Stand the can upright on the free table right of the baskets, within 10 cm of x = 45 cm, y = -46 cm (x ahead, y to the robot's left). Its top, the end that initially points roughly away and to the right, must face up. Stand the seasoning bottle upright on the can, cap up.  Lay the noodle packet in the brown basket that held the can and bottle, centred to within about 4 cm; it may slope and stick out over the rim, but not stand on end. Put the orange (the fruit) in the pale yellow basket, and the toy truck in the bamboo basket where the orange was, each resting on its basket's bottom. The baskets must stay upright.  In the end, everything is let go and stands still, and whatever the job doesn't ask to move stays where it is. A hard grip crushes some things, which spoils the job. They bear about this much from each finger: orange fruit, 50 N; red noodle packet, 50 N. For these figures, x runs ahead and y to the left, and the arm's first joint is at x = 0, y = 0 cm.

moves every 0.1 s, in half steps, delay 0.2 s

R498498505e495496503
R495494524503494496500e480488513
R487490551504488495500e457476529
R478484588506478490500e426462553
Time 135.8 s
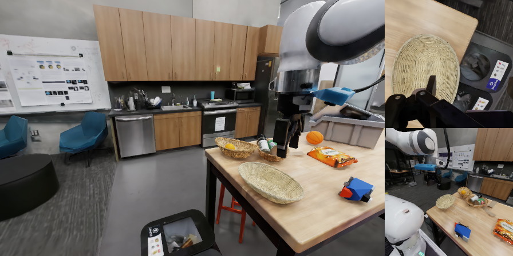C518 R563550343504600493425498434089e637469258

R466484624507468487500e396448581
R454488656505460484500e375442613
R446498682502454483500e363444648
R437512703497448483500e361454678
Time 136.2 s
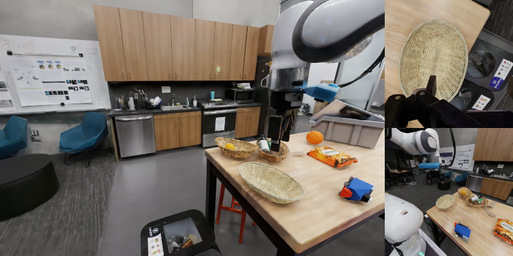C518 R561548355508600499433504426089e629465264

R433530716495444487500e370472706
R432546728491440491500e386492726
R435562733487440498500e408516737
R443574734486442503500e432538739
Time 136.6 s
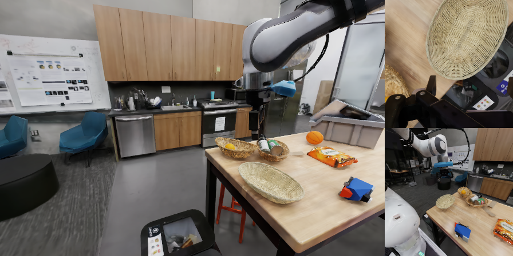C518 R554551383515599503456509411089e613461285

R454582729489444509500e452558730
R466584718489448513500e477574717
R477580701492454518500e502582696
R486570680494462522500e517586669
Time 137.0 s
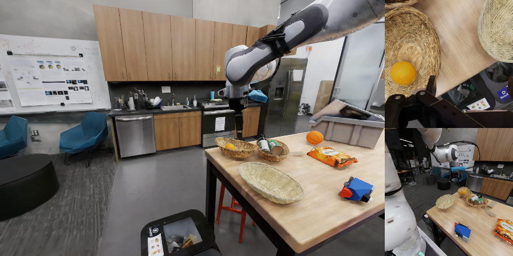C518 R549563413513599501482503402089e605465315

R493558655497468520500e523582640
R494544625498476517500e522570609
R491526590501482513500e517554575
R487508558501488511500e509534545
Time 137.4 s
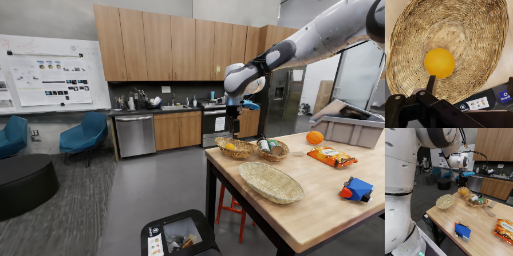C518 R550574436504600499498499400089e606474335

R485496536503492505500
R488490523504494503500
R489488518504494503500
R493490516
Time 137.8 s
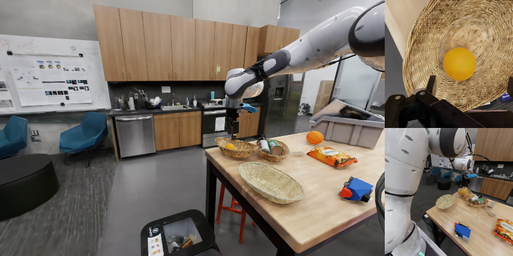C518 R550577441501600499501499400089e608479342

R496492514
R498496513
R498500508
R498502505
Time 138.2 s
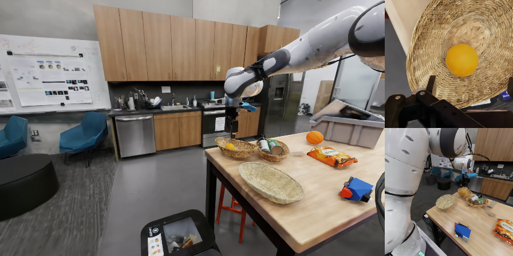C518 R549575442500600500503500400089e608479342

hold
hold
hold
hold
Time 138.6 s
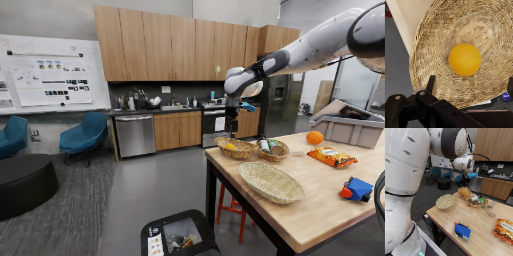C518 R549576443500600500503500400089e608479343

hold
R502518499500500500490
R504540500500502500490
R504562500500502500488
R506574499500502500495
R507572496
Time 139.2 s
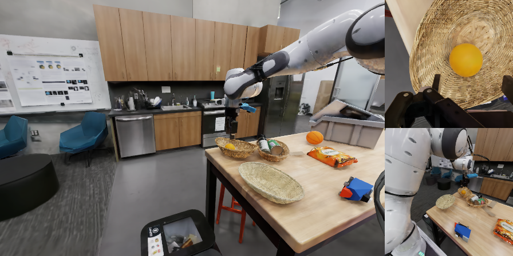C518 R548579443499600500504500400078e608481344

R507552496
R506540494
R506532494
R506530494
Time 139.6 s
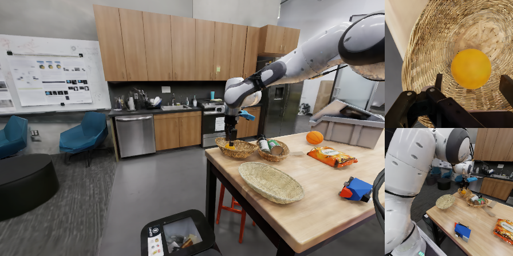C518 R548588444498600499505499400074e608483347

R508528493503504496500
R508526493503504496500
R505520493503506496500
R505520493503506496500
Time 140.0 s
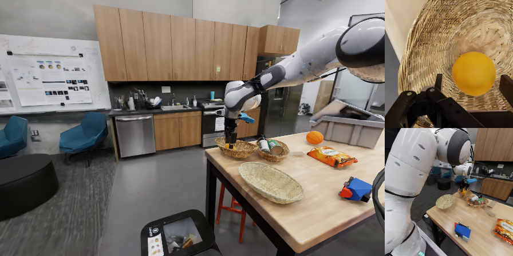C518 R549591444498600499505499400074e608485348

R505520493503506496500
R505518493503506496500
R505518493501506497500
R505514493501506497500
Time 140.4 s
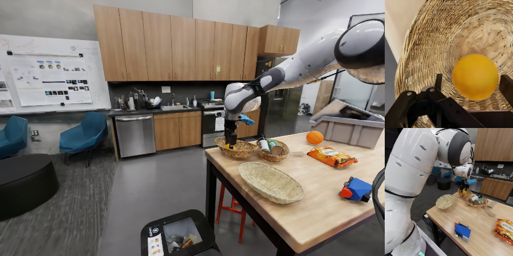C518 R549593444498600499506499400074e608485349

R505512493503506496500
R503508494503506496500
R503506494503506496500
R503506494503506496500
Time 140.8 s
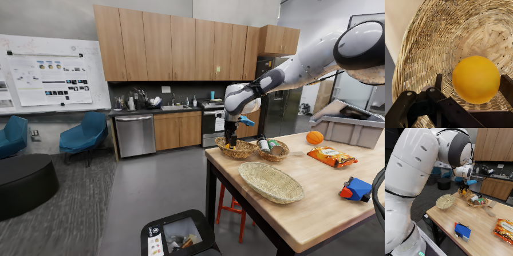C518 R549595444498600499506499400074e608486349

R505506493503506496500
R505504493501506497500
R505500493
R504496495
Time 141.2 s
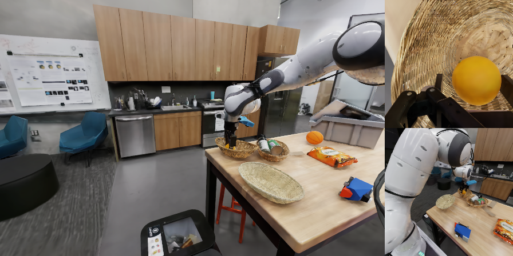C518 R549596444499600499504499400074e608486349

R505494497
R505494497
R503494496
R501496497
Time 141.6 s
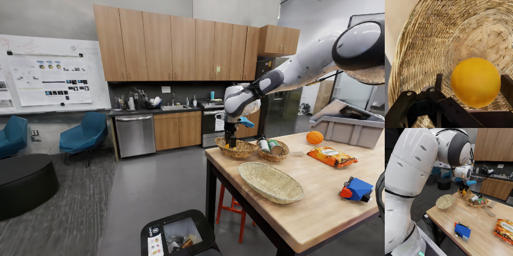C518 R549596443500600500502500400074e608485349

hold
hold
hold
hold
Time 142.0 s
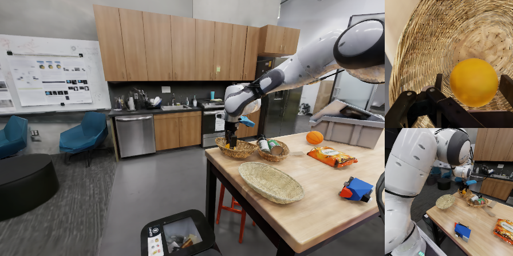C518 R549595443500600500502500400074e608485348

R497502499500500500460
R497502499500500500460
R497502499500500500460
R498500501500500500460
R498500501500500500460
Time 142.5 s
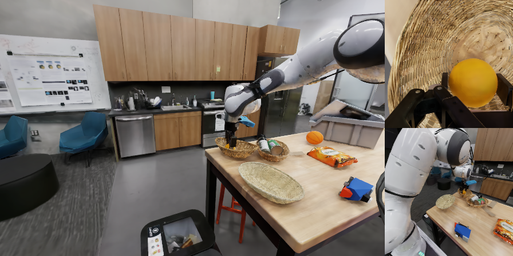C518 R549595443500600500503500400053e608485348

R498500501500500500460
R498500501500500500460
hold
hold
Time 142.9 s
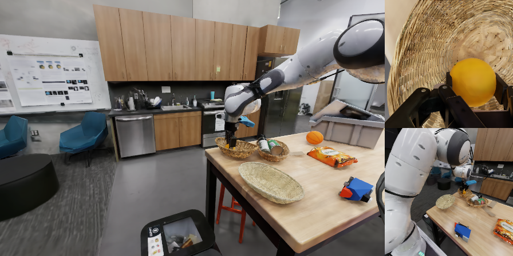C518 R549595443500600500503500400052e607485348

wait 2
R498488501
R498476501
R500464500
R500454500
R502460499
R503470496
R504482495
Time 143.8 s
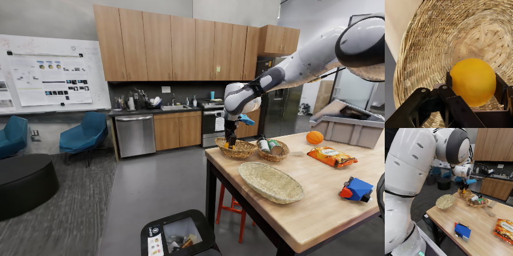C518 R549591444500600502502502400052e607484347

R503488494
R503492496
R502494499
R500496500
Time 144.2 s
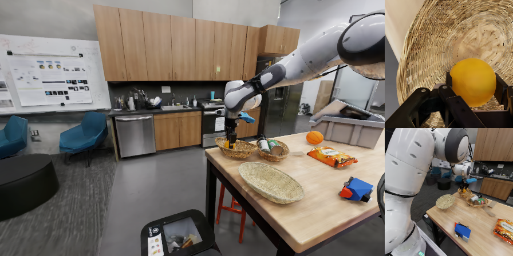C518 R549590443501600501502501400052e607483346

hold
hold
hold
hold
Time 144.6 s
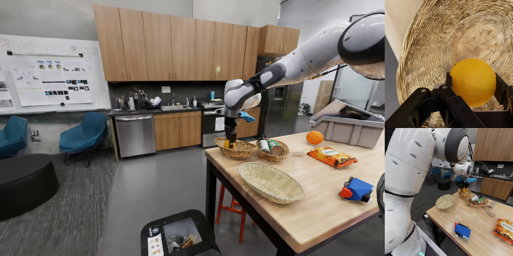C518 R549589443501600500502500400052e607483346

hold
hold
hold
hold
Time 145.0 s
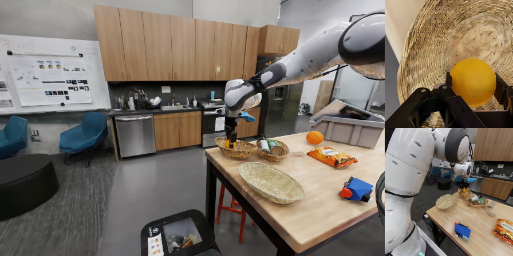C518 R549589443500600500503500400052e608482345

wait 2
R502482495
R503458489
R512434456500494500490
R523412426502492499490
R532420402501488497490
R542438387502488495490
R547458382503488494490
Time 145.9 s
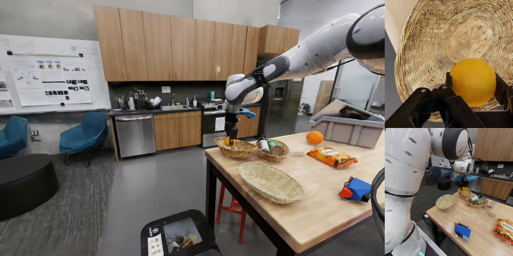C518 R548580437497600498506499400052e609477340

R543478409503492494490
R544488414506492494490
R542494415507490496490
R541496406508488498490
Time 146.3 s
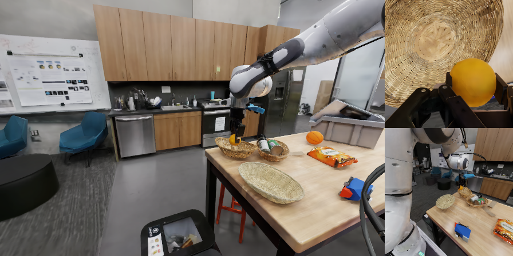C518 R552574423499600496512496401052e609469327

R536494429510492497490
R539496426510492497490
R540498420511492499490
R542502410511490499490
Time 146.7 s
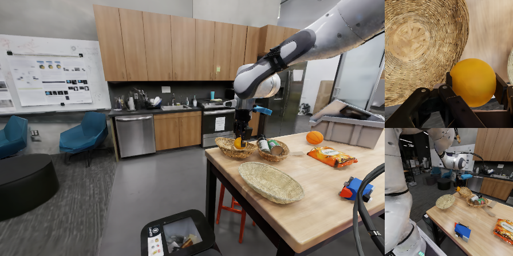C518 R554574412499600495518496402052e608464316

R540500432511492499490
R541502429511492496490
R540504425511492496490
R540510416511490499490
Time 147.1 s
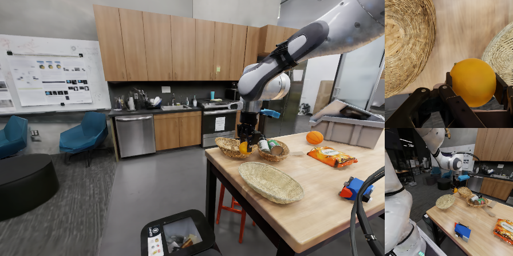C518 R557575400499600495524495403052e606461304

R535506435512492498490
R536510434512494498490
R539514430512494498490
R540520420511492499490
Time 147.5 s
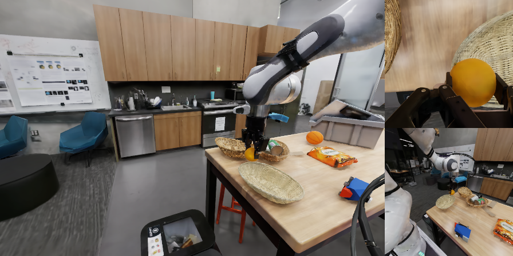C518 R560577389500600495529495405052e604460293

R536516441512496500490
R535524444512498500490
R535534444512498500490
R535544439512498500490
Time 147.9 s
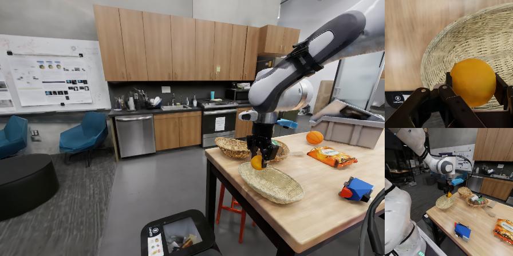C518 R563580378500600495533495406052e603460283

R531556453512500500490
R526562472512502500490
R521544488509502500490
R513534499507502501490
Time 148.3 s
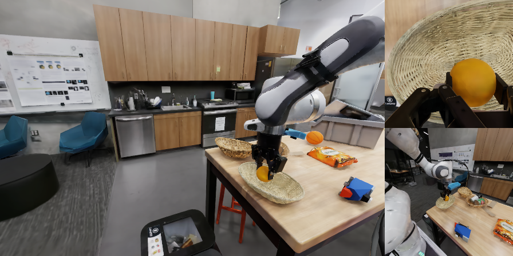C518 R566588370500600497534497406052e603461278

R506528506507502501490
R502524508507502501490
R504522507505502502490
R505516509505502502490
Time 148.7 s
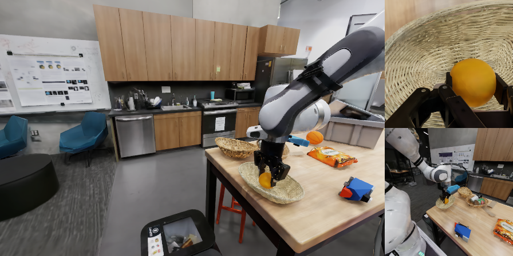C518 R567592369500600497535497406052e603461279

R507512508505504502490
R508510510507504501522
R508508510507504501522
R508506510507504501522
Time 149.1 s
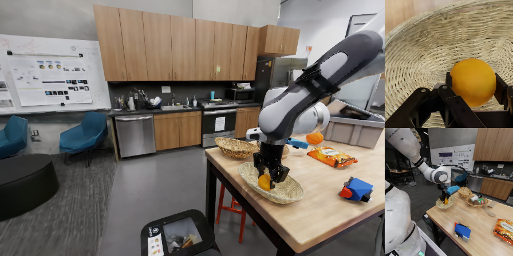C518 R566594368500600497535497406052e603461281

R507506508506504499515
R507506505504502500506
R506504503
R504502503
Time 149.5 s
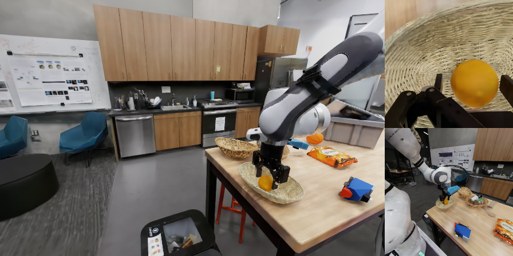C518 R567594369500600499535499406074e603461281

hold
hold
hold
hold
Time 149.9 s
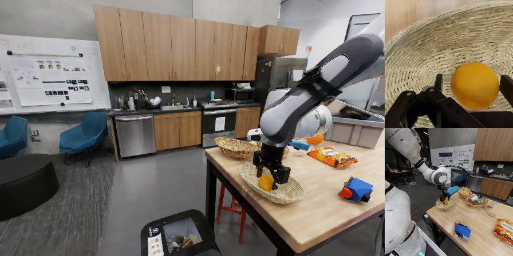C518 R567595370500600500534500406074e603461281

hold
R500482500
R500468500
R500452500
R500438496
R499448494
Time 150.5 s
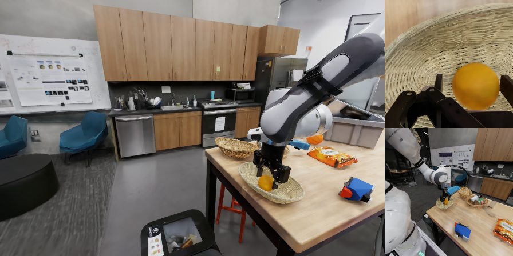C518 R568593370499600501533501406074e604461279

R498462492
R497476490
R498484488
R498488488
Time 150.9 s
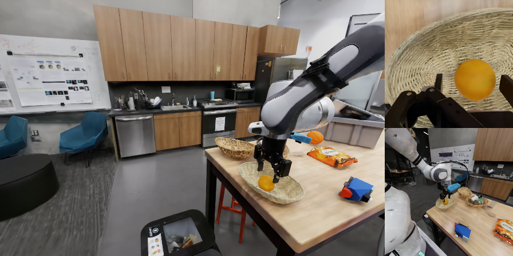C518 R568588371500600502533502406074e604461275

R496490493
R495492496
R496494497
hold
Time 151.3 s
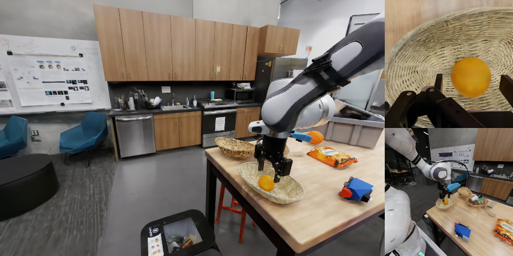C518 R568587370500600500533500406074e604461274

hold
hold
hold
hold
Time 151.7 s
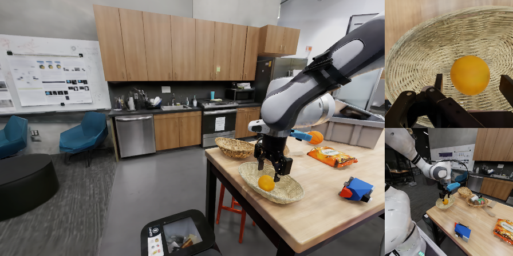C518 R567586370500600500534500406074e605462273

R515486498
R530472497
R556466494
R577466491501498502500
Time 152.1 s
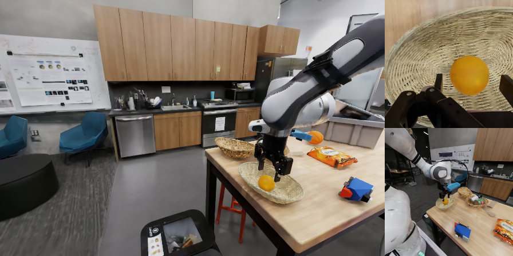C518 R569585369500600499534499406074e605462272

R589474487
R600484483501496502500
R604490481501494502500
R608494481501494502500
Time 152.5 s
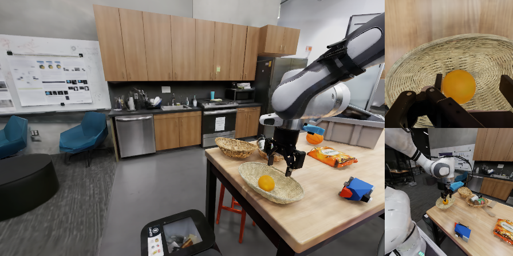C518 R579580369497600498535499406074e607463266

R585498485
R588500485503496496500
R592502485503494496500
R606502484501494497500
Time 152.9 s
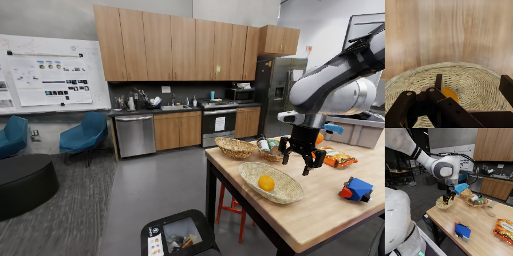C518 R591579367494600497538500407074e609465260

R586502486
R589504487501496497500
R592504485499494498500
R603504484499494498500
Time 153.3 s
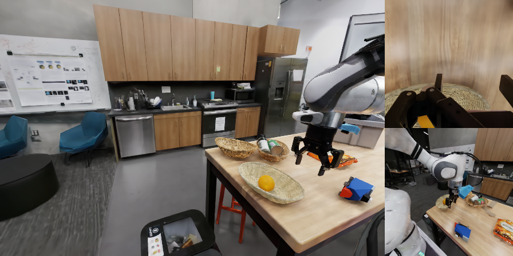C518 R603578366492600497540501408074e609466257

R584506485
R585506485498496497500
R590506484498494497500
R602506482498494497500
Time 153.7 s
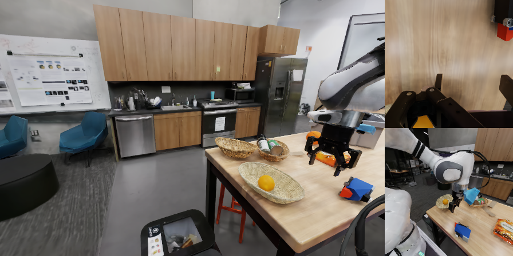C518 R614578365490599497542501409074e609466257

R582506486
R580508487
R576508488498496497500
R578508488
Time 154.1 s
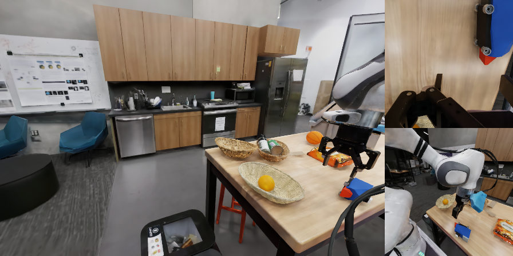C518 R626578363489599497544502410074e609466257

R573508491
R562508493495498496500
R554508498495498496500
R547508499495498496500
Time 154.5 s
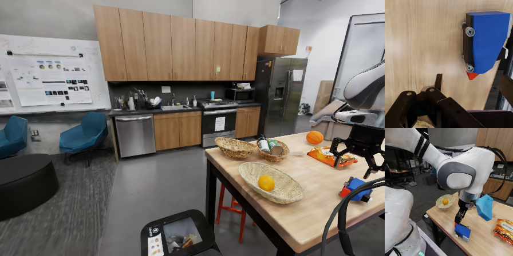C518 R634578361489599497545503411074e608466258

R543508499495500496500
R541508500495500496500
R541506500495500496500
R541506500494500494500
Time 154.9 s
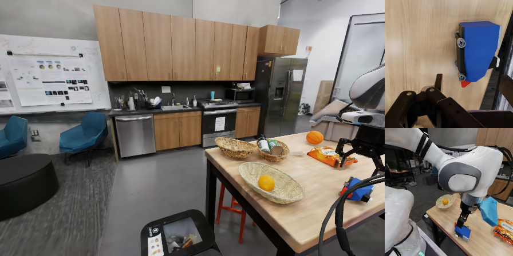C518 R638578361488599497546503411074e608465259

R540506498496500493500
R534506499497500495500
R528506501497500495500
R523506501497500495500
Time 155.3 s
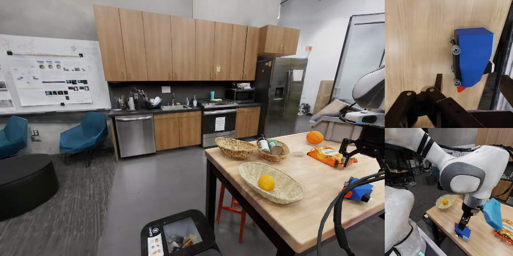C518 R641578360489599497546502411074e609465260

R522508502497500495500
R522508502495498496500
R522508502495498496500
R517506502
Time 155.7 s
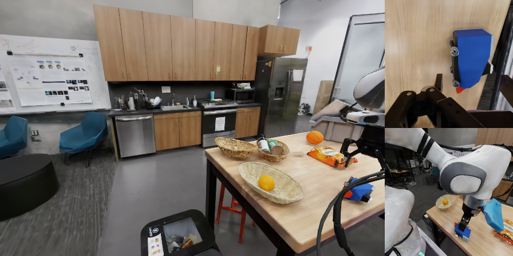C518 R642578360489599497546502411074e609465261

R511504503
R506502503
hold
hold
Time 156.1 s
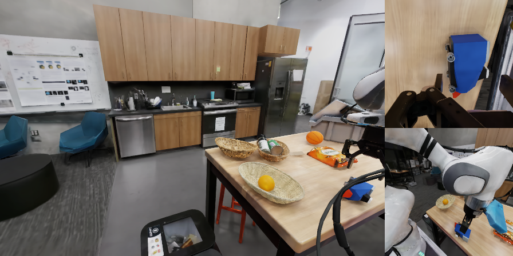C518 R644579360490599494546500411074e609464263

hold
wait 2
R497518499502498499500
R496536497502494499500
R493556495502492499500
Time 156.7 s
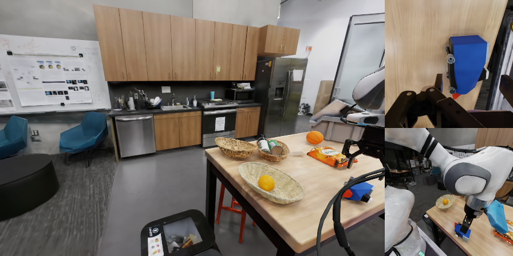C518 R644579361490599495546500411074e610464264

R491568491500492500500
R488568491
R489550492
R488542495
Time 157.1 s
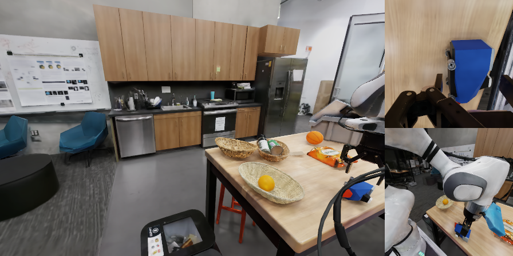C518 R644586360491599495550500413074e611463267

R489534497
R487532498
R487532498
R487528498
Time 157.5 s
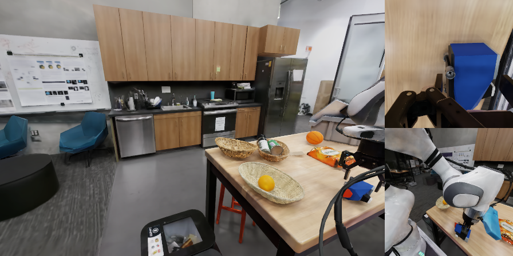C518 R644591360491599494550499413074e612461271

R486526496
R486526496
R486522496
R487520498
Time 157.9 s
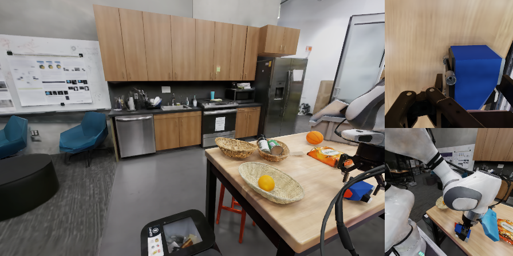C518 R644594360492599494550499414074e613461273

R487516498
R487514498
R487512498
R487510498
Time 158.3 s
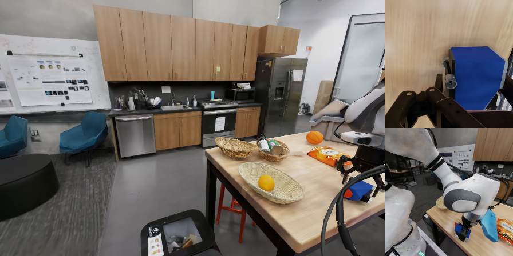C518 R644595360492599494550499414074e613461275

R487508498
R487508498
R489506497
R492504498
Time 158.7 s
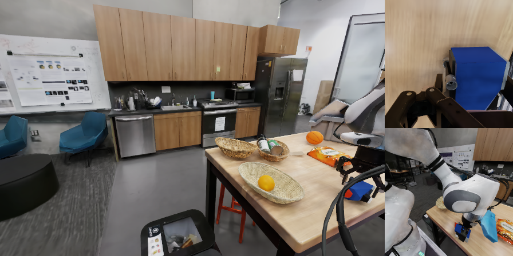C518 R644596360491599494551499414074e614460275

R495500498
hold
hold
hold
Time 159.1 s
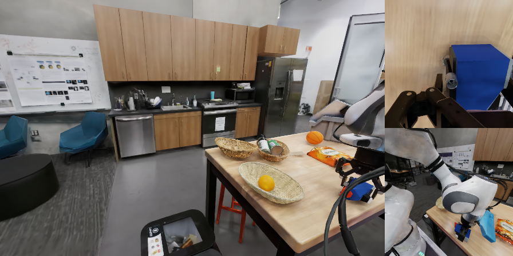C518 R643597359491599494551500414074e614460275

hold
R498498501502500499460
R500498500502500499460
R500498500500500500460
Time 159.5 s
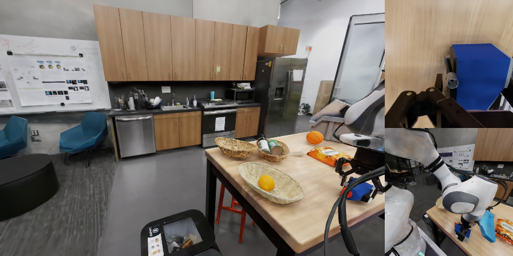C518 R643597359491599494550500414071e614461275

R499498498500500500460
R499500498500500500460
R498500497500500500460
R498500497499500498460
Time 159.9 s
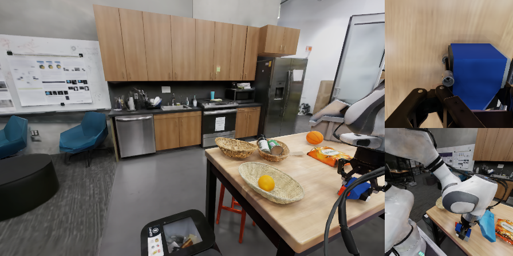C518 R643596360491599495550500414057e614461274

hold
hold
hold
hold
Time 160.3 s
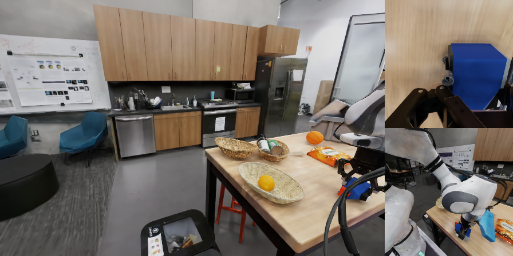C518 R642596359491599495550501414057e614461274

R502488499
R502476499
R502464499
R503454498
R504460500
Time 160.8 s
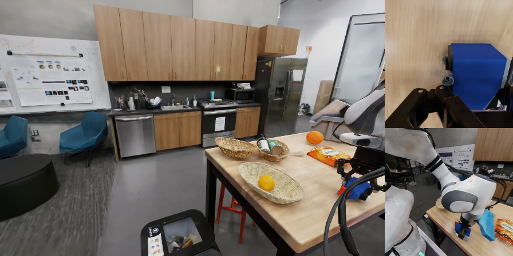C518 R642595359491599495551501414057e613461272

R507468501
R510478501
R509484500
R511488499
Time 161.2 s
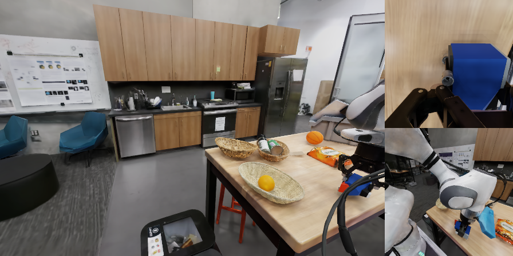C518 R641592359491600497551502414057e612462269

R511488499
R512490500
R510492501
R505496502
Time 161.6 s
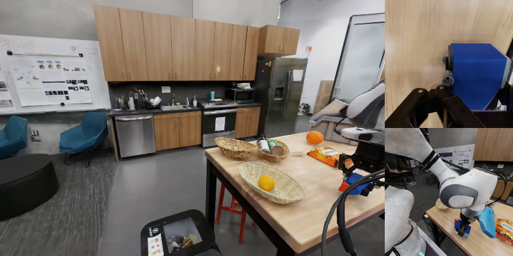C518 R642591359491599495550501414057e612462268

hold
hold
hold
hold
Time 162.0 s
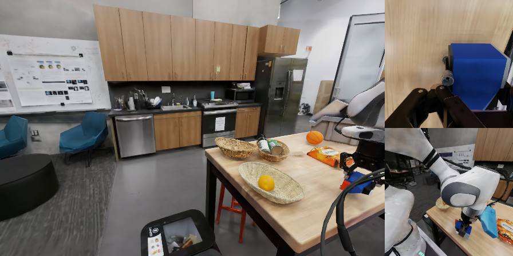C518 R642590359492600495550500413057e611462268

R493482508
R484462516
R467450535501506502490
R448444550501510502490
R432446559502514503490
R421454564503520505490
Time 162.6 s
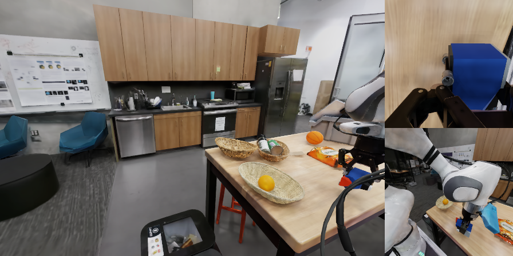C518 R641585362493600494548498412057e611462267

R419462568503524505490
R419466568501528506490
R438480553500522504490
R437484556498524505490
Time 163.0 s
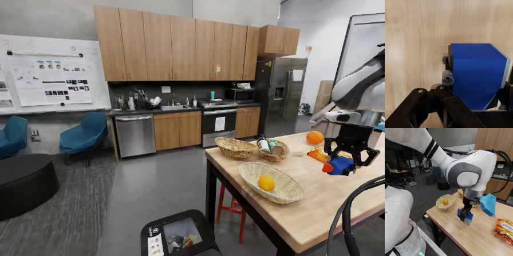C518 R630578371493600496538499408057e610462268

R433488560499528507490
R424486570499532507490
R440490556499524507490
R437492560499526507490
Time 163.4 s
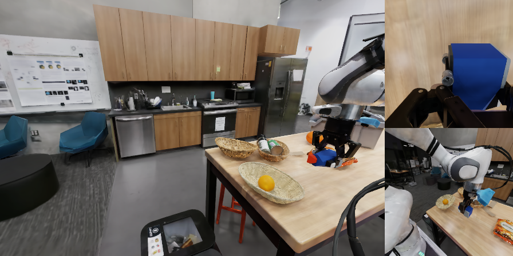C518 R622574379493600498526500403057e610461271

R435492564499530507490
R430490567499532507490
R422492573501536506490
R419492577501538506490
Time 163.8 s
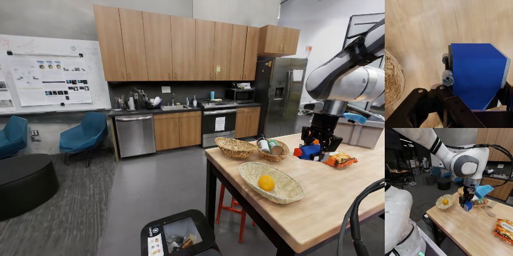C518 R614572386492600499512499401057e610460277

R426496576501536506490
R425498579503538505490
R425500583503540505490
R427502579503536505490
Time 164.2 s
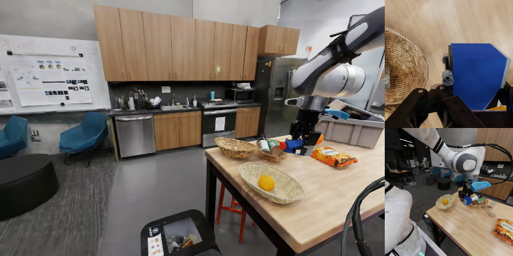C518 R604570394492600499494499400057e609460284

R427504582503536505490
R426506585503538505490
R431506582503536505490
R430510585505536504490
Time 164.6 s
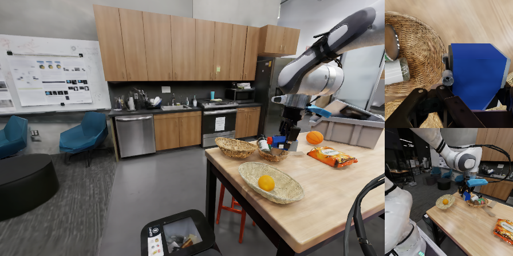C518 R594569403492600501475499403057e609460292

R430512587504534503490
R428514588504534503490
R424518590504534503490
R423520591504534503490
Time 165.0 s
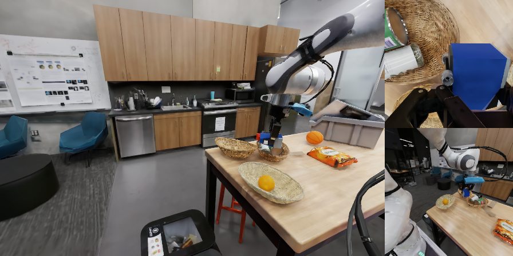C518 R584569413492600503458499409057e610460301

R421524592504532503490
R438522574502524503490
R437530572503520505490
R436536575503520505490
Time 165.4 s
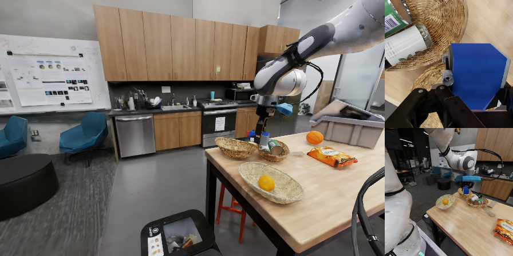C518 R575571422493600504444500417057e610463312

R427540579504522503490
R439536566504516503490
R440550561502510503490
R445564558503504505490
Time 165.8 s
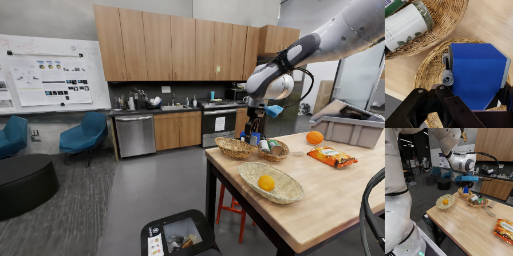C518 R567575430494600505436500424057e611466322

R446576560505502504490
R457584549
R466588537
R477574529
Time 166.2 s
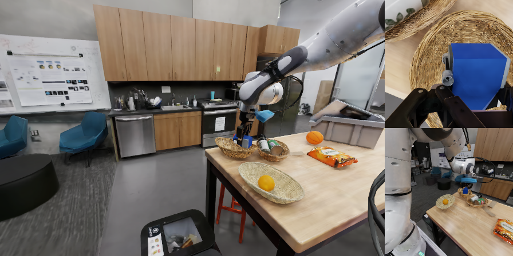C518 R561583436493600505434499425057e610471331

R485556522
R487536518
R488522516
R487514514
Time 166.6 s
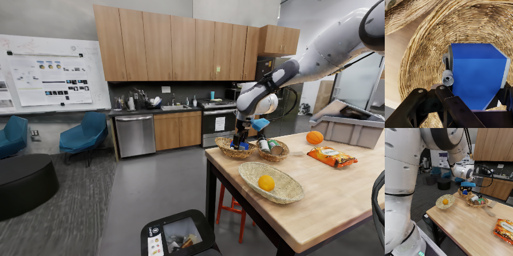C518 R560592437492600505434498425057e610475337

R489512513
R491514512504500500517
R491512512504500500517
R489512513504500500517
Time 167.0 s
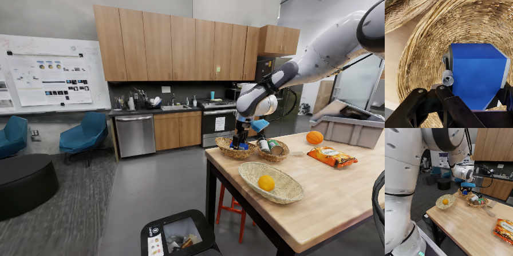C518 R560593438493600505434499425057e610475338

R491512509503500501511
R494510506
R497506504
hold
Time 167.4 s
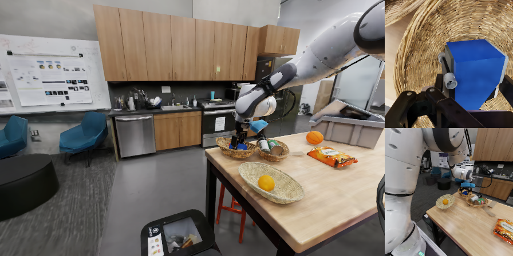C518 R559594439492600506434500425074e609476339

hold
hold
hold
hold
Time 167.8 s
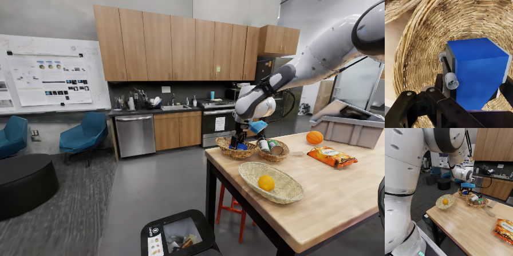C518 R558594440492599507434500425074e609476339

hold
R501480497
R501460497
R500444496
R501430490
R502444483
R503460480
R502480478
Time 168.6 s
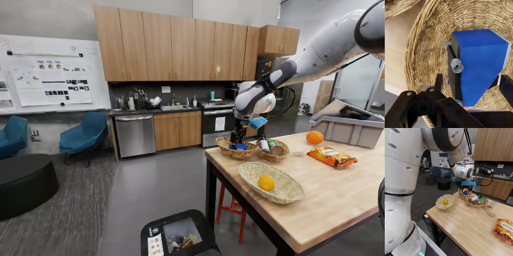C518 R558587442493599509434502425074e609475338

R502490478494500501500
R502494478494500501500
R502494478494500501500
R502492483
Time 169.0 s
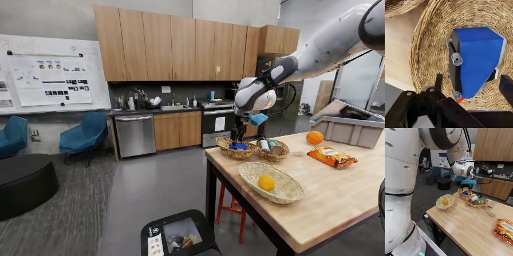C518 R558586442493599509434502425074e609474336

R504492486
R504494491
R506498494
R504502495
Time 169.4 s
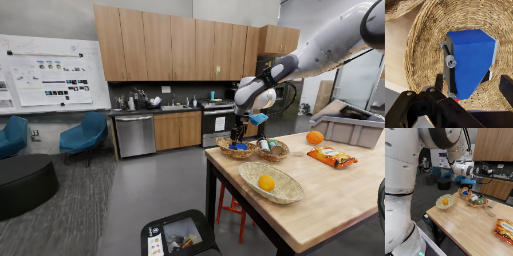C518 R558585440493599507433500426074e609474336

R503504496
hold
hold
hold
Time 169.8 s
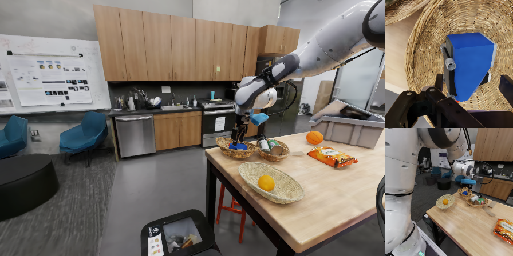C518 R559585439493600506434500425074e609473335

R499498503
R499498503
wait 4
R513482502
R526462502
R553452500500506500500
R575452495498512501500
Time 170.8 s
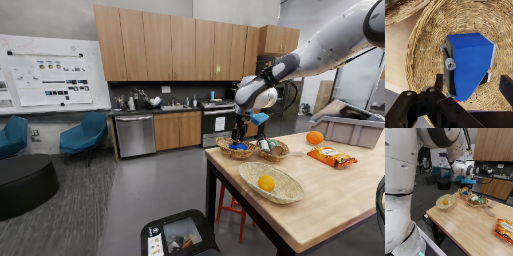C518 R560583440492599507434500425074e610472334

R590456489497518499500
R568470487496514497500
R570480486494516497500
R573486487494520497500
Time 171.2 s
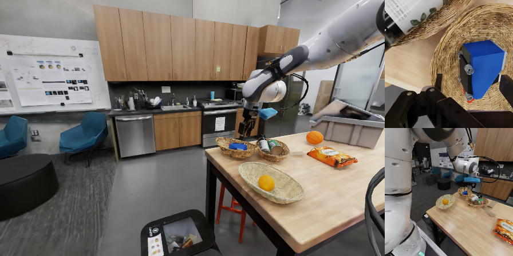C518 R571576441492599509428500430074e612470329

R587488488495526498500
R573490491495522498500
R577490489495528498500
R577492491495532498500
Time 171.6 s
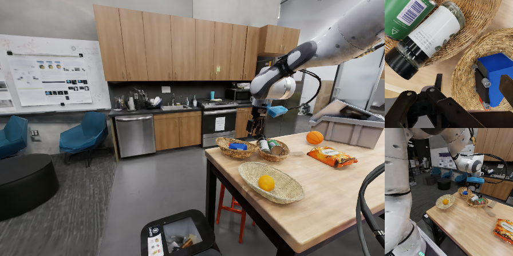C518 R582574440492599508422499437074e614468326

R588492490494536497500
R566494491494528497500
R568494490495532498500
R571496492493536499500
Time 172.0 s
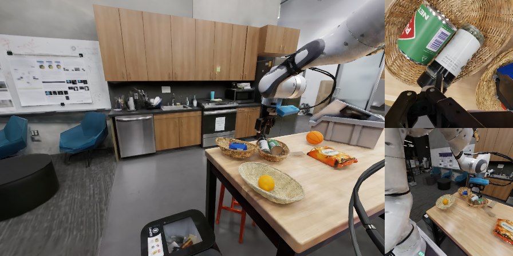C518 R595574440494599508415499448074e616467324

R577496491493538499500
R587498492493540499505
R590498493493544499505
R581500494493540499500
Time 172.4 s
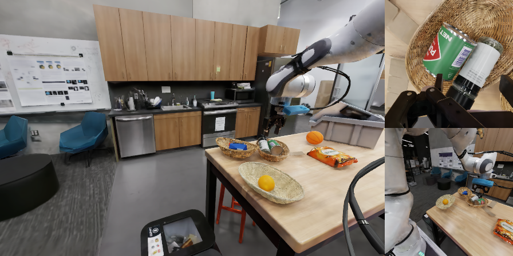C518 R606573440495600508407498462075e618466323

R581500494492542498500
R582500495492544498500
R573500496493540499500
R580500499493542499500
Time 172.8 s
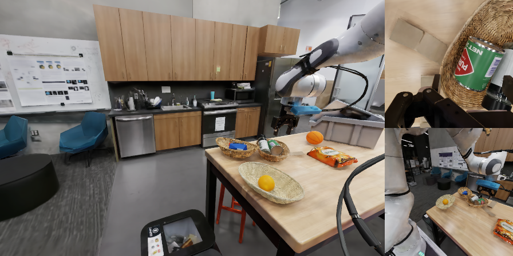C518 R620574440496600507402498481079e620466323

R583502502493544499500
R577502503493540499500
R579502506493540499506
R584506511491542500506
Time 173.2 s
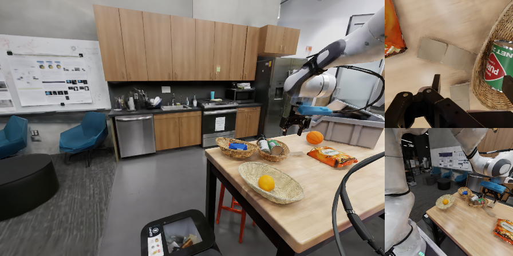C518 R632574439498600507400498500079e622467323

R579508513491540500500
R585512517491540500500
R588514518491540500500
R590516518491540500500
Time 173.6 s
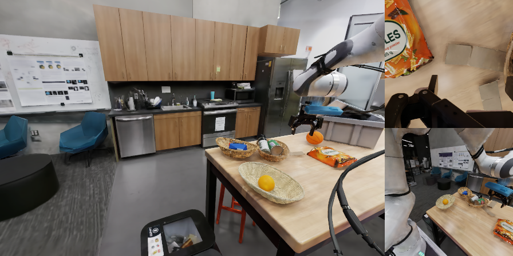C518 R645574438499600506402498518085e625467324

R593516519491540500500
R595516518491540500500
R596518520491540500500
R572516519491530500500
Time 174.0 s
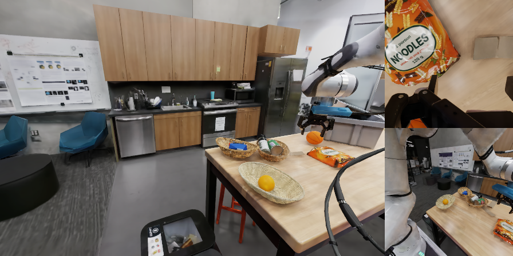C518 R659575438499600505407498536085e628469326

R571516520491528500500
R568516519493526499500
R568516519493524499500
R563516518493522499500
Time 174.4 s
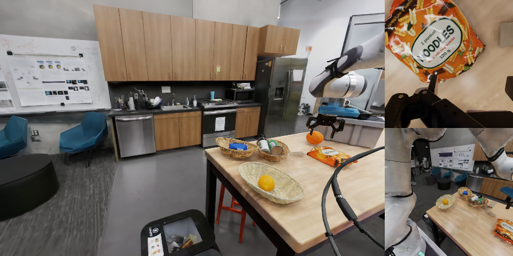C518 R670576438500600504412498548085e632471329

R551514517492518502500
R541512516494516501500
R534512515494514501500
R529512516493512499500
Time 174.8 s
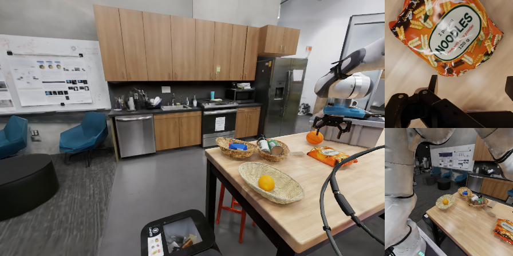C518 R679577439500600503416498554085e634473332

R526512513493510499500
R526512513493510499500
R526510513494510501500
R527510512494510501500
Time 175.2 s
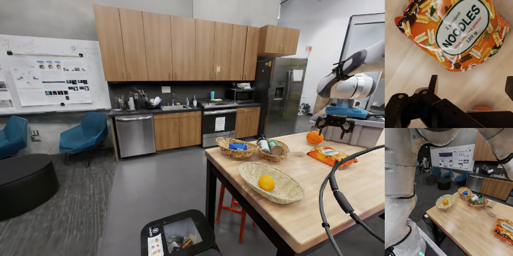C518 R682577439500600503417498556085e636475333

R522510511494510501500
R515510510494508501500
R509510511493508499500
R506510510493506499500
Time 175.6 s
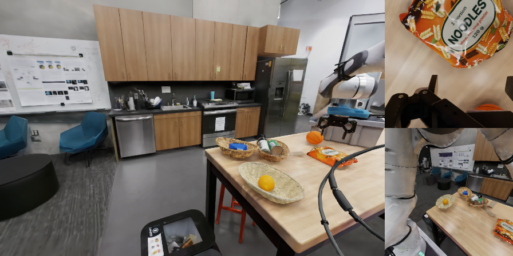C518 R685578439500600503419498558085e636475334

R504508511493506499500
R504508511493506499500
R505508513495504498500
R506506510
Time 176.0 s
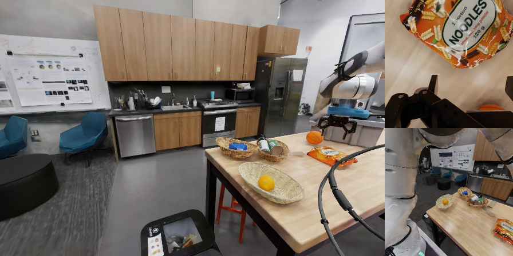C518 R685578439499600501420499559085e637476335

R506502506
R507498501
R505496497
R503496496
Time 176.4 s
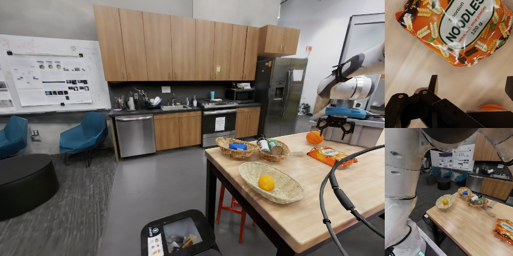C518 R685579441499600500420500560085e638478337

R500498496
R498498497
R498498497
R498498497
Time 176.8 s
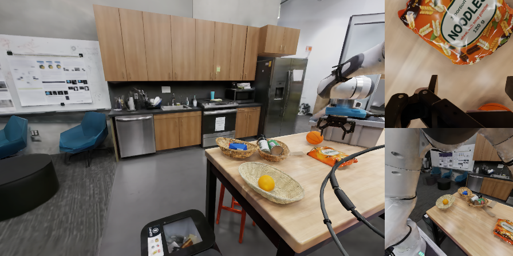C518 R686579441500600499420500560085e638478337

R498498497
R498498497
R498498497
R498522497
R496546497500496500500
R496574497
R499596503503494501500
R502584508504494500500
R505582509504496500500
R506576510506496499500
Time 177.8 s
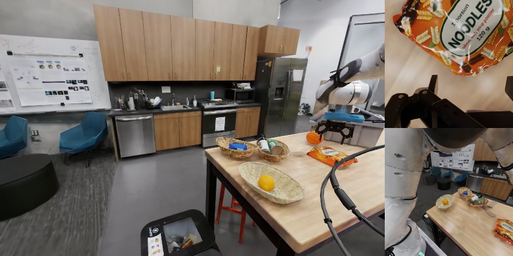C518 R685589440499600497420501560085e638480339

R503560510506496499500
R503546510506494499500
R495528487506496499500
R488516466506498499500
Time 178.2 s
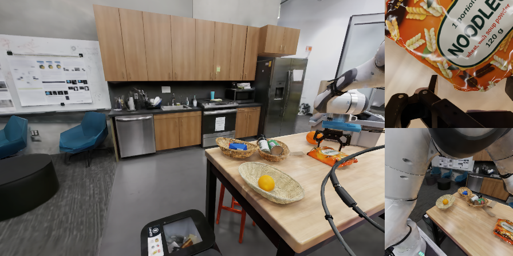C518 R685598440499600498420501560085e640482341

R483508436504502500500
R481500412504504500500
R485494424504506500500
R481492417506508499500
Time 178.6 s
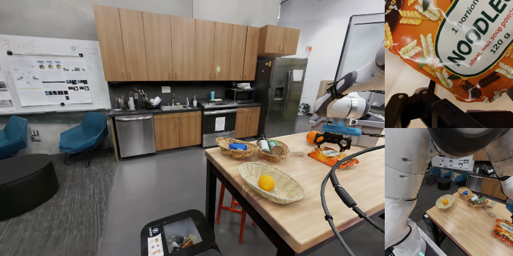C518 R684601434500600497420501560085e639481340

R477494410506510499500
R480496427507508501500
R478496419507510501500
R475494413507510501500
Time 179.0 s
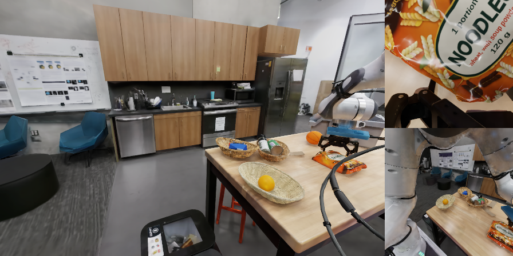C518 R682600423500600497422502563085e636475333

R479496429507510501500
R475496422507510501500
R472494417507512501500
R475496431507510501500
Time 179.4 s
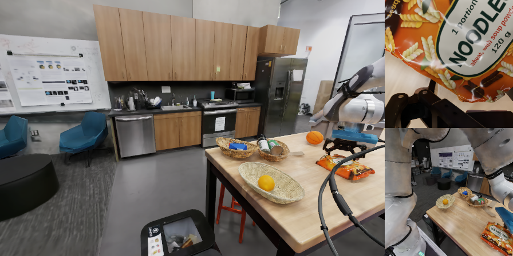C518 R679600413500600497424502565085e633470326

R473494423507510501500
R471494420507512501500
R476496433507510501500
R476494433507510501500
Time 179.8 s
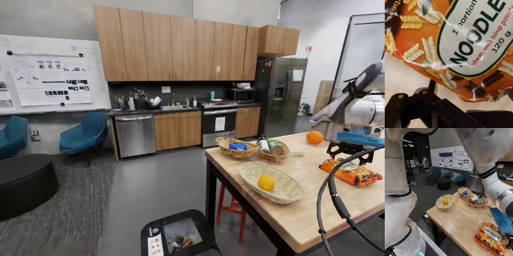C518 R676600403500600497427502568085e631467320

R477494437507510501500
R479496441509510500500
R481496449509508500500
R483496457509508500500
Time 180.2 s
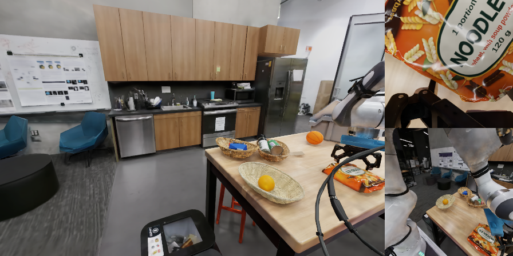C518 R673600394500600496430502571085e628464314

R485496465507508501500
R488496470507506501500
R489496476507506501500
R492498477506506499500
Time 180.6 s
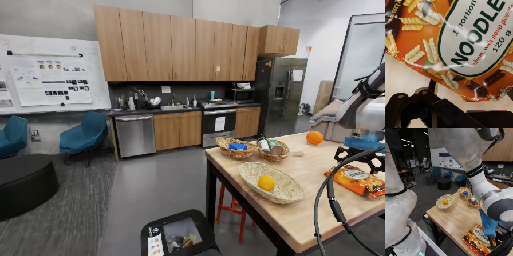C518 R671600388500600497431502572085e626462309

R492498477506506499500
R492498477506506499500
R495498482508504498500
R498498488508504498500
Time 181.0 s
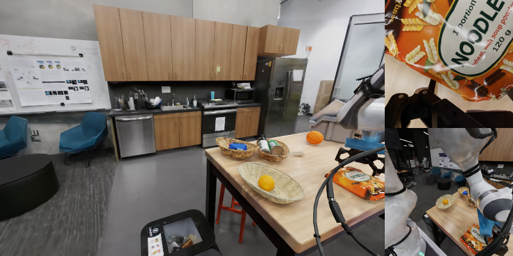C518 R670600385499600497432502573085e625462307

R501498493506504499500
R502498495506504499500
R503498496506502499500
R501500497506502499500
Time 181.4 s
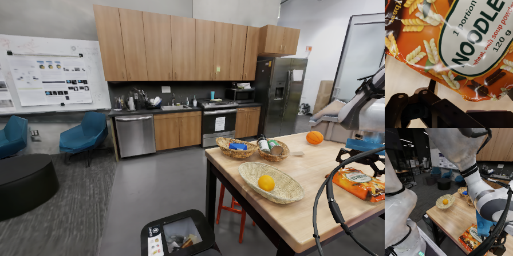C518 R669600384500600497433502574085e624461306

hold
hold
hold
hold
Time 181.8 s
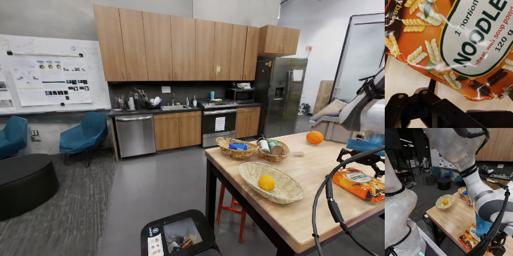C518 R670600384500600499434501575085e624461305

hold
hold
hold
hold
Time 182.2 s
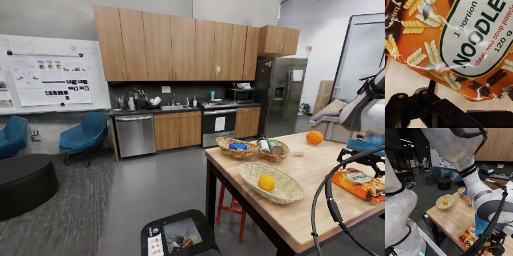C518 R669600384500600500434500575085e623461304

hold
R500500484500508500500
R497500465500516500500
R492500440500528500500
R484498422499536498500
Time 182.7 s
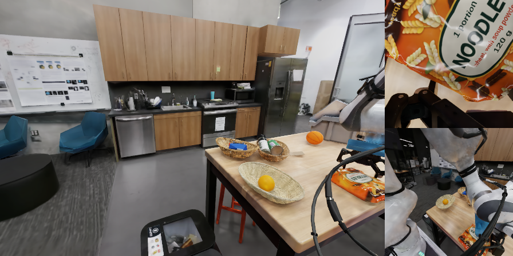C518 R669600383500600500435500576085e623461303

R476496412499542498500
R472494408501544497500
R474492421501540497500
R476492433501536497500
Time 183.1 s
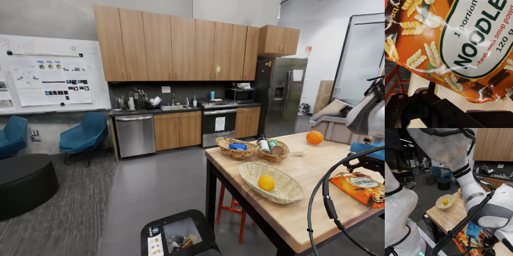C518 R667601372499600499449500586085e620460297

R482492455501526497500
R488494470501516497500
R493496483501510497500
R495498491499508498500
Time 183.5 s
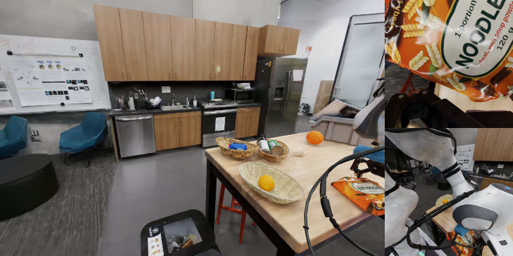C518 R664600363499600500461500592085e615459290

R497498495499506498500
R498498497
R501484497
R504468500
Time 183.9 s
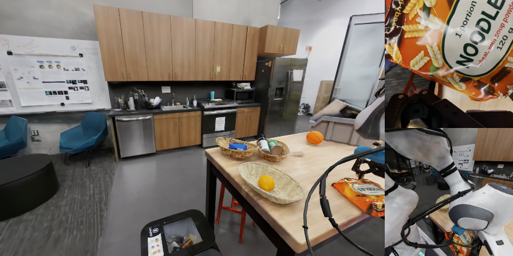C518 R664600363500600500461500592085e614459287

R505442502
R507422501
R508418502
R511422503
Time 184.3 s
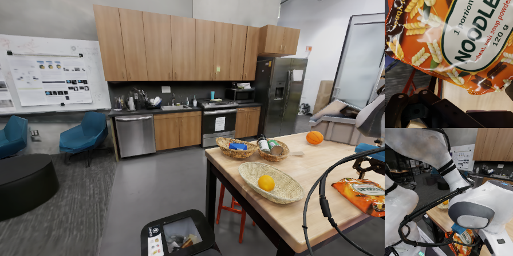C518 R664595363500600501462499593085e612460284

R507446501
R505468497496502500500
R504484495494502501500
R504492495494502501500
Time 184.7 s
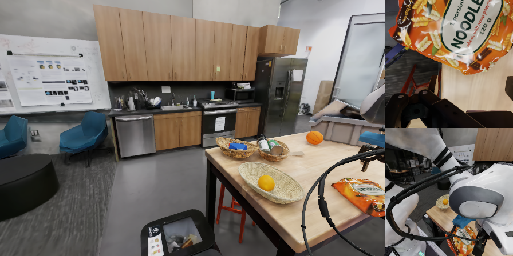C518 R665586364501600503463498593085e608460278

R504494495494502501500
R503494496494502501500
R503494498493502499500
R504496500
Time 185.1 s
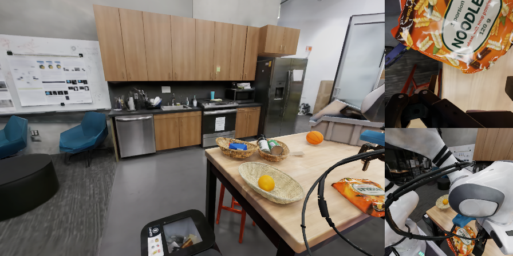C518 R665586363500600502463498593085e607461277

R505498502
hold
R501504502
R501506502
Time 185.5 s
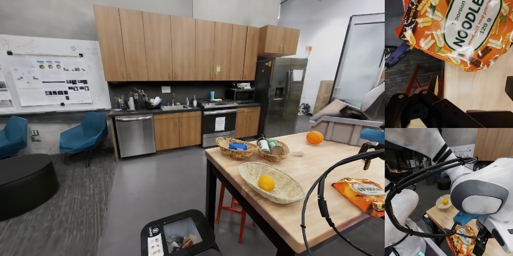C518 R666584363501600500464500593085e607461277

R501504502
hold
hold
hold
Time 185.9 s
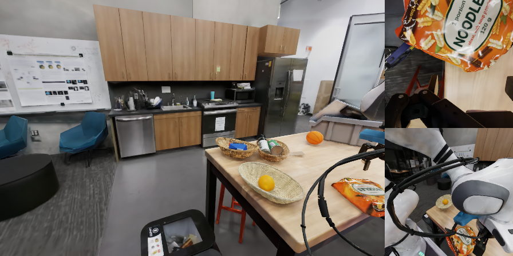C518 R666585363500600499464501593085e608460278

hold
hold
R489484513502498499500
R481468527502494499500
R465462547501480502500
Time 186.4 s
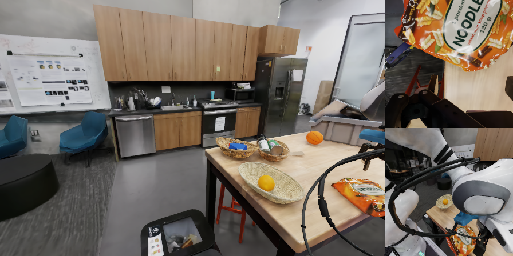C518 R666585364501600499463501593085e608460278

R452460561501464502500
R445468565502452503500
R446476562500446504500
R452486557500442504500
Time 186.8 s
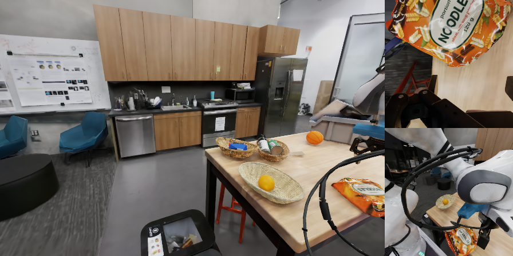C518 R661579371503600499452502588085e608460279

R455490555498440505500
R459492553498440505500
R459492550498440505500
R461494549498440505500
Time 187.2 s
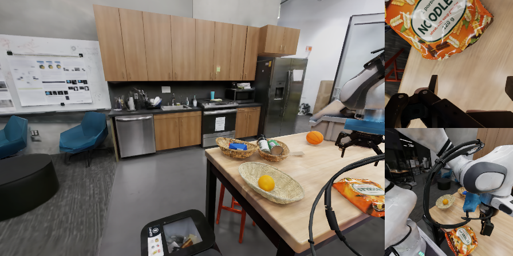C518 R655577379503600500430502571085e610460281

R462494546498440505500
R464494546498440505500
R465494545498438505500
R465494545498438505500
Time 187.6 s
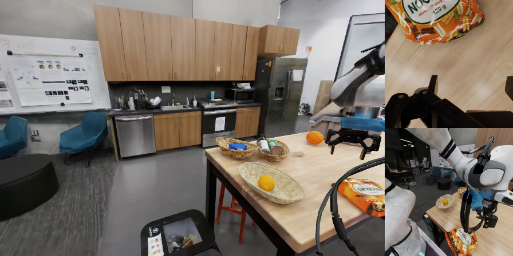C518 R650576386503600500412502548085e612459284

R467494544498438505500
R467494544500440504500
R467494544500440504500
R468494541500440504500
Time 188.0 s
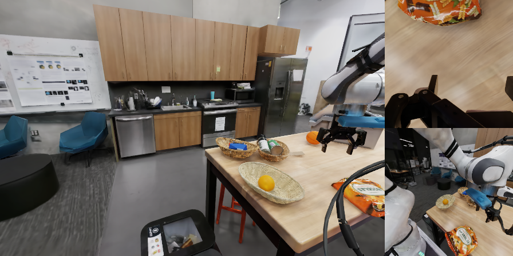C518 R645575393502600500402502521085e614459288

R468494541498440505500
R469494543497438504500
R469494543497438504500
R470494544499440503500
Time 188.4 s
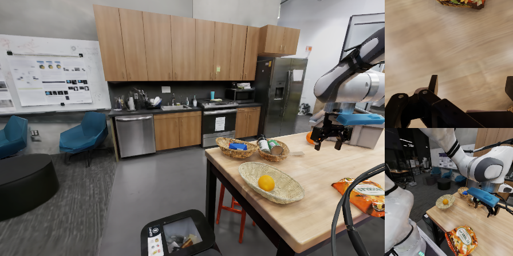C518 R641575398502600500400502492085e615459292

R472494543499440503500
R472494543499440503500
R472494543499438503500
R470494544499438503500
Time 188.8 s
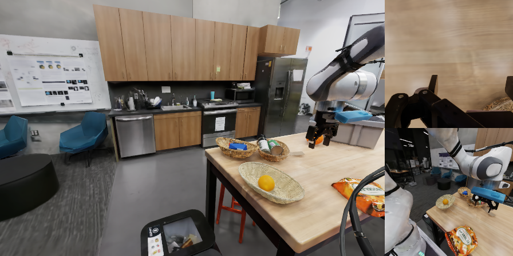C518 R636574405502600500407502464085e616460297

R470494544499438503500
R468494545499438503500
R467494548499438503500
R466492549499440503500
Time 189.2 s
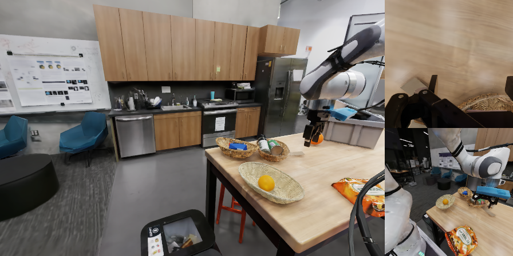C518 R632574411501600500421501438085e617460302

R465492552499440503500
R461492554499438503500
R460492556498438501500
R457494563498438501500
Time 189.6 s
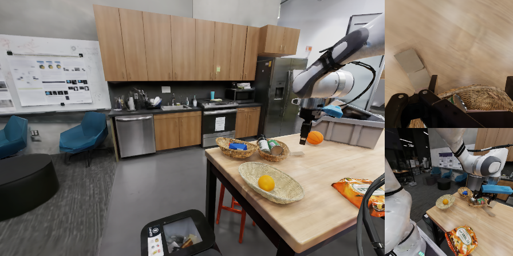C518 R627573417501600500442501418085e617461307

R456494566498438501500
R454494569499448503500
R457494567499458503500
R462494563498466501500
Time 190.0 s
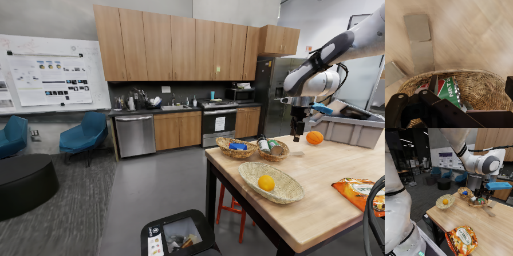C518 R621573426501600500467500406085e617463314

R469494552498474501500
R474492544500482500500
R478492538501486502500
R481492531501490502500
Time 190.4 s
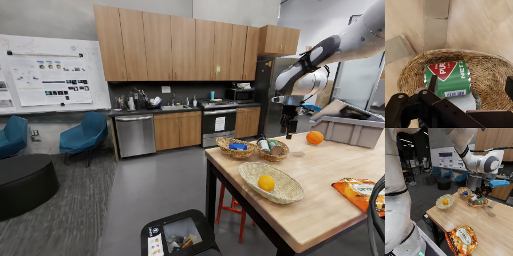C518 R616573433501600500478500402085e617465320

R482492526501492502500
R483492523500492500500
R482492521500494500500
R482492521
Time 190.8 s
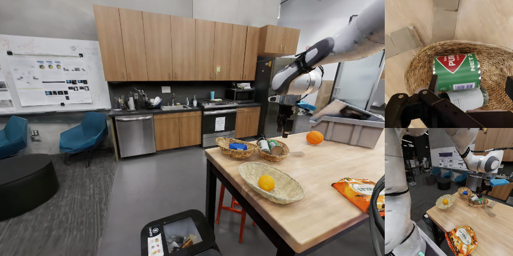C518 R614573437500600500480500402085e617467324

R485492518
R489492513
R491492509
R494492506
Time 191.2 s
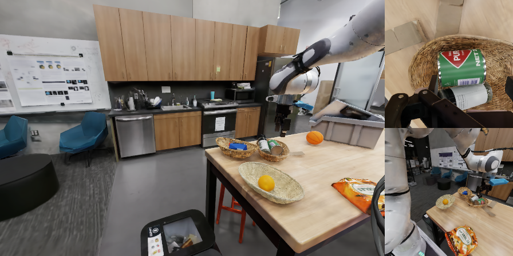C518 R613572439500600500481500402085e616467325

R494492506
R495494503
R497496502
hold
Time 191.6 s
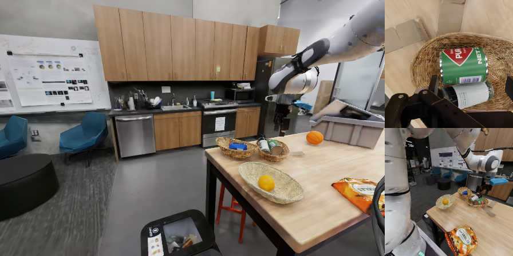C518 R612572439500600500482500402085e616468326

hold
R504500500
hold
hold
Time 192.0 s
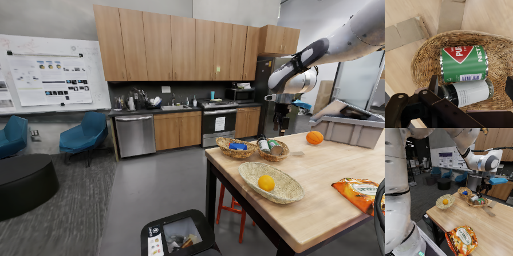C518 R612571440500600500482500402085e616468326

hold
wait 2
R495512503500490500500
R490524506500482500500
R488550507500484500500
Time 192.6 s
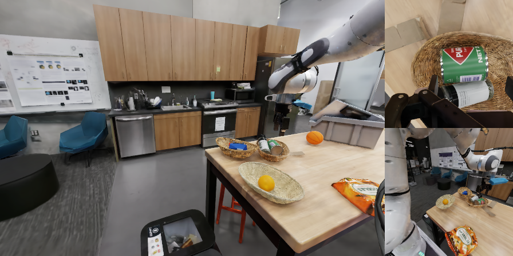C518 R612572440500600500483500401085e616468326

R489564509501488502500
R491568512503494501500
R494550510
R495542507
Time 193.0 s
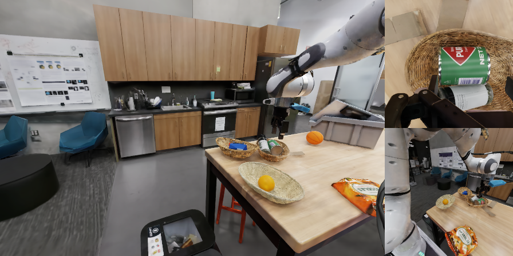C518 R610579440500600497490498401085e616469329

R497534506505498502500
R497532504507498501500
R497532502507500501500
R498530501507500501500
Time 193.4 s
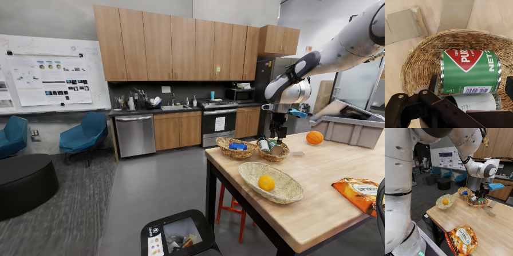C518 R610584441500600497491497400085e616471332

R497524499
R497522499
R497520499
R497518499
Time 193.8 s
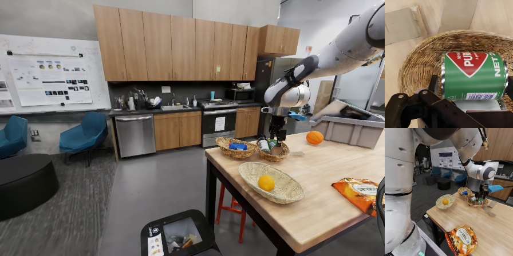C518 R610588441500600498491498400085e616472334

R497516499
R497514499
R497510499
R497508499
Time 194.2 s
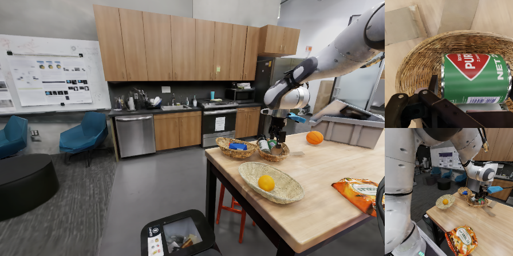C518 R610590441500600498491498400085e616473334

R497506499
R497504499
R498504497
R500500496
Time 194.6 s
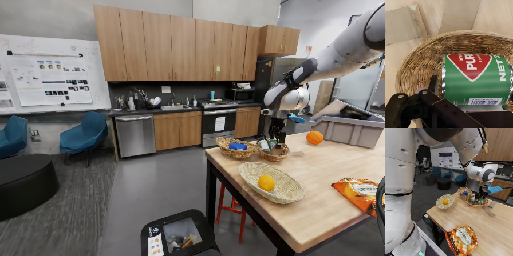C518 R610590441500600499491499400085e616473334

R500496496
R503494496
R503492496
R503494496
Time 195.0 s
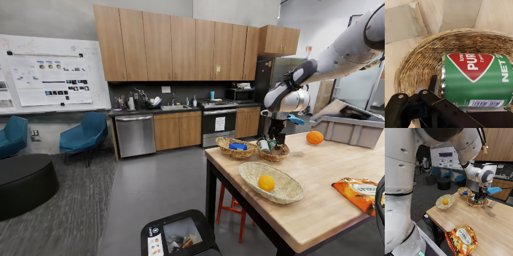C518 R610591441500600500492500400085e616473334

R501496497
hold
hold
hold
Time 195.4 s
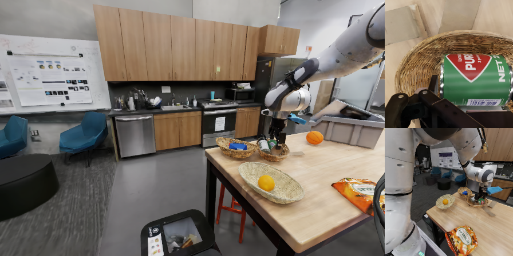C518 R610590441500600500491500400085e616472333

hold
hold
R500500500498500501460
R500500500498500501460
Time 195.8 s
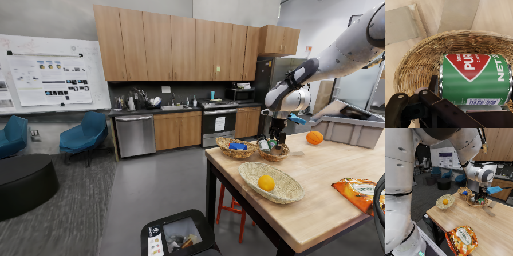C518 R610590440500600500491500400085e616472333

R500500500498500501460
R500502500498500501460
R500502500498500501460
R498502501498500501460
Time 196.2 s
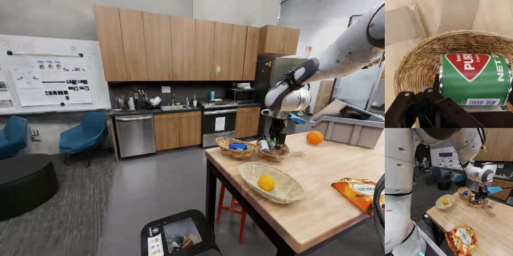C518 R610590440500600500491500400077e616472333

R500502500
hold
R498502501
R498500501
R498482501
R498462501
R499444503
R498428505
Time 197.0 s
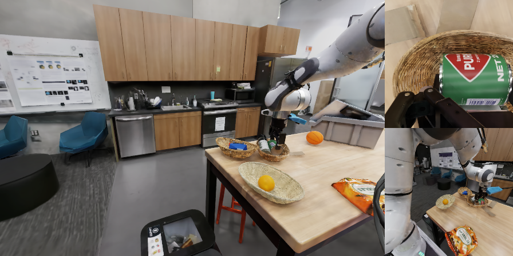C518 R610590440500600499491499400077e616472333

R496436505
R495452503
R494468501
R494480501
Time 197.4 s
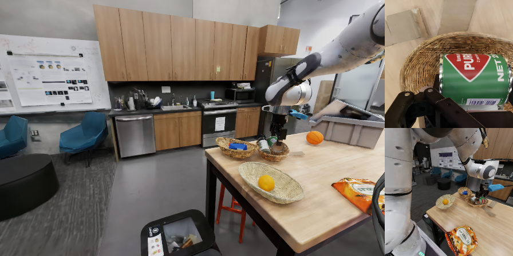C518 R611584440501600499490499400077e616471332

R495484503
R497488502
R498492501
hold
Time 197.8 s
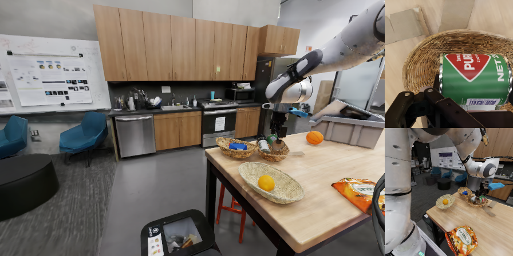C518 R610581441500600499490499400077e616470330

hold
hold
hold
R512484500
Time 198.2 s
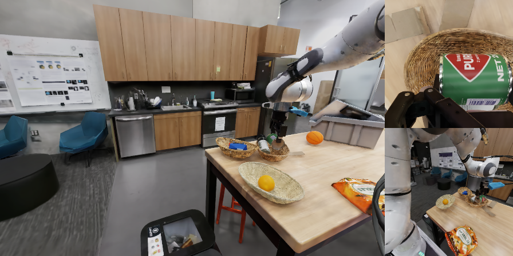C518 R610581441500600500491500400077e616470330

R524464498
R549452498507504496490
R570444498516510491490
R570454493516512491490
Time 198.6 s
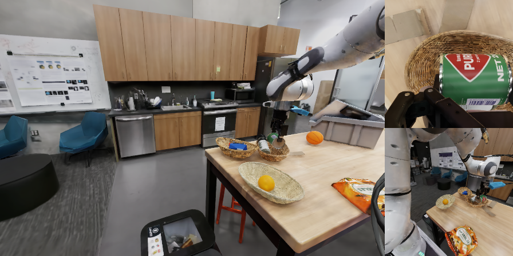C518 R612578441500600500491500400077e617469328

R577464489523516485490
R581474489532520480490
R580482487539526476490
R576484485541530475490
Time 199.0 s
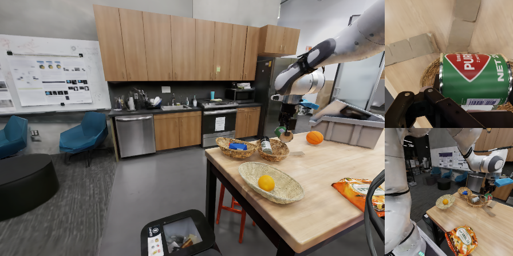C518 R623570442504599509484510402077e618466322

R570486482542530477490
R565486482543530478490
R564488483545530477490
R560490485546530479490
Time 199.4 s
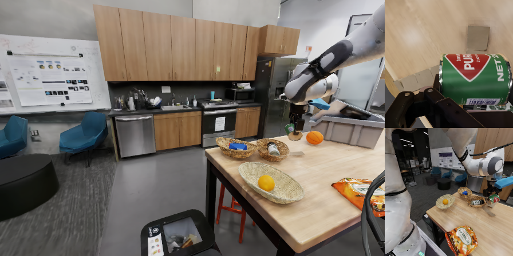C518 R635567441520595525473530408077e618463315

R557494487545528482490
R552496487545526482490
R550498488544526485490
R547500490545524486490
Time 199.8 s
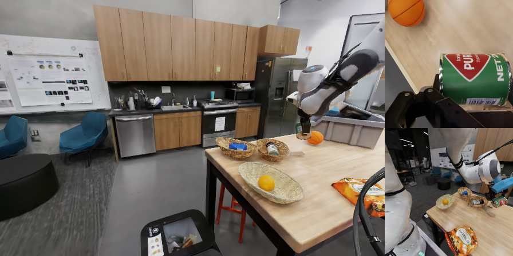C518 R647566440537584539466552421077e619462310

R545504491545524486490
R543510492545522486490
R546518493543522487490
R551526492541524487490
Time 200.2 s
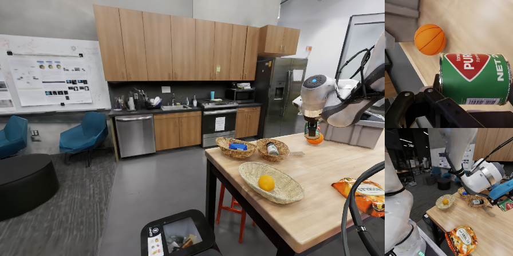C518 R658565439553569550464571440077e620462310

R554544495541524487490
R554560498541524487490
R541582500534518490490
R527600503525512495490
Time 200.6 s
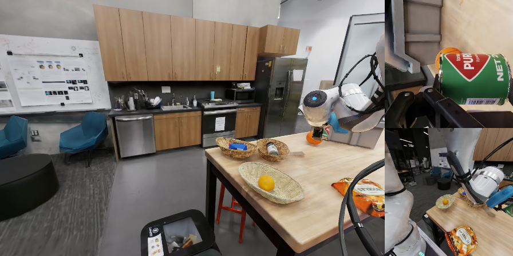C518 R670567437567551554465586462077e621463313

R510596506517504497490
R498590508512500500490
R490584510507496501490
R484566513504496503490
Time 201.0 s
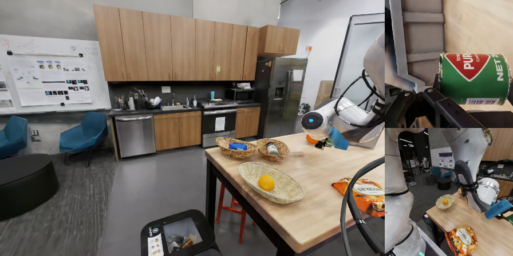C518 R676578436573543553467590473077e623466322

R481554515504494503490
R481540515504494503490
R480532513504494503490
R481528511502494503490
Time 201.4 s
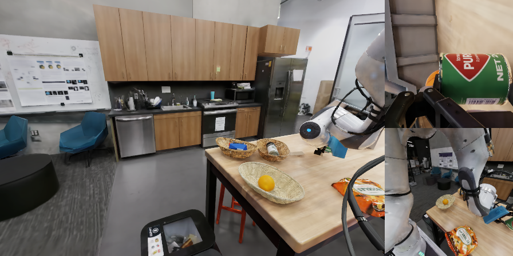C518 R676585436574542553467591474077e624469327

R481526511502494503490
R481524511502494503514
R480522509502494503512
R480522509502494503512
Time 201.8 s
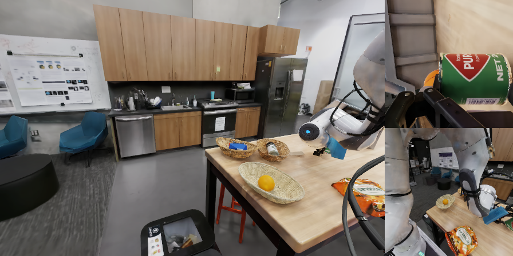C518 R676585436574542553467591474077e624469328

R482522508502494503506
R480526505500492504500
R482528501500494504500
R487526498
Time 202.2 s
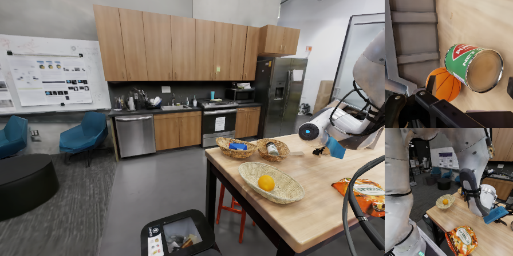C518 R675585438573541554468591475089e624469328

R493520495
R497510495
hold
hold
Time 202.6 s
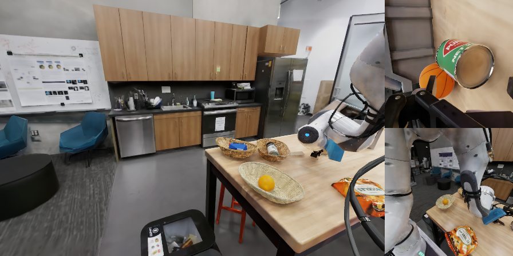C518 R674589438572542555467591475089e624470330

R489496488
R478496480
R468494472
R465490467
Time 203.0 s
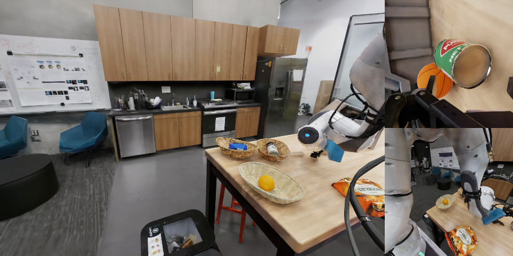C518 R673589437571542556466591474089e624470330

R469486465
R478484469
R480472468
R480460468
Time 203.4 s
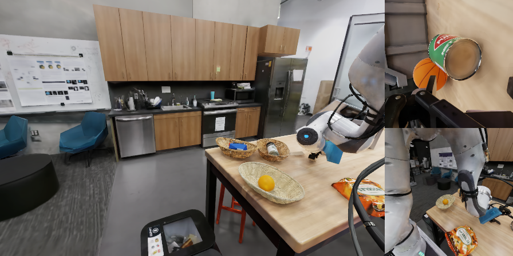C518 R668590435570543557466590473089e623469328

R484462472501506497500
R491468475500504496500
R497476479497504495500
R501482481497504495500
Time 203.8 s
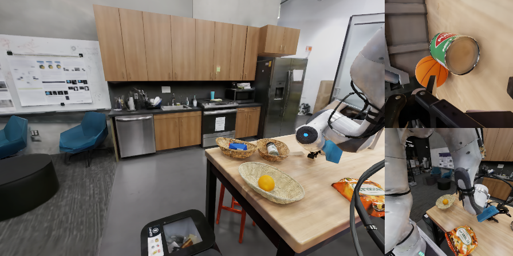C518 R666587433570543557465590475089e622468325

R500486484497504495500
R501486486497504495500
R502486487497502495500
R501490490
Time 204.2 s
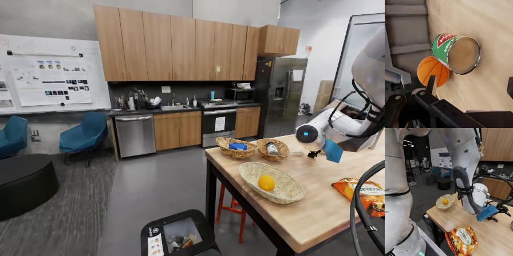C518 R665586432570543556465590475089e621467323

R502494495
R503498496
hold
hold
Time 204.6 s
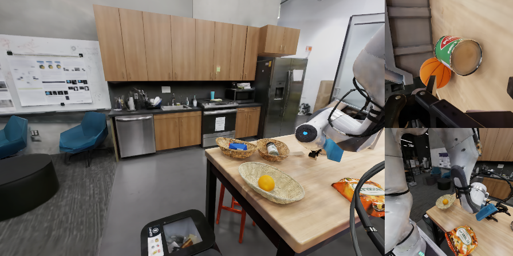C518 R665585431571542556467591474089e621466322

hold
hold
hold
hold
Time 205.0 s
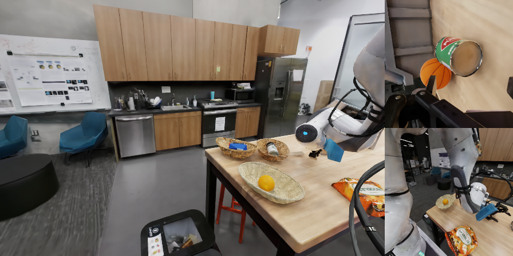C518 R666585431572542555467591474089e621466322

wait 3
R484484504
R469468506
R446460510496510509500
R427454513492518518500
R421460519489526525500
R424468524487528530500
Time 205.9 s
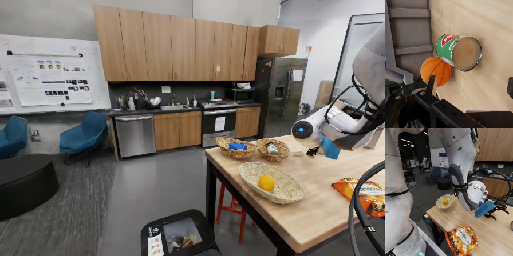C518 R660581431573546550462589474089e619465320

R436478524486530533500
R446486523485532534500
R453490522485532534494
R454494524484534532494
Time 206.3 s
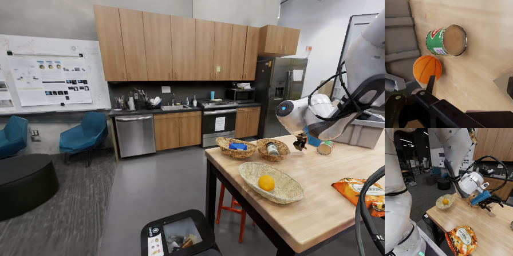C518 R649577432570562535443578475089e617464318

R455500525484534532492
R454504528482534533500
R453506531482534533500
R453506531482534533500
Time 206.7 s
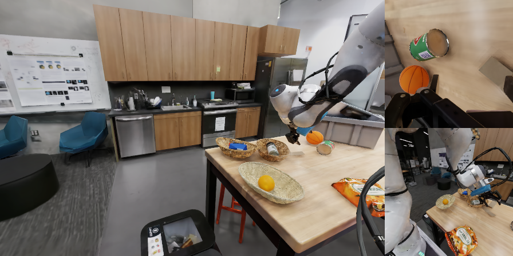C518 R642575433562577517426564482081e616465320

R454506533482536533500
R456506532482536533500
R456504532482536533494
R456504532482536533494
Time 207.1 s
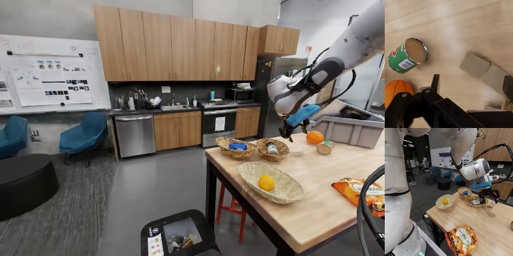C518 R635575434549587500413548492081e617468326

R457504533480536534494
R455504534480536534500
R453504535480536534500
R453504535481536536500
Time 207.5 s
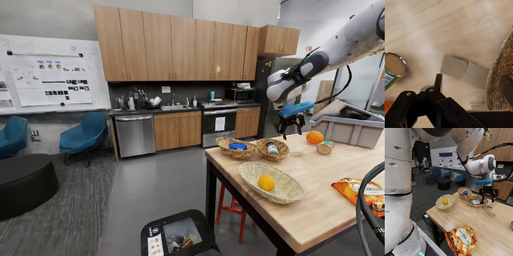C518 R628574435531594484405532505074e618472333

R451504536481536536500
R450504537481538536500
R451504536483534530500
R455504534486532524500
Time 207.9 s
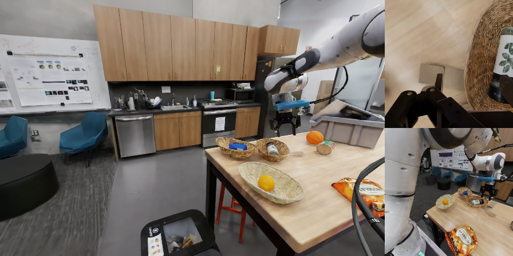C518 R620574437509596472403514519074e621477340

R460504531487528518500
R466504526489524513500
R473502522491520509500
R479502521492518507500
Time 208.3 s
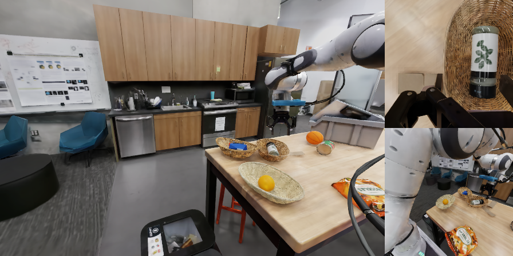C518 R614574440493594466404503529074e623482346

R480502518491516505500
R480502518491516505500
R482504517493516504500
R487506514494512501500
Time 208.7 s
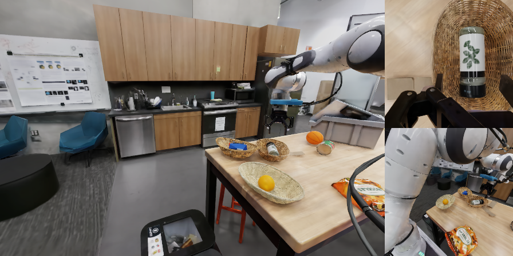C518 R611573441487593465406500534074e623485348

R495506512496510500500
R497504511495510498500
R499504510495510498500
R499504507496508497500
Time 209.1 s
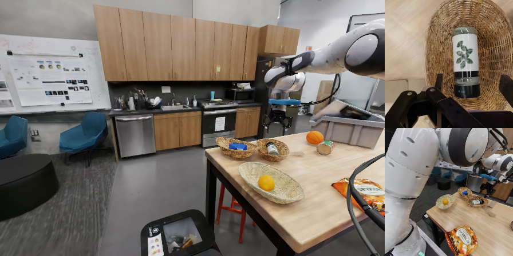C518 R609574442485592464406498535074e624486350

R499504507496506497500
R498504505
R499502503
hold
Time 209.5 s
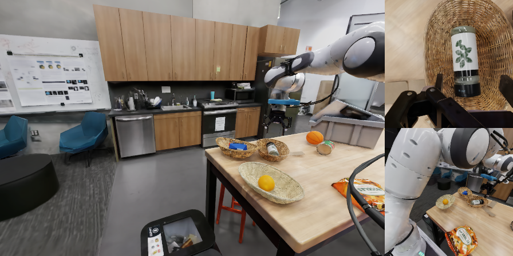C518 R609574443484591463408500539074e624488351

hold
hold
hold
hold
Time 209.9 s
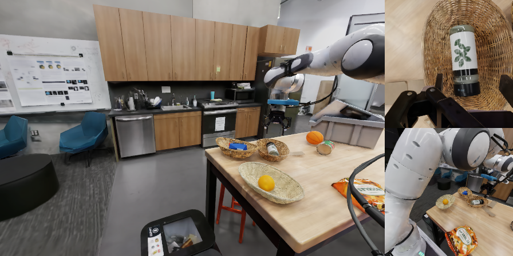C518 R609574443484591463408500539074e624489352

R503500498
R503500498
R506500499
R529500498
R554502498502502499500
R579502497504506503500
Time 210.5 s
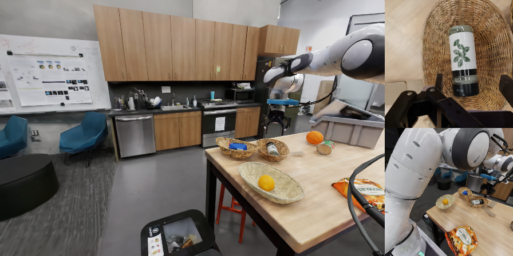C518 R609574443484591463408500539074e624489352

R594502496506508506500
R600502495508510510500
R569502496508506510500
R563502497510510513500
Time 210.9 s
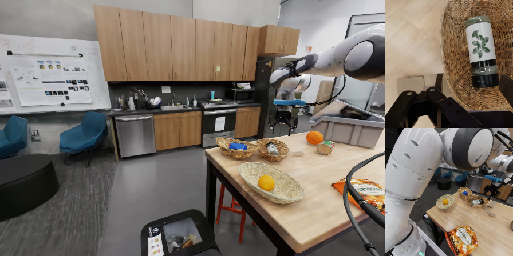C518 R622575443483592464410501544074e628489351

R563504497512512514500
R574506498513516516500
R562504495511512512500
R568504494512516514505
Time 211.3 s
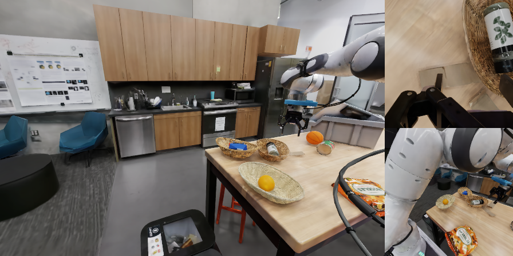C518 R634575443477591467414496551074e633489350

R569504496514518513505
R578506496515520515500
R562504495514516513500
R565504493514516513500
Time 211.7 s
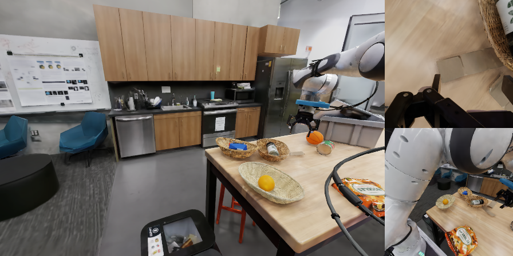C518 R646576443469591473420491559079e638489348

R567506497514518513500
R577506498517520514500
R562506500516516512500
R567508501514516513506
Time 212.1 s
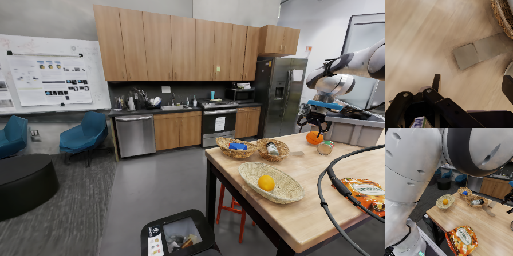C518 R657576442462590479427485566079e643489346

R573512503513516511506
R582514507514516513505
R568514510515512510500
R572512515514510508500
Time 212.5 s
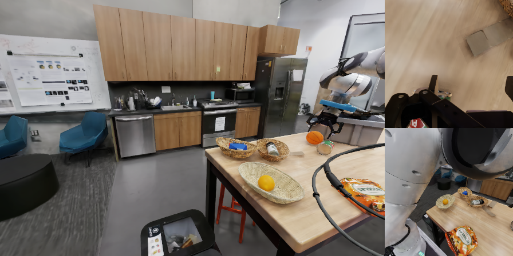C518 R668576440457589486434479572085e647489344

R569510517513508507500
R568508519511508508500
R563508518511506508500
R549508514509504509500
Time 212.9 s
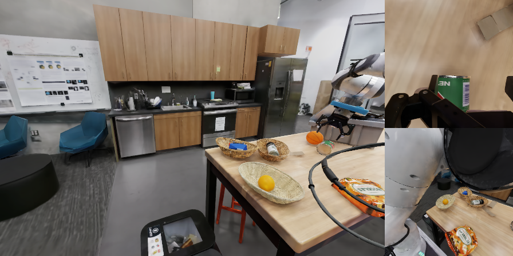C518 R679577440455589492439476575085e652492344

R541506512507502508500
R534504511506500506500
R529502511506498506500
R525502509506498506500
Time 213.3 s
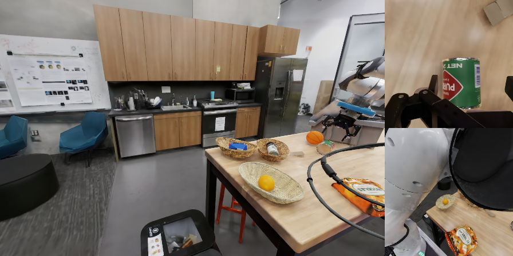C518 R685578441453588494441474577085e655495345

R525502509505498504500
R526502506506498503500
R526502506506498503500
R523502503506496503500
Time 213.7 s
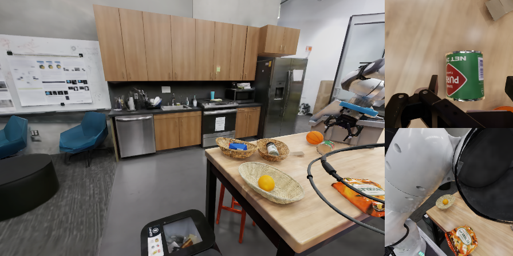C518 R688578441453588494442474577085e657498346

R518502504505496504500
R514502504505496504500
R509502504505498504500
R509502504505498504500
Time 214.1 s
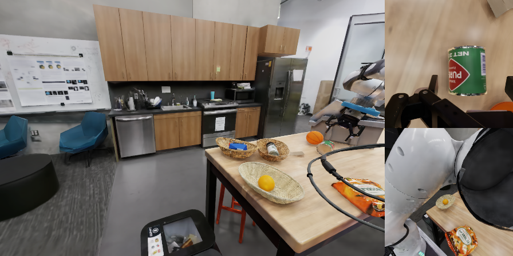C518 R690578442453588494441473577085e658500346

R508502502505498504500
R506502503505498504500
R504500503
hold
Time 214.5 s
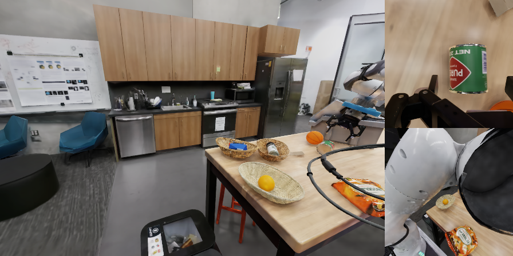C518 R691578442452588495441472576085e658501346

R497498504
R495498503
R497498502
hold
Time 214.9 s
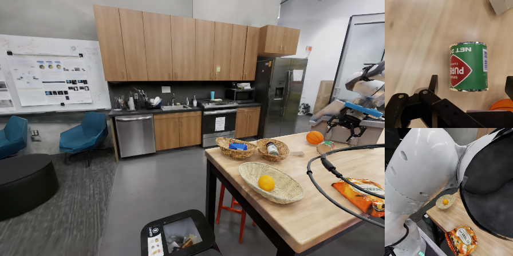C518 R691578442451587496441471575085e659501346

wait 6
R492518507
R488536511499498498500
R484556516
R486564519
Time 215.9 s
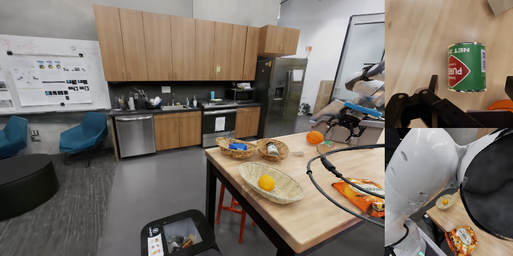C518 R690579442450587496441470575085e659502347

R489562522
R493556520
R498546517502500495500
R499536514503500494500
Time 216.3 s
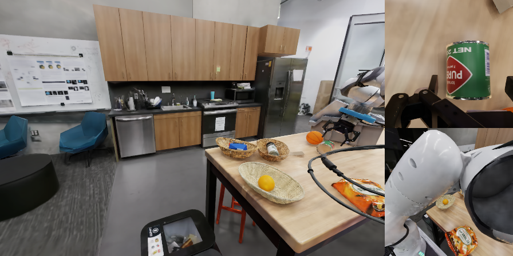C518 R687587444449586494441470575085e659505349

R502530512503500494500
R502526512503500494500
R501526511503500494500
R500526512502500495500
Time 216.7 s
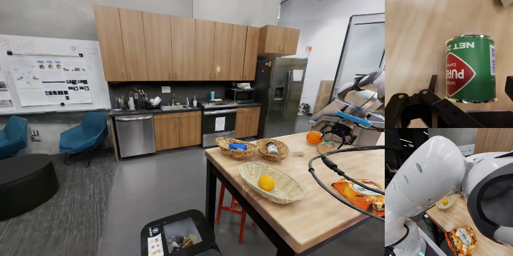C518 R687591445449586495441470575085e660507350

R499524510502498495500
R500522509502498495500
R503518510503500494500
R506514510503500494500
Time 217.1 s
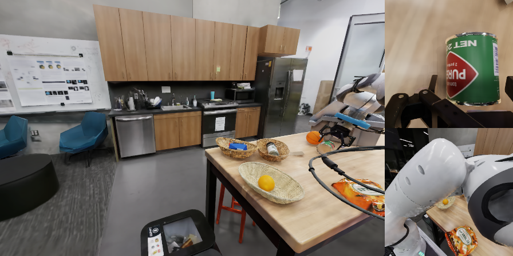C518 R686594445449586494441470575085e660508350

R505512509503500494500
R505510509503498494500
R505510509503498494500
R504510507503498494500
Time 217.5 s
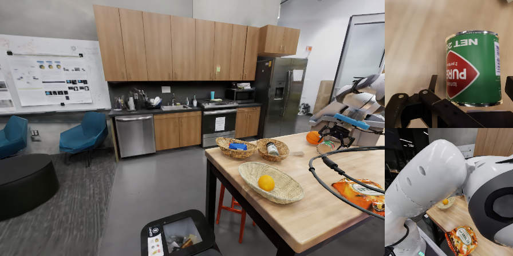C518 R686594446449586494441470575085e660508350

R503508505502498495500
R502508499
R503506496
R503504494
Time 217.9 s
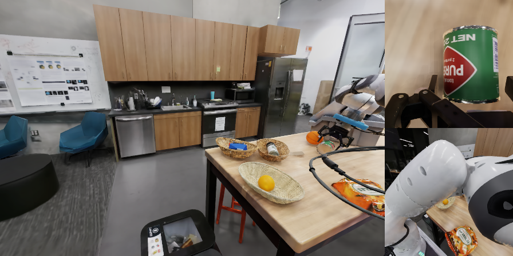C518 R686595447450587496441470575085e659509351

R503500494
R503498496
R501496497
R501496497
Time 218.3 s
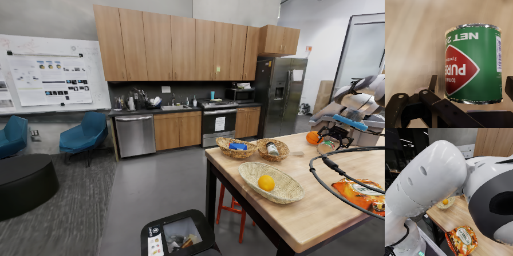C518 R687596447451587495440470574085e659509351

R499496498
R499496498
R499496498
R499496498
R499496498
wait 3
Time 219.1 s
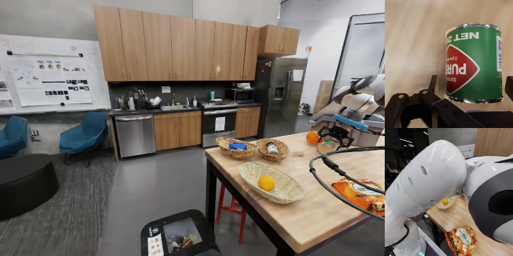C518 R687596447451587495440471574085e659508351

hold
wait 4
R500500500500502500460
R500500500500502500460
R500500500500502500460
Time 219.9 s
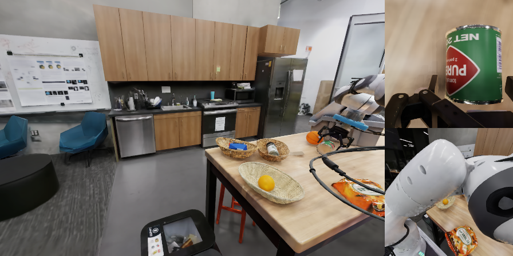C518 R687596447451587495440471574082e659508351

R500500500500502500460
R501500502500500500460
R501500502500500500460
R501500502500500500460
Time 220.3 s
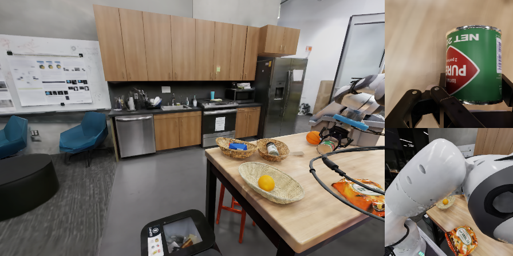C518 R687596447451587495440471574066e659508351

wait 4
R501478502
R501458502
R501438502
R500420500
R499432498
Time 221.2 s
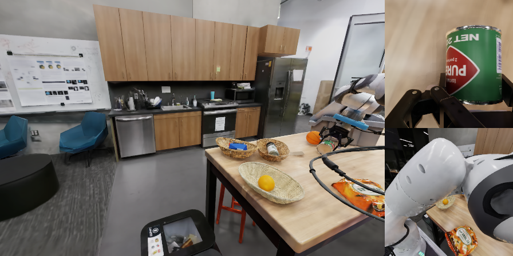C518 R687593447452588496440471574066e659507350

R498452497
R498474497
R498486497
R498490497
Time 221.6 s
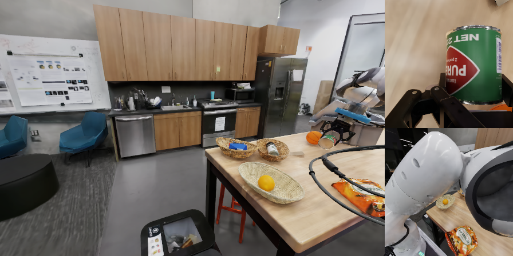C518 R687586447453588496439470574066e658505349

R498490497
R500490500
R501492502
R502496503
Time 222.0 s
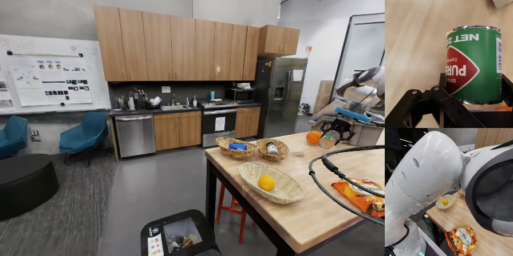C518 R686585446452587495440471574066e658505349

R502502503
R502506503
R500506504
R499504503
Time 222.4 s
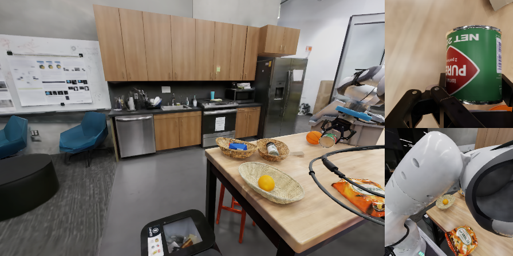C518 R687584446452587495440471575066e658505349

hold
hold
hold
hold
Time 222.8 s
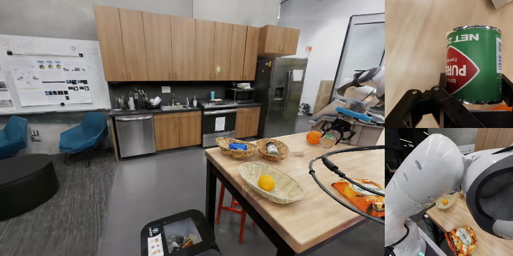C518 R687585447452587495440471575066e658506350

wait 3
R500498496503504494490
R497496495506504485490
R495494491512508473490
R490488483516510463490
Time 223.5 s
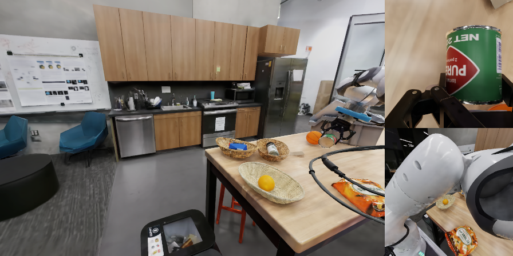C518 R687585448453588496440471575066e657503349

R482482471517512456490
R478480457518514454490
R480482447518514451490
R485486440519514448490
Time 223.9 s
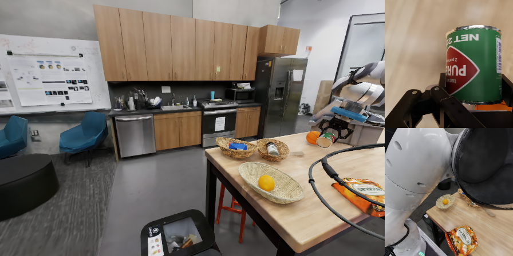C518 R687584451469595507439475575066e651492344

R488488438519514448490
R490488437520516450490
R489488440521516452490
R491488443523514451490
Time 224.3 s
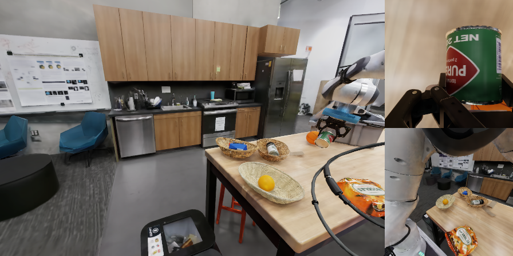C518 R686583449494598517439483577066e641479337

R492488445523514451490
R489486447524512452490
R486486450524512457490
R484486454522510462490
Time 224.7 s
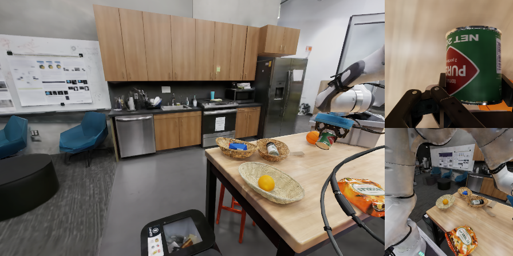C518 R686582446522594526441492580066e633473331

R484488459522508469490
R483488461521506472490
R483490466520506475490
R481492470520506478490
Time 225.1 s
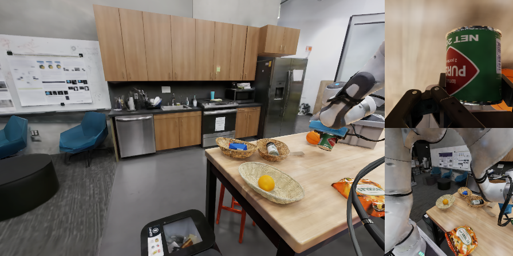C518 R686582443543585532444497583066e627470329

R479496471520504478490
R477498471519504476490
R478500469518506471490
R480502468518510467490
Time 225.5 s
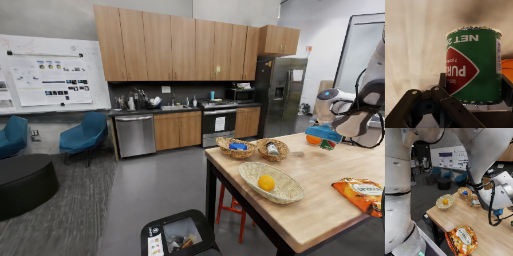C518 R685581441557573538447498585066e624470329

R478504469519510464490
R478510469518510462490
R482520469515508466490
R484530468511506471490
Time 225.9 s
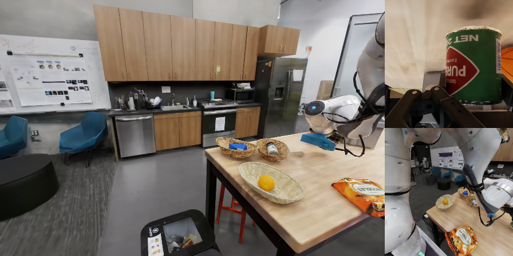C518 R684579440573554541452499588066e620470330

R488540470505504481490
R492546473501502490490
R495540475
R498534476
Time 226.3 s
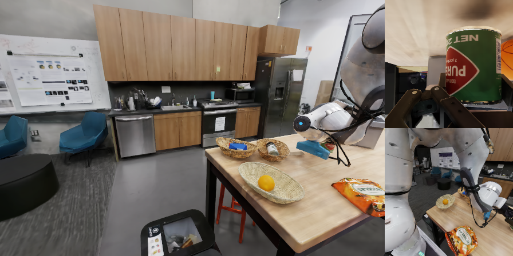C518 R683582439581541542455498589066e616472333

R496526477
R495522480
R495520480494498501490
R495520480493498499490
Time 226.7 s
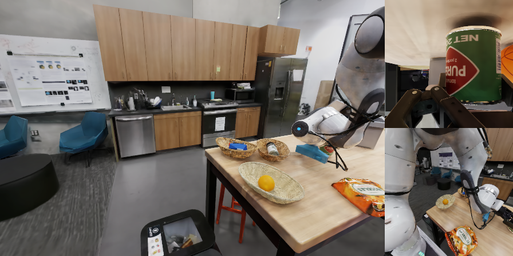C518 R683585439582540542456498590066e615473335

R495518480493498499520
R495518480494498501520
R494518481494498501520
R493520479494498501513
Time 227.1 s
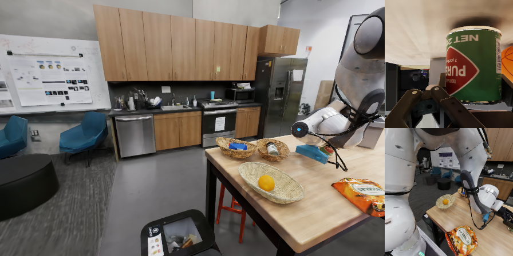C518 R683585439582539542456498590073e615473335

R493520479492498502500
R494518481495500503500
R497514486
R499508489
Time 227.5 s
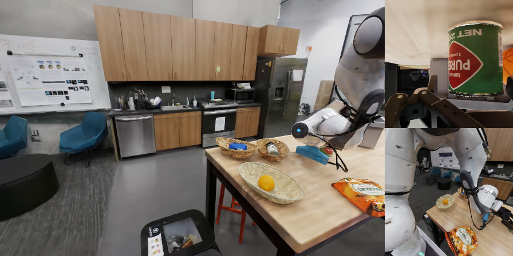C518 R682586437582539541455499589086e615473335

R502502495
hold
hold
hold
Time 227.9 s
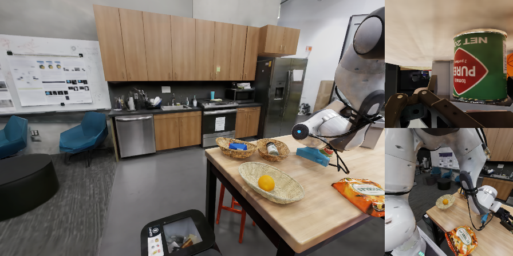C518 R683587436582540541455500590086e615473335

R492486498
R485472494
R478454489
R472442483
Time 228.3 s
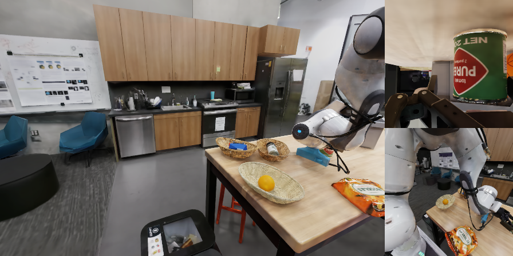C518 R682586436582540541455499589086e615472334

R473438476
R476440474
R485456474
R493472479495502496500
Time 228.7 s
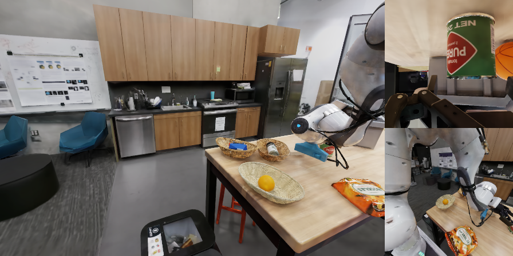C518 R678579436580542542454498589086e615469329

R499484482495502496500
R501490486497504495500
R502490487497504495500
R501490490497504495500
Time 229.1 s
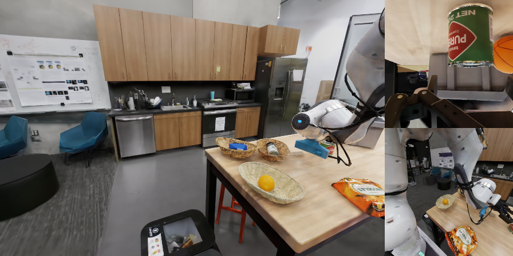C518 R677577435580542543454498589086e616467325

R499492494
R498494497
R498496497
hold
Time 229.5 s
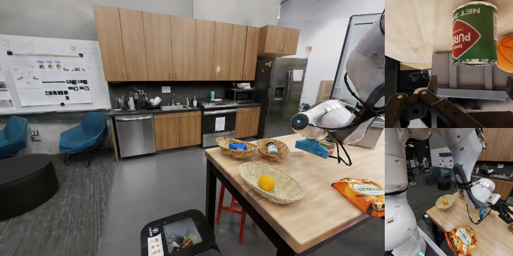C518 R677576434582541541455500589086e616467325

hold
hold
hold
hold
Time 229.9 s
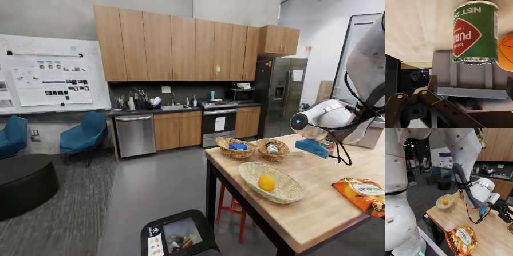C518 R677576433582541541455500589086e616467324

R486486503
R468472504
R440468511490494508500
R418470514482490517500
R433478512484490516500
R435488515478484522500
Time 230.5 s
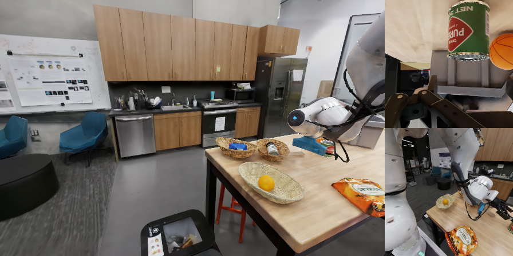C518 R670573434580545539455503589086e616466321

R436496517473482526500
R436502520467480532495
R435498527467478535495
R437496531468476534494
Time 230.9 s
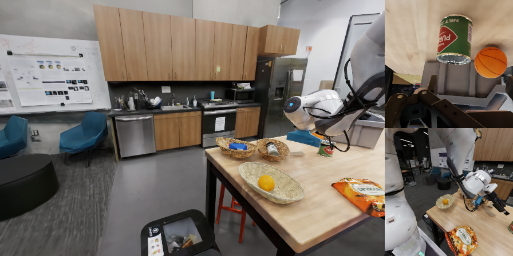C518 R660571434572559536449510585085e616464317

R442498532467476532500
R447500532467476532495
R448500534467478532500
R450500537469478531494
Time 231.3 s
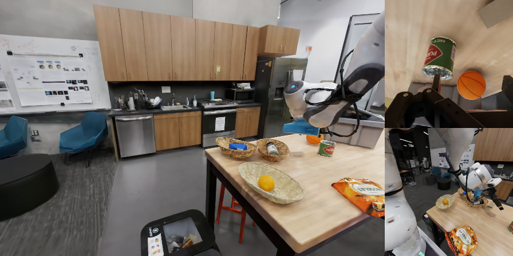C518 R650571435556578529438516577079e617463314

R454502537468478529500
R458506535467480527495
R459510537464480527500
R460512539464482527495
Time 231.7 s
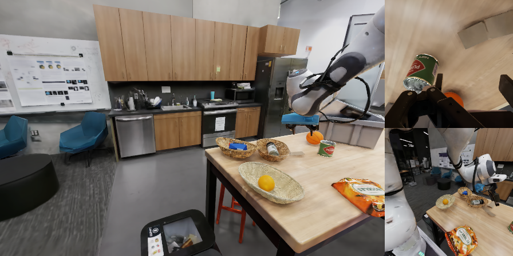C518 R640571436537591520426515566073e616464316

R460512543463482528500
R461512545463482528500
R460512547463482528500
R460514547464482525500
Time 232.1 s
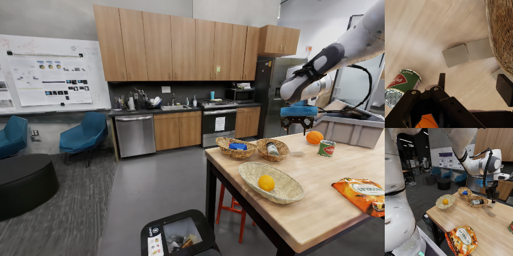C518 R632571437519598504417514555067e615466322

R458516548464482525500
R455518550462484526500
R453518551463484528500
R459520553467486523500
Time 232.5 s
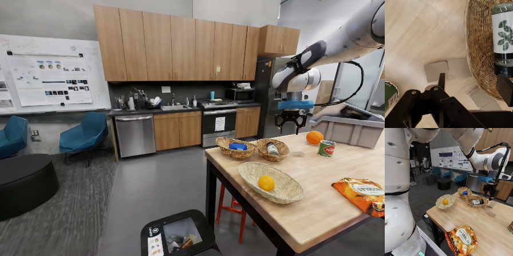C518 R623571438504599486410509543067e614471332

R467520553472490520500
R474522549478492514500
R481520545483494510500
R488518541485498506500
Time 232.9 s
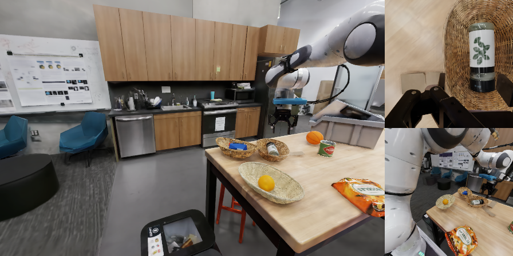C518 R614571441492595471406502534067e614479343

R493516536489500504500
R496516534491500500500
R498516533491502500500
R497516531493502499500
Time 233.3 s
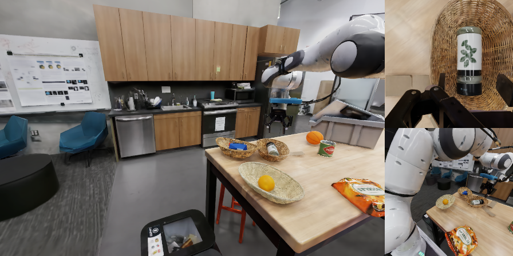C518 R610572442488593464405500530067e614485349

R499516531494502501500
R506516527
R512516525498504497500
R514516522497506495500
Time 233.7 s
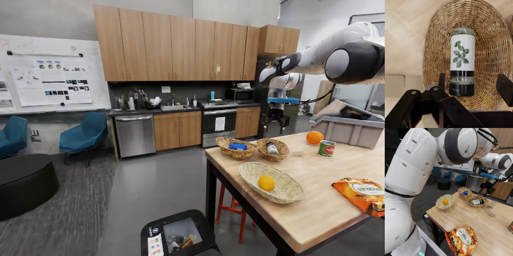C518 R607572444487591461404498528067e614489352

R514516522499506494500
R513516520499506494500
R512514518500506496500
R511508515500506496500
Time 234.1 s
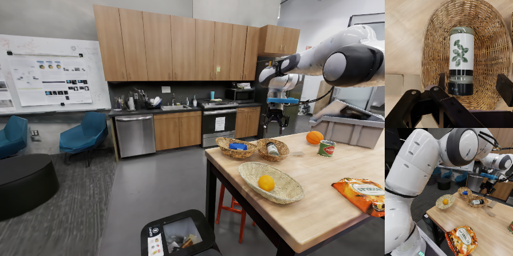C518 R608573444487591461404498528067e614491354

R506500510500504496500
R503496505
R501494502
R502496499
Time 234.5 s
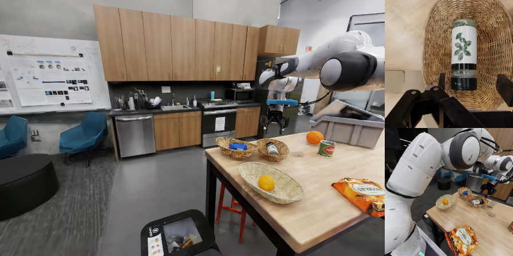C518 R609574447487591461405499530067e615493356

hold
R502500495
R500502496
R500502496
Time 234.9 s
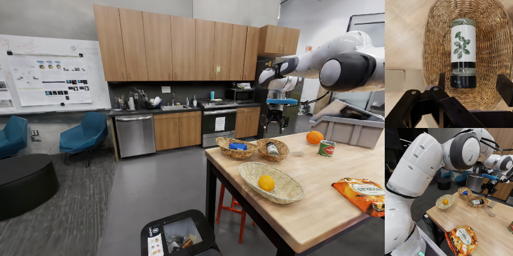C518 R609574447487591461405500531067e615493356

R500500496
R500500496
hold
hold
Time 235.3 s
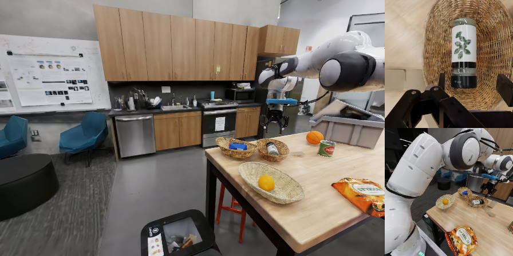C518 R609574447488591461405500530067e615493356

hold
R497522486500500500494
R495544478500500500494
R491566471502500499495
R490570469
R490564469
R494538476505500502500
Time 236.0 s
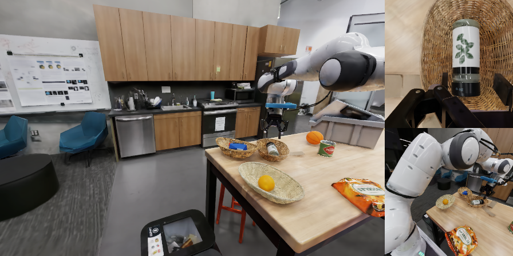C518 R608582443488590459405501530061e614493355

R496528481507500501500
R498522485507500501500
R497520486507500501500
R496520489505500502500
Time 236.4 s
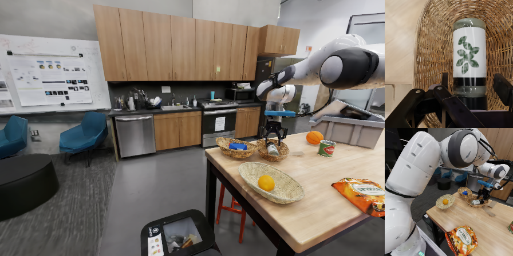C518 R607589440488590459405502531061e613491354

R495518491505500502500
R494514494505498502500
R495512496506498503500
R495512496508498502500
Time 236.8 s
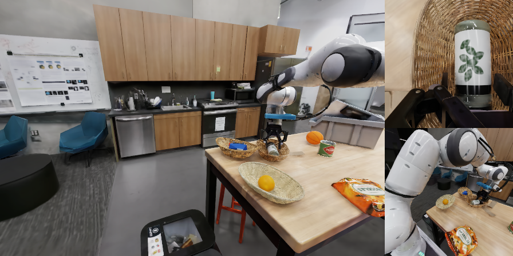C518 R607593438488590458405502531061e613490354

R496508497508498502500
R496506497506498503500
R497504499505498502500
R498500501506498503500
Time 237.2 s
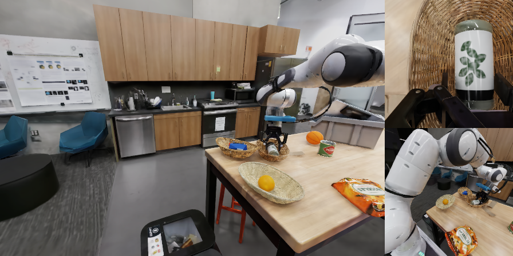C518 R607595437488590459405502531061e613490353

R497500504506498503500
R498498505506498503500
R498498505506498503500
R498498505506498503500
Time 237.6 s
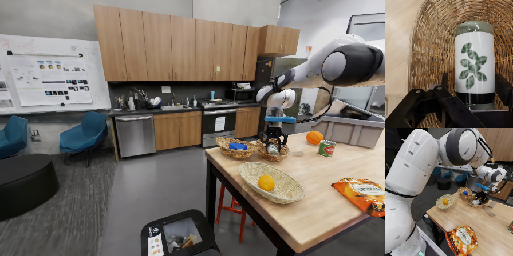C518 R607595437488590459405502531061e613490353

R497498504505498502500
R498498501
hold
hold
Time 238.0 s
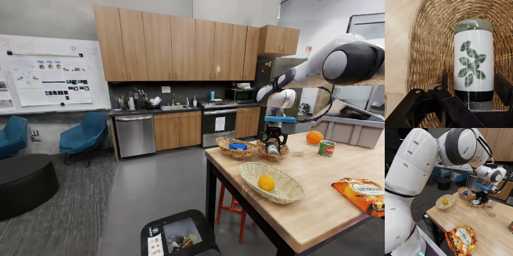C518 R606595437488591461405501530061e613489352

hold
hold
hold
hold
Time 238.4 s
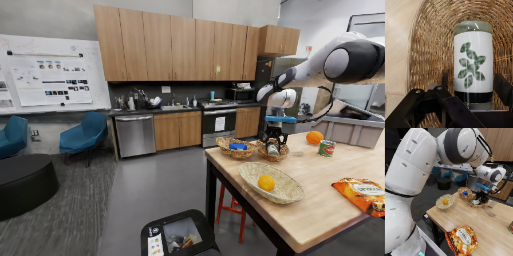C518 R606595437488591461405500530061e613488352

R501500502500500500460
R501500502500500500460
R501500502500500500460
R501500502500500500460
R501500502500500500460
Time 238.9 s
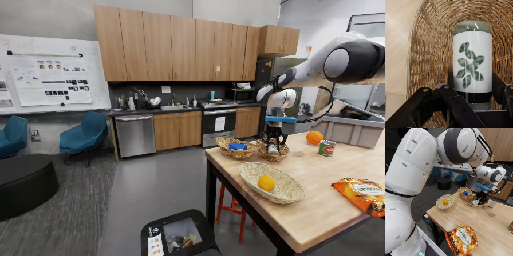C518 R606595437488591461405500530048e613488352

R501500502500500500460
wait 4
R501486502
R498470501
R498456501
R500444500
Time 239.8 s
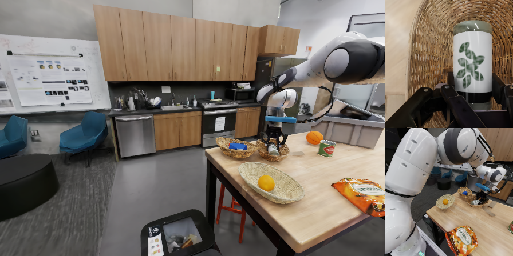C518 R607594437488592462405500530048e613488351

R500452496
R501466493
R500480491
R500488491
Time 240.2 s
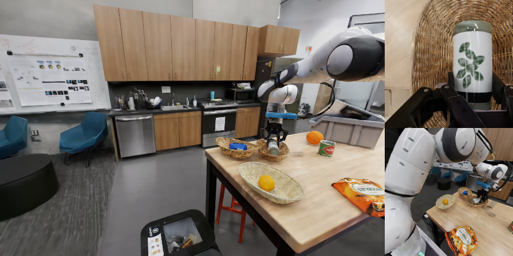C518 R607589438488592463405499530048e613486350

R500492491493500499490
R500492496
R500494500
hold
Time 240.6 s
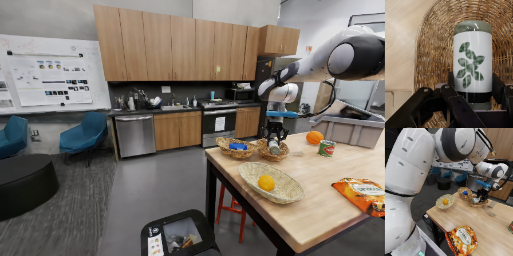C518 R606587437488591461405500530048e613486350

R499502503
R499506503
R499506503
R499506503
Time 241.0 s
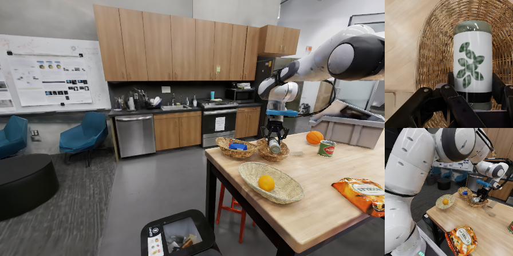C518 R606587437488591461404500529048e613486350

R499504503
hold
hold
hold
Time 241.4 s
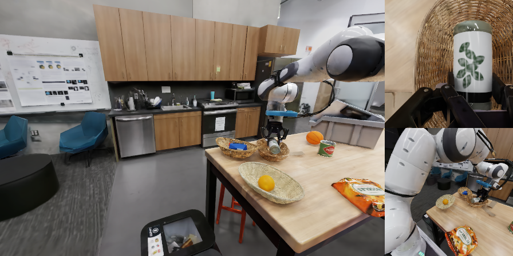C518 R606588437488591461405500530048e613487351

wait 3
R513480499502502499490
R527460499503502498490
R552444499515508489490
R571434495525512479490
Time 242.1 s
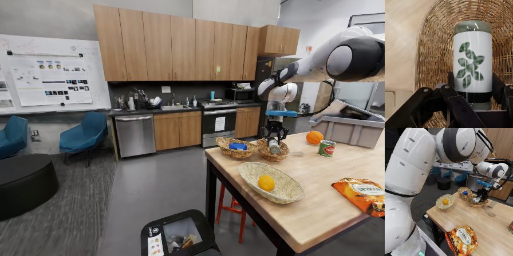C518 R608587438488591461405501531048e614486350

R577434491536516473490
R574444484541518470490
R567456476542520469490
R561464470542520468490
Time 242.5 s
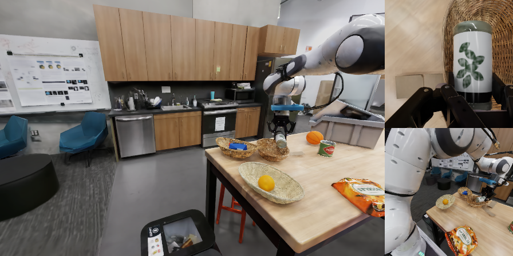C518 R620577441498597474408508538048e615480343

R558472468542520468490
R554474470542518469490
R552478471543518471490
R551478469543518471490
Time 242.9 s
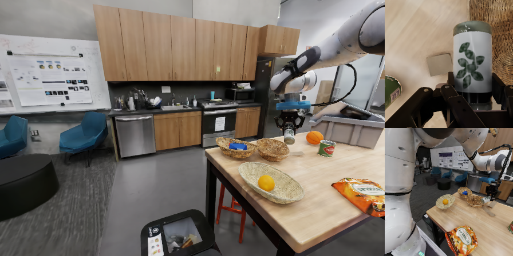C518 R630572442515599493415517550048e615471332

R550480470542518472490
R547480469542516472490
R544480473543516474490
R543482474543514474490
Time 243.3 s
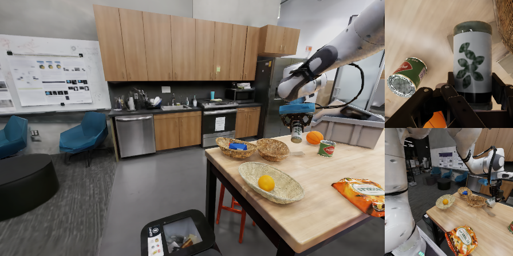C518 R641567442534594510425521563048e616466323

R543484474541514475490
R543486474541514475490
R541486475540514478490
R542488477540512478490
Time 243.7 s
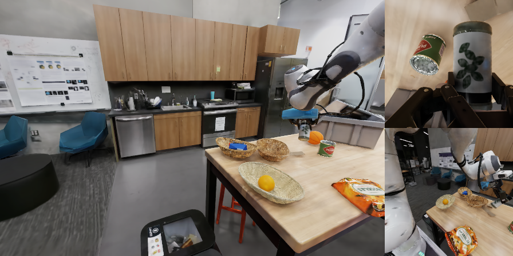C518 R651563441553582524436520574048e617464317

R544488476540512478490
R546490476537512477490
R553492475537512477490
R562492475535514476490
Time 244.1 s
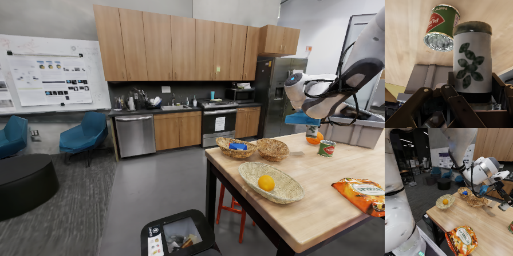C518 R661559442568564535446513583048e617463315

R563496474529512479490
R559504474523510485490
R549512477516508489490
R539516480511506491490
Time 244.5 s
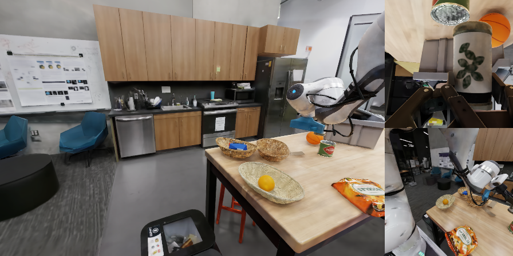C518 R672554441579546539454503589048e618463315

R522522481504502495490
R515528482
R512530484
R514532483
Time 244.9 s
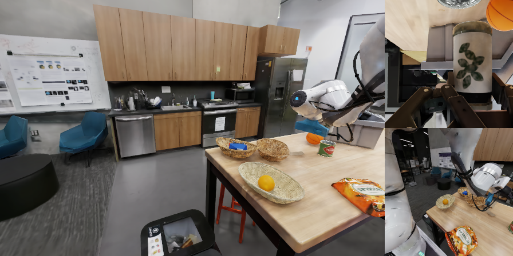C518 R678554440583539540457499590048e619464316

R512534484
R510534485496498505490
R509536488496496505490
R508536489496496505490
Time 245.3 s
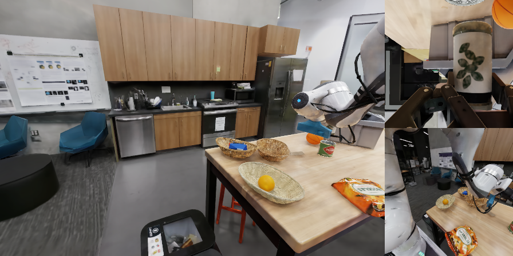C518 R681554440584538539458499591048e619464317

R501534490494496506490
R497532490494494506490
R492530493494494506490
R492528493495494507490
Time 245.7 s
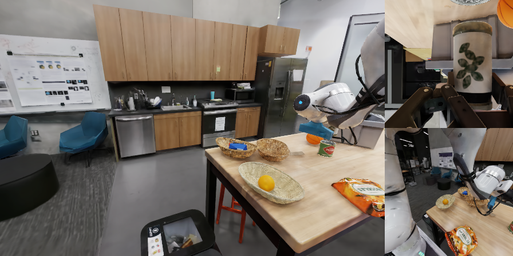C518 R683555439584537538459499591048e619464318

R492528493495494507490
R492528493495494507490
R493526492494496506490
R492520490496496505490
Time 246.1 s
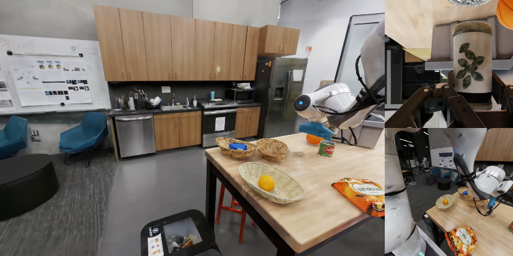C518 R683556439584538539458499591048e619464318

R493512492
R494502494
R497498495
R498494497
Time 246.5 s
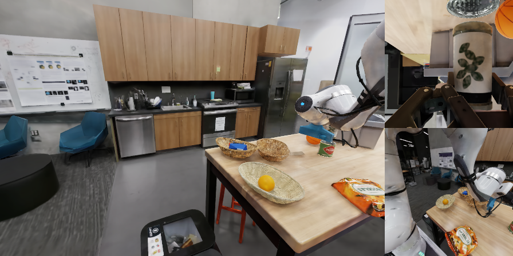C518 R683559439582541540457499590048e619465318

R498494497
R498494497
R498494497
R498494497
R499496498
hold
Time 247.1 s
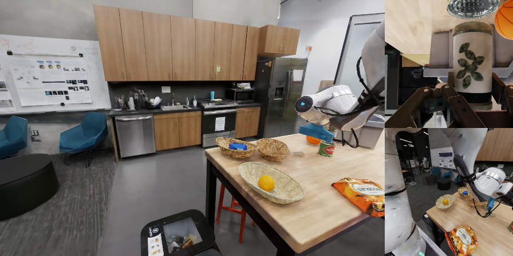C518 R682559438582541540457499590048e619464318

hold
hold
hold
R500512500
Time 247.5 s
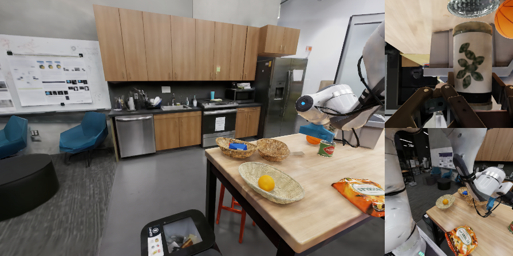C518 R682559438582541540456500590048e620464317

R501520502
R501526502
R502528503
R502530508
R503530510
R503530510
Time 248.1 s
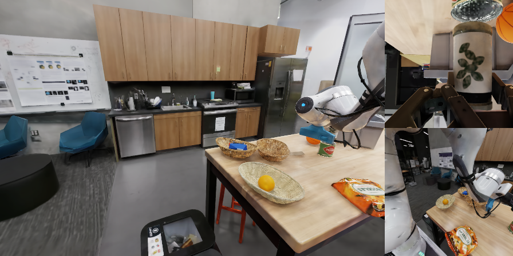C518 R682561437582541540456501590048e619464318

R503528510
R503524510
R502520512
R502516512
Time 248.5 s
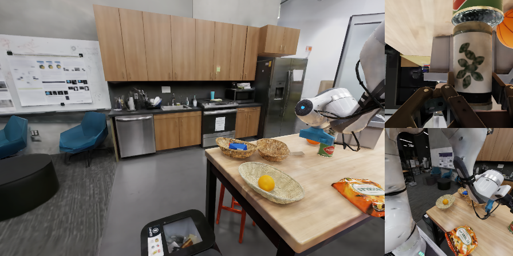C518 R682563437582541540456502590048e619465319

R502514512
R502512512
R502512512
R502510512
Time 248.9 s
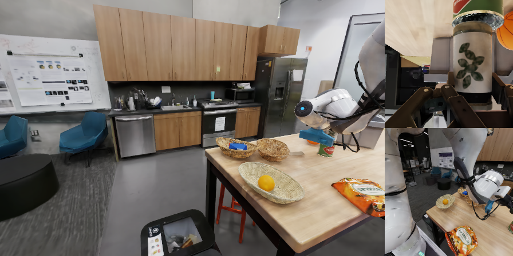C518 R682564437582541540456501590048e619465320

R502506512
R501502511
R501502506
hold
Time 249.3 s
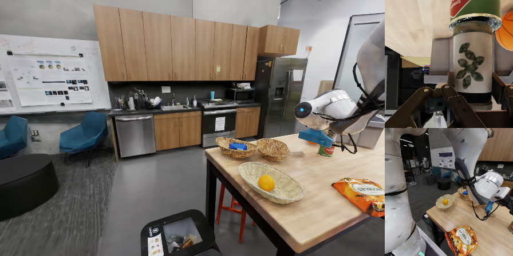C518 R682565438582541540456500590048e619466321

hold
hold
hold
hold
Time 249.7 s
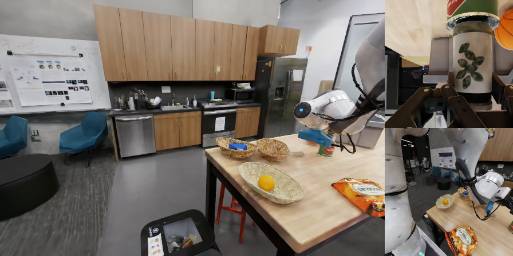C518 R682565439582540540456500590048e619466322

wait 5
R499502498498500501529
R499502498498500501529
R499502498498500501529
R501500497499500498521
R501496497499502498512
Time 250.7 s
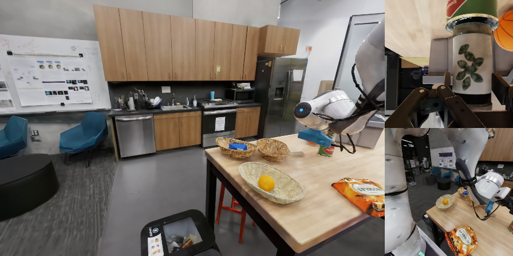C518 R682566439582541540456500590064e619466322

R501496497
R501496497
R501496497
R501496497
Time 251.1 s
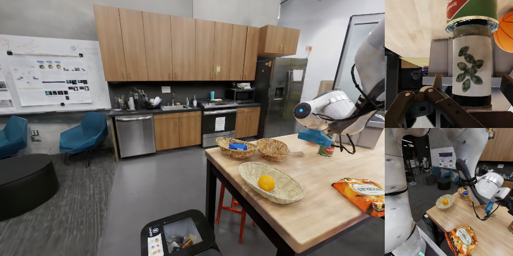C518 R682566439582541540456500590076e619466322

R501496497
R501496497
R501496497
R502496499
R484488493
R472482486
R462478482
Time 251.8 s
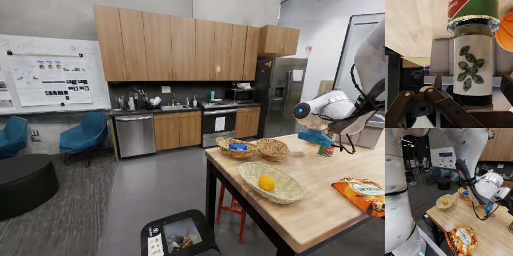C518 R682566438583541539457500590076e619466322

R469480481
R473482476
R476484474
R477486476
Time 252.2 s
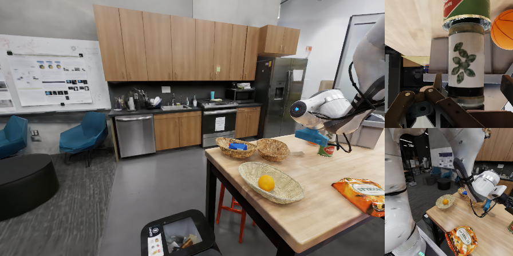C518 R678564438583540539457500590076e618465320

R477486476
R478486478
R478486478
R479486479
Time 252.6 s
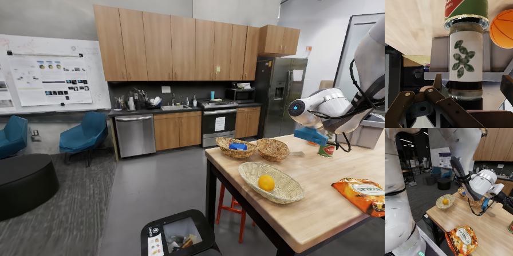C518 R675562436583540539457500590076e618464318

R483488482
R489492484
R492494486
R495496487
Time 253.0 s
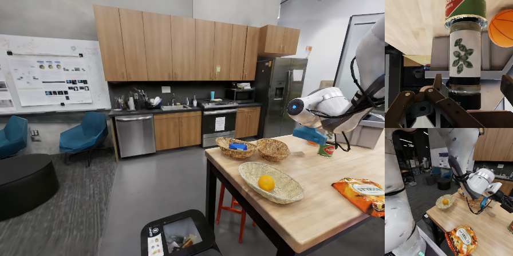C518 R673561435583540539457500590076e618464316

R496496489
R496496489
R495494491
R496496493
R500498496
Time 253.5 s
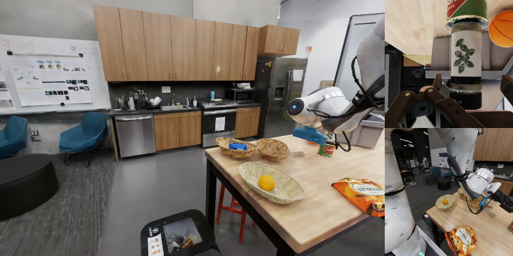C518 R672561434583540539457500590076e618463315

hold
hold
hold
hold
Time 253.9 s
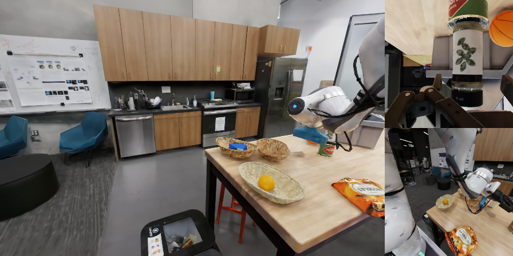C518 R672560433583540539457500590076e618463314

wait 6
R485494494499498503500
R471490484496496505500
R464488477488490516500
R463486470478486526500
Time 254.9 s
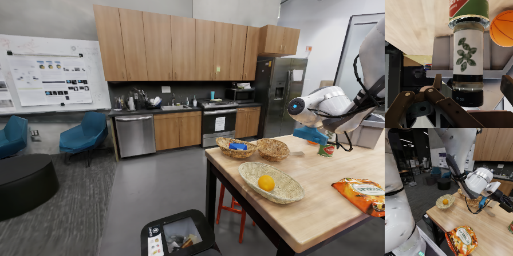C518 R671560433582541539457501590076e618463313

R463484466474480535500
R466482464471478539500
R467484461470476540500
R466486459470476540500
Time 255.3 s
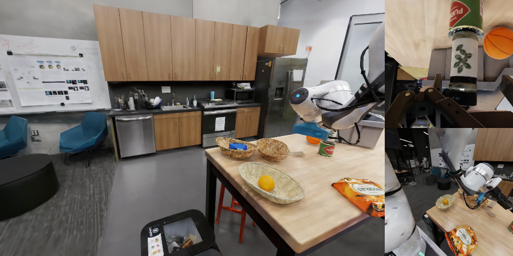C518 R666559430573557538450506587076e619461306

R464488460471476539500
R462490461471476539500
R461490462471474539500
R460490465471474539500
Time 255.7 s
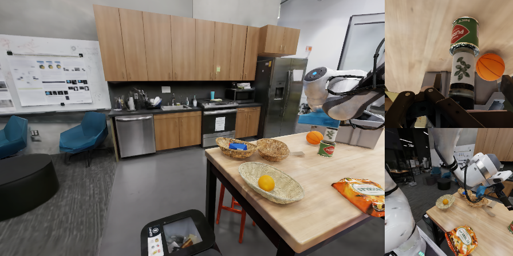C518 R661558425555577532440510580076e622460297

R462492464471476539500
R467492461470478537500
R474492462469478535500
R479490466468478534500
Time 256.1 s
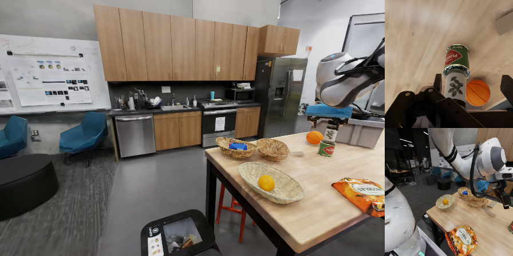C518 R655558419534591525429507570076e624460292

R485492469467478535500
R489492472467478535500
R496496472469478535500
R502500474474478535500
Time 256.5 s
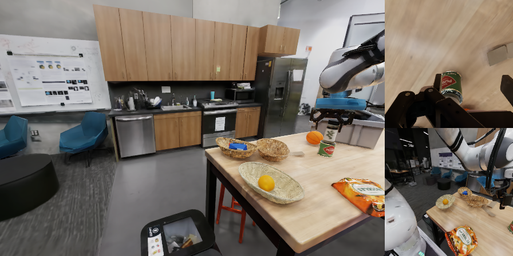C518 R651558412512599511420503560076e626460291

R510508474484476537504
R516514471494474538500
R523520467501474538500
R529522461504472539500
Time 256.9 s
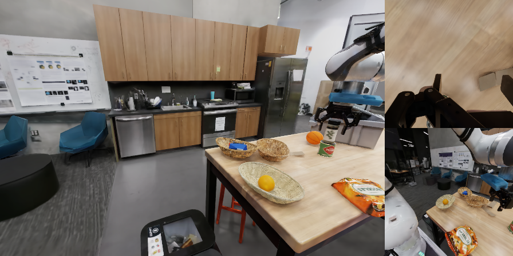C518 R651559407491600503413490548081e628460293

R533528456505472541500
R538534454505472541500
R543540453505472541500
R548542455505472541500
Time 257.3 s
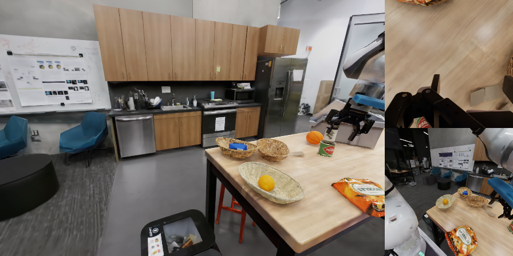C518 R655563399467595502411468533081e630461294

R552542457504472539500
R555542460503472537500
R555542458502472536500
R554546454501472534500
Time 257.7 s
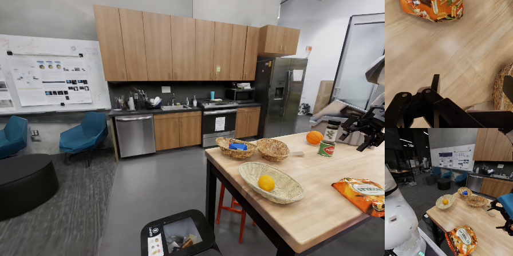C518 R659568390444583501418445517081e630462303

R548550443499474531500
R544552432497476527500
R538548428496480525500
R526542424498482524500
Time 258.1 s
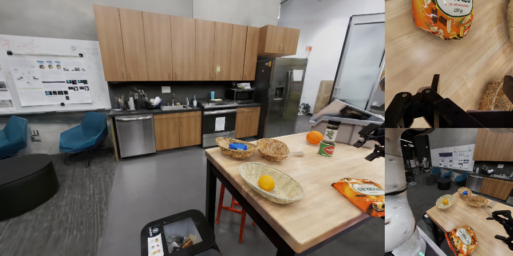C518 R663574380430571495428430504081e629466319

R517536420497484523500
R510532415498484522500
R508524432495488516500
R504526425495488516500
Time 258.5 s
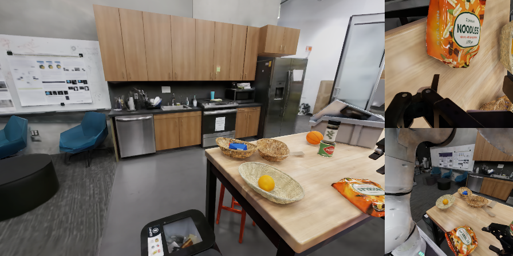C518 R665579369423562489438422496081e631470328

R499526416496486518500
R496528402496484521500
R498524419494488517500
R499536429494490515500
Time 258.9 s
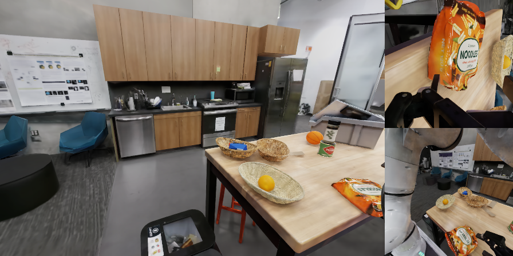C518 R664582358418556485445417490081e634473331

R502544442495492512500
R500550447494492510500
R502550451492492511500
R505538460492494507500
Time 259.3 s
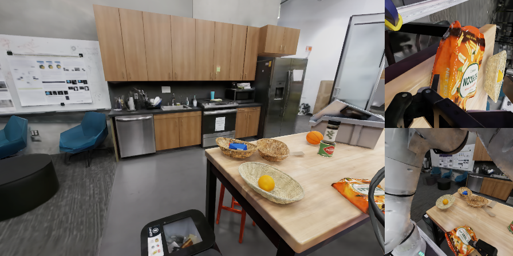C518 R663587350415550483452413487081e637475333

R507536471493496504500
R509532479494496501500
R510530485493498499500
R512530489493498499500
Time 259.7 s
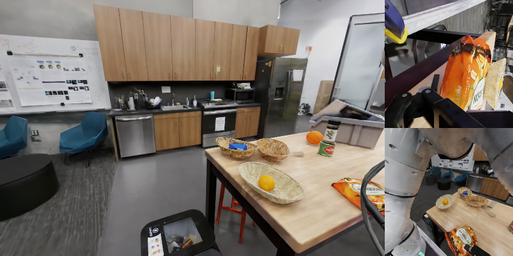C518 R662591347414547480455412486081e638478337

R513532490494500497500
R514534492494500497500
R515534494
R513530495
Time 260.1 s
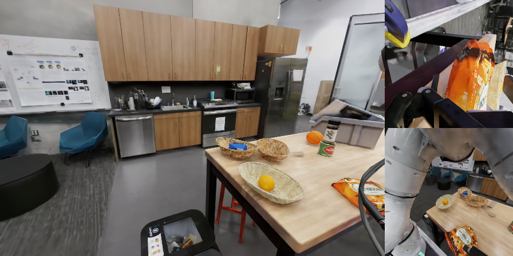C518 R662594346414546479456411487081e639480339

R514526497
R515520498
R515518498
R516516500
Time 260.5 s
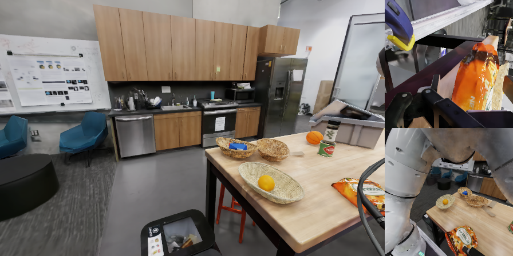C518 R662596345414546478456411487081e639481340

R516516500
R513512499
R509508500
R504504500
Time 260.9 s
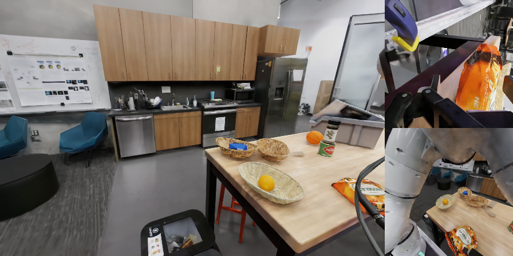C518 R663597345414547478455412488081e640482340

hold
hold
hold
hold
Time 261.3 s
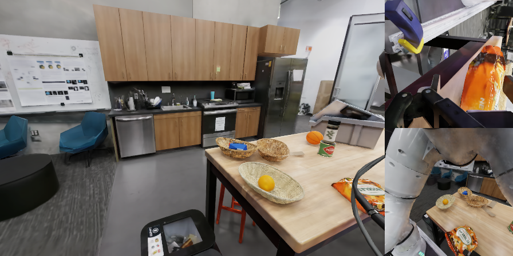C518 R664598345414547478455412489081e641482341

hold
hold
hold
hold
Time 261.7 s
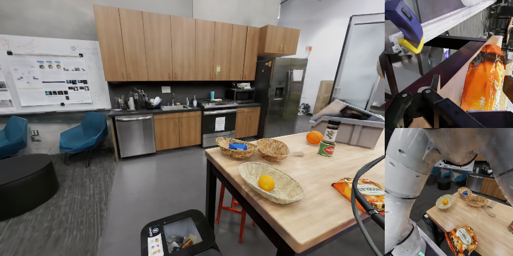C518 R664598345414547478454412489081e641482340

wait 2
R476498493502500499506
R452500488502500499506
R430500482
R417498478
R425494480
R440490483
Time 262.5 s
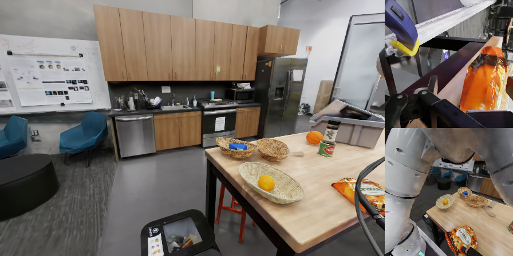C518 R658599344414547477455412490087e639480339

R460490486
R473490488
R482492487
R485494490
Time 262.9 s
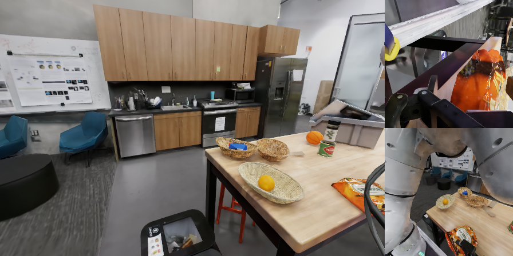C518 R651599343414547478455412489087e636477335

R488490491500500500460
R491486491500500500460
R492474493500500500460
R490462494500500500460
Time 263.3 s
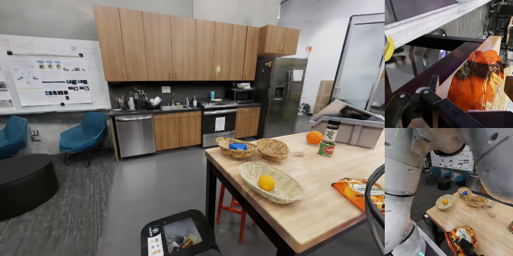C518 R651598343414547479454412489074e636475334

R490446494500498500460
R485436494501498502460
R486430496501498502460
R486432496502500499460
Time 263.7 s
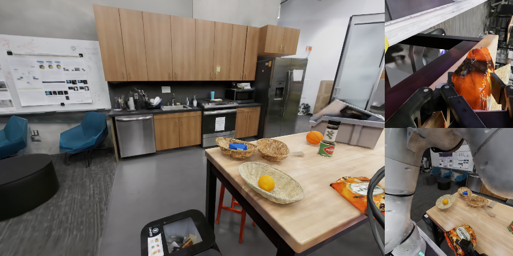C518 R651593344414547479454412490043e635473330

R490450494502500499463
R488466491501500502467
R487480489501498502468
R487488484499498503469
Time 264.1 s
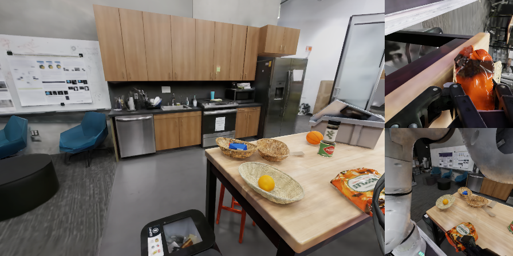C518 R651586345415548480453412489032e634469323

R488490486499496503469
R489490485
R490490490
R494490494
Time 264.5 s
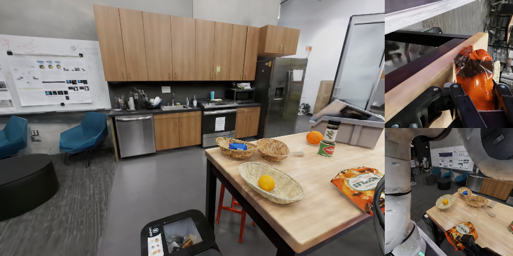C518 R650586344415548479453412489032e634468322

R496492497
R499494498
R499496498
hold
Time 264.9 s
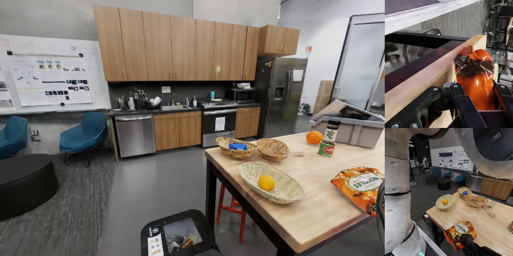C518 R649585343415548478454412488031e633467320

hold
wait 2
R494484517
R485466531
R476456555
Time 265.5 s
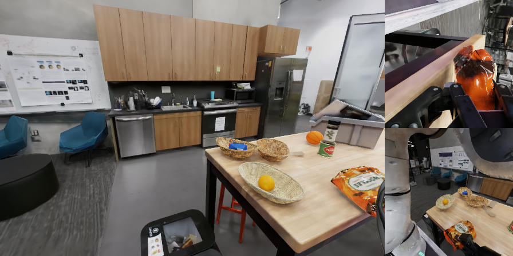C518 R649584343414547478454412489031e633467319

R468450575
R464448587
R473462570
R471468571501508502490
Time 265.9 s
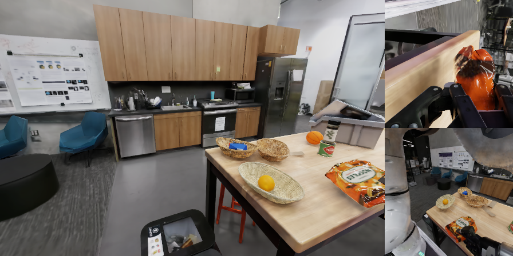C518 R644578350415547477454412489031e632465316

R467472576497514504490
R462470588496518505490
R470476574497514502490
R468476578495518503490
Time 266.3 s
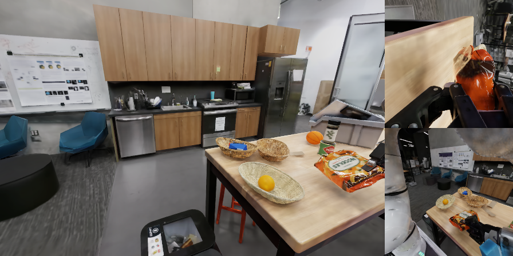C518 R639574360413546480455411492031e630464314

R463476582491524505490
R459474591490530506490
R458476597488534507490
R455480601487538505490
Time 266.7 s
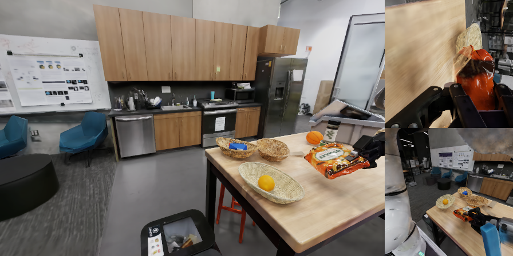C518 R633570370411543487457410501031e630464314

R463486589489534504490
R463492589488538502490
R458494590486542503490
R463496578488538502490
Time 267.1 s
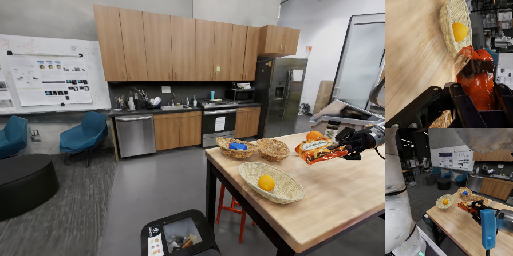C518 R626566382408539498461409514031e629464314

R461496577487538505490
R459496582487540505490
R464498575489538504490
R461502579486538503490
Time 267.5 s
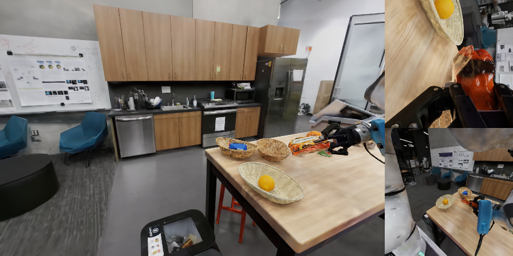C518 R620564393407536511468409527031e628463312

R459502582486540503490
R461502579486538503490
R459506582486536503490
R458508585486536503490
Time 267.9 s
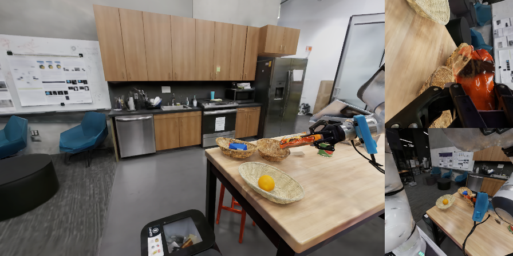C518 R614563404409535524476411538031e626462310

R457512591488536502490
R471514567489528501490
R473524566493520499490
R474532572493518499490
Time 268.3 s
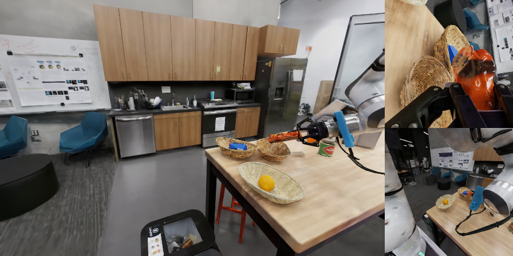C518 R606562415412534534484413547031e624462310

R470542586495518498490
R478544572494514497490
R487564562495508496490
R497580552497506495490
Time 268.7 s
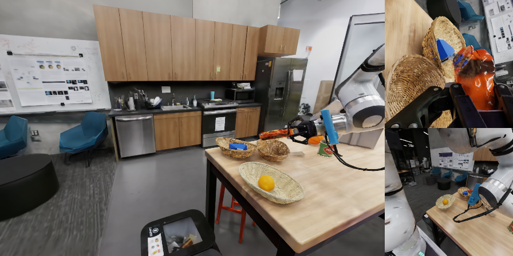C518 R600563423414533539489413549031e622463313

R506580543497506495490
R508572535499506494490
R509558529502504495490
R510544526504504495490
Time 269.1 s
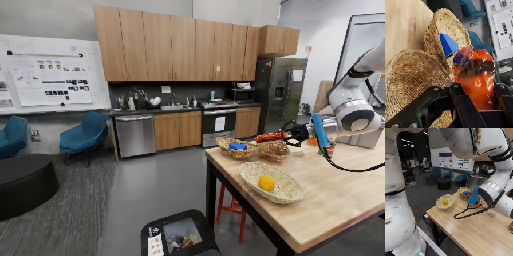C518 R599570426415534539490415552031e620465319

R511534524504502495490
R510530522504502495490
R509526520503502496517
R508526518503502498517
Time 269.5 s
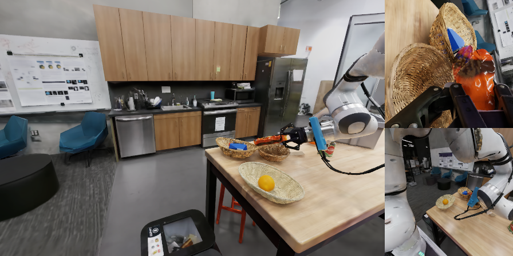C518 R599572427415535539489415552031e620466322

R508526518503502498517
R510526517503502498510
R509526516
R508520510
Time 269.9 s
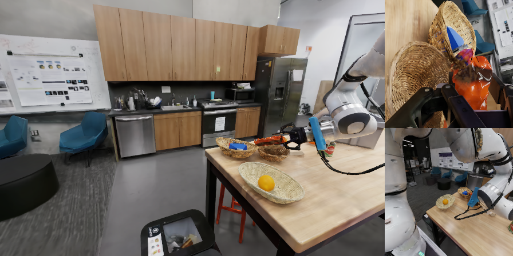C518 R599573428415535540489415551048e620467323

R504512507
R502502503
hold
R499494498
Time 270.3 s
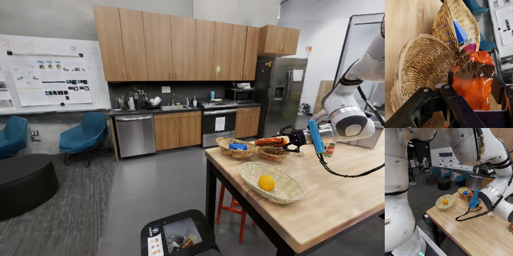C518 R600576429416535541489414551048e619468326

R499494498
R500496496
R516488489
R532482480
R550472470
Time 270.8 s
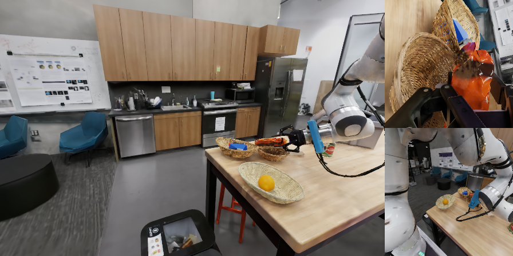C518 R600576429416535541489414550048e620468326

R561466461
R554442461
R540422464
R520390470
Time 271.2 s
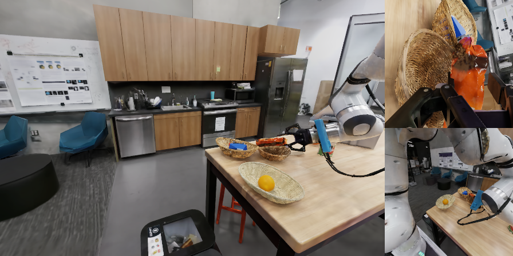C518 R608573427416534542489414549048e622467323

R504364475
R497350479
R498348480
R499374482494502497500
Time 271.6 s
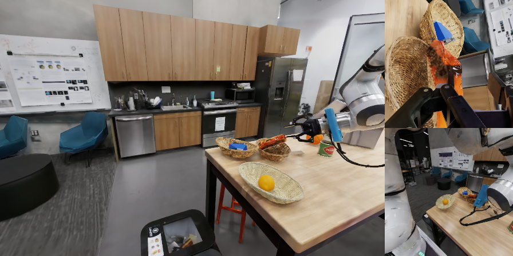C518 R611556426415533541490413548048e624463313

R500402484493504495500
R500446488493504495500
R501480490493504495500
R501504493493504495500
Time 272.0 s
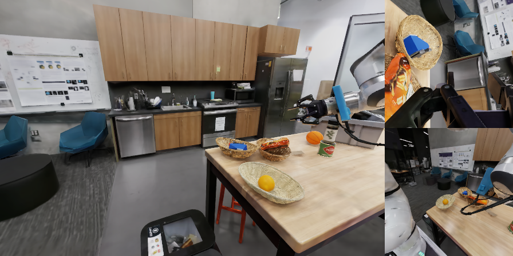C518 R611537425415532541490412547048e625461301

R502514495492502493500
R502516495493502495500
R503514494493502495500
R502510495494502497500
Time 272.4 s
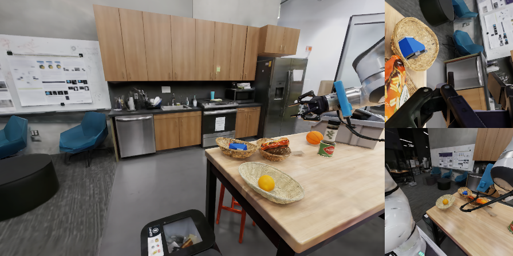C518 R611536425415533541490413548048e625460298

R500508496
R497502495
R497500495
R498498497
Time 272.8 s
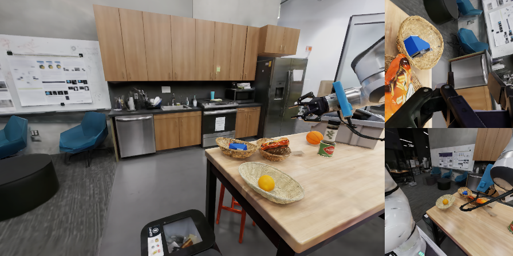C518 R611538424416535541489414550048e625460298

R498496497
hold
hold
hold
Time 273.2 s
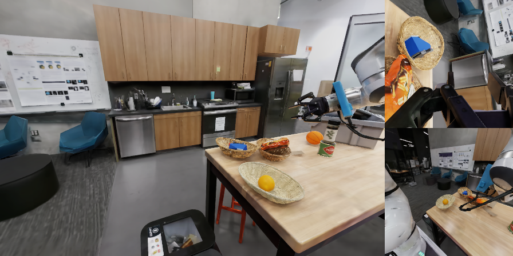C518 R611537424416535541489414550048e625460298

hold
hold
hold
hold
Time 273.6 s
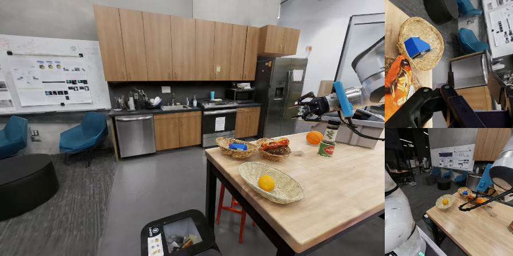C518 R611537424416535541489414550048e625460297

hold
hold
hold
hold
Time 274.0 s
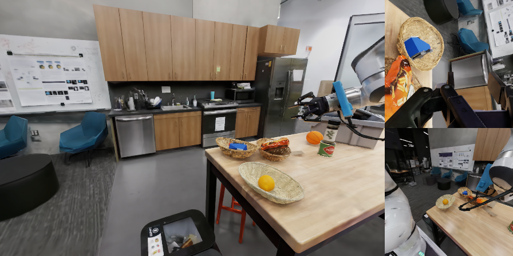C518 R611537424416535541489414550048e625460297

hold
hold
hold
hold
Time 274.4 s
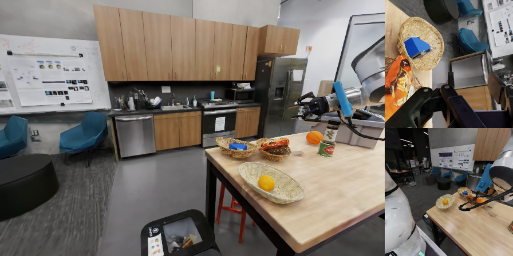C518 R611537424416535541489414550048e625460297

hold
hold
hold
hold
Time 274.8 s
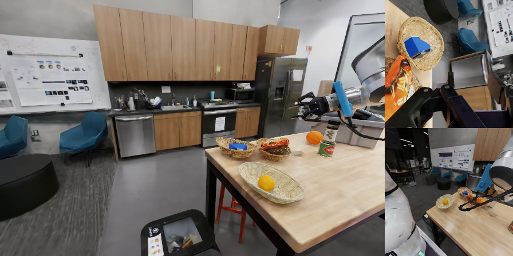C518 R611537424416535541489414550048e625460297

done
